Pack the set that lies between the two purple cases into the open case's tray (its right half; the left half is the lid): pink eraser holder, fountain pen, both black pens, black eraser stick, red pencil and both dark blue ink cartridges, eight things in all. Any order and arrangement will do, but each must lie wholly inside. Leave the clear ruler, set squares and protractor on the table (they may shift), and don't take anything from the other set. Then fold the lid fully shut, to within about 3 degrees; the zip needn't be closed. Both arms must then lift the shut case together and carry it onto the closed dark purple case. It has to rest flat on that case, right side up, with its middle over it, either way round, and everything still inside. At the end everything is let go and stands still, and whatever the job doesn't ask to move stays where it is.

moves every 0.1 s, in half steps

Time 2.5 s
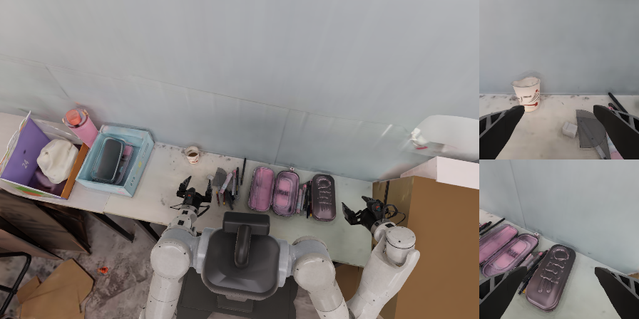C562 R614765343477559578595495531083e592768237 L463798378519527594598499481083e440772240

R492510500496502502460
R484518503492504502460
R480524503490504503460
R478526501490504503471e503476480
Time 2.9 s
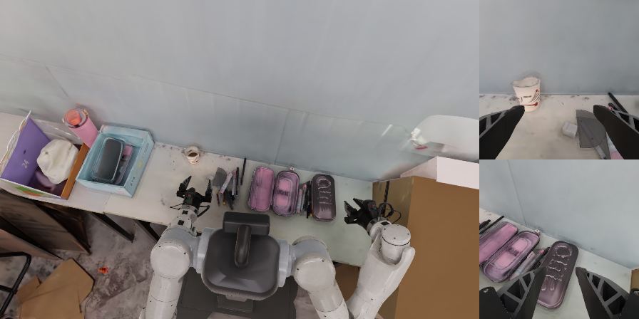C562 R612768343479562576596498528032e592767236 L463798378519527594598499481083e440772240

R478526501488506505483e505474478
R478528499486504505494
R484516501494500502500
R486516503494502502500
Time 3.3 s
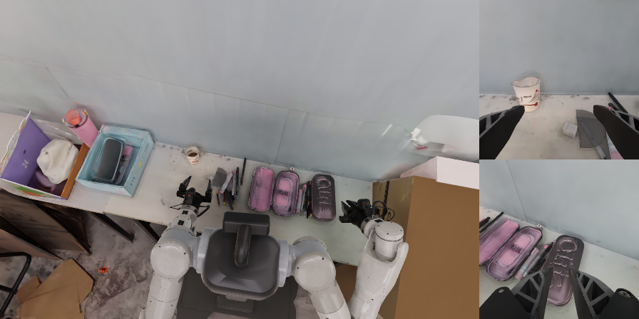C562 R608773344480566572597503525021e593764234 L463798378519527594598499481083e440772240

R484520503490504503500
R478522503490504503500
R478522503490504503500e522440469
R476530497486504503500
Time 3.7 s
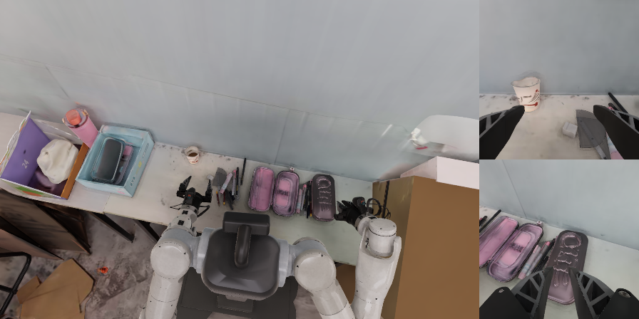C562 R605777345481570569598506520021e595758231 L463798378519527594598499481083e440772240

R478530497486504503500
R484520497492500502500
R486520497492500502500
R482522501490504503500
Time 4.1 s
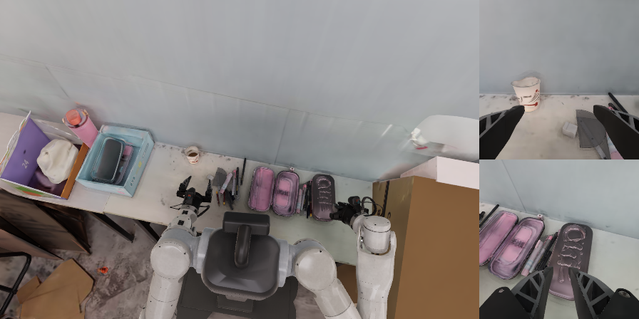C562 R602781345482573565598509517021e599750229 L463798378519527594598499481083e440772240

R476524501488504503500e526452499
R476526497488504503500
R478528497488504503500
R478526499488502505500e527468511
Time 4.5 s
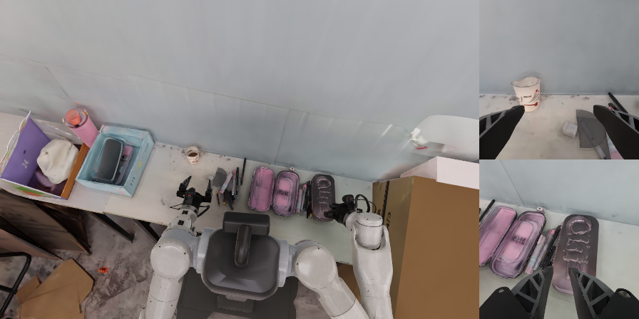C562 R598785345483578560598512512021e603744230 L463798378519527594598499481083e440772240

R484518499492500502500
R486518499492502502500
R480520501490504505500e521482513
R478522503490504503500e525478517
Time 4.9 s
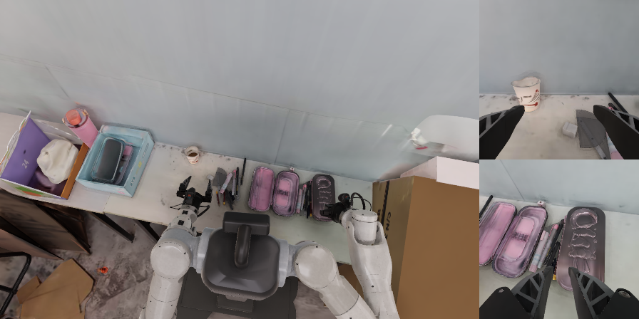C562 R595789346483581556599515509021e608740232 L463798378519527594598499481083e440772240

R478526499490504503500
R476526499490502505500
R476522503490502505500e527476525
R486514503494502502500e525468519
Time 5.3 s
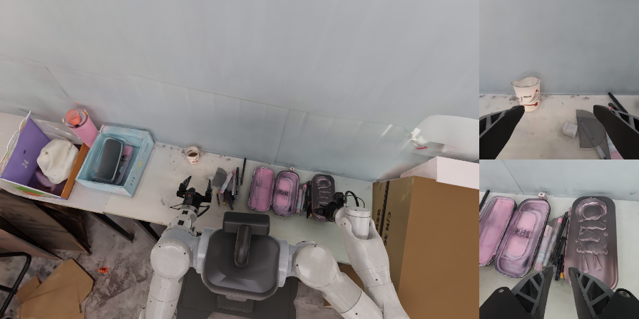C562 R591793346482584552598518505021e612737236 L463798378519527594598499481083e440772240

R490518497492502500500
R486522499490504503500
R478524501490504505500
R480522503490506505500
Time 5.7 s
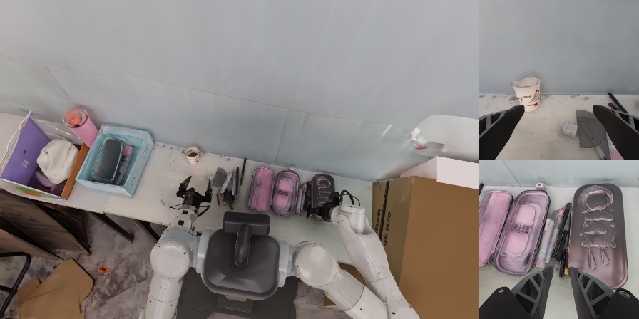C562 R588798346482587547598520500021e616735241 L463798378519527594598499481083e440772240

R480522503490504503500
R480524503490504503500
R486516503494502502500
R488514501494502502500
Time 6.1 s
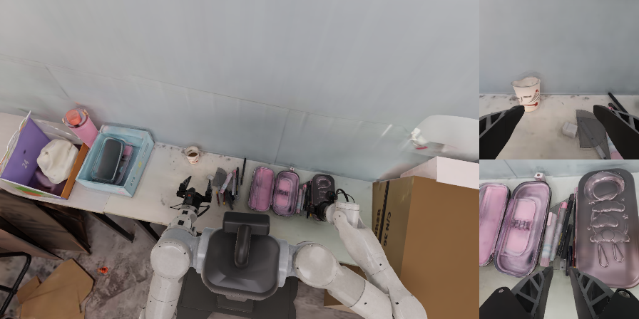C562 R585802347482589542598521496021e620733247 L463798378519527594598499481083e440772240

R486518503490504503500
R480522503490504505500
R482522503492504502500
R484522501490504503500
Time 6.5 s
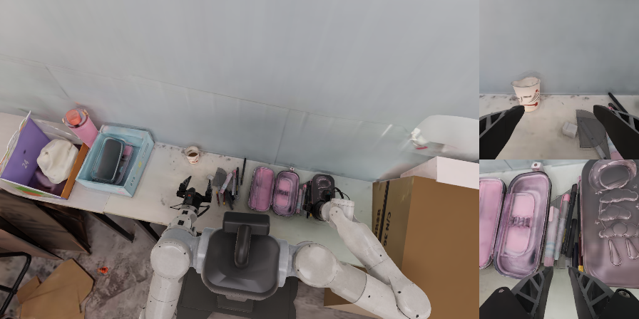C562 R582806347481591537597523491021e623732253 L463798378519527594598499481083e440772240

R486518501492504502500e509506528
R488516501494504502500e507508522
R490510503
R492510502494502502500
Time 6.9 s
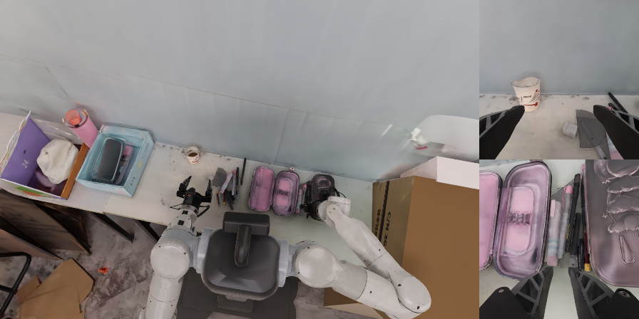C562 R579809348481592534596524488021e625732258 L463798378519527594598499481083e440772240

R492510502494502502500
R492510502496502500500
R492510500496502500500
R492510500496502502500
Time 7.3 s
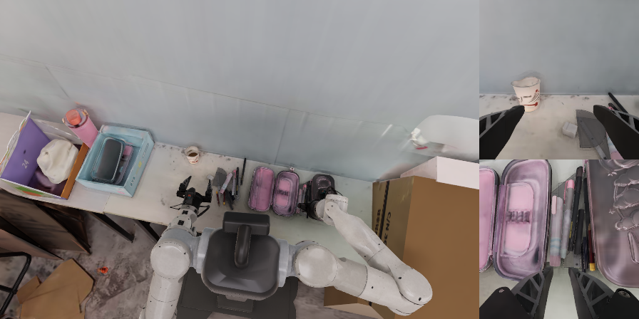C562 R578810348481593531596525486021e626731262 L463798378519527594598499481083e440772240

R494510500496502502500
R494508500
R494506500496500500500
R494506500
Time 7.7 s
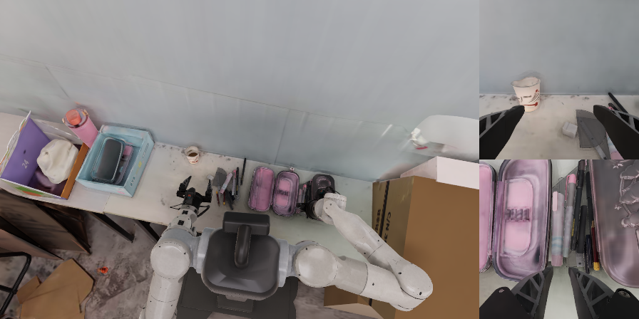C562 R577812348480594529595525484021e627730265 L463798378519527594598499481083e440772240

R496506502498502500500e500506508
R496506500e500506506
R496504502498502502500
R496504500
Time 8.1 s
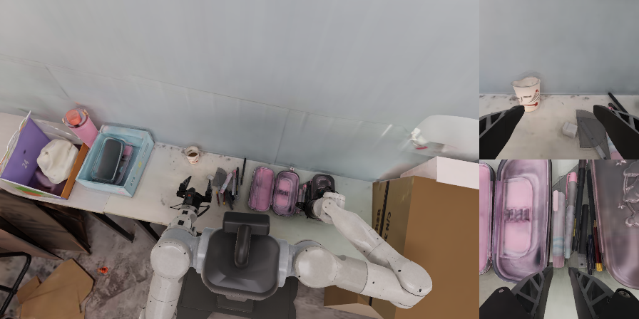C562 R576813348480594528595526483021e628730267 L463798378519527594598499481083e440772240

R496506498
R496506498496500500500
R496506498
R498506500
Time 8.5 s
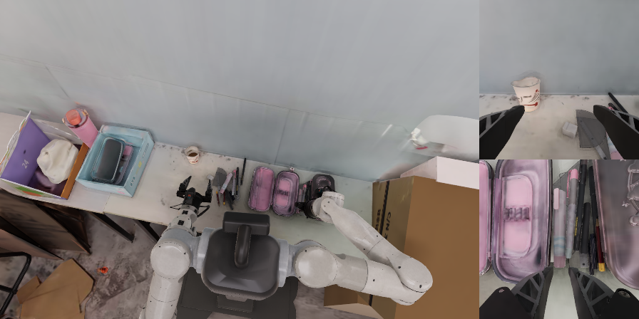C562 R575814348480594527595525482021e628729269 L463798378519527594598499481083e440772240

R496506498498502502500
R496506498
R496506498496502500500
R498506498
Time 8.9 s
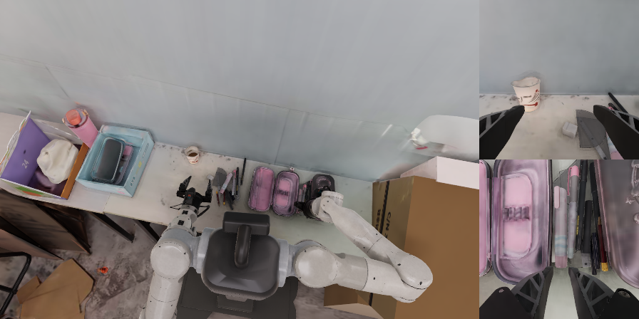C562 R574814349480594526595526481021e628728271 L463798378519527594598499481083e440772240

R500504498
hold
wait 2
R498510500
R496516502
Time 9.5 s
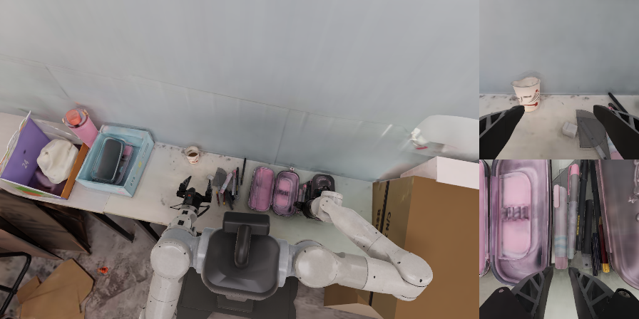C562 R574816349480594526595526480021e629728272 L463798378519527594598499481083e440772240

R498520502
R498520502
R498518500
R498516500
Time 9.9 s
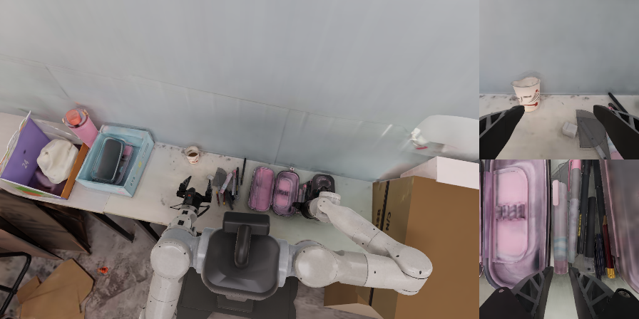C562 R574819350480594526595526480021e629726276 L463798378519527594598499481083e440772240

R498516502
R500512500
R500510500
R498510502
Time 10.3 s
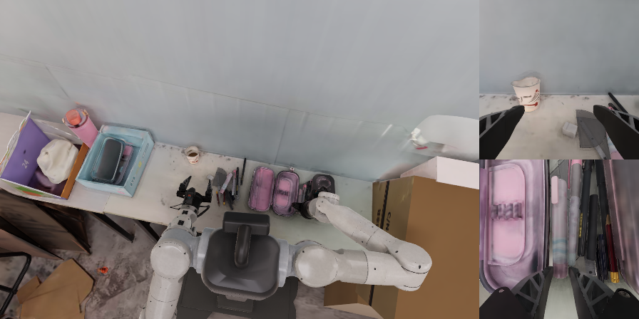C562 R573821350480594526595526480021e629725279 L463798378519527594598499481083e440772240

R498508500
R500506500
R500506500
R500506500
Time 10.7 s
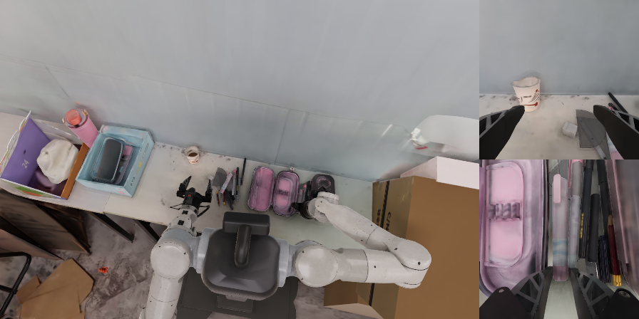C562 R573822350480595526595526480021e629725280 L463798378519527594598499481083e440772240

R498506500
hold
hold
R500500498500498500479
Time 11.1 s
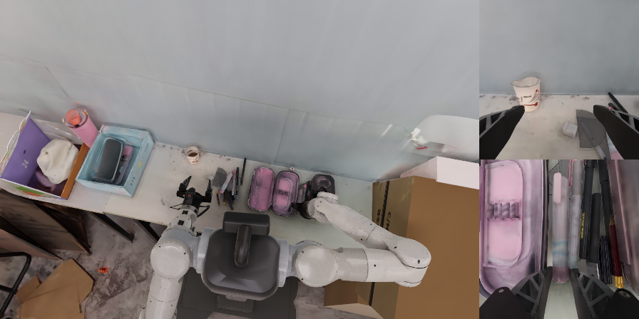C562 R573823350480595526595525481019e629724281 L463798378519527594598499481083e440772240

R500500498500498500479
R500500500500500502484
R500500500500500502484
R502502500500500500484
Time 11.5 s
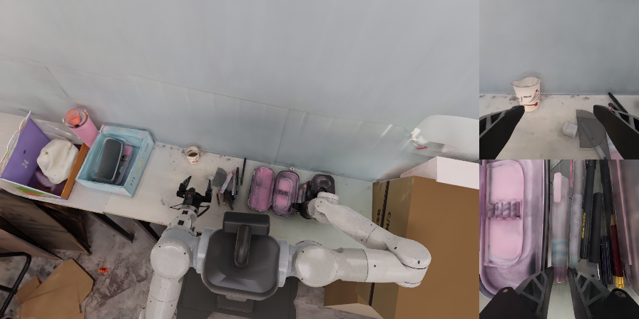C562 R573823350479594526595526481017e629724281 L463798378519527594598499481083e440772240

R502492500
R502484500
R498478502
R496480504
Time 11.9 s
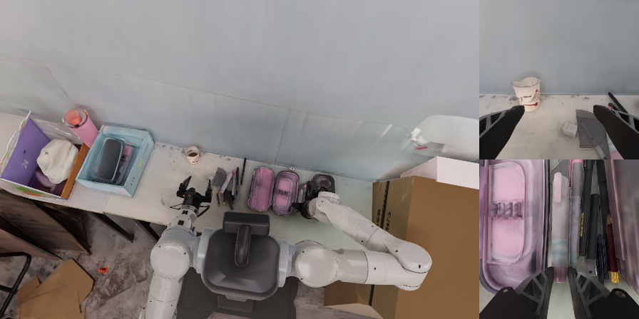C562 R573821350479595525595526481017e629725279 L463798378519527594598499481083e440772240

R498488504
R498494504
R500496502
R500496502
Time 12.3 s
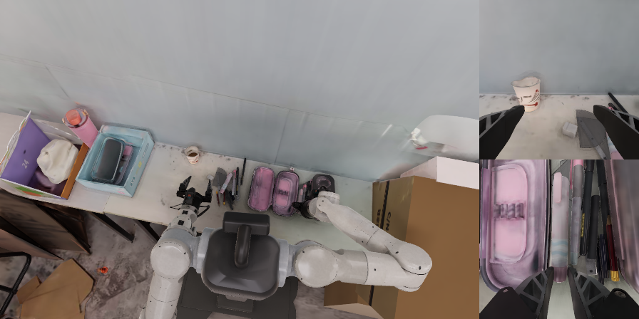C562 R573820350479595525595526481017e629725278 L463798378519527594598499481083e440772240

R498496504
R498496504
R498496504
R500496504
R500496504
R500496504
R500496504
R500496504
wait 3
R500482500
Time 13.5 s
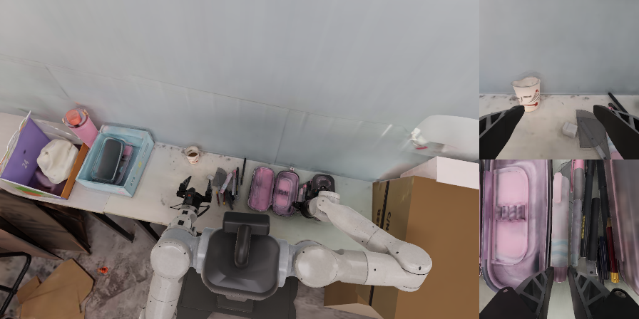C562 R573819350479595525595526481017e629725278 L463798378519527594598499481083e440772240

R500462500
R491472514500500496490
R485490525500500492490
R485500525499500490490
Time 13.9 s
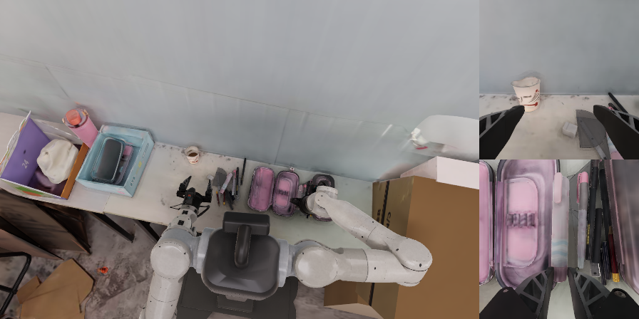C562 R571815353483595525595523480017e629723283 L463798378519527594598499481083e440772240

R489502525498500492490
R489502521498498492490
R491502522499500490490
R487504523498500492490
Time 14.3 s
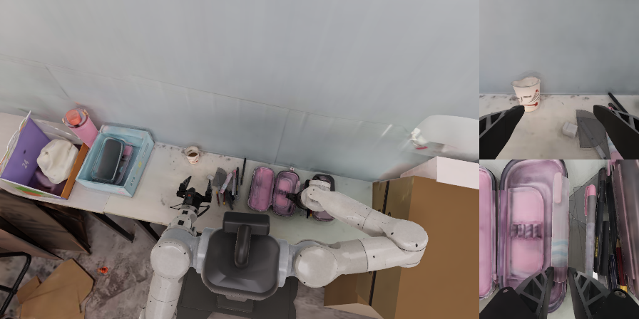C562 R569815358488596524596517480017e627718295 L463798378519527594598499481083e440772240

R487504525498500492490
R489502525497500490490
R489502521498500492490
R489506523500500492490
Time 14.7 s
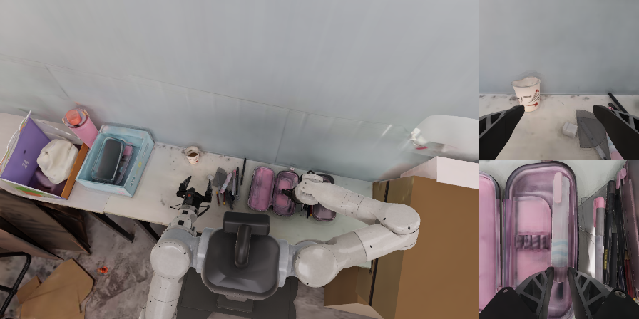C562 R566815363494597523597511479017e624714306 L463798378519527594598499481083e440772240

R491508520497500490490e473478555
R493508514498498492490e476480543
R499512510
R500520502
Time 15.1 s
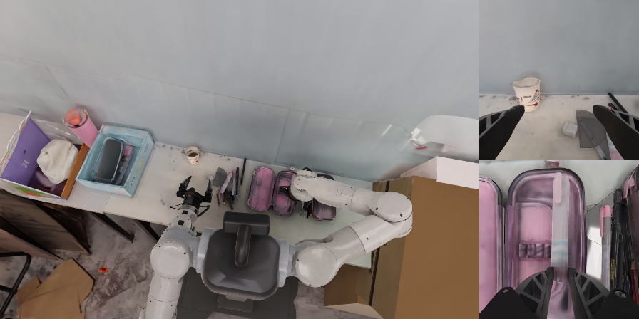C562 R565816366498598522598507480017e620712313 L463798378519527594598499481083e440772240

R500524498
R500522498
R500516500
R502514498e491488514
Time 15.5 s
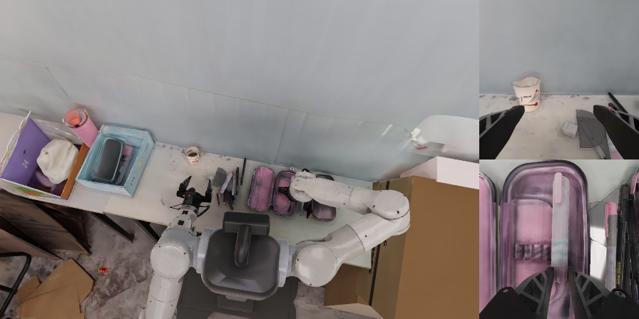C562 R565820366497598522598507480017e619712315 L463798378519527594598499481083e440772240

R502514498e489486515
R504508500500500500514
R502504500500502500506
hold
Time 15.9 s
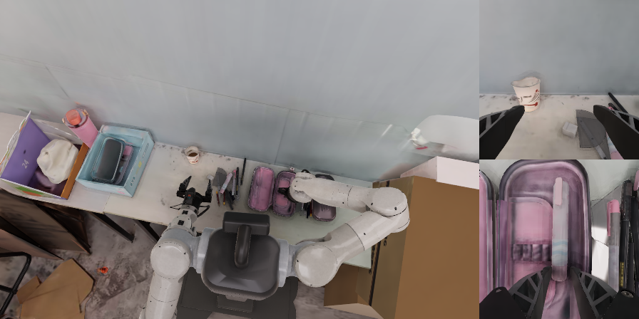C562 R565821366497598522598507479024e618711317 L463798378519527594598499481083e440772240

hold
hold
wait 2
R502490498
R502478498
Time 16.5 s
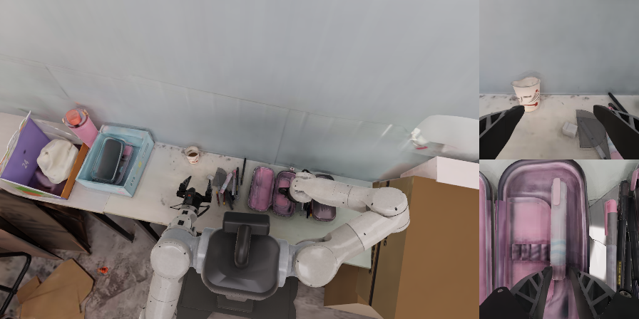C562 R565820366498598521598507479023e618711316 L463798378519527594598499481083e440772240

R498470500500498500494
R498470502500498500494
R498480504
R498490502
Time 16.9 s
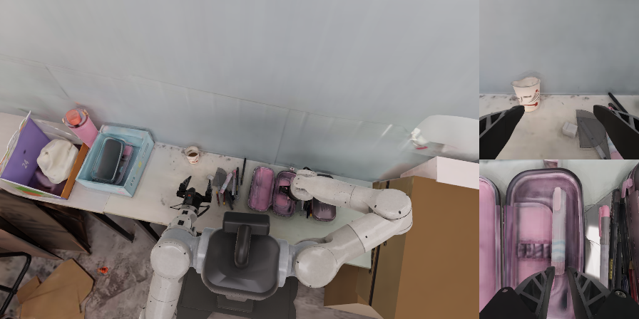C562 R565816366498598521598506480017e619709315 L463798378519527594598499481083e440772240

R496496500
hold
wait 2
R518502509498500498500e502500496
R561510523492502494500e504500494
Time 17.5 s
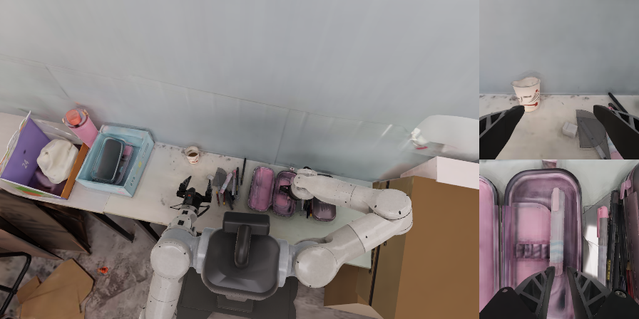C562 R568816367499598519598505480017e619709314 L463798378519527594598499481083e440772240

R598514533488506491500e504500494
R590512527490508493500e504500494
R545504514496506496500e502500496
R512500503
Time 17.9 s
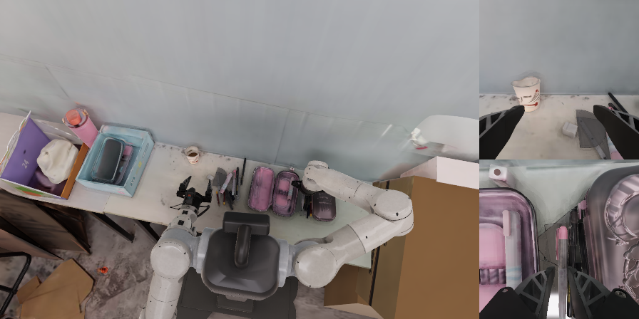C562 R581818371504599513597500477017e620709314 L463798378519527594598499481083e440772240

hold
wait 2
R502508502
R502516504
R502520500
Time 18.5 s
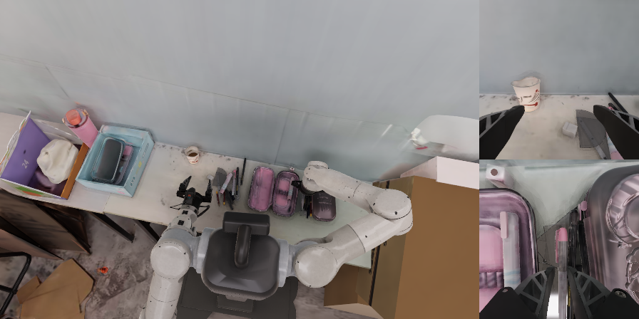C562 R581819371504599514597500476017e619709314 L463798378519527594598499481083e440772240

R502518500
R502516500
R502514500
R502514500
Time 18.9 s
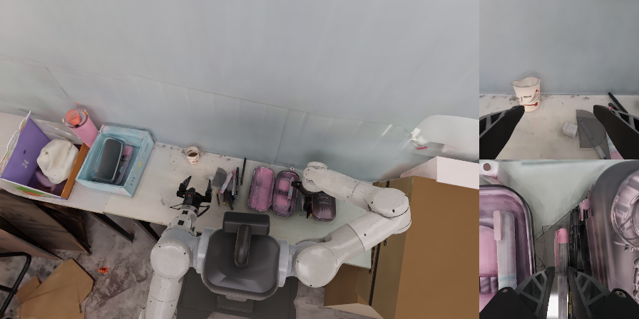C562 R581822372504599514597500476017e619710316 L463798378519527594598499481083e440772240

R502514500
R500508498
R500508496
R500508498
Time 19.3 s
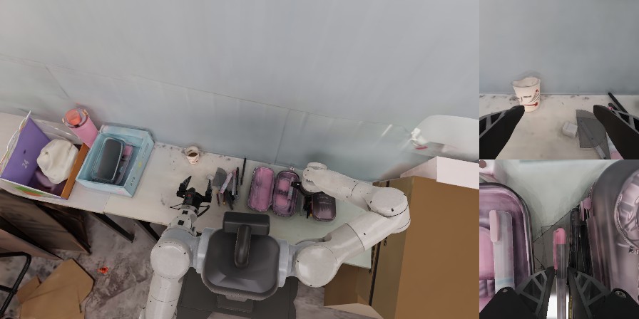C562 R581823372504599514597500476017e618711317 L463798378519527594598499481083e440772240

R500510498e493492510
R502508500e493490510
R504502500
hold
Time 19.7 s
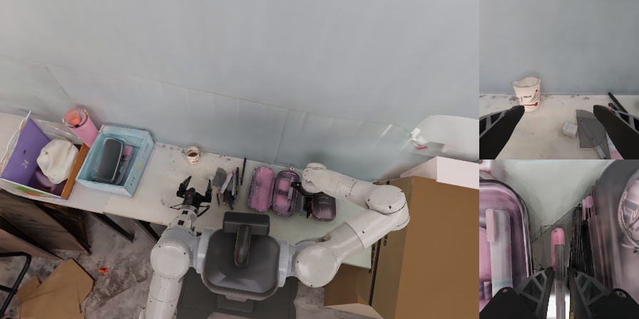C562 R581824372504599513597500477017e617710318 L463798378519527594598499481083e440772240

R500502500500500500483
R500502498500500500483
R502502498500500500490
R502502498500500500490
R502502498500500500490
R502494498
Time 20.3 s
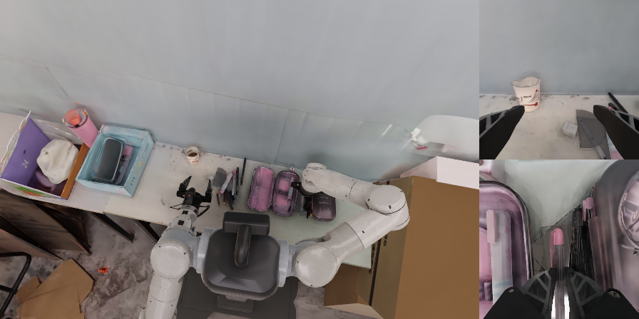C562 R581824372504599514597500477011e617710318 L463798378519527594598499481083e440772240

R500486498
R500480498
R500484498
R500492498
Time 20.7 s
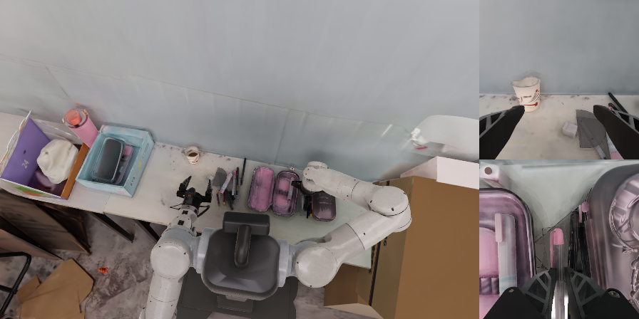C562 R581821372504599514597500476011e618708316 L463798378519527594598499481083e440772240

hold
hold
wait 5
R486482501
R472462503
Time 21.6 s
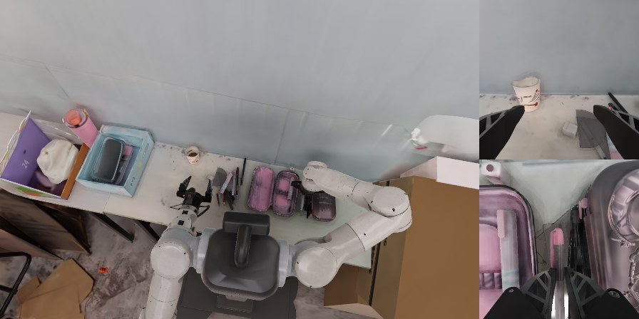C562 R580819371504599513597499476011e618708316 L463798378519527594598499481083e440772240

R465470512
R467488512502496502490
R468498506
R468500504
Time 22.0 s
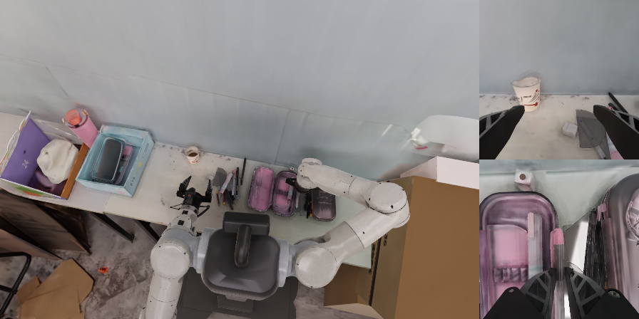C562 R574816373503599514597500477011e616706319 L463798378519527594598499481083e440772240

R468500504
R468502504
R476502503
R476500503500498500490
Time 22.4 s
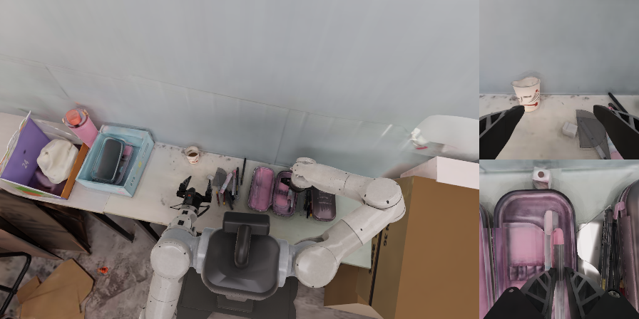C562 R568816373503599513597500477011e613706323 L463798378519527594598499481083e440772240

R472500505
R468500506
R470500506500498500490e489510517
R470500506e489512517
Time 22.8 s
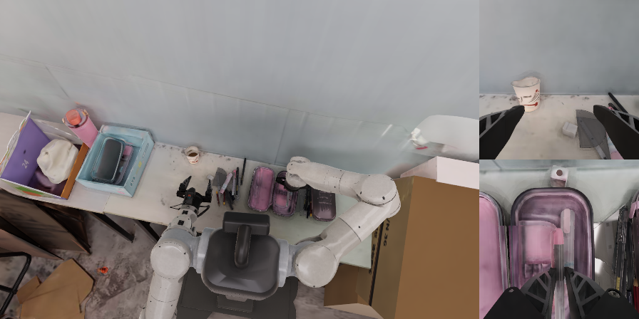C562 R563816374503599513598500478011e610706326 L463798378519527594598499481083e440772240

R468502506
R476502505
R478504505500498500490
R474508505
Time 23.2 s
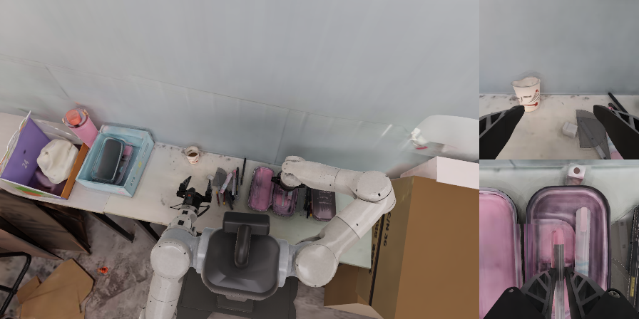C562 R558816375503599513598500479011e608707329 L463798378519527594598499481083e440772240

R480518505
R492522502
R498524502
R498522500
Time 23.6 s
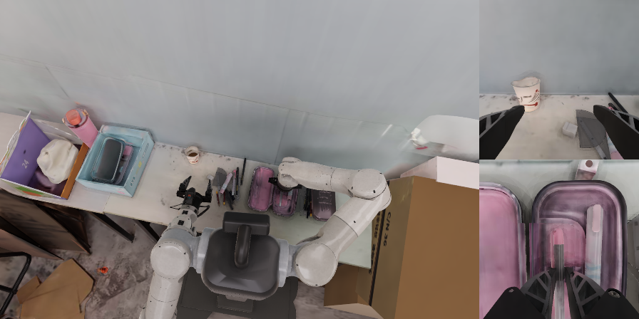C562 R556820375503599513598500479011e606709331 L463798378519527594598499481083e440772240

R498514500
R498510500
R500510502
R500508500500500500514
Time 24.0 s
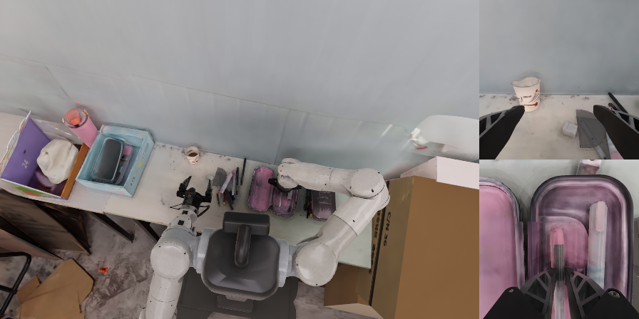C562 R556822375503599513598500479012e605710332 L463798378519527594598499481083e440772240

R500506502500500500507
hold
hold
hold
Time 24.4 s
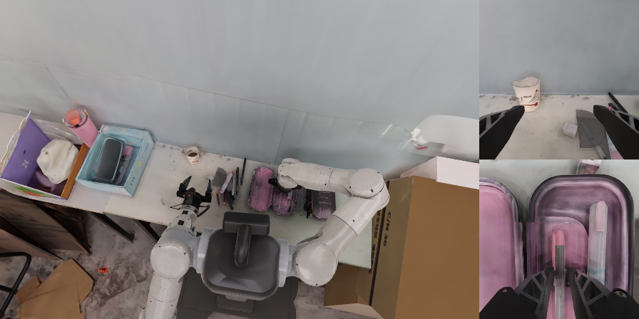C562 R556822375503599513598500479018e605710332 L463798378519527594598499481083e440772240

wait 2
R500482500
R500466500
R498460502
R496464502
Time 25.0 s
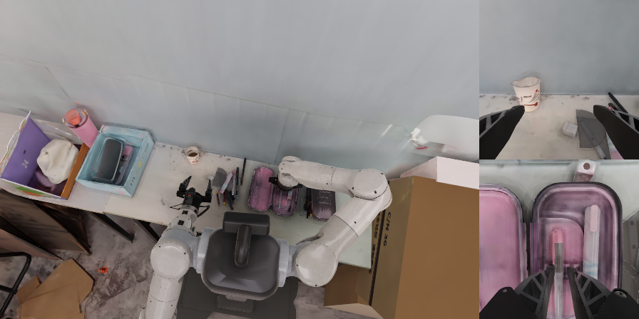C562 R556817375503599513598500479018e606708331 L463798378519527594598499481083e440772240

R498478502
R498490502
hold
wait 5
R536502504502502496500e513500485
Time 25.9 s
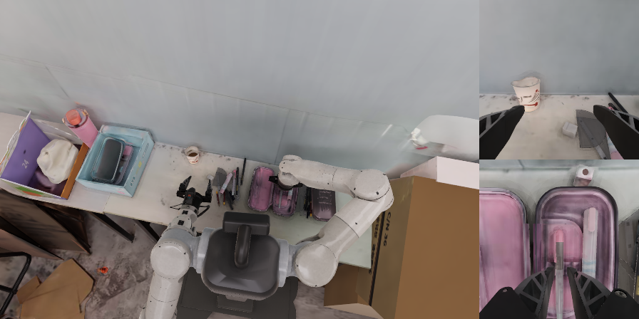C562 R557815375503599513598500479018e608707329 L463798378519527594598499481083e440772240

R616508504499508490500e542502454
R678516489495512484500e560506429
R651516482495512486500e549506437
R567508487498506494500e521504471
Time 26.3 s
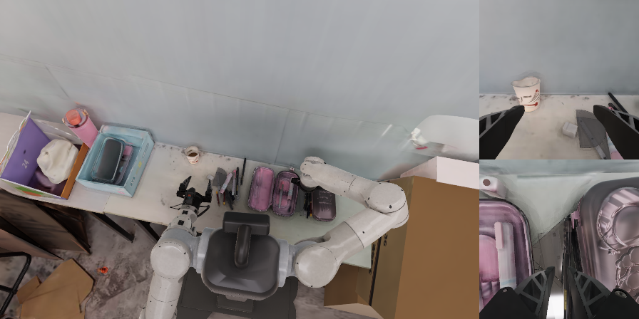C562 R584817373512599511596491474018e616708319 L463798378519527594598499481083e440772240

R514502497
hold
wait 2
R502510500
R504516500
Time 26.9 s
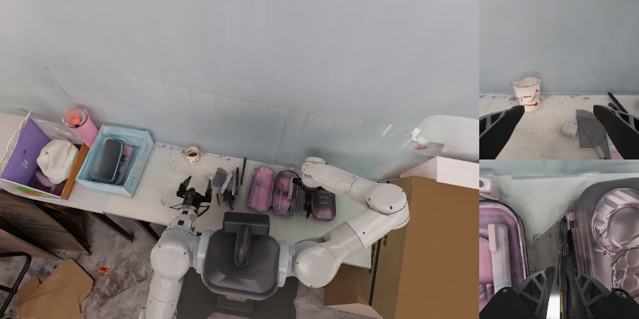C562 R584818374512599511596491474018e616708318 L463798378519527594598499481083e440772240

R504520500
R504520500
R504518500
R504516500
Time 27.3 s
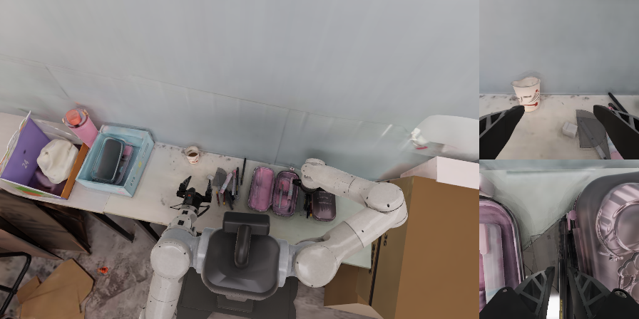C562 R585822374512599511596491474018e616709320 L463798378519527594598499481083e440772240

R504514500
R504512500
R502508500
R502508500e492492508
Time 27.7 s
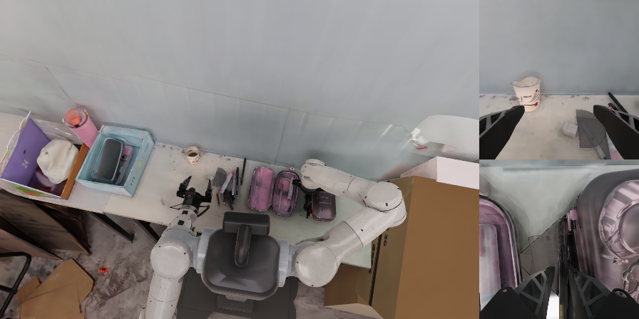C562 R585823374512599511596491474018e615710321 L463798378519527594598499481083e440772240

R502510500e491492510
R506506502
R504504502
hold
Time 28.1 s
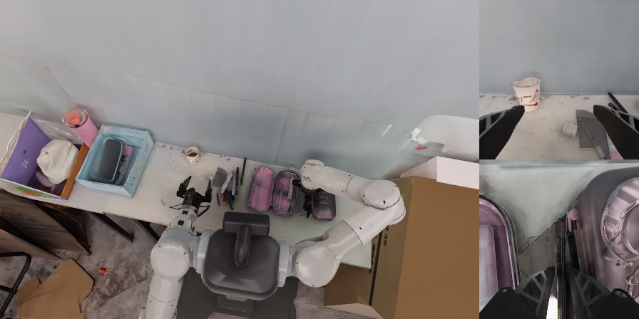C562 R585824374512599511596491474018e614709322 L463798378519527594598499481083e440772240

hold
R502502500500500500482
R502502500500500500482
R502502498500500500492
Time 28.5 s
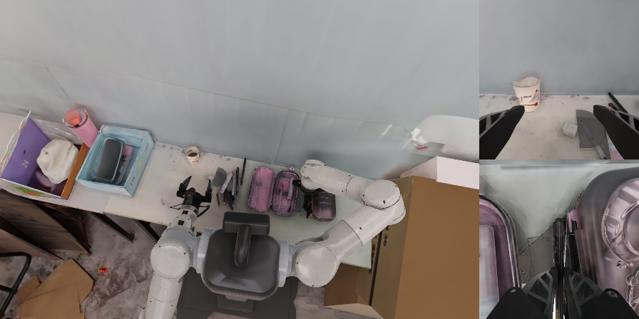C562 R585824374512599511596491474008e614709322 L463798378519527594598499481083e440772240

R502502498500502500492
R502502498500502500492
R500494498
R500486498
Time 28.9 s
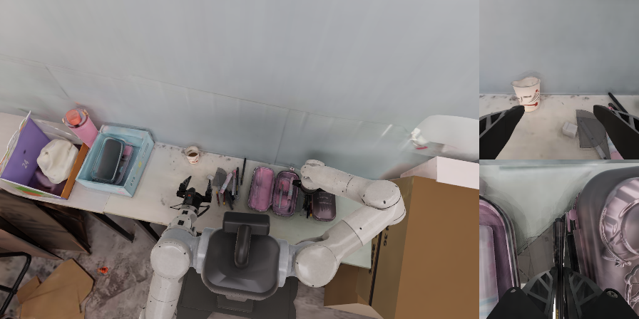C562 R585824374512599511596491473008e614709322 L463798378519527594598499481083e440772240

R500480500
R500482500
R500490500
hold
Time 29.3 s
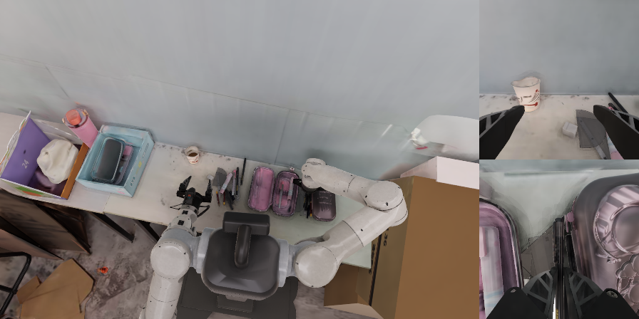C562 R585821374512599511596491473008e615707320 L463798378519527594598499481083e440772240

hold
hold
R472478499500498500492
R444458499500496500492
R442466507502494500492
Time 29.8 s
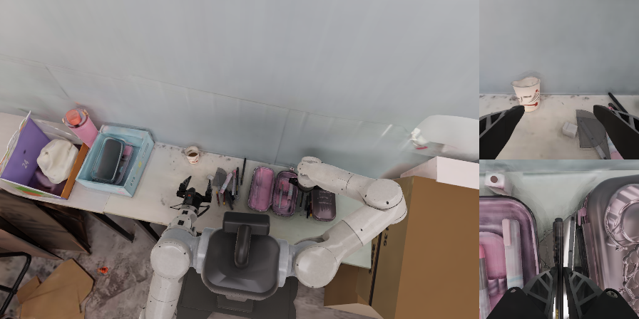C562 R579817374512599511596491474008e613706322 L463798378519527594598499481083e440772240

R460488506
R470500502500496500492
R470502500
R468500500e495512512
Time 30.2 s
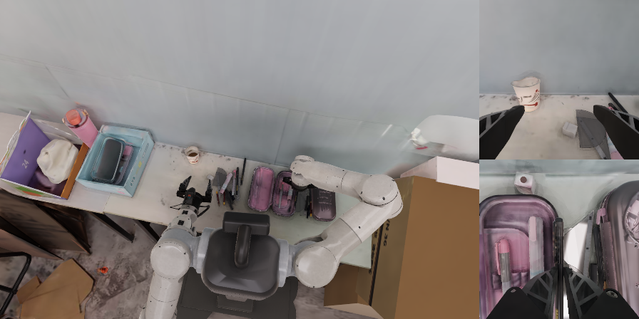C562 R573816374512599511597491476008e611705325 L463798378519527594598499481083e440772240

R476500499e498514506
R476502499500498502492
R474502499
R468502500500496500492
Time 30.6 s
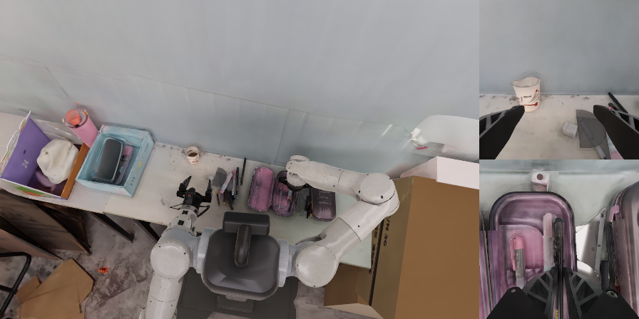C562 R568816374512599512597491477008e609706327 L463798378519527594598499481083e440772240

R466502500
R468500498
R478500499
R478506499500496500492
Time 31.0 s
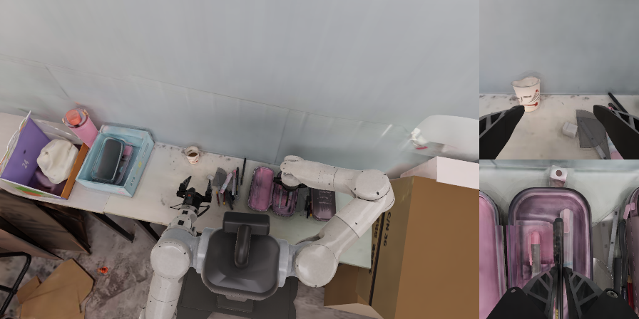C562 R563816374512599512597491479008e607706330 L463798378519527594598499481083e440772240

R476510499
R482508501
R492512502
R496520502
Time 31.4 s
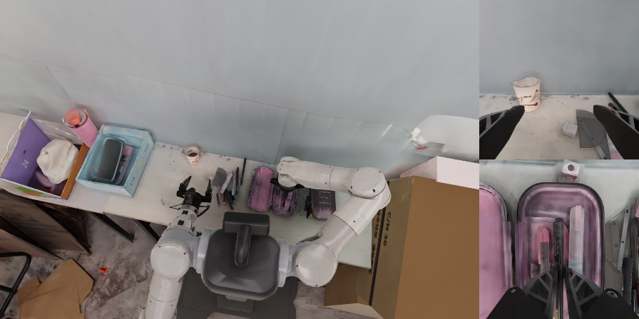C562 R560818374512599512597491480008e605707332 L463798378519527594598499481083e440772240

R496524500
R498522500
R500514500
R500512500
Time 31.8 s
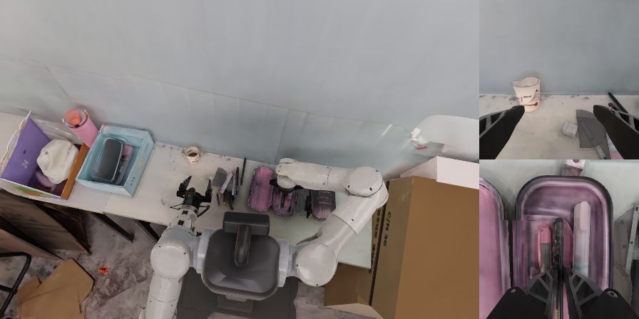C562 R560821374512599512597491480008e604709333 L463798378519527594598499481083e440772240

R500512500
R500508500500500500514
R500504500500500500508
R500502500500500500505
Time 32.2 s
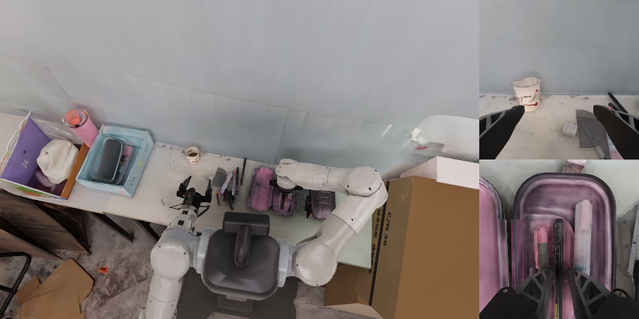C562 R560822374511599512598491480017e604710334 L463798378519527594598499481083e440772240

hold
hold
hold
R500484502
R500466502
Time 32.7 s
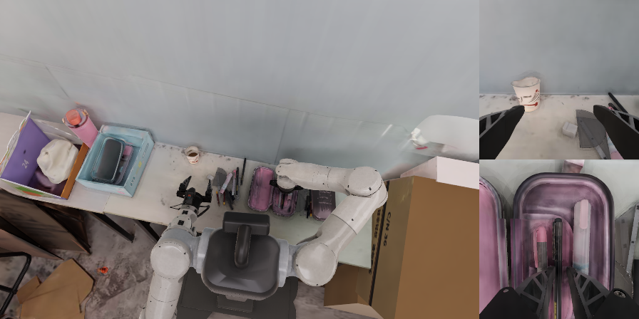C562 R560821374512599511597491480016e604709333 L463798378519527594598499481083e440772240

R498460502
R496464502
R498478502
R498490502
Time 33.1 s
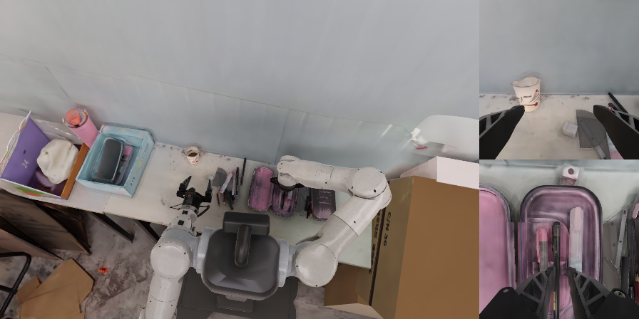C562 R560816374512599512597491480016e605706331 L463798378519527594598499481083e440772240

hold
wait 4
R518498497e511500487
R563502483500502498500e540500458
R606508461500506496500e568506424
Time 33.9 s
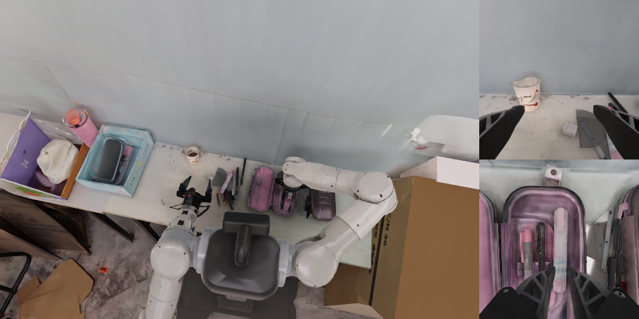C562 R568815372513598512597490479016e610706326 L463798378519527594598499481083e440772240

R613512440500508500500e577514402
R589514435498508502500e565516403
R549512449e539514434
R517506477e515506471
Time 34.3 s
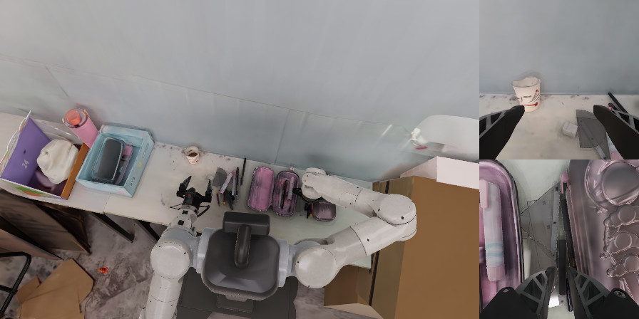C562 R583818362513599511596491475016e621709310 L463798378519527594598499481083e440772240

R504502494
hold
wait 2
R502508500
R502516502
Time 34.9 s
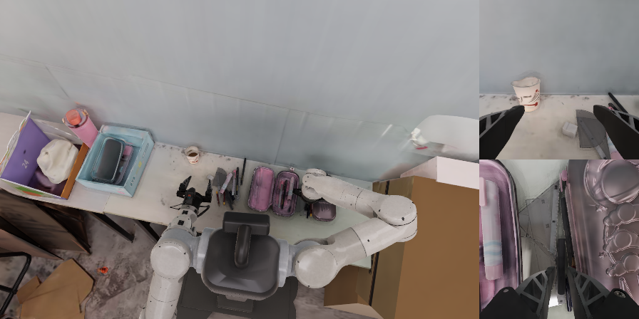C562 R584818362512599511596491475016e622710310 L463798378519527594598499481083e440772240

R504522500
R504520500
R504518500
R502516500
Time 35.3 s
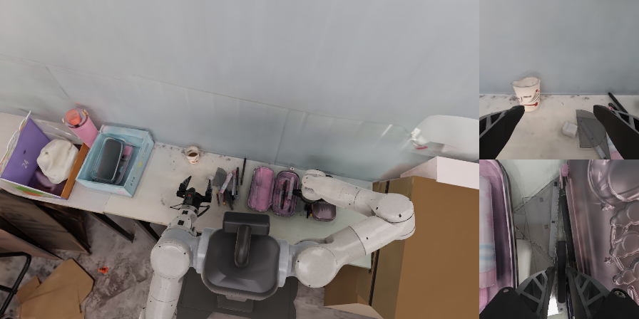C562 R584822362512599511596491475016e621711312 L463798378519527594598499481083e440772240

R502514500
R502512500
R502512500
R502510500
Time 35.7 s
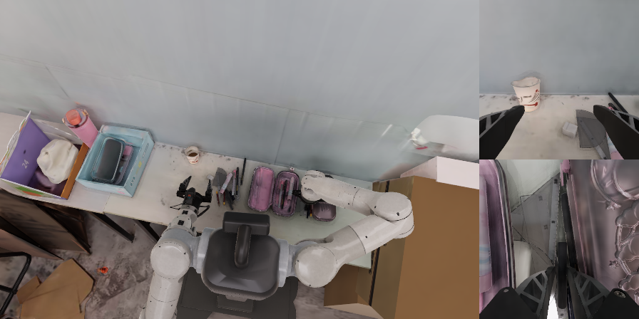C562 R584824362512599511596491475016e620711313 L463798378519527594598499481083e440772240

R502508500
R502508500
R502508500
R502508498
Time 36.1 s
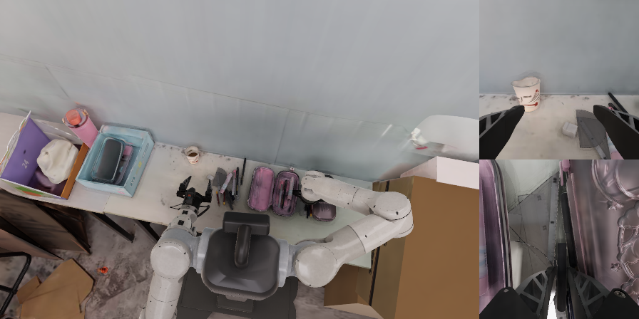C562 R585824362513599511596491475016e620712313 L463798378519527594598499481083e440772240

R500506498
R500506498
R502506498500500502484
R502506498500500502484
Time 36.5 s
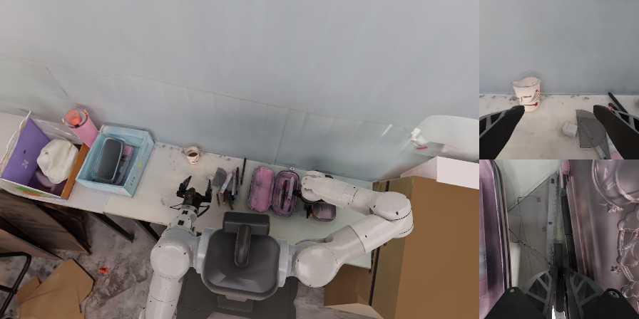C562 R585824363512598512596491475010e620712313 L463798378519527594598499481083e440772240

R500500500500500500491
R500500500500500500491
R500500500500500500491
hold
R498488498
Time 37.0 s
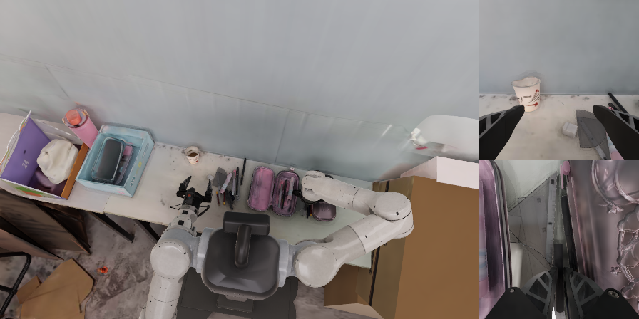C562 R585824363512598512596491475010e620712313 L463798378519527594598499481083e440772240

R496474498498502500491
R496480500
R498492506
hold
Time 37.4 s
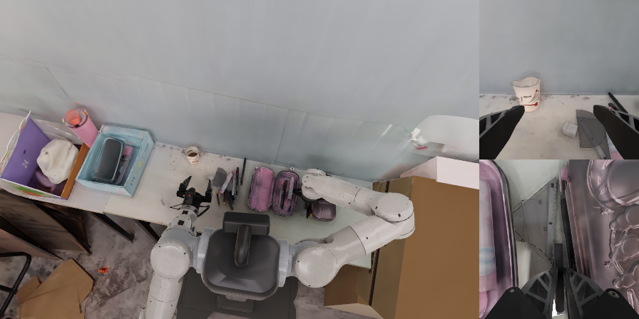C562 R584821363512599511596491475010e620710312 L463798378519527594598499481083e440772240

hold
R472478505500498500491
R444458511
R445468515502496502491
R462490510
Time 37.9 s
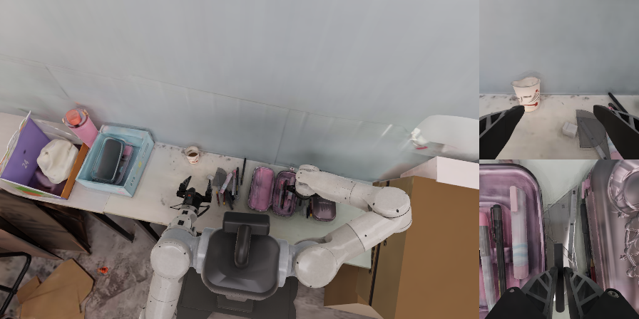C562 R576816365512599512597491476010e618708316 L463798378519527594598499481083e440772240

R470500504500498500491
R470502504
R470502504500496500491
R476502503
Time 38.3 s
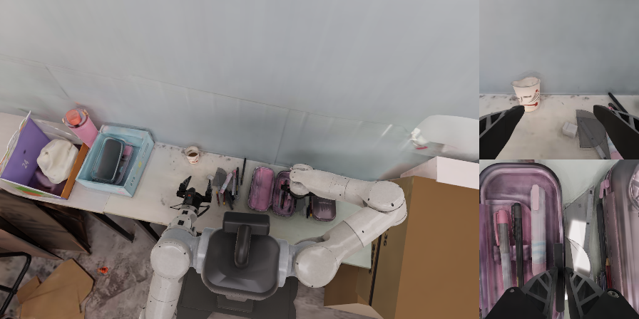C562 R570816365511599512597492477010e615707321 L463798378519527594598499481083e440772240

R476500505
R472502505
R470502506
R470502504498498500491
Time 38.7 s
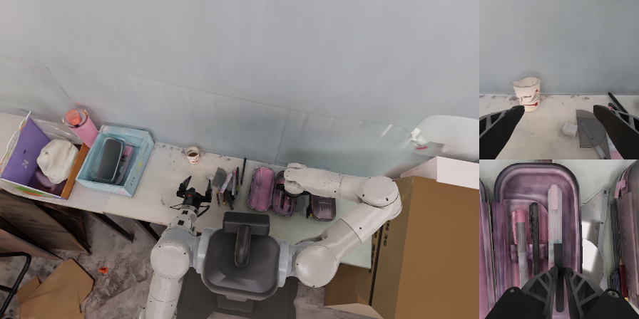C562 R565816366511599512597492478010e611707325 L463798378519527594598499481083e440772240

R470502506
R476502505
R476504503500498500491
R474504503
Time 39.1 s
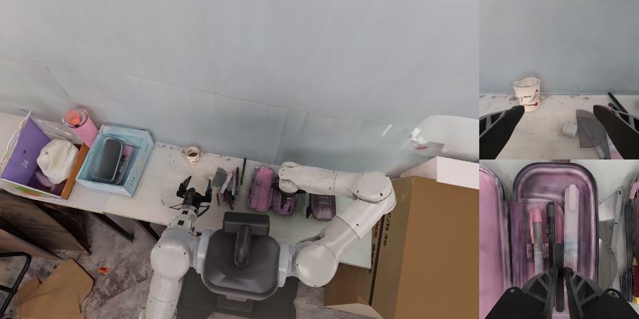C562 R560816367511599511597492479010e608707329 L463798378519527594598499481083e440772240

R474506503
R482516503
R490524503
R494520500
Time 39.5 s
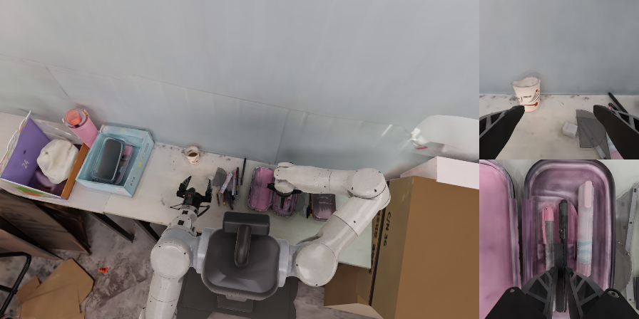C562 R556819368511599511597492479010e605709332 L463798378519527594598499481083e440772240

R498514500
R498512500
R500508498500498500514
R500504498500498500506
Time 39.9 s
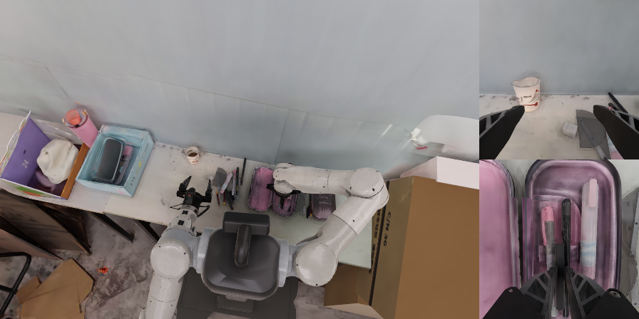C562 R556820368511599512598492480014e605710333 L463798378519527594598499481083e440772240

R500504496
R500502498
R502502498
R502502498
R500502498
R500492498
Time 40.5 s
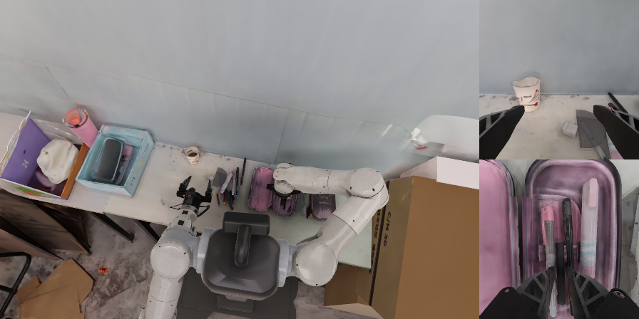C562 R556820368511599512598492480015e605709332 L463798378519527594598499481083e440772240

R500482498
R500454500
R498430500
R496452504
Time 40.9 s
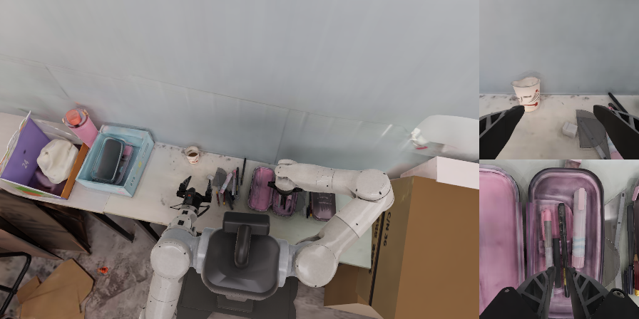C562 R556811368511599511598491480015e607705330 L463798378519527594598499481083e440772240

R498484504
hold
hold
R504502498e504502498
R514506493500498502500e517510485
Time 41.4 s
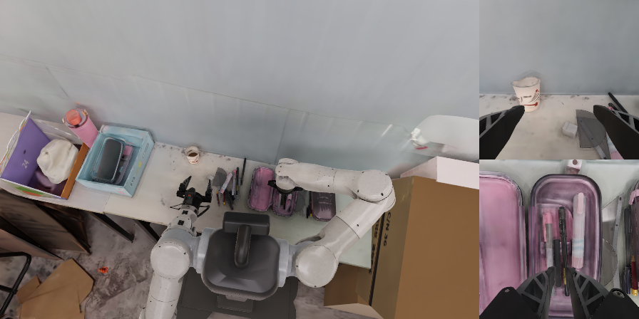C562 R557810368510599512598492480015e608705328 L463798378519527594598499481083e440772240

R527510485502496504500e534520468
R537518472502496506500e549530449
R544522462500496506500e557538433
R550524455502496508500e560544417
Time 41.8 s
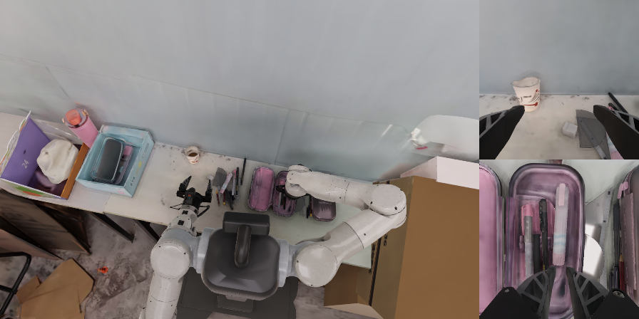C562 R565813364506599515599496484015e618711316 L463798378519527594598499481083e440772240

R550522451504496508500e559546401
R549520441504496506500e551546391
R545518442506496506500e540544386
R541514442506498504500e528540384
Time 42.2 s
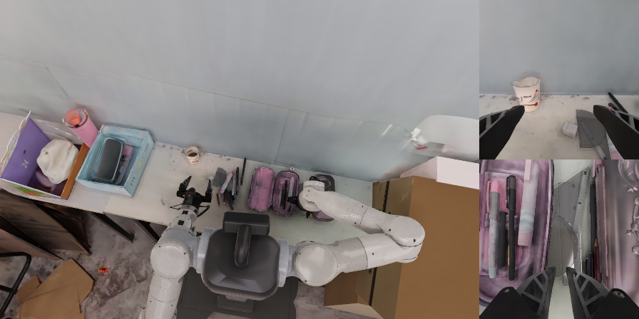C562 R576816354503598521599500487015e627720294 L463798378519527594598499481083e440772240

R537512442504500502500e514536391
R529508448506500500500e505528402
R524504457e500520416
R516502463502502500500e497514436
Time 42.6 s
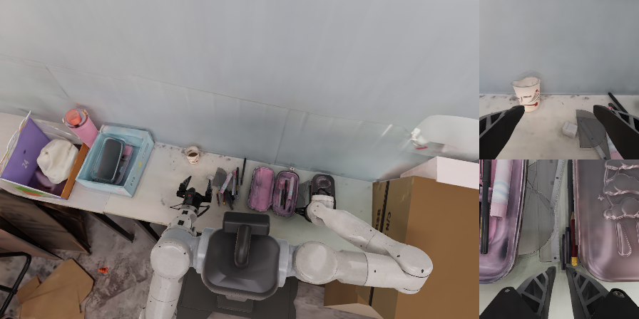C562 R583818344503597524599500487015e629725276 L463798378519527594598499481083e440772240

R509500484e496510460
R500500492e497504486
R500500498
hold
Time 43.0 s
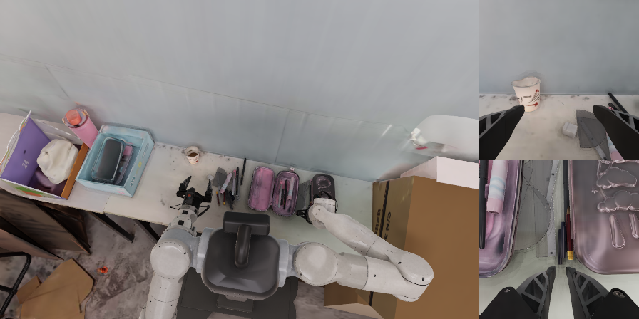C562 R584818342503597525599500487015e629727272 L463798378519527594598499481083e440772240

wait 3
R500508502
R500516504
R500520504
R500522502
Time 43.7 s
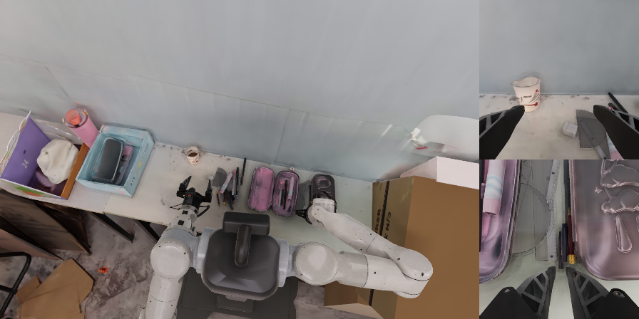C562 R583820344503597526599500487015e629726274 L463798378519527594598499481083e440772240

R502520502
R502520500
R502518502
R500514500
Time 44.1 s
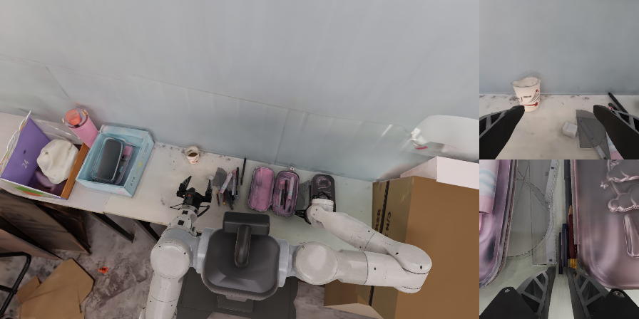C562 R584823344503597526599500487015e629725277 L463798378519527594598499481083e440772240

R500512500
R500512500
R502510500
R502510500
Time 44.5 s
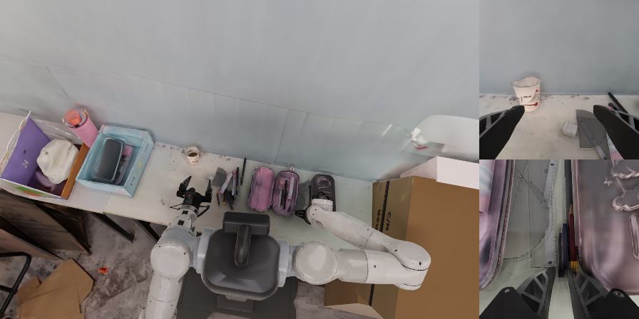C562 R584825345503597526599500487015e629725279 L463798378519527594598499481083e440772240

R500508500
R500506500
R500504500
R500504498
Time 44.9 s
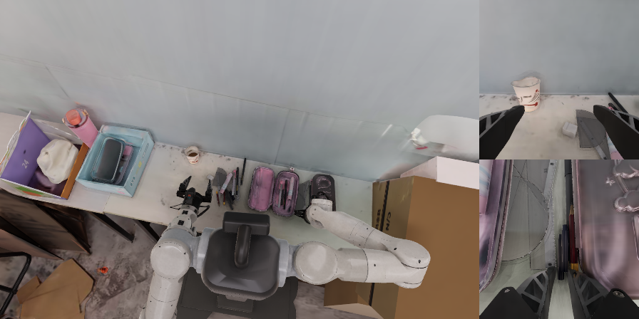C562 R584826345503597526599500487015e629725280 L463798378519527594598499481083e440772240

R500502498500500500485
R500502498500500500485
R500502498500500500495
R500502496500500500495
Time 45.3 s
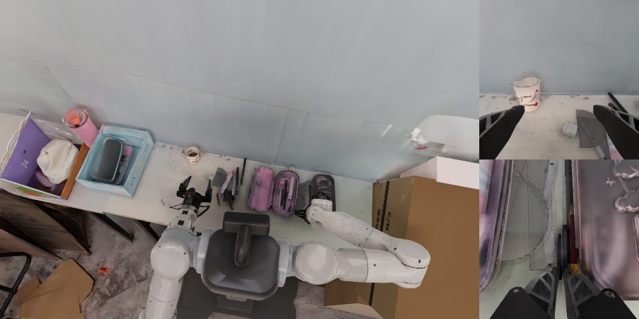C562 R584826345503597526599500487006e629725280 L463798378519527594598499481083e440772240

R500502496500500500495
R496494498
R490488499
R488482503
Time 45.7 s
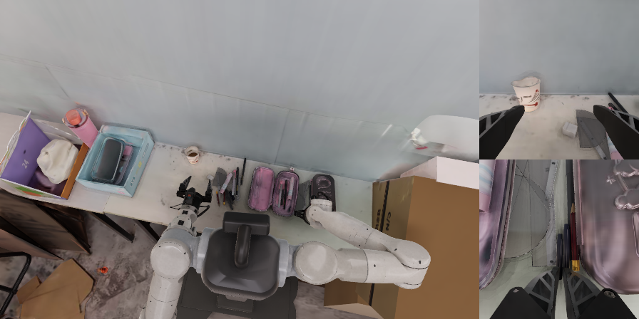C562 R583825344503597525599500487006e629725280 L463798378519527594598499481083e440772240

R488482505
R494488504
R498494502
hold
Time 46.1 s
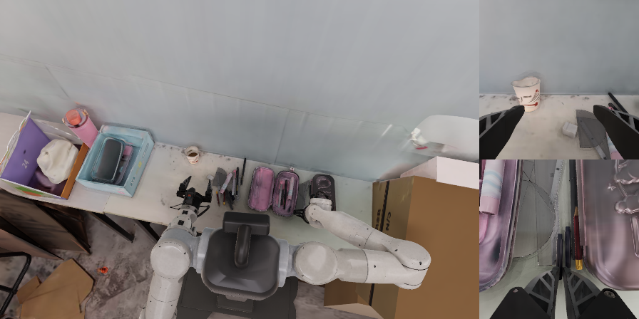C562 R582823345503597526599500487006e629725281 L463798378519527594598499481083e440772240

hold
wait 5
R465472512500504500495
R429444526500508500495
R435456529
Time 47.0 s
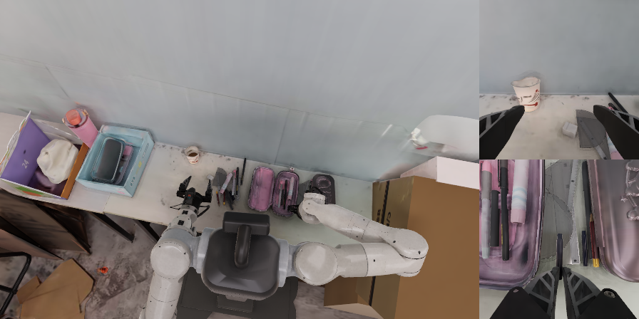C562 R574817348504597525599500483006e628722289 L463798378519527594598499481083e440772240

R461486518
R472502509500502500495e485470563
R474502509e481466565
R481500513500502496495
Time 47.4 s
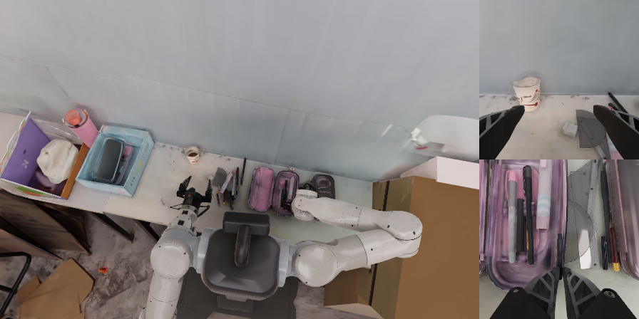C562 R567816350504597526598500482006e626717301 L463798378519527594598499481083e440772240

R477502511
R474506509500502500495
R476512507
R486520505e478484545
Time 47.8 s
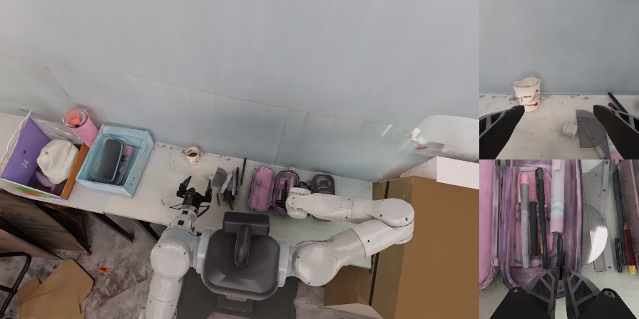C562 R562817352504597526598501480006e622716310 L463798378519527594598499481083e440772240

R494526500e480484537
R504524500
R502524500
R502518498
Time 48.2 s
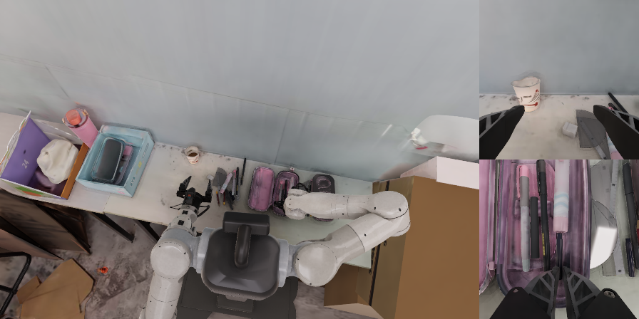C562 R562821352505597526598500480006e619714315 L463798378519527594598499481083e440772240

R502514498e485486521
R502512500e483482523
R506506502500502498514
R504504500500502498508
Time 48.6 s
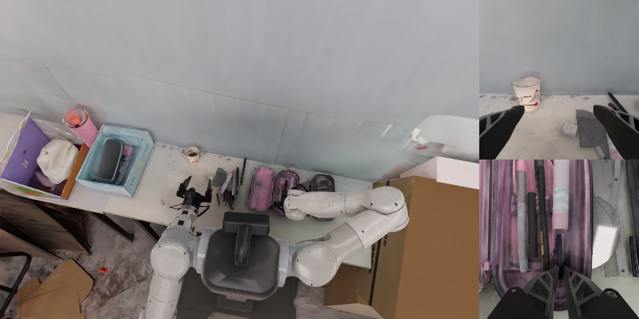C562 R562823352505597525598500480011e618712318 L463798378519527594598499481083e440772240

R502502500500500498505
hold
hold
hold
R502484500
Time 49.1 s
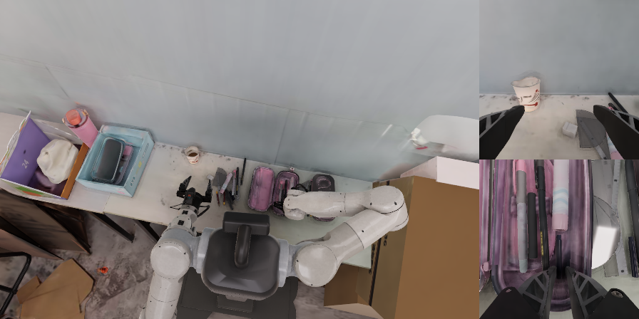C562 R562822352506597525598500480014e618712318 L463798378519527594598499481083e440772240

R502464500
R498460502
R496464504
R498480502
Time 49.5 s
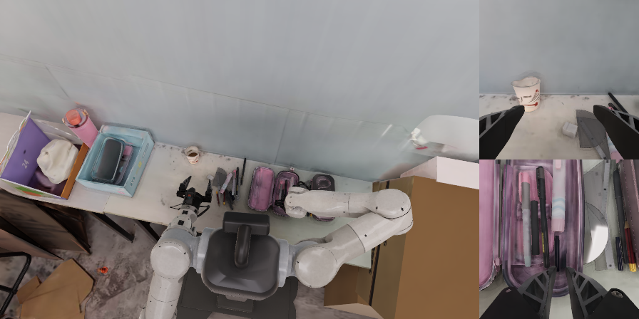C562 R562816352506597525598499480014e619709314 L463798378519527594598499481083e440772240

R498492504
hold
hold
R514500497500500498500e505500488
R552504489499496490500e518498465
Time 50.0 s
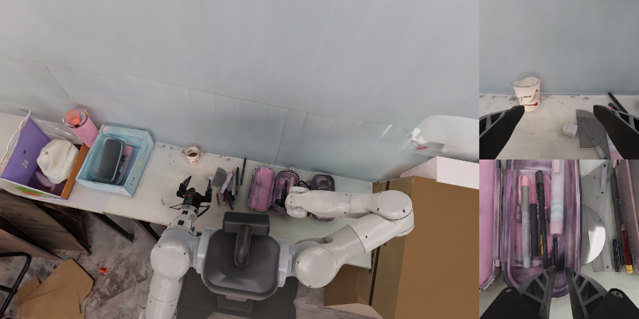C562 R565815352507596525598498481014e620709312 L463798378519527594598499481083e440772240

R589508475499494482500e529500438
R598512465497492480500e530506426
R580512462495492484500e527512433
R549508471495496490500e516510453
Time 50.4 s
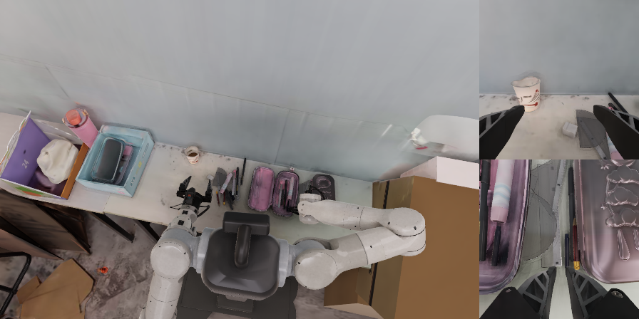C562 R582817346518595524598485487014e625710300 L463798378519527594598499481083e440772240

R517504487e507506482
R502500496
hold
hold
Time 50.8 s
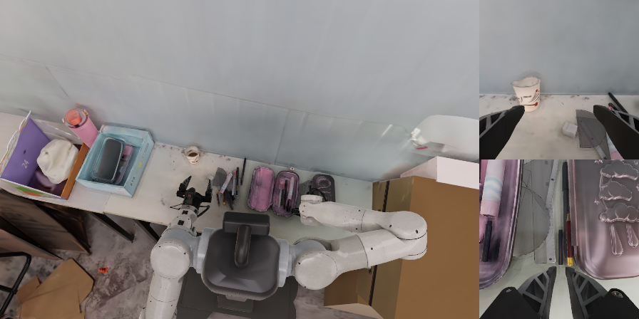C562 R583818345519595524598484487014e626711298 L463798378519527594598499481083e440772240

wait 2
R502508502
R504516504
R504520504
R504520504
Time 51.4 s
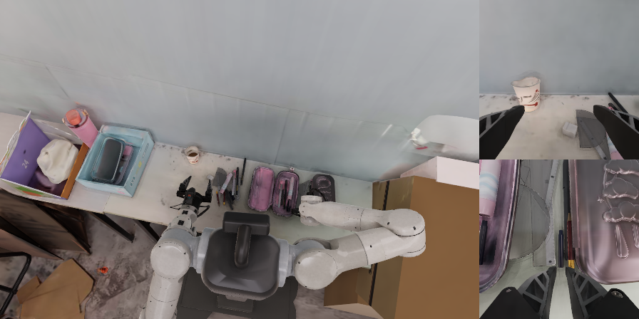C562 R583820345518595524598484487014e625711300 L463798378519527594598499481083e440772240

R504520504
R504518504
R502516504500502500500
R502510502
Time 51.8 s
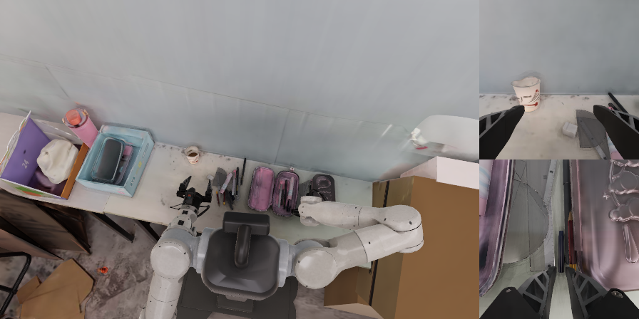C562 R584824346519595524598484487014e625711303 L463798378519527594598499481083e440772240

R502510502
R502512504
R502510504
R502508504
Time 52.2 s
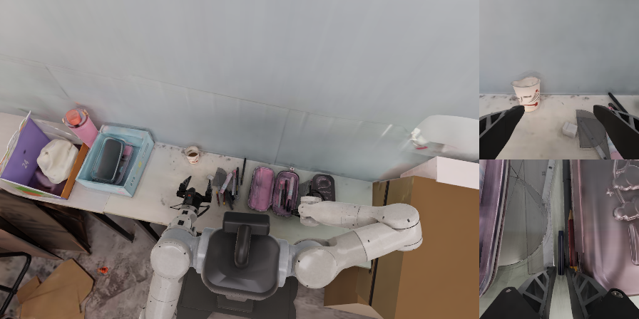C562 R584825346519595523598484486014e624712304 L463798378519527594598499481083e440772240

R500506504
R500504502
hold
hold
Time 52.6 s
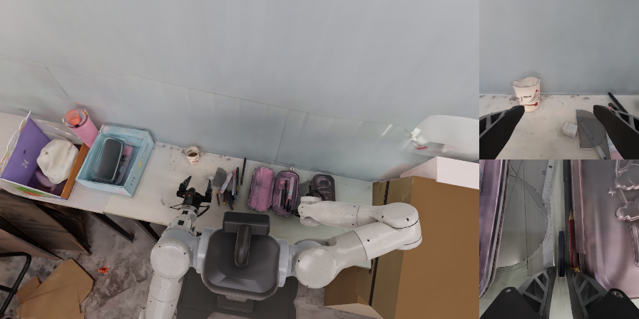C562 R584826346519595523598484486014e624712305 L463798378519527594598499481083e440772240

R500502502500500500486
R500502502500500500486
R500500502500500500495
R500500500500500500495
R500502500500500500495
R496494500
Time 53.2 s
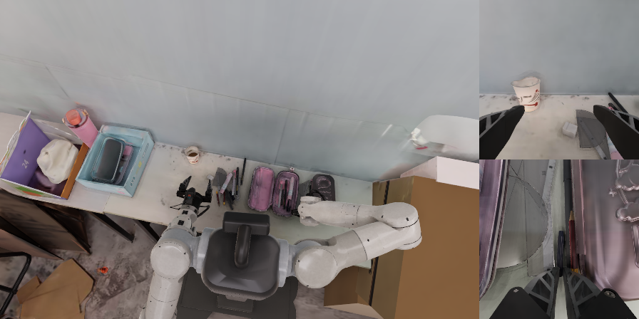C562 R584826346519595523598484486006e624712305 L463798378519527594598499481083e440772240

R492486502
R490482505
R490482505
R492488502
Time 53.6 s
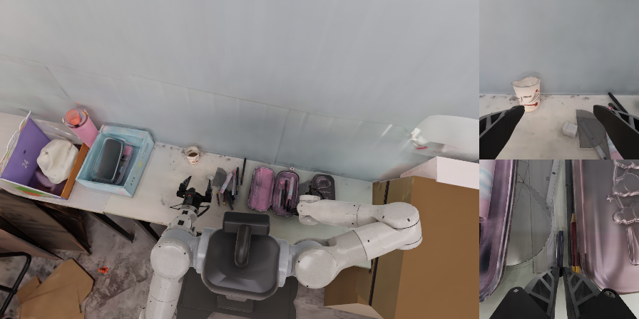C562 R583823347519595523598484486006e624711305 L463798378519527594598499481083e440772240

R496494502
hold
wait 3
R464472508500504502495
R429444518500506502495
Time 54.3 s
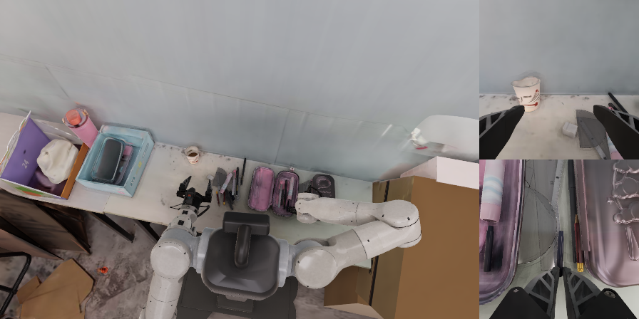C562 R578819347519596522597484483006e623710307 L463798378519527594598499481083e440772240

R433460521
R457488514502500502495
R472502503
R472502509
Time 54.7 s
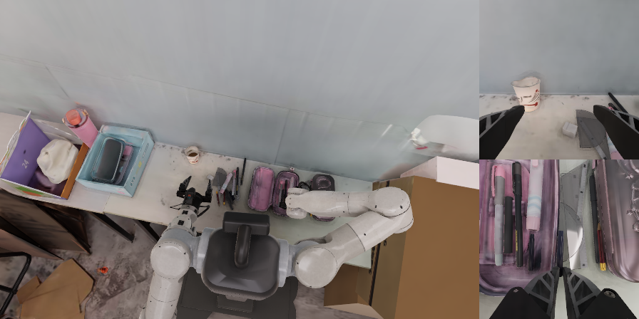C562 R569816350518596523597486483006e618707316 L463798378519527594598499481083e440772240

R472502507500502500495
R470502508
R470502508500502500495
R476502507
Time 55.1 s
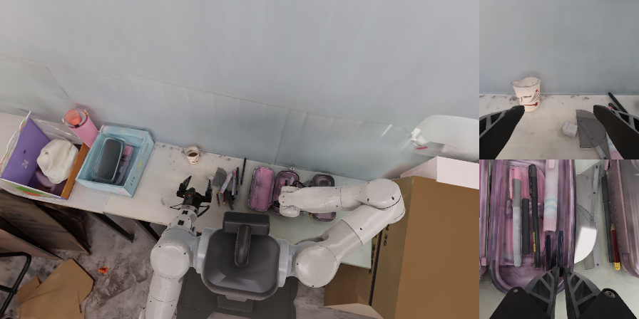C562 R564816351519596523597486481006e613708323 L463798378519527594598499481083e440772240

R478506507500502500495
R476510507
R482518505
R492524502e477498525
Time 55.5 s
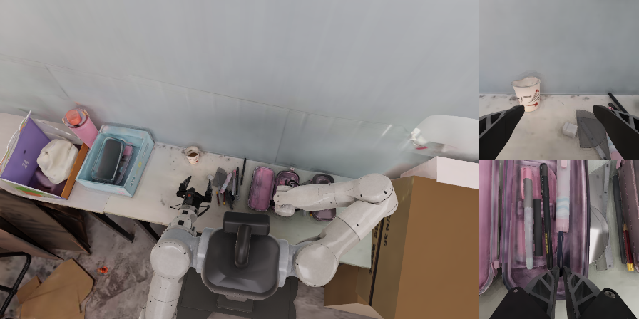C562 R560818352518596522597486480006e609709328 L463798378519527594598499481083e440772240

R496526500e477496523
R502522502
R502518500
R500514498
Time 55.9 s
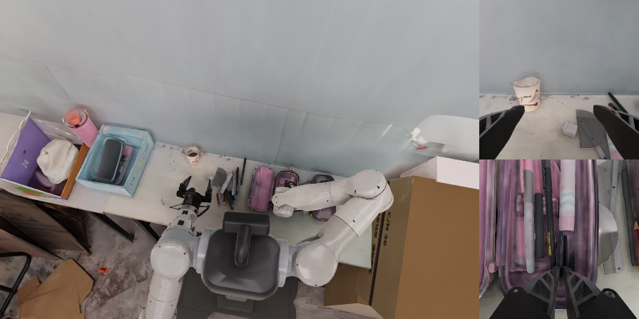C562 R559822353519596522597486480006e607709331 L463798378519527594598499481083e440772240

R500508498500502500514e488492509
R500504500500502500508e490490507
R504500502
R502500502
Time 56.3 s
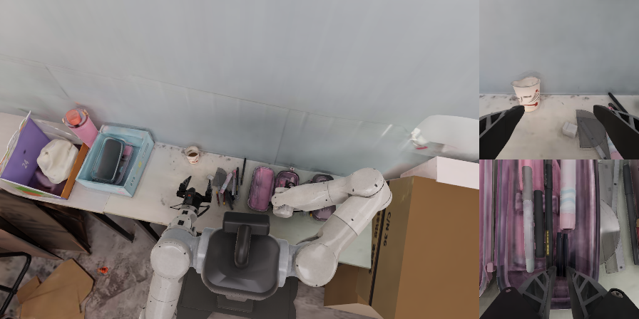C562 R559822352519596522597486480014e605708332 L463798378519527594598499481083e440772240

hold
hold
R500484502
R500466502
R498454502
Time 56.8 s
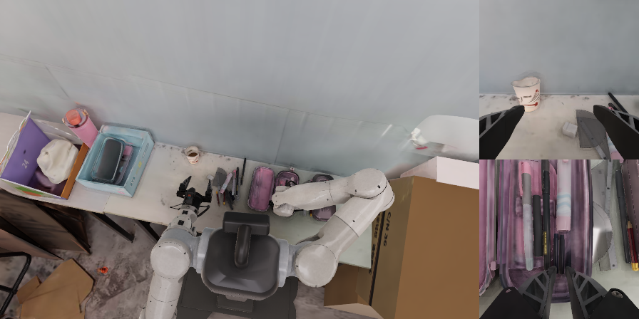C562 R560818352519596522597485479014e606706330 L463798378519527594598499481083e440772240

R498454502
R496472502
R496490502
hold
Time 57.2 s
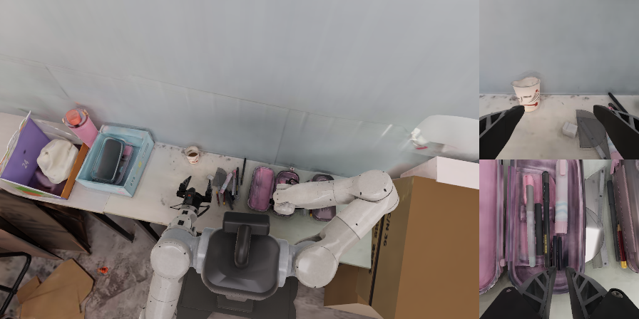C562 R560814352519596522597485479014e608703327 L463798378519527594598499481083e440772240

hold
R516504497502496496500e502498496
R557514485505492484500e504494494
R600524467505488472500e502488492
R616522452502484468500e502486492
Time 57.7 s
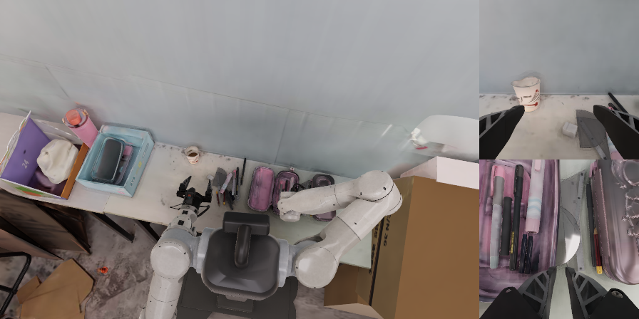C562 R573816349530591528595473486014e608701326 L463798378519527594598499481083e440772240

R604514453502486470500e502486492
R568506462501492480500e500490496
R527502481498496492500e500494498
R506500496
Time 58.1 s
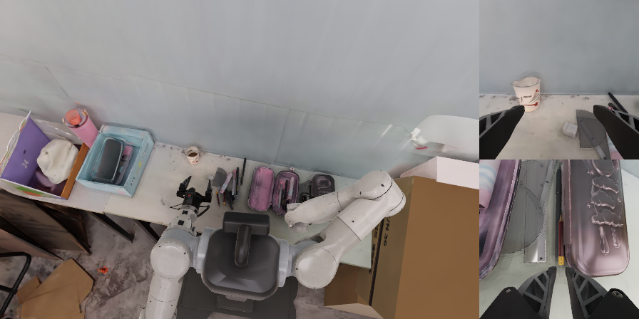C562 R585818344539587530592462491014e608700325 L463798378519527594598499481083e440772240

hold
hold
hold
R504508502
R508514506
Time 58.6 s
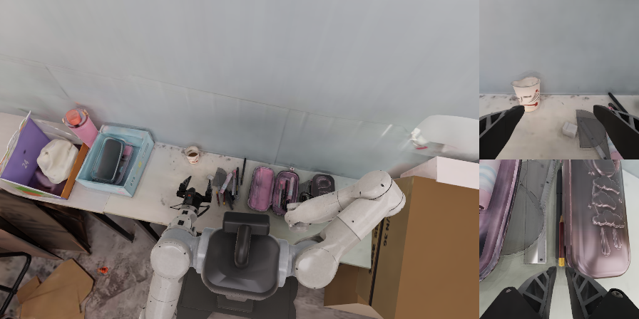C562 R585818344538587531592463491014e608700326 L463798378519527594598499481083e440772240

R510518505
R508518504
R508516504
R506512502
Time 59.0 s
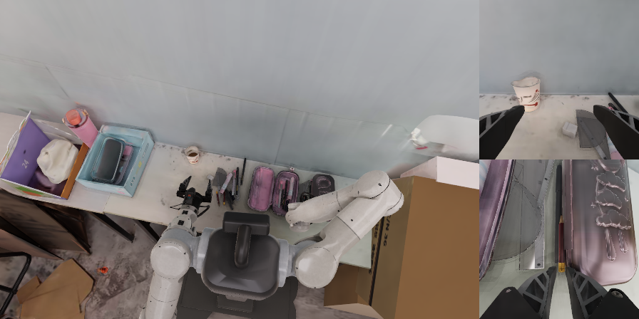C562 R586821345538587530592462491014e608702327 L463798378519527594598499481083e440772240

R504510502
R504512502
R504510502
R504508502
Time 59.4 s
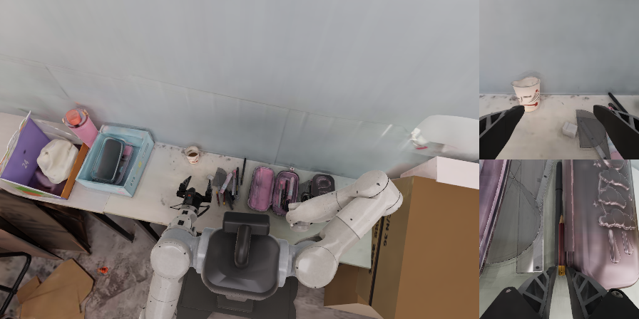C562 R587823346538587530592462491014e608703327 L463798378519527594598499481083e440772240

R504506500
R502506500
R502504500
hold
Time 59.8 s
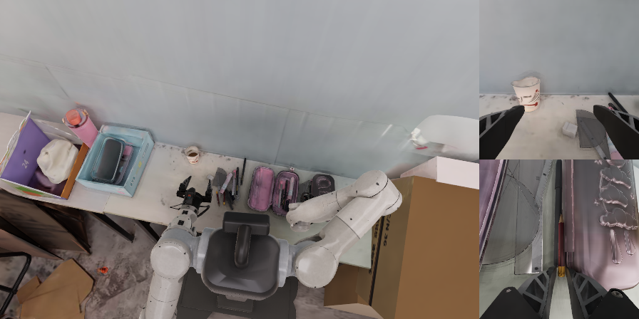C562 R588824346539587530592462491014e608703327 L463798378519527594598499481083e440772240

R500500500502500500486
R500500500502500500486
R500502496500500500495
R500502496498500500495
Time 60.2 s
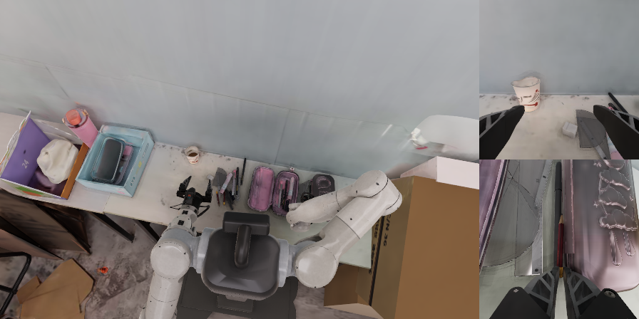C562 R587824346539587531592462491006e608703327 L463798378519527594598499481083e440772240

R500502496498500500495
R494496498
R490488501
R486484503
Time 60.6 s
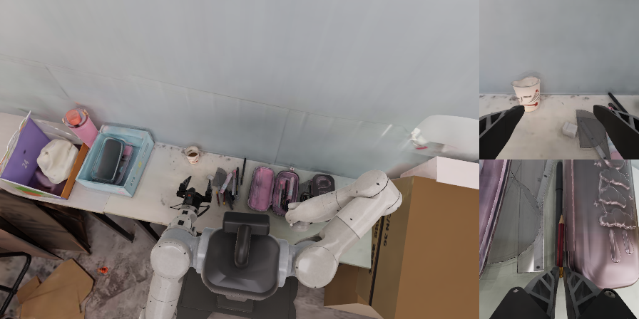C562 R587822346539587530592462491006e608703327 L463798378519527594598499481083e440772240

R484484503
R486486503
R492492502
R496498502
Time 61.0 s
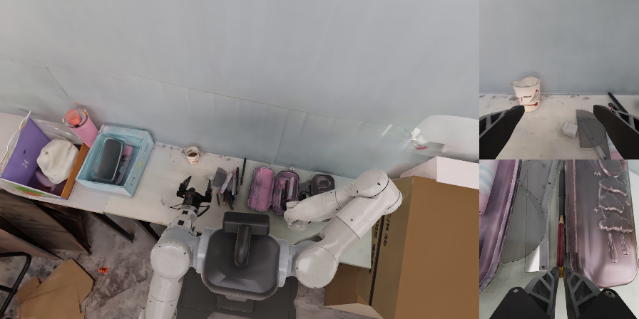C562 R585820346539587530592462491006e607702327 L463798378519527594598499481083e440772240

R498500500
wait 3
R476482505502502506495
R452464510503504510495
R453472514503504510495
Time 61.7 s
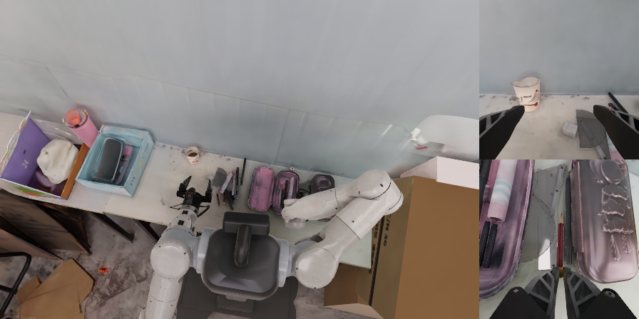C562 R579817347536588530593466489006e607700327 L463798378519527594598499481083e440772240

R465490514503502510495
R470498510502502508495
R472500509502504506495
R470500508500502506495
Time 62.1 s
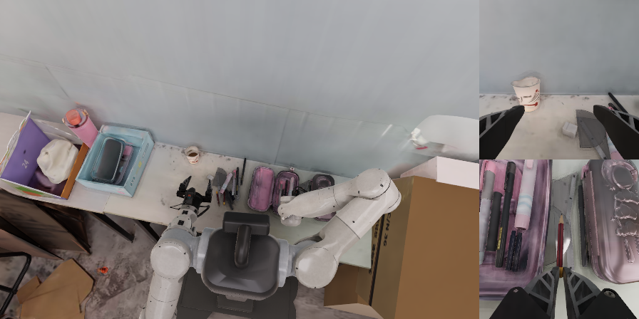C562 R573816349532590530595471486006e607701328 L463798378519527594598499481083e440772240

R470500508500502506495
R470500510502502508495
R482502507
R482502505500502504495
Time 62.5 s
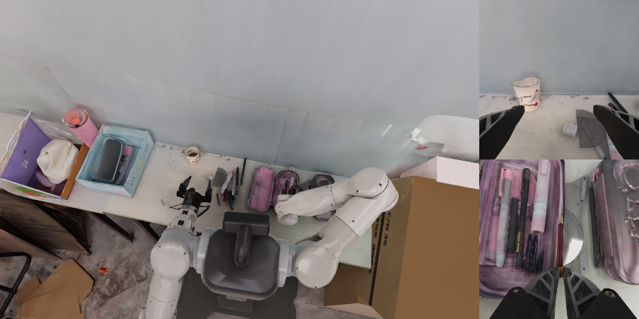C562 R568816350528591531596475485006e606702329 L463798378519527594598499481083e440772240

R474500507500504506495
R471500512502504506495
R470500510502502506495
R470500508500502506495
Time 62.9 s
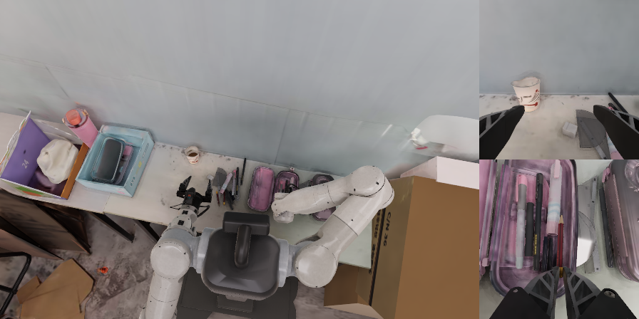C562 R562816352525592531596479483006e604703331 L463798378519527594598499481083e440772240

R470500508500502508495
R470500510502502508495
R480500507
R480504507500502504495
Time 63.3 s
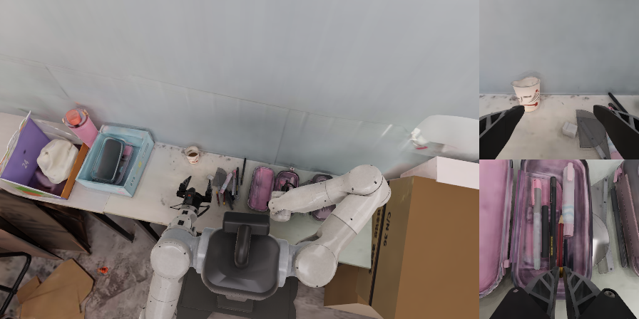C562 R557816353522593531597483481006e603704333 L463798378519527594598499481083e440772240

R478508507500504506495
R482506505500502506495
R492512502e483496513
R496518502e477496517
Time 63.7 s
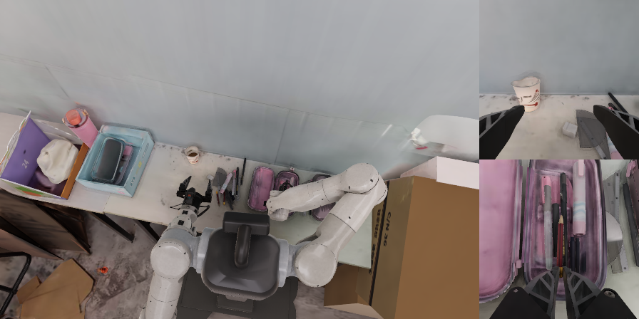C562 R554818354519593531597487480006e601705335 L463798378519527594598499481083e440772240

R500516504
R500514500
R502514498
R502508500500500500514
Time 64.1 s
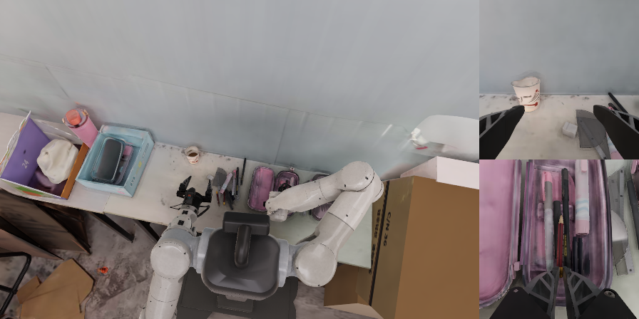C562 R554820354519593531597486480007e598706337 L463798378519527594598499481083e440772240

R502504500500502500508e490496505
Re490494505
R502498504
R502498504
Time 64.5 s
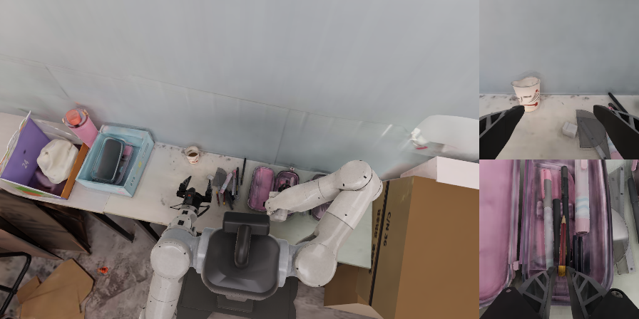C562 R554821354519593530597486480014e598705337 L463798378519527594598499481083e440772240

hold
R502490502
R502480502
R500466500
R498458502
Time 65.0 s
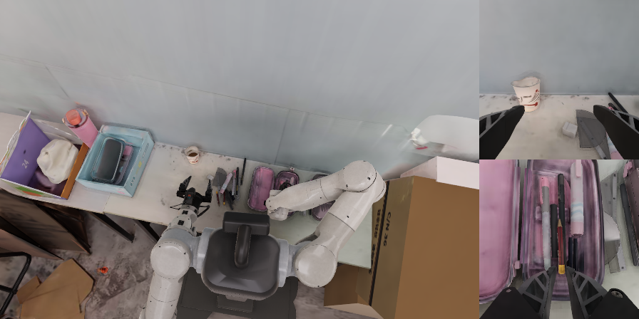C562 R554816354520593530597486480014e599702335 L463798378519527594598499481083e440772240

R498472502
R498490502
hold
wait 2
R514502499502498496500e502496498
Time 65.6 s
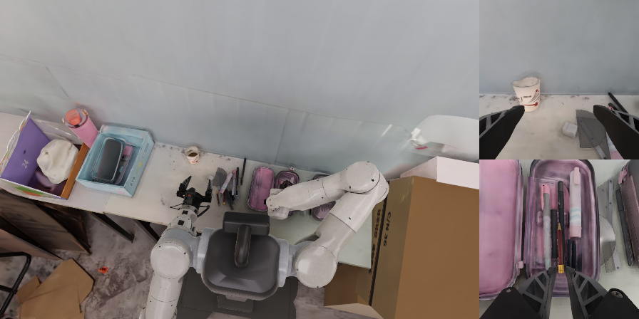C562 R555814354520593531597486480014e600700333 L463798378519527594598499481083e440772240

R550508495501494490500e507486490
R593516487499492484500e515476477
R621518476497492480500e520470469
R622514464495492480500e520470467
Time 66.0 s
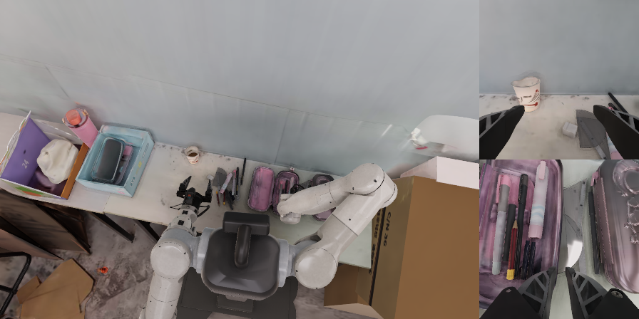C562 R573817351528590532596475487014e602696330 L463798378519527594598499481083e440772240

R604510461493494484500e517476471
R567506471495498490500e511484479
R529502486e504496492
R506500496
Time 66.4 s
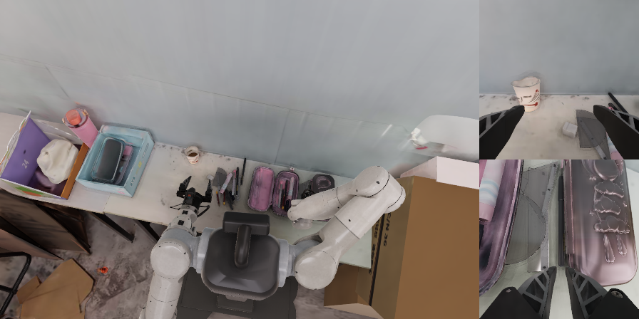C562 R584818347533589531595469489014e604693326 L463798378519527594598499481083e440772240

hold
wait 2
R504508502
R506514504
R508520504
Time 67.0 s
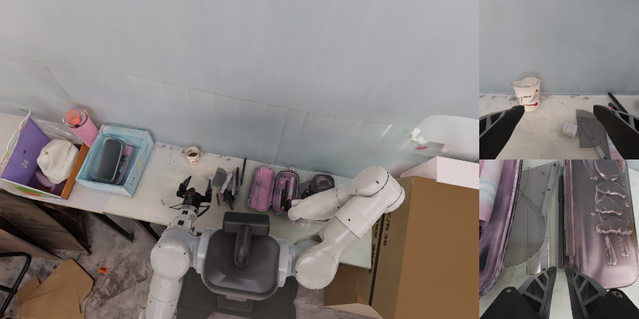C562 R585819347532589531595470489014e604694326 L463798378519527594598499481083e440772240

R508520504
R508520504
R508518506
R508518504
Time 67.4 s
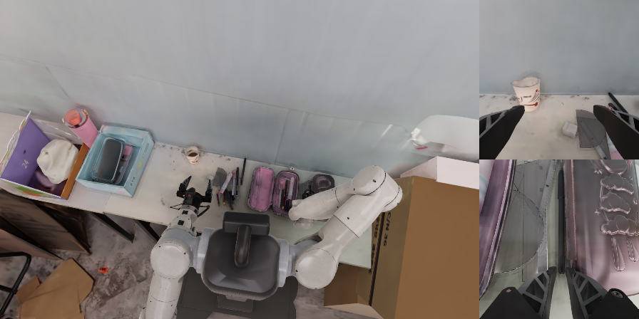C562 R586823349532589531595470489014e604697328 L463798378519527594598499481083e440772240

R506512502
R504510502
R504510504
R504510504
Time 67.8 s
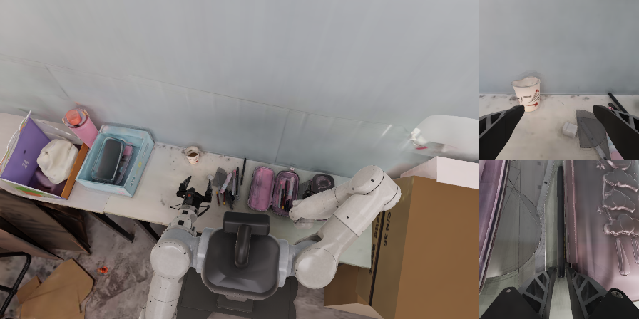C562 R587825349532589531595470489014e604698329 L463798378519527594598499481083e440772240

R502510504
R502508502
R500506502
hold
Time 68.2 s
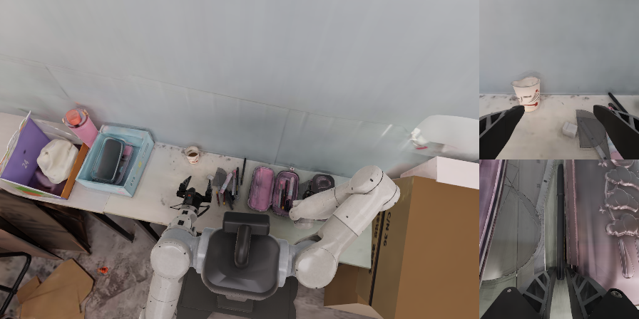C562 R587826349533589531595469489013e604699329 L463798378519527594598499481083e440772240

hold
R500502502500500500487
R500502502500500500487
R500502500500500498492
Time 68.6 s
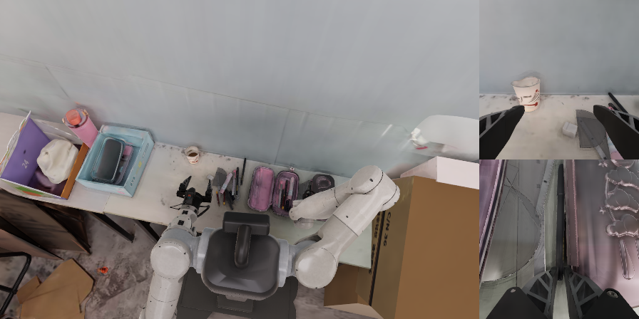C562 R587826349533589531594469489009e604699329 L463798378519527594598499481083e440772240

R500502500500500498492
R500502500500498500492
R494496500
R488490501
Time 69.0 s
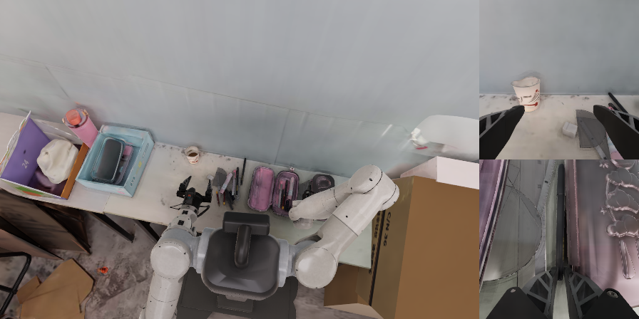C562 R587825349533589531594469489009e604699330 L463798378519527594598499481083e440772240

R486486501
R484486503
R484486503
R490492503
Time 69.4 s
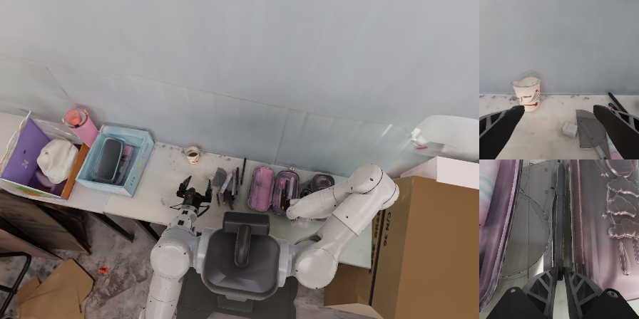C562 R584823350533589531594469489009e603697330 L463798378519527594598499481083e440772240

R496496502
hold
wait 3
R464474510500504506492
R431448518501508514492
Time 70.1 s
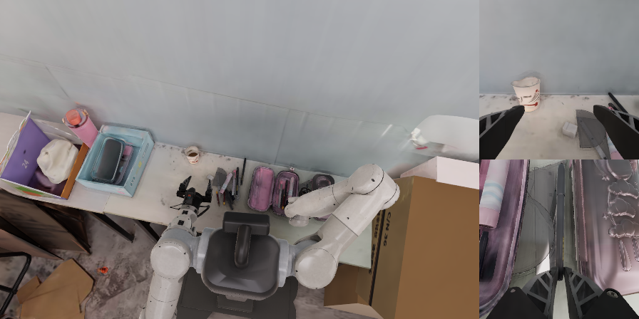C562 R580819350531590529595471487009e603696329 L463798378519527594598499481083e440772240

R437460523505504514492
R461486516504502508492
R470500508500504506492
R470502508500502506492
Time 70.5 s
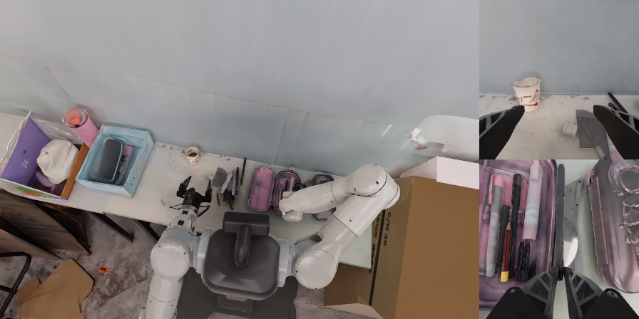C562 R571816353526592530596478484009e603695329 L463798378519527594598499481083e440772240

R474502507502502504492
R474502505500504504492
R472502507500504506492
R470502510502502506492
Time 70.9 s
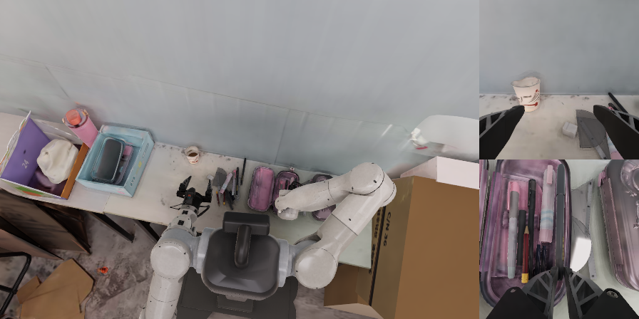C562 R565816354524592531597481482009e601696331 L463798378519527594598499481083e440772240

R470502508500502506492
R474502507500502506492
R476506509500502506492
R476512505500504506492
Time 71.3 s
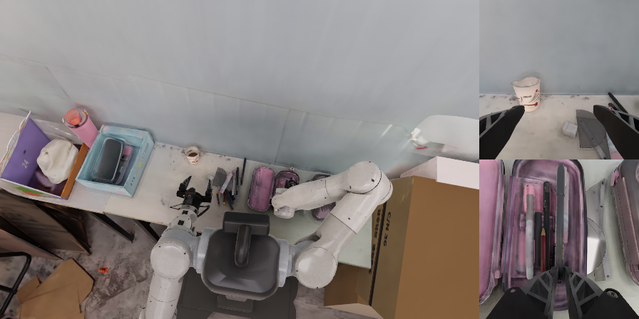C562 R560816356520593531597485481009e600698333 L463798378519527594598499481083e440772240

R484518505
R492524500
R496524500
R498518500
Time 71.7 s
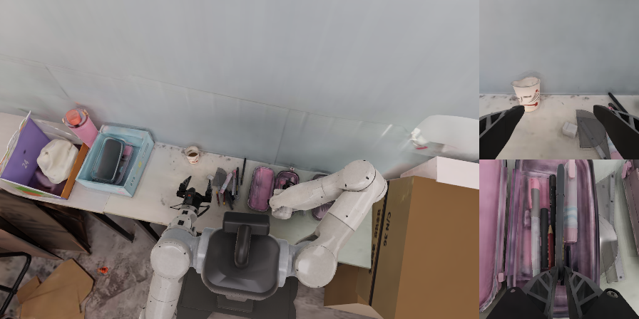C562 R558820356520593530597486480009e598701335 L463798378519527594598499481083e440772240

R500512502
R500508502500500500514
R502504500500500498506
hold
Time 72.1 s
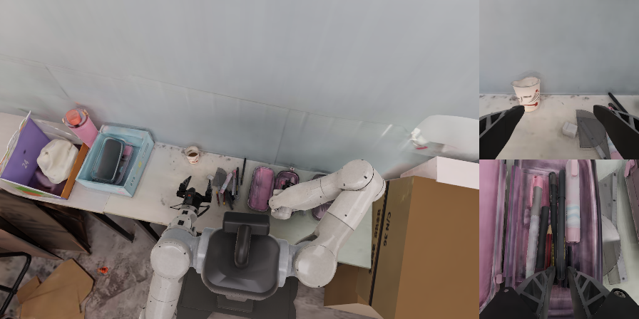C562 R558821356520593530597486480016e598702336 L463798378519527594598499481083e440772240

hold
hold
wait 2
R500488500
R500474500
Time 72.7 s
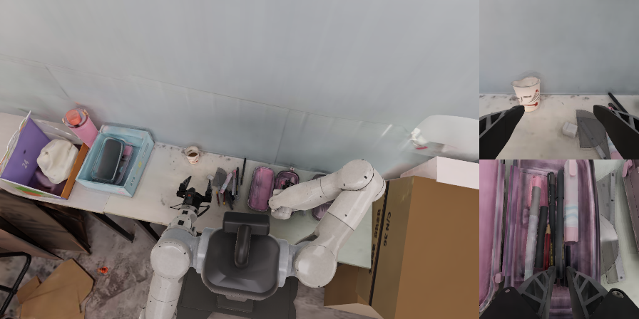C562 R559820356521593530597485480014e598701335 L463798378519527594598499481083e440772240

R498458502502500502507
R498448502502500502507e528476467
R498466502e521488477
R496488502
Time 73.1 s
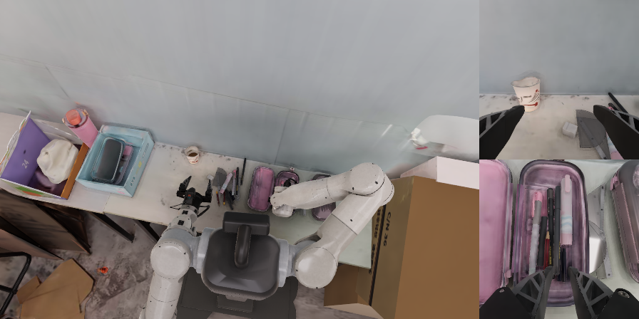C562 R559813356520593531597486480021e601698331 L463798378519527594598499481083e440772240

hold
hold
R504498504498490502500 L512504501498510502460
R510498505498480502500 L524508503498520504460
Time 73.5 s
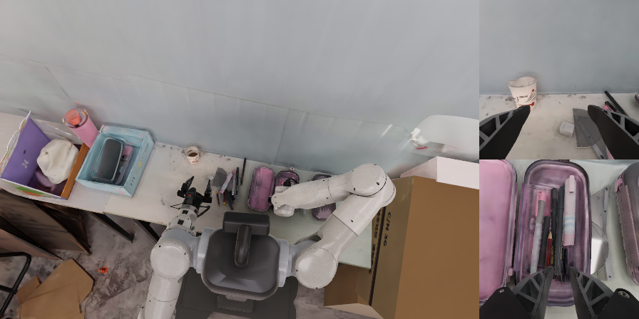C562 R559813357517593531598487485021e602697330 L465799378523528593597500476060e438773241

R518500507500478502500 L526508505498522504471
R512500501500488500500 L514506503498512502490
R512500503500488500500 L514506501498514504500
R512500505498480502500 L524508501496522504500
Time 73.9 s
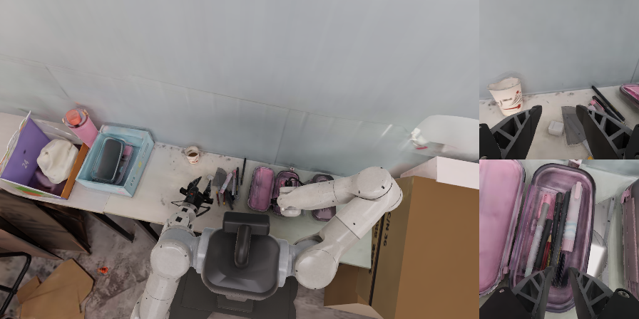C562 R561813358512594533599488498021e605695326 L469800379535531589593501463041e432773244

R518500505498478502500 L526510505496524506500
R518500507500478502500 L526510505498522506500
R518500507500478502500 L526510505498522504500
R518500507500480500500 L528510503496524504500
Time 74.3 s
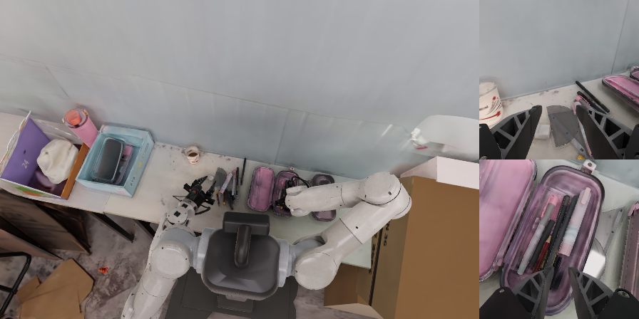C562 R563813359504594534598490516021e609693321 L475802379548534581585504448041e426774250

R514500505500490500500 L516506503498514502500
R514500505500488500500 L516506503498512502500
R514500507500480502500 L524508501498520504500
R518500507498478502500 L526508503498524506500
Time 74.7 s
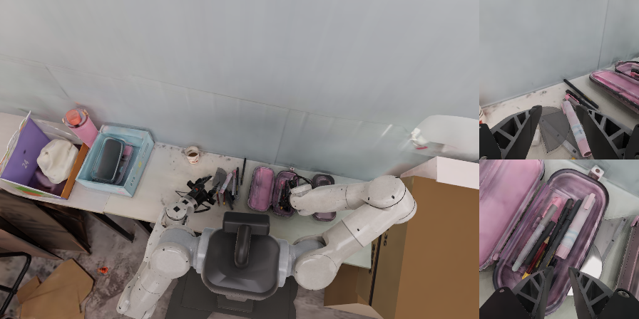C562 R565813360498594534595491529021e610691317 L479803380557536574577505437041e421775256

R514500505500488500500 L516506503498514502500
R514500507500490500500 L516506503498514502500
R514500505500482502500 L524510501496520504500
R520500509500478502500 L526510503496522506500
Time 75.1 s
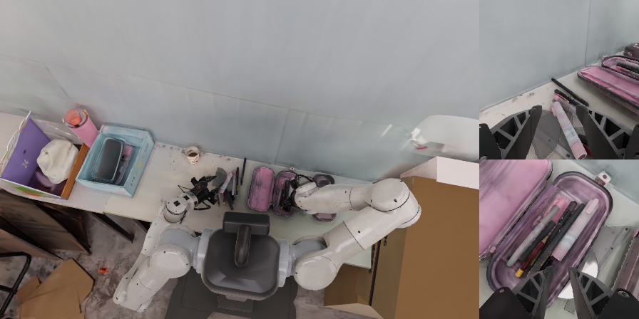C562 R567813361493594533591493541021e611690314 L484805380565539565568506427041e416775263

R520500507498478502500 L528510503496522504500
R520500509500480500500 L526510505498524504500
R520500509500480500500 L526510505498524506500
R514500505500488500500 L514506503498512504500
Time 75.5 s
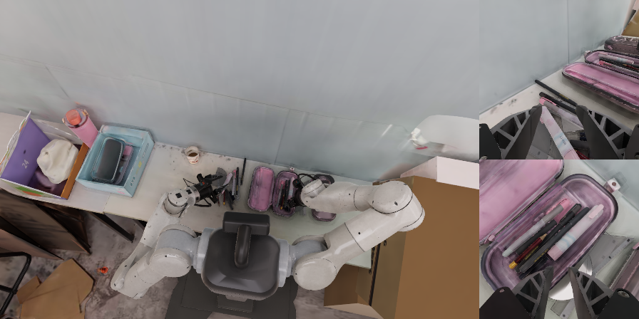C562 R570813362487594531584494554021e612688312 L489807380573542553556507417041e413776273

R514500507500488500500 L514506503498512502500
R512500505498480502500 L524510501496520504500
R520500507500478500500 L526508505498524506500
R516500505500488500500 L514506503498514504500
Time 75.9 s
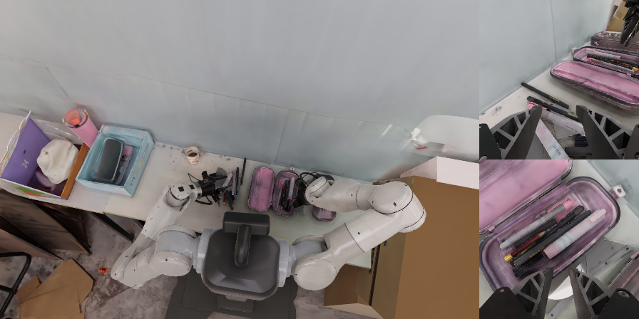C562 R572813363482594528576495565021e612687311 L494808381579545542544506411041e411776281

R514500505500488500500 L512506503498512502500
R514500507500480502500 L522510501496520504500
R520500509500478502500 L526508505498524506500
R516500507500488500500 L514504505500514504500
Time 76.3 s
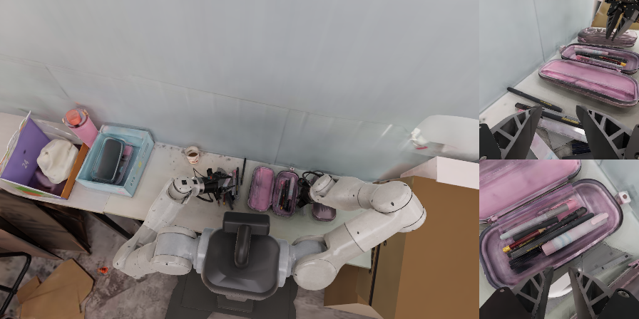C562 R574813364477594525567497574021e611686311 L498809381582548531532506405041e411777290

R514500505500488500500 L514506505498512502500
R514500505498480500500 L522510501496520504500
R520502509498478500500 L524508505498522504500
R514502505500488500500 L514504505500512502500
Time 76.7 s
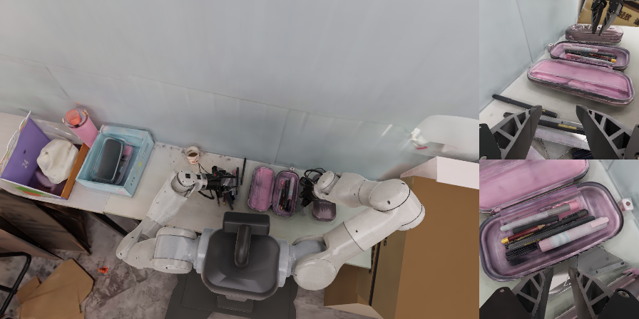C562 R576812366473594522557497582021e610686312 L502811381584551520520505402041e412777298

R514504501500490500500 L514506503498512502500
R512502501500482502500 L520508501498518504500
R516502505498482500500 L522506505498518504500
R514504503498486500500 L518506505498516502500
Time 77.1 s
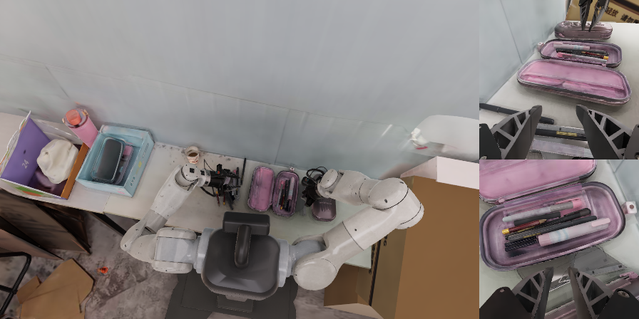C562 R578812366469593518547498588021e610686313 L506812381585553509508503400041e415777305

R512502505500486500500 L516504503498514502500
R510502503500486500500 L514506503498512504500
R510502503498488500500 L516504503500512502500
R510502501498490500500 L514504503500512502500
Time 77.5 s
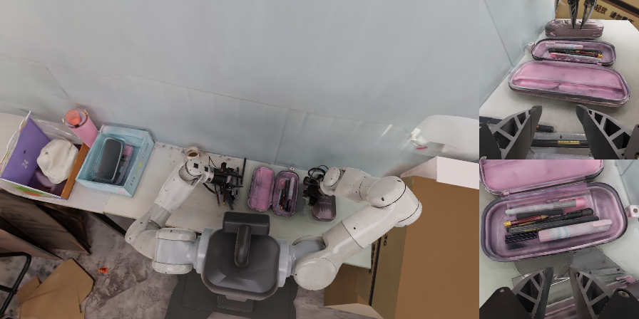C562 R580812367467593514538499592021e609687315 L509813381584554500499503400041e418777311

R508502504500490500500 L512504501498510502500
R506502502500490502500 L510502501498508502500
R506502502500492500500 L508504502500508502500
R506502502500494500500 L508502502500508500500
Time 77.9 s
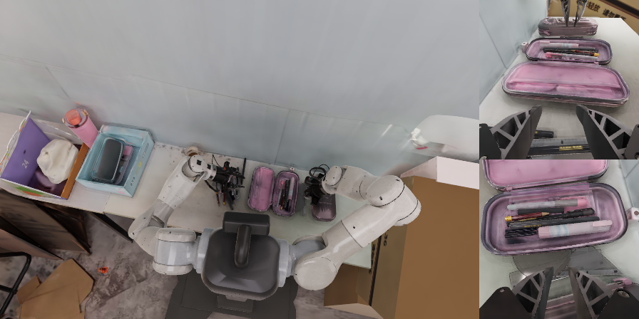C562 R581813367466593513533499595021e609687316 L511814381583555495492502400041e420777315

R504500502500494500500 L508502502500506500500
R504500502500494500500 L506502502500506502500
R504502502498494500500 L506502500498506502500
R504502502498494500500 L506502502
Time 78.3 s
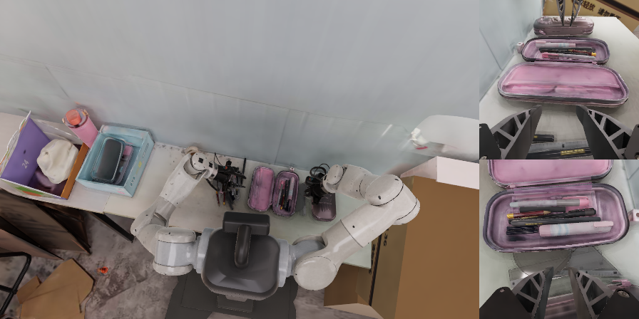C562 R582812368465593511529500596021e609687316 L512815382582556491489501401041e421777318

R504502502 L506502502500504500500
R504502500500496500500 L506502500500506500500e499490516
R504500500500494500500 L506502502500506502500e497488518
R504500500 L502502504
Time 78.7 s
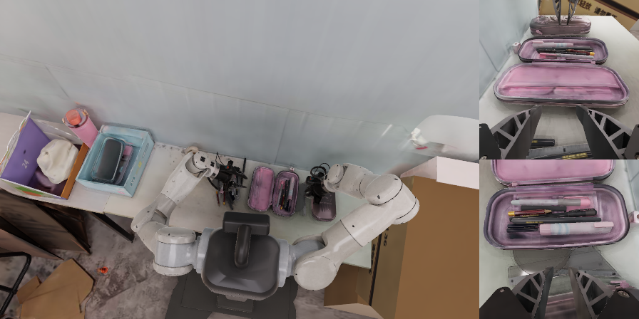C562 R582812368464593510526500597021e608688317 L513815382582557488485501401041e422775320

R504502500500496500500 L504500502500504500500
R504502500500494500500 L506502500500506500500
R504502500498494500500 L506502500500506502500
R504502502 L506502500
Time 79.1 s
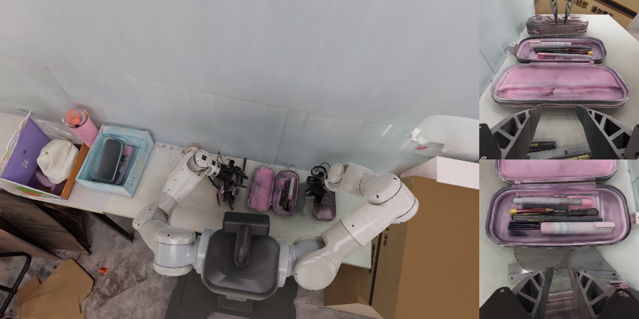C562 R583812368464593508523500597021e608688317 L514815382581557485482500402041e423775322

R504502502500496500500 L506502502498504500500
L504502502e497486516
Le493486512
hold
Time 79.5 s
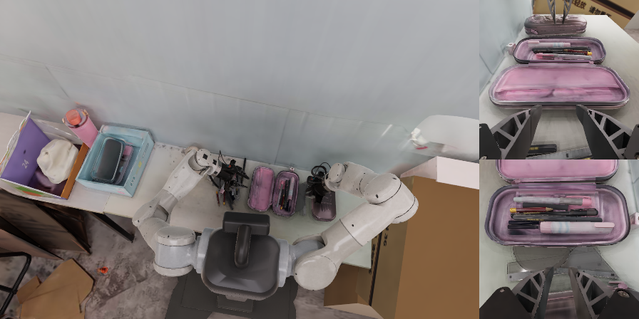C562 R583813368463593508521500598021e608688318 L515816382580557483480499402041e423774324

hold
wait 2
L510518499502502500500
L518536497
L524536493
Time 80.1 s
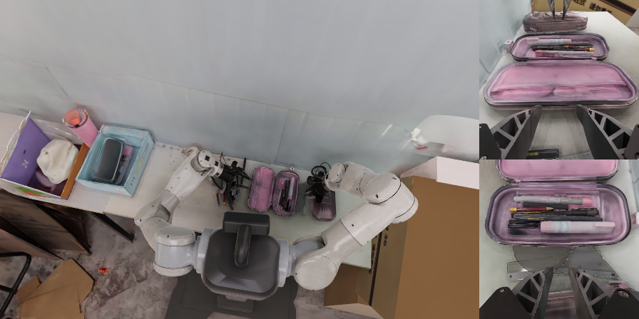C562 R583813368464593508521500598021e608688318 L517820382580557484479501402041e425774325

L520532493
L518520495
L514514495
L514504495
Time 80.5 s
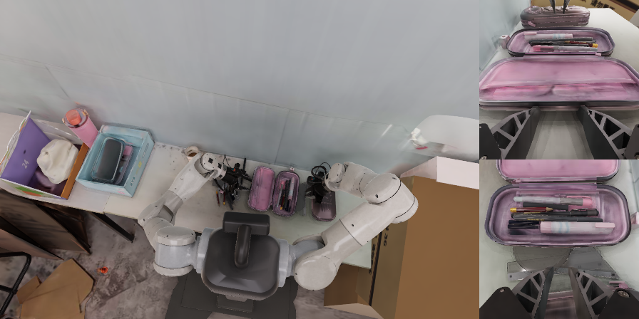C562 R583813368464593508521500598021e608688318 L520823381580557484480500402041e427776325

L514498493
L510486495
L508476496
L512462495
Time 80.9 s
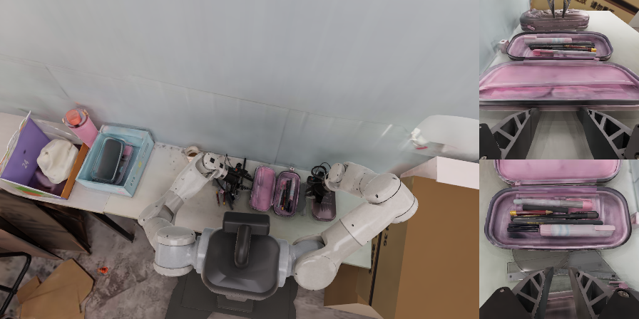C562 R583813368464593508521500598021e608688318 L522820381580557483480500402041e427776325

L514454497
L526448495
L532446492
L546442490e509490520
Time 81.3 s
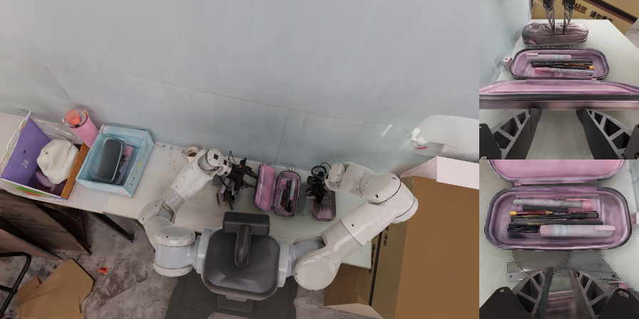C562 R583813368464593508521500598021e608688318 L527810380580557484480500402041e428775327

L554442489e517492523
L559454485
L565464483
L545478488
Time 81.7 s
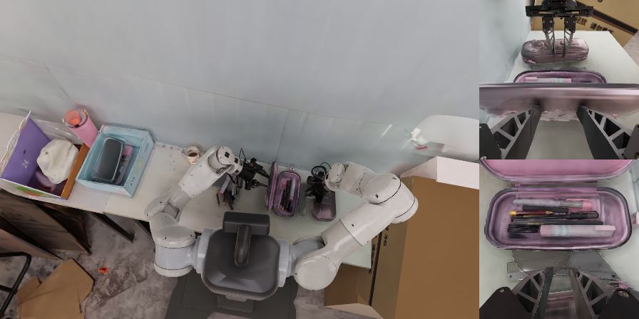C562 R583813368464593508521500598021e608688318 L539802377580557483480500402041e433774331

L548488490
L560498489
L549498485
L540516490
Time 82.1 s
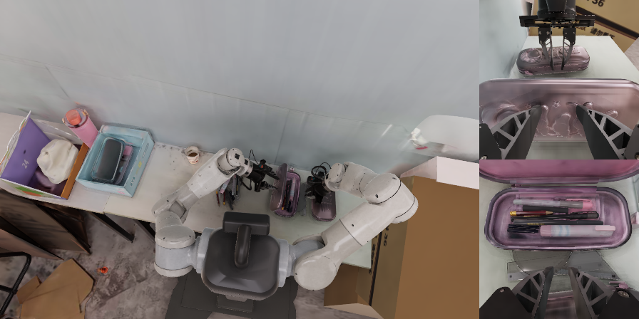C562 R583813368464593508521500598021e608688318 L549801375580557483479501402041e439775332

L548530492
L547538486
L534542490
L520536495
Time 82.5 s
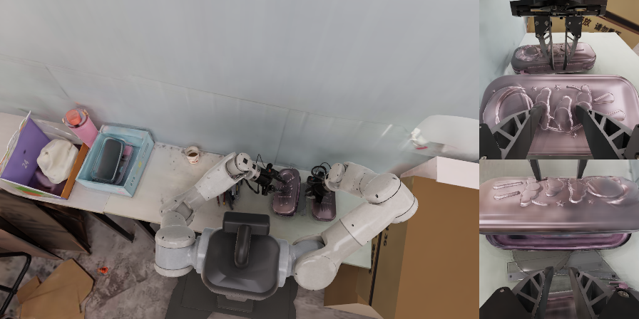C562 R583813368464593508521500598021e608688318 L557808374580557484479501402041e444777332

L514528495
L480516503501500510539
L450506507503500518539
L439496515505500520526
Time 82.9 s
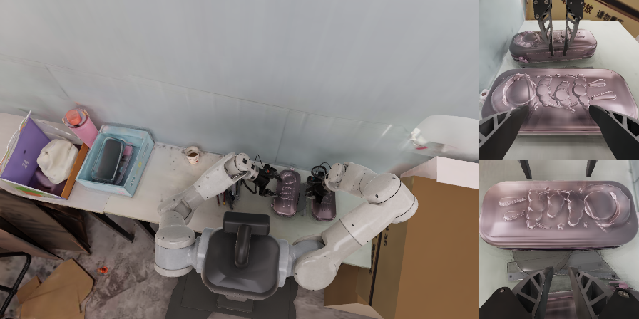C562 R583813368464593508521500598021e608688318 L551811375575564484480500402076e443776333

L446498511505502518508
L470498506503500510500
L484508501500500506500
L484516501500500506500
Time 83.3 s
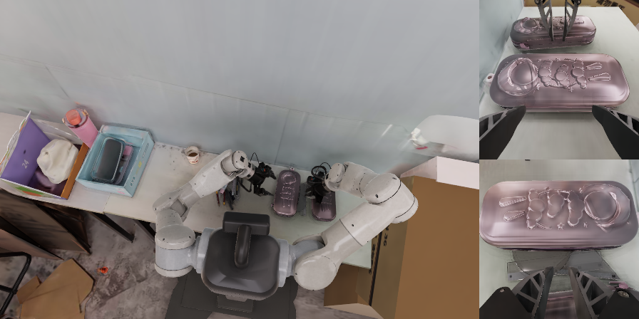C562 R583813368464593508521500598021e608688318 L544812376570569485480500402080e439774334

L488526503
L498528500
L504526496
L504520496
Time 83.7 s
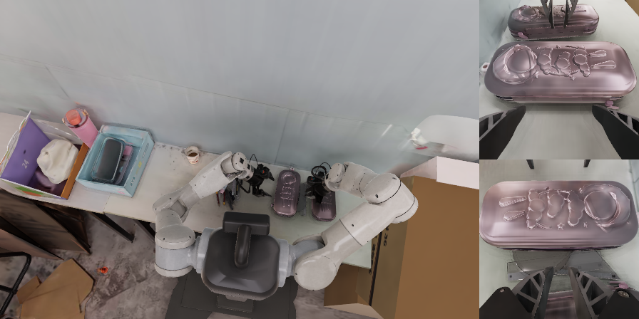C562 R583813368464593508521500598021e608688318 L544817376570570486480500402080e439774334

L504518498
L502518496
L502516496
L504516498
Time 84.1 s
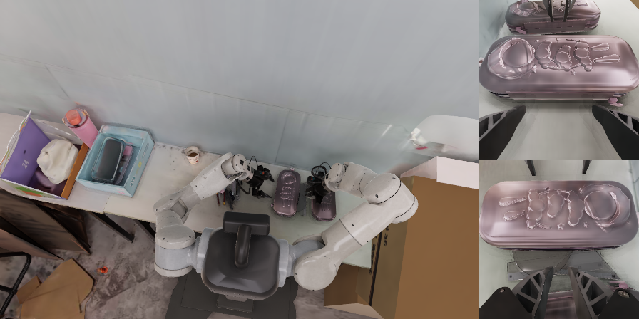C562 R583813368464593508521500598021e608688318 L544820376570570486480500402080e439775333

L504512498
L502508496
L502504498
L502502498
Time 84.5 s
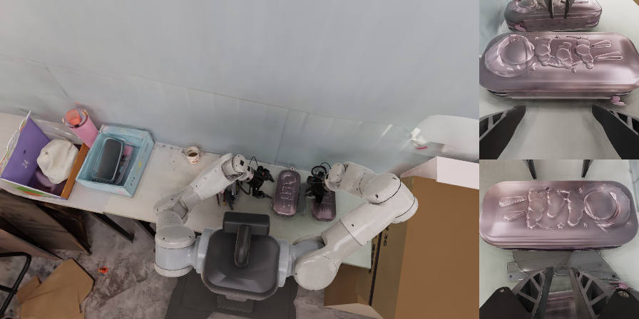C562 R583813368464593508521500598021e608689318 L544821376570570486480500402080e440775333

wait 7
R494508502500498500500 L504500498
R486518505 L508502498
R482522507 L510502497
R484518505 L506502498
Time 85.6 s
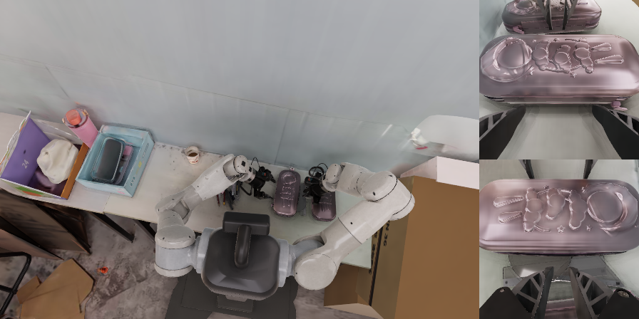C562 R581816369464593507520500598021e607690320 L546821376570570485480500402080e441776333

R488516503 L504502500
R490518503 L502504500
R492518502
R492516502
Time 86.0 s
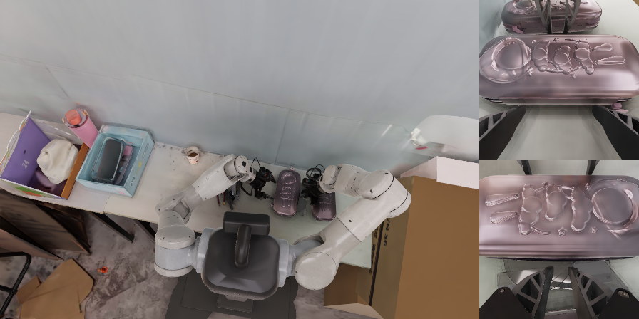C562 R580820369464593507520500598021e607693323 L546822375570570485480500402080e441776333

R492514504 L500502500
R492512504 L502502500
R494506504
R494506502 L502502500
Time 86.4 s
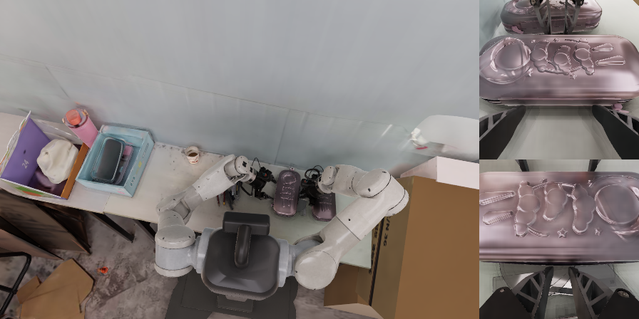C562 R579822369464593507520500598021e606694324 L547822375570570485480500402080e442776333

R492506504 L504502500
R492508502 L506502500
R494506504 L504502500
R494502502 L504502500
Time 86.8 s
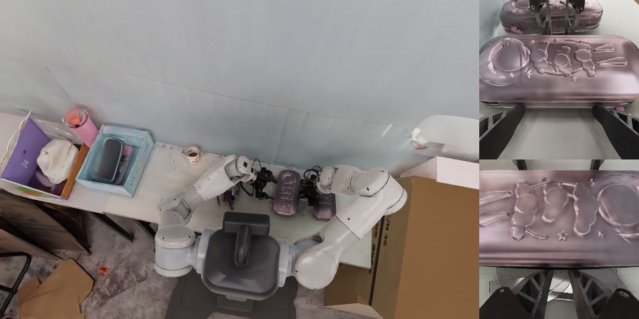C562 R578823369464593507520500598021e606695325 L548822375570570485480500402080e442776333

R492500504 L506500500
R492498502 L506500500
R492498502 L506500500
R492498502 L504500502
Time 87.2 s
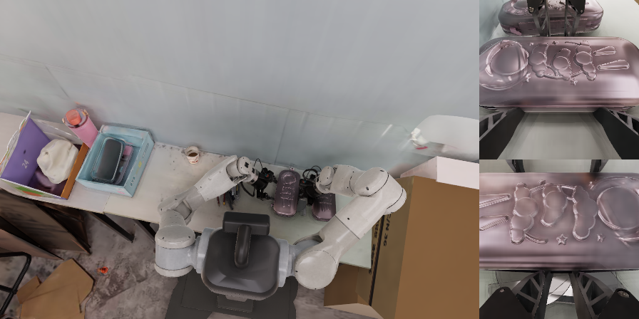C562 R577823370464593507520500598021e606695326 L549822375570570485480500402080e443776333

R492500502 L504498502
R492500502 L504498502
R490498501 L506498502
R490498501 L506498502
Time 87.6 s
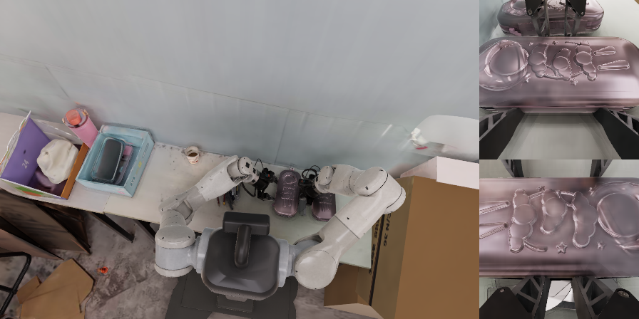C562 R576823370464593507520500598021e605695326 L550823374569570485480500402080e444776333

R490498503 L506498502
R488498505 L506496500
R486496503 L508496500
R484496503 L510496497
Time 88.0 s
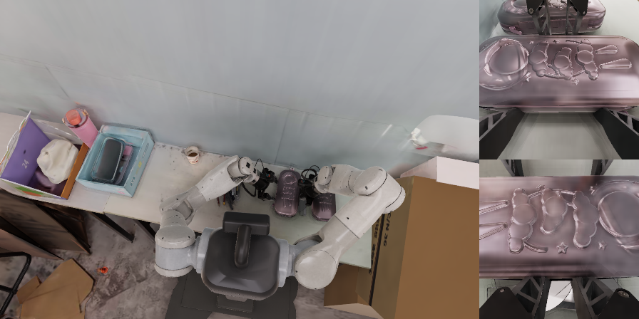C562 R576824370465593507521500598021e605695326 L550823375569571486480499402080e445776333

R482496505 L512494497
R482494505 L512494497
R482494503 L510492497
R480494503 L510492495
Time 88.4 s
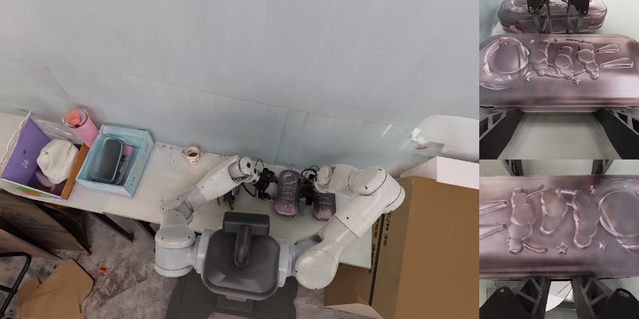C562 R576824370466594507521500598021e605695326 L550823375569571486481499402080e445776333

R480494503 L510492495
R482494503 L510492495
R482494503 L510492495
R482494503 L510492495
R482494503 L510492495
R480494503 L510492495
R480494503 L510492495
R482494503 L510492495
R480488501 L510486493
R478482499 L511480489
R478466499 L512462491
R480452501502498506500 L512448493
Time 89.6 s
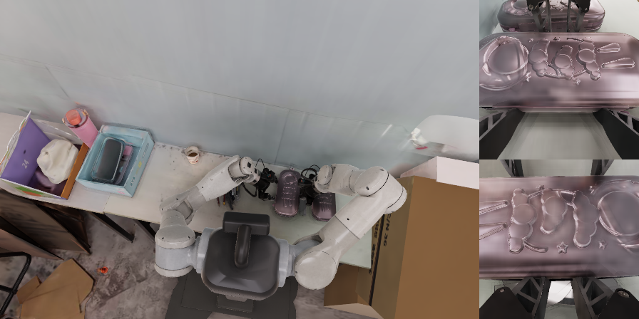C562 R576820369466594507520500598021e605692325 L550821374568572486481499402080e444776334

R480440505502498506500 L512434495
R480436503 L512430495
R480440505 L512434495
R478446503 L512438495
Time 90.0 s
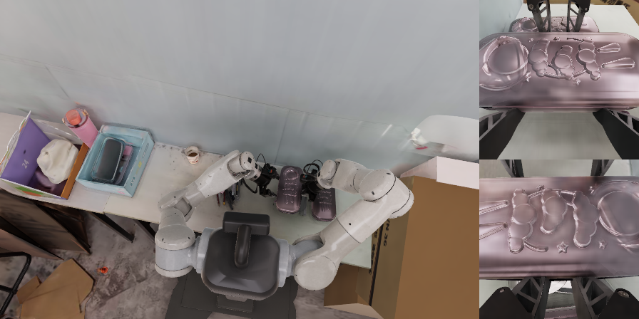C562 R576810369466594507520500598021e604685320 L550810374568572486481499402080e443774336

R478466501 L512460493
R478484503 L512478493
R478492499500500506500 L512486491
R478494499500500506500 L512486491
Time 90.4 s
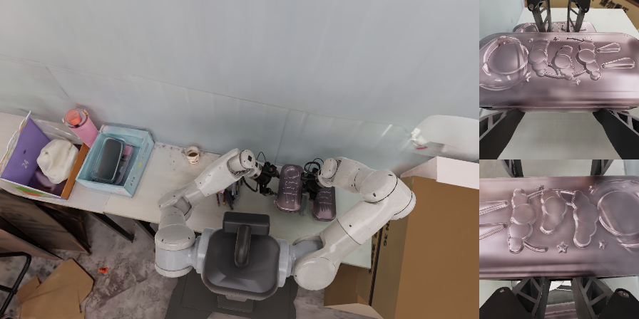C562 R577807370466594507521500598021e604684318 L550808375568572487481500402080e444773337

R478494499500498506500 L512486491
R478494501500498506500 L512486491
R478494501500498506500 L512486491
R478494501502498506500 L512486491
R490494501502498506500 L524486491
R502492500500496506500 L536486490
R510492501500496506500 L542486490502500498500
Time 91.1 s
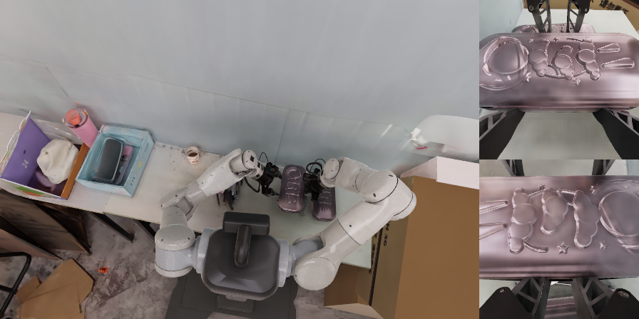C562 R579807369466594506520501598021e605684318 L553808374568572487482499402080e446773337

R508492504502496506500 L540486490
R508494502502498506500 L542486490
R510494501502498506500 L542486492500500496500
R504492502502496506500 L536486490
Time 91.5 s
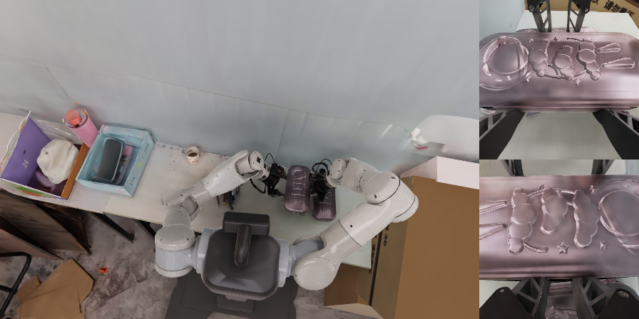C562 R585807369466594506518500598021e606684317 L559807373568572488483499401080e450773338

R502492502502496506500 L536486490
R506494502502496506500 L538488490
R508494504502498508500 L542488490502500496500
R508494504502498508500 L542486492
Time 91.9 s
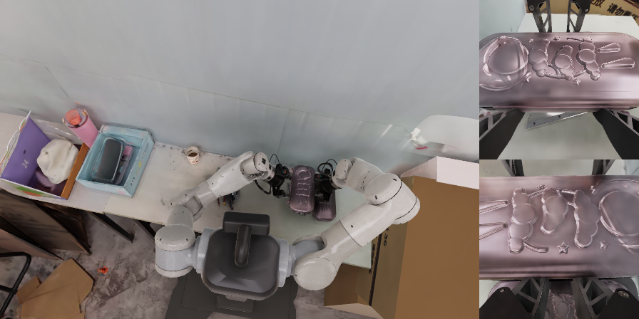C562 R591807369466594506517500599021e607685316 L564807373568572489484500401080e455773338

R508494502500496506500 L540488490500500496500
R508494502500496506500 L540488490
R502496502502496506500 L536486490
R504498502502498506500 L536486490500500496500
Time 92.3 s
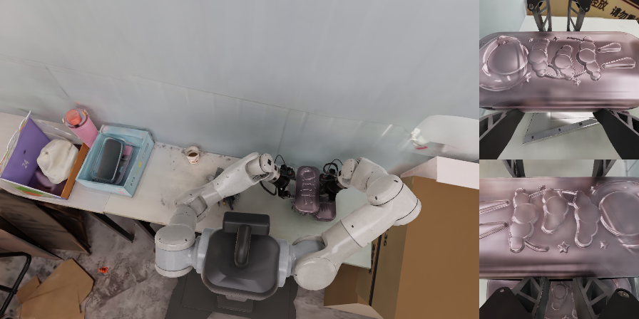C562 R596807368466594505515500599021e608686315 L570808372569572490486499401080e459774338

R506496502502498506500 L538486490
R510498499500496506500 L541486488
R510498499500496506500 L541486488502500496500
R510498501502496506500 L540486490
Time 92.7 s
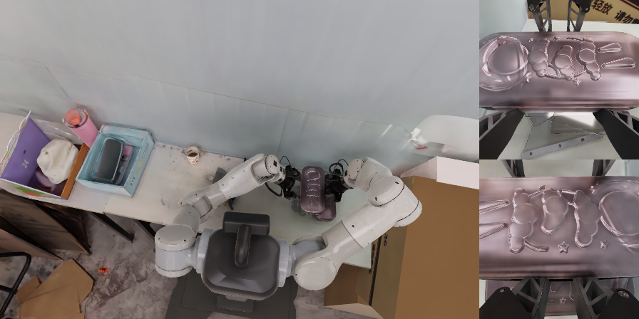C562 R602807368466594505513500599021e609687315 L575807372569572491488500401080e464774338

R508498502502496506500 L539486488500500496500
R504498502500498506500 L536486490
R504496502500498506500 L536486490
R506496502502498506500 L538486490502500498500
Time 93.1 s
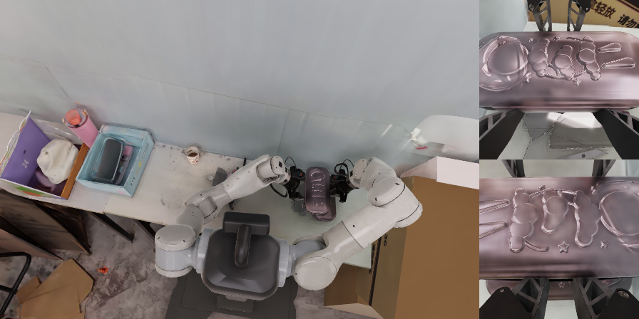C562 R607807368466594504512500599021e611689315 L581808371569572492489499401080e469773337

R506498502502498506500 L538486490
R504498502500496506500 L536484490
R502498502500496506500 L532484490
R500498502502498506500 L532484490502500496500
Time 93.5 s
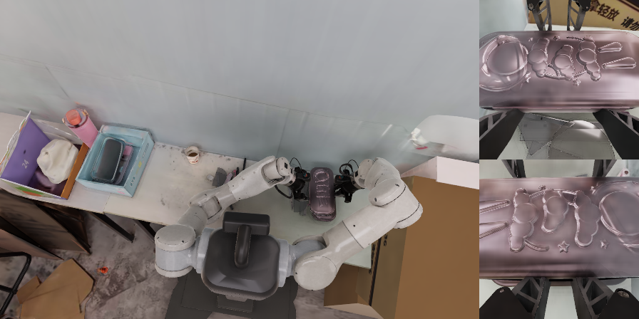C562 R612807367465594503511501599021e611690315 L585807370569572493490500400080e473772337

R498498504502498506500 L530484492
R496500502 L528486491
R494500502 L526486493
R492498504 L524484493
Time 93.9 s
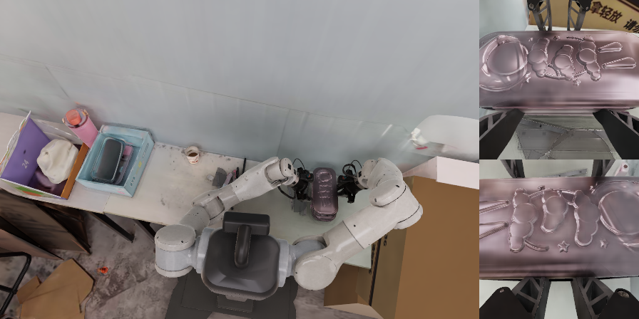C562 R615807367465594503510501599021e612691315 L588808370569572493491499400080e476772337

R490500505 L522486493
R488504503 L520490493
R488504503502498506500 L520490493500502496500
R488504505502496506500 L520490493
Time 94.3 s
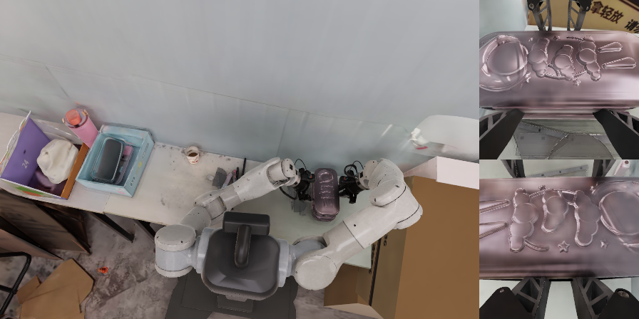C562 R616808367465594503510501600021e613692315 L590809370569573493491499400080e477772336

R486502505 L518488493
R482502505 L514490493
R482504505 L514490493
R482504505 L512492493
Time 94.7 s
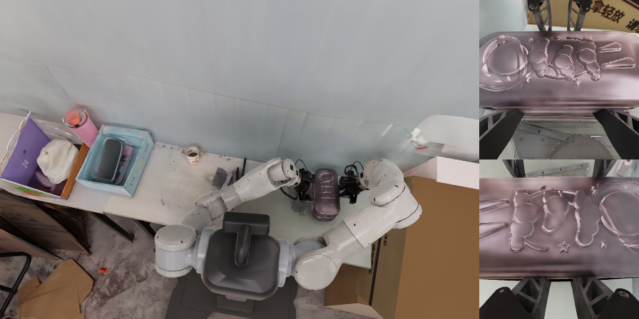C562 R617809367465594503509501600021e613693315 L590809370569572493491499400080e478772336

R480504505 L512492493
R480504505 L512492493
R480504505 L512492493
R480504505 L512492495
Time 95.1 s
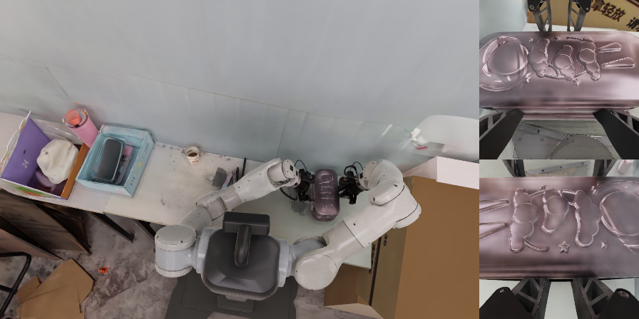C562 R617810367465594503509501600021e613694316 L590811370569572493491499400080e478772336

R480502505 L512490495
R482502505 L512490493
R482502505 L512490493
R480504505 L512492493
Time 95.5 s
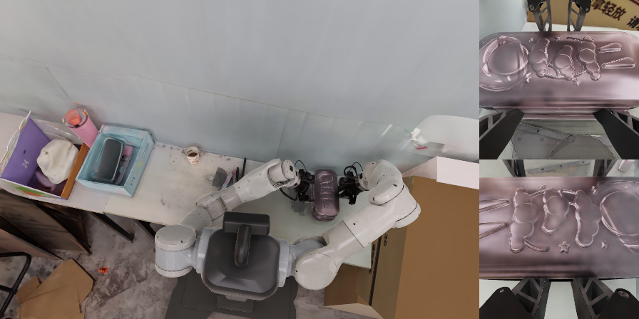C562 R617811367465594503509501600021e613695316 L590811370569572493491499400080e478772335

R480504505 L512492493
R482502505 L512490493
R482498505 L512488495
R482498505 L512486495
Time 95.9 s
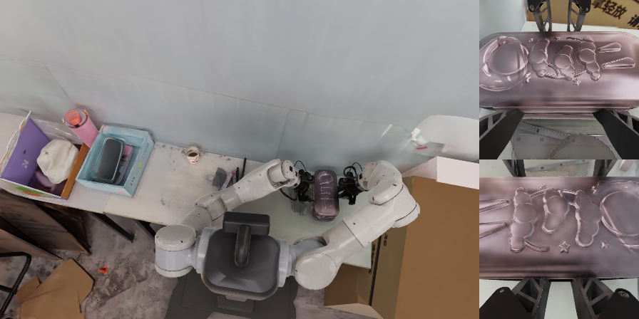C562 R617812367465594503509501600021e613695317 L590812370569572493491499400080e478772335

R480498505 L512486493
R480498505 L512486493
R482498505 L512486493
R482498505 L512486493
R480498505 L512486493
R480498505 L512486493
R482498505 L512486493
R482498505 L512486493
R488498505 L504486494
R496498504 L496486496
R506496504 L486488497
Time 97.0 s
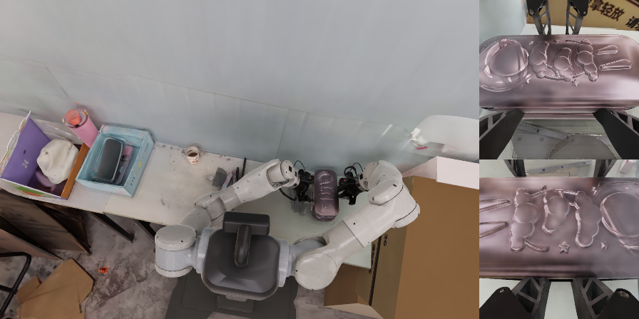C562 R617812367463593503508501600021e613695316 L590811369570571493490500400080e476773335

R518496503 L478492499
R518480501500502496500 L476478503
R512462501500502492500 L480460503
R506430504501500486500 L484432503
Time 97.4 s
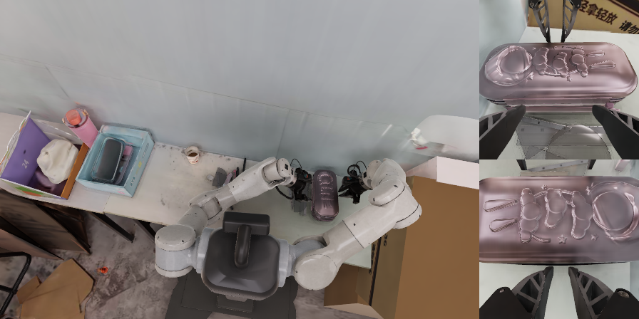C562 R620806367467594502509501600021e612692315 L585805369570571493490499400080e473773337

R504410502499500482500 L482418503
R500438504501500490500 L490444505
R498478504 L496480504
hold
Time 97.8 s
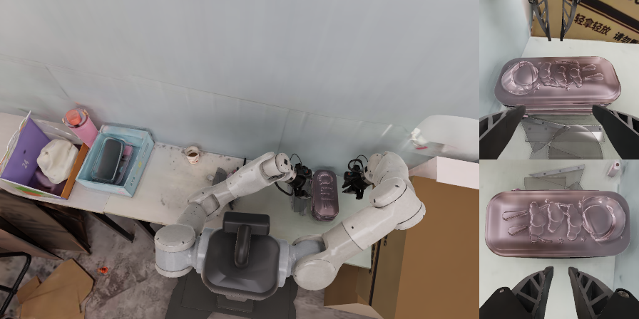C562 R620797367473596502509500600021e609684312 L584796369570571493490500400080e471771339

hold
hold
hold
hold
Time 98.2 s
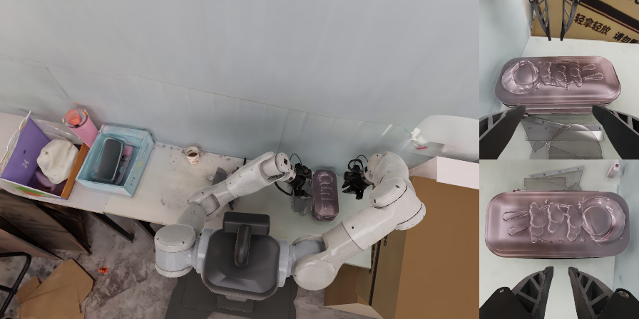C562 R620797367473596503509500600021e609684312 L584796370570571493490500400080e471770339

hold
hold
hold
hold
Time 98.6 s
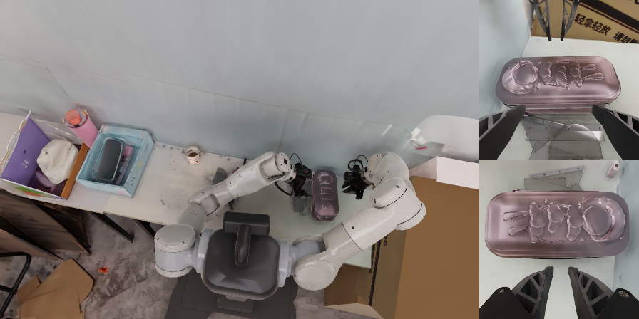C562 R620797367473596503509500600021e609684312 L584796370570571493490500400080e471770339

hold
hold
hold
hold
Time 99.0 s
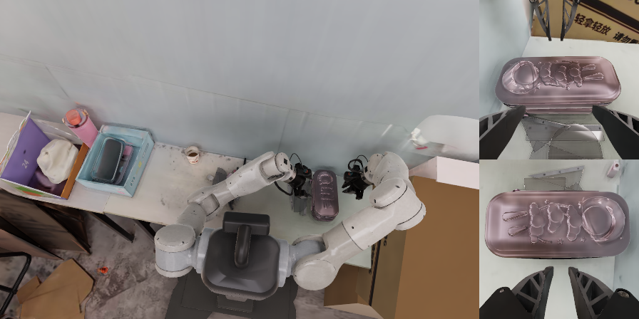C562 R620797367473596503509500600021e609684312 L584796370570571493490500400080e471770339

done
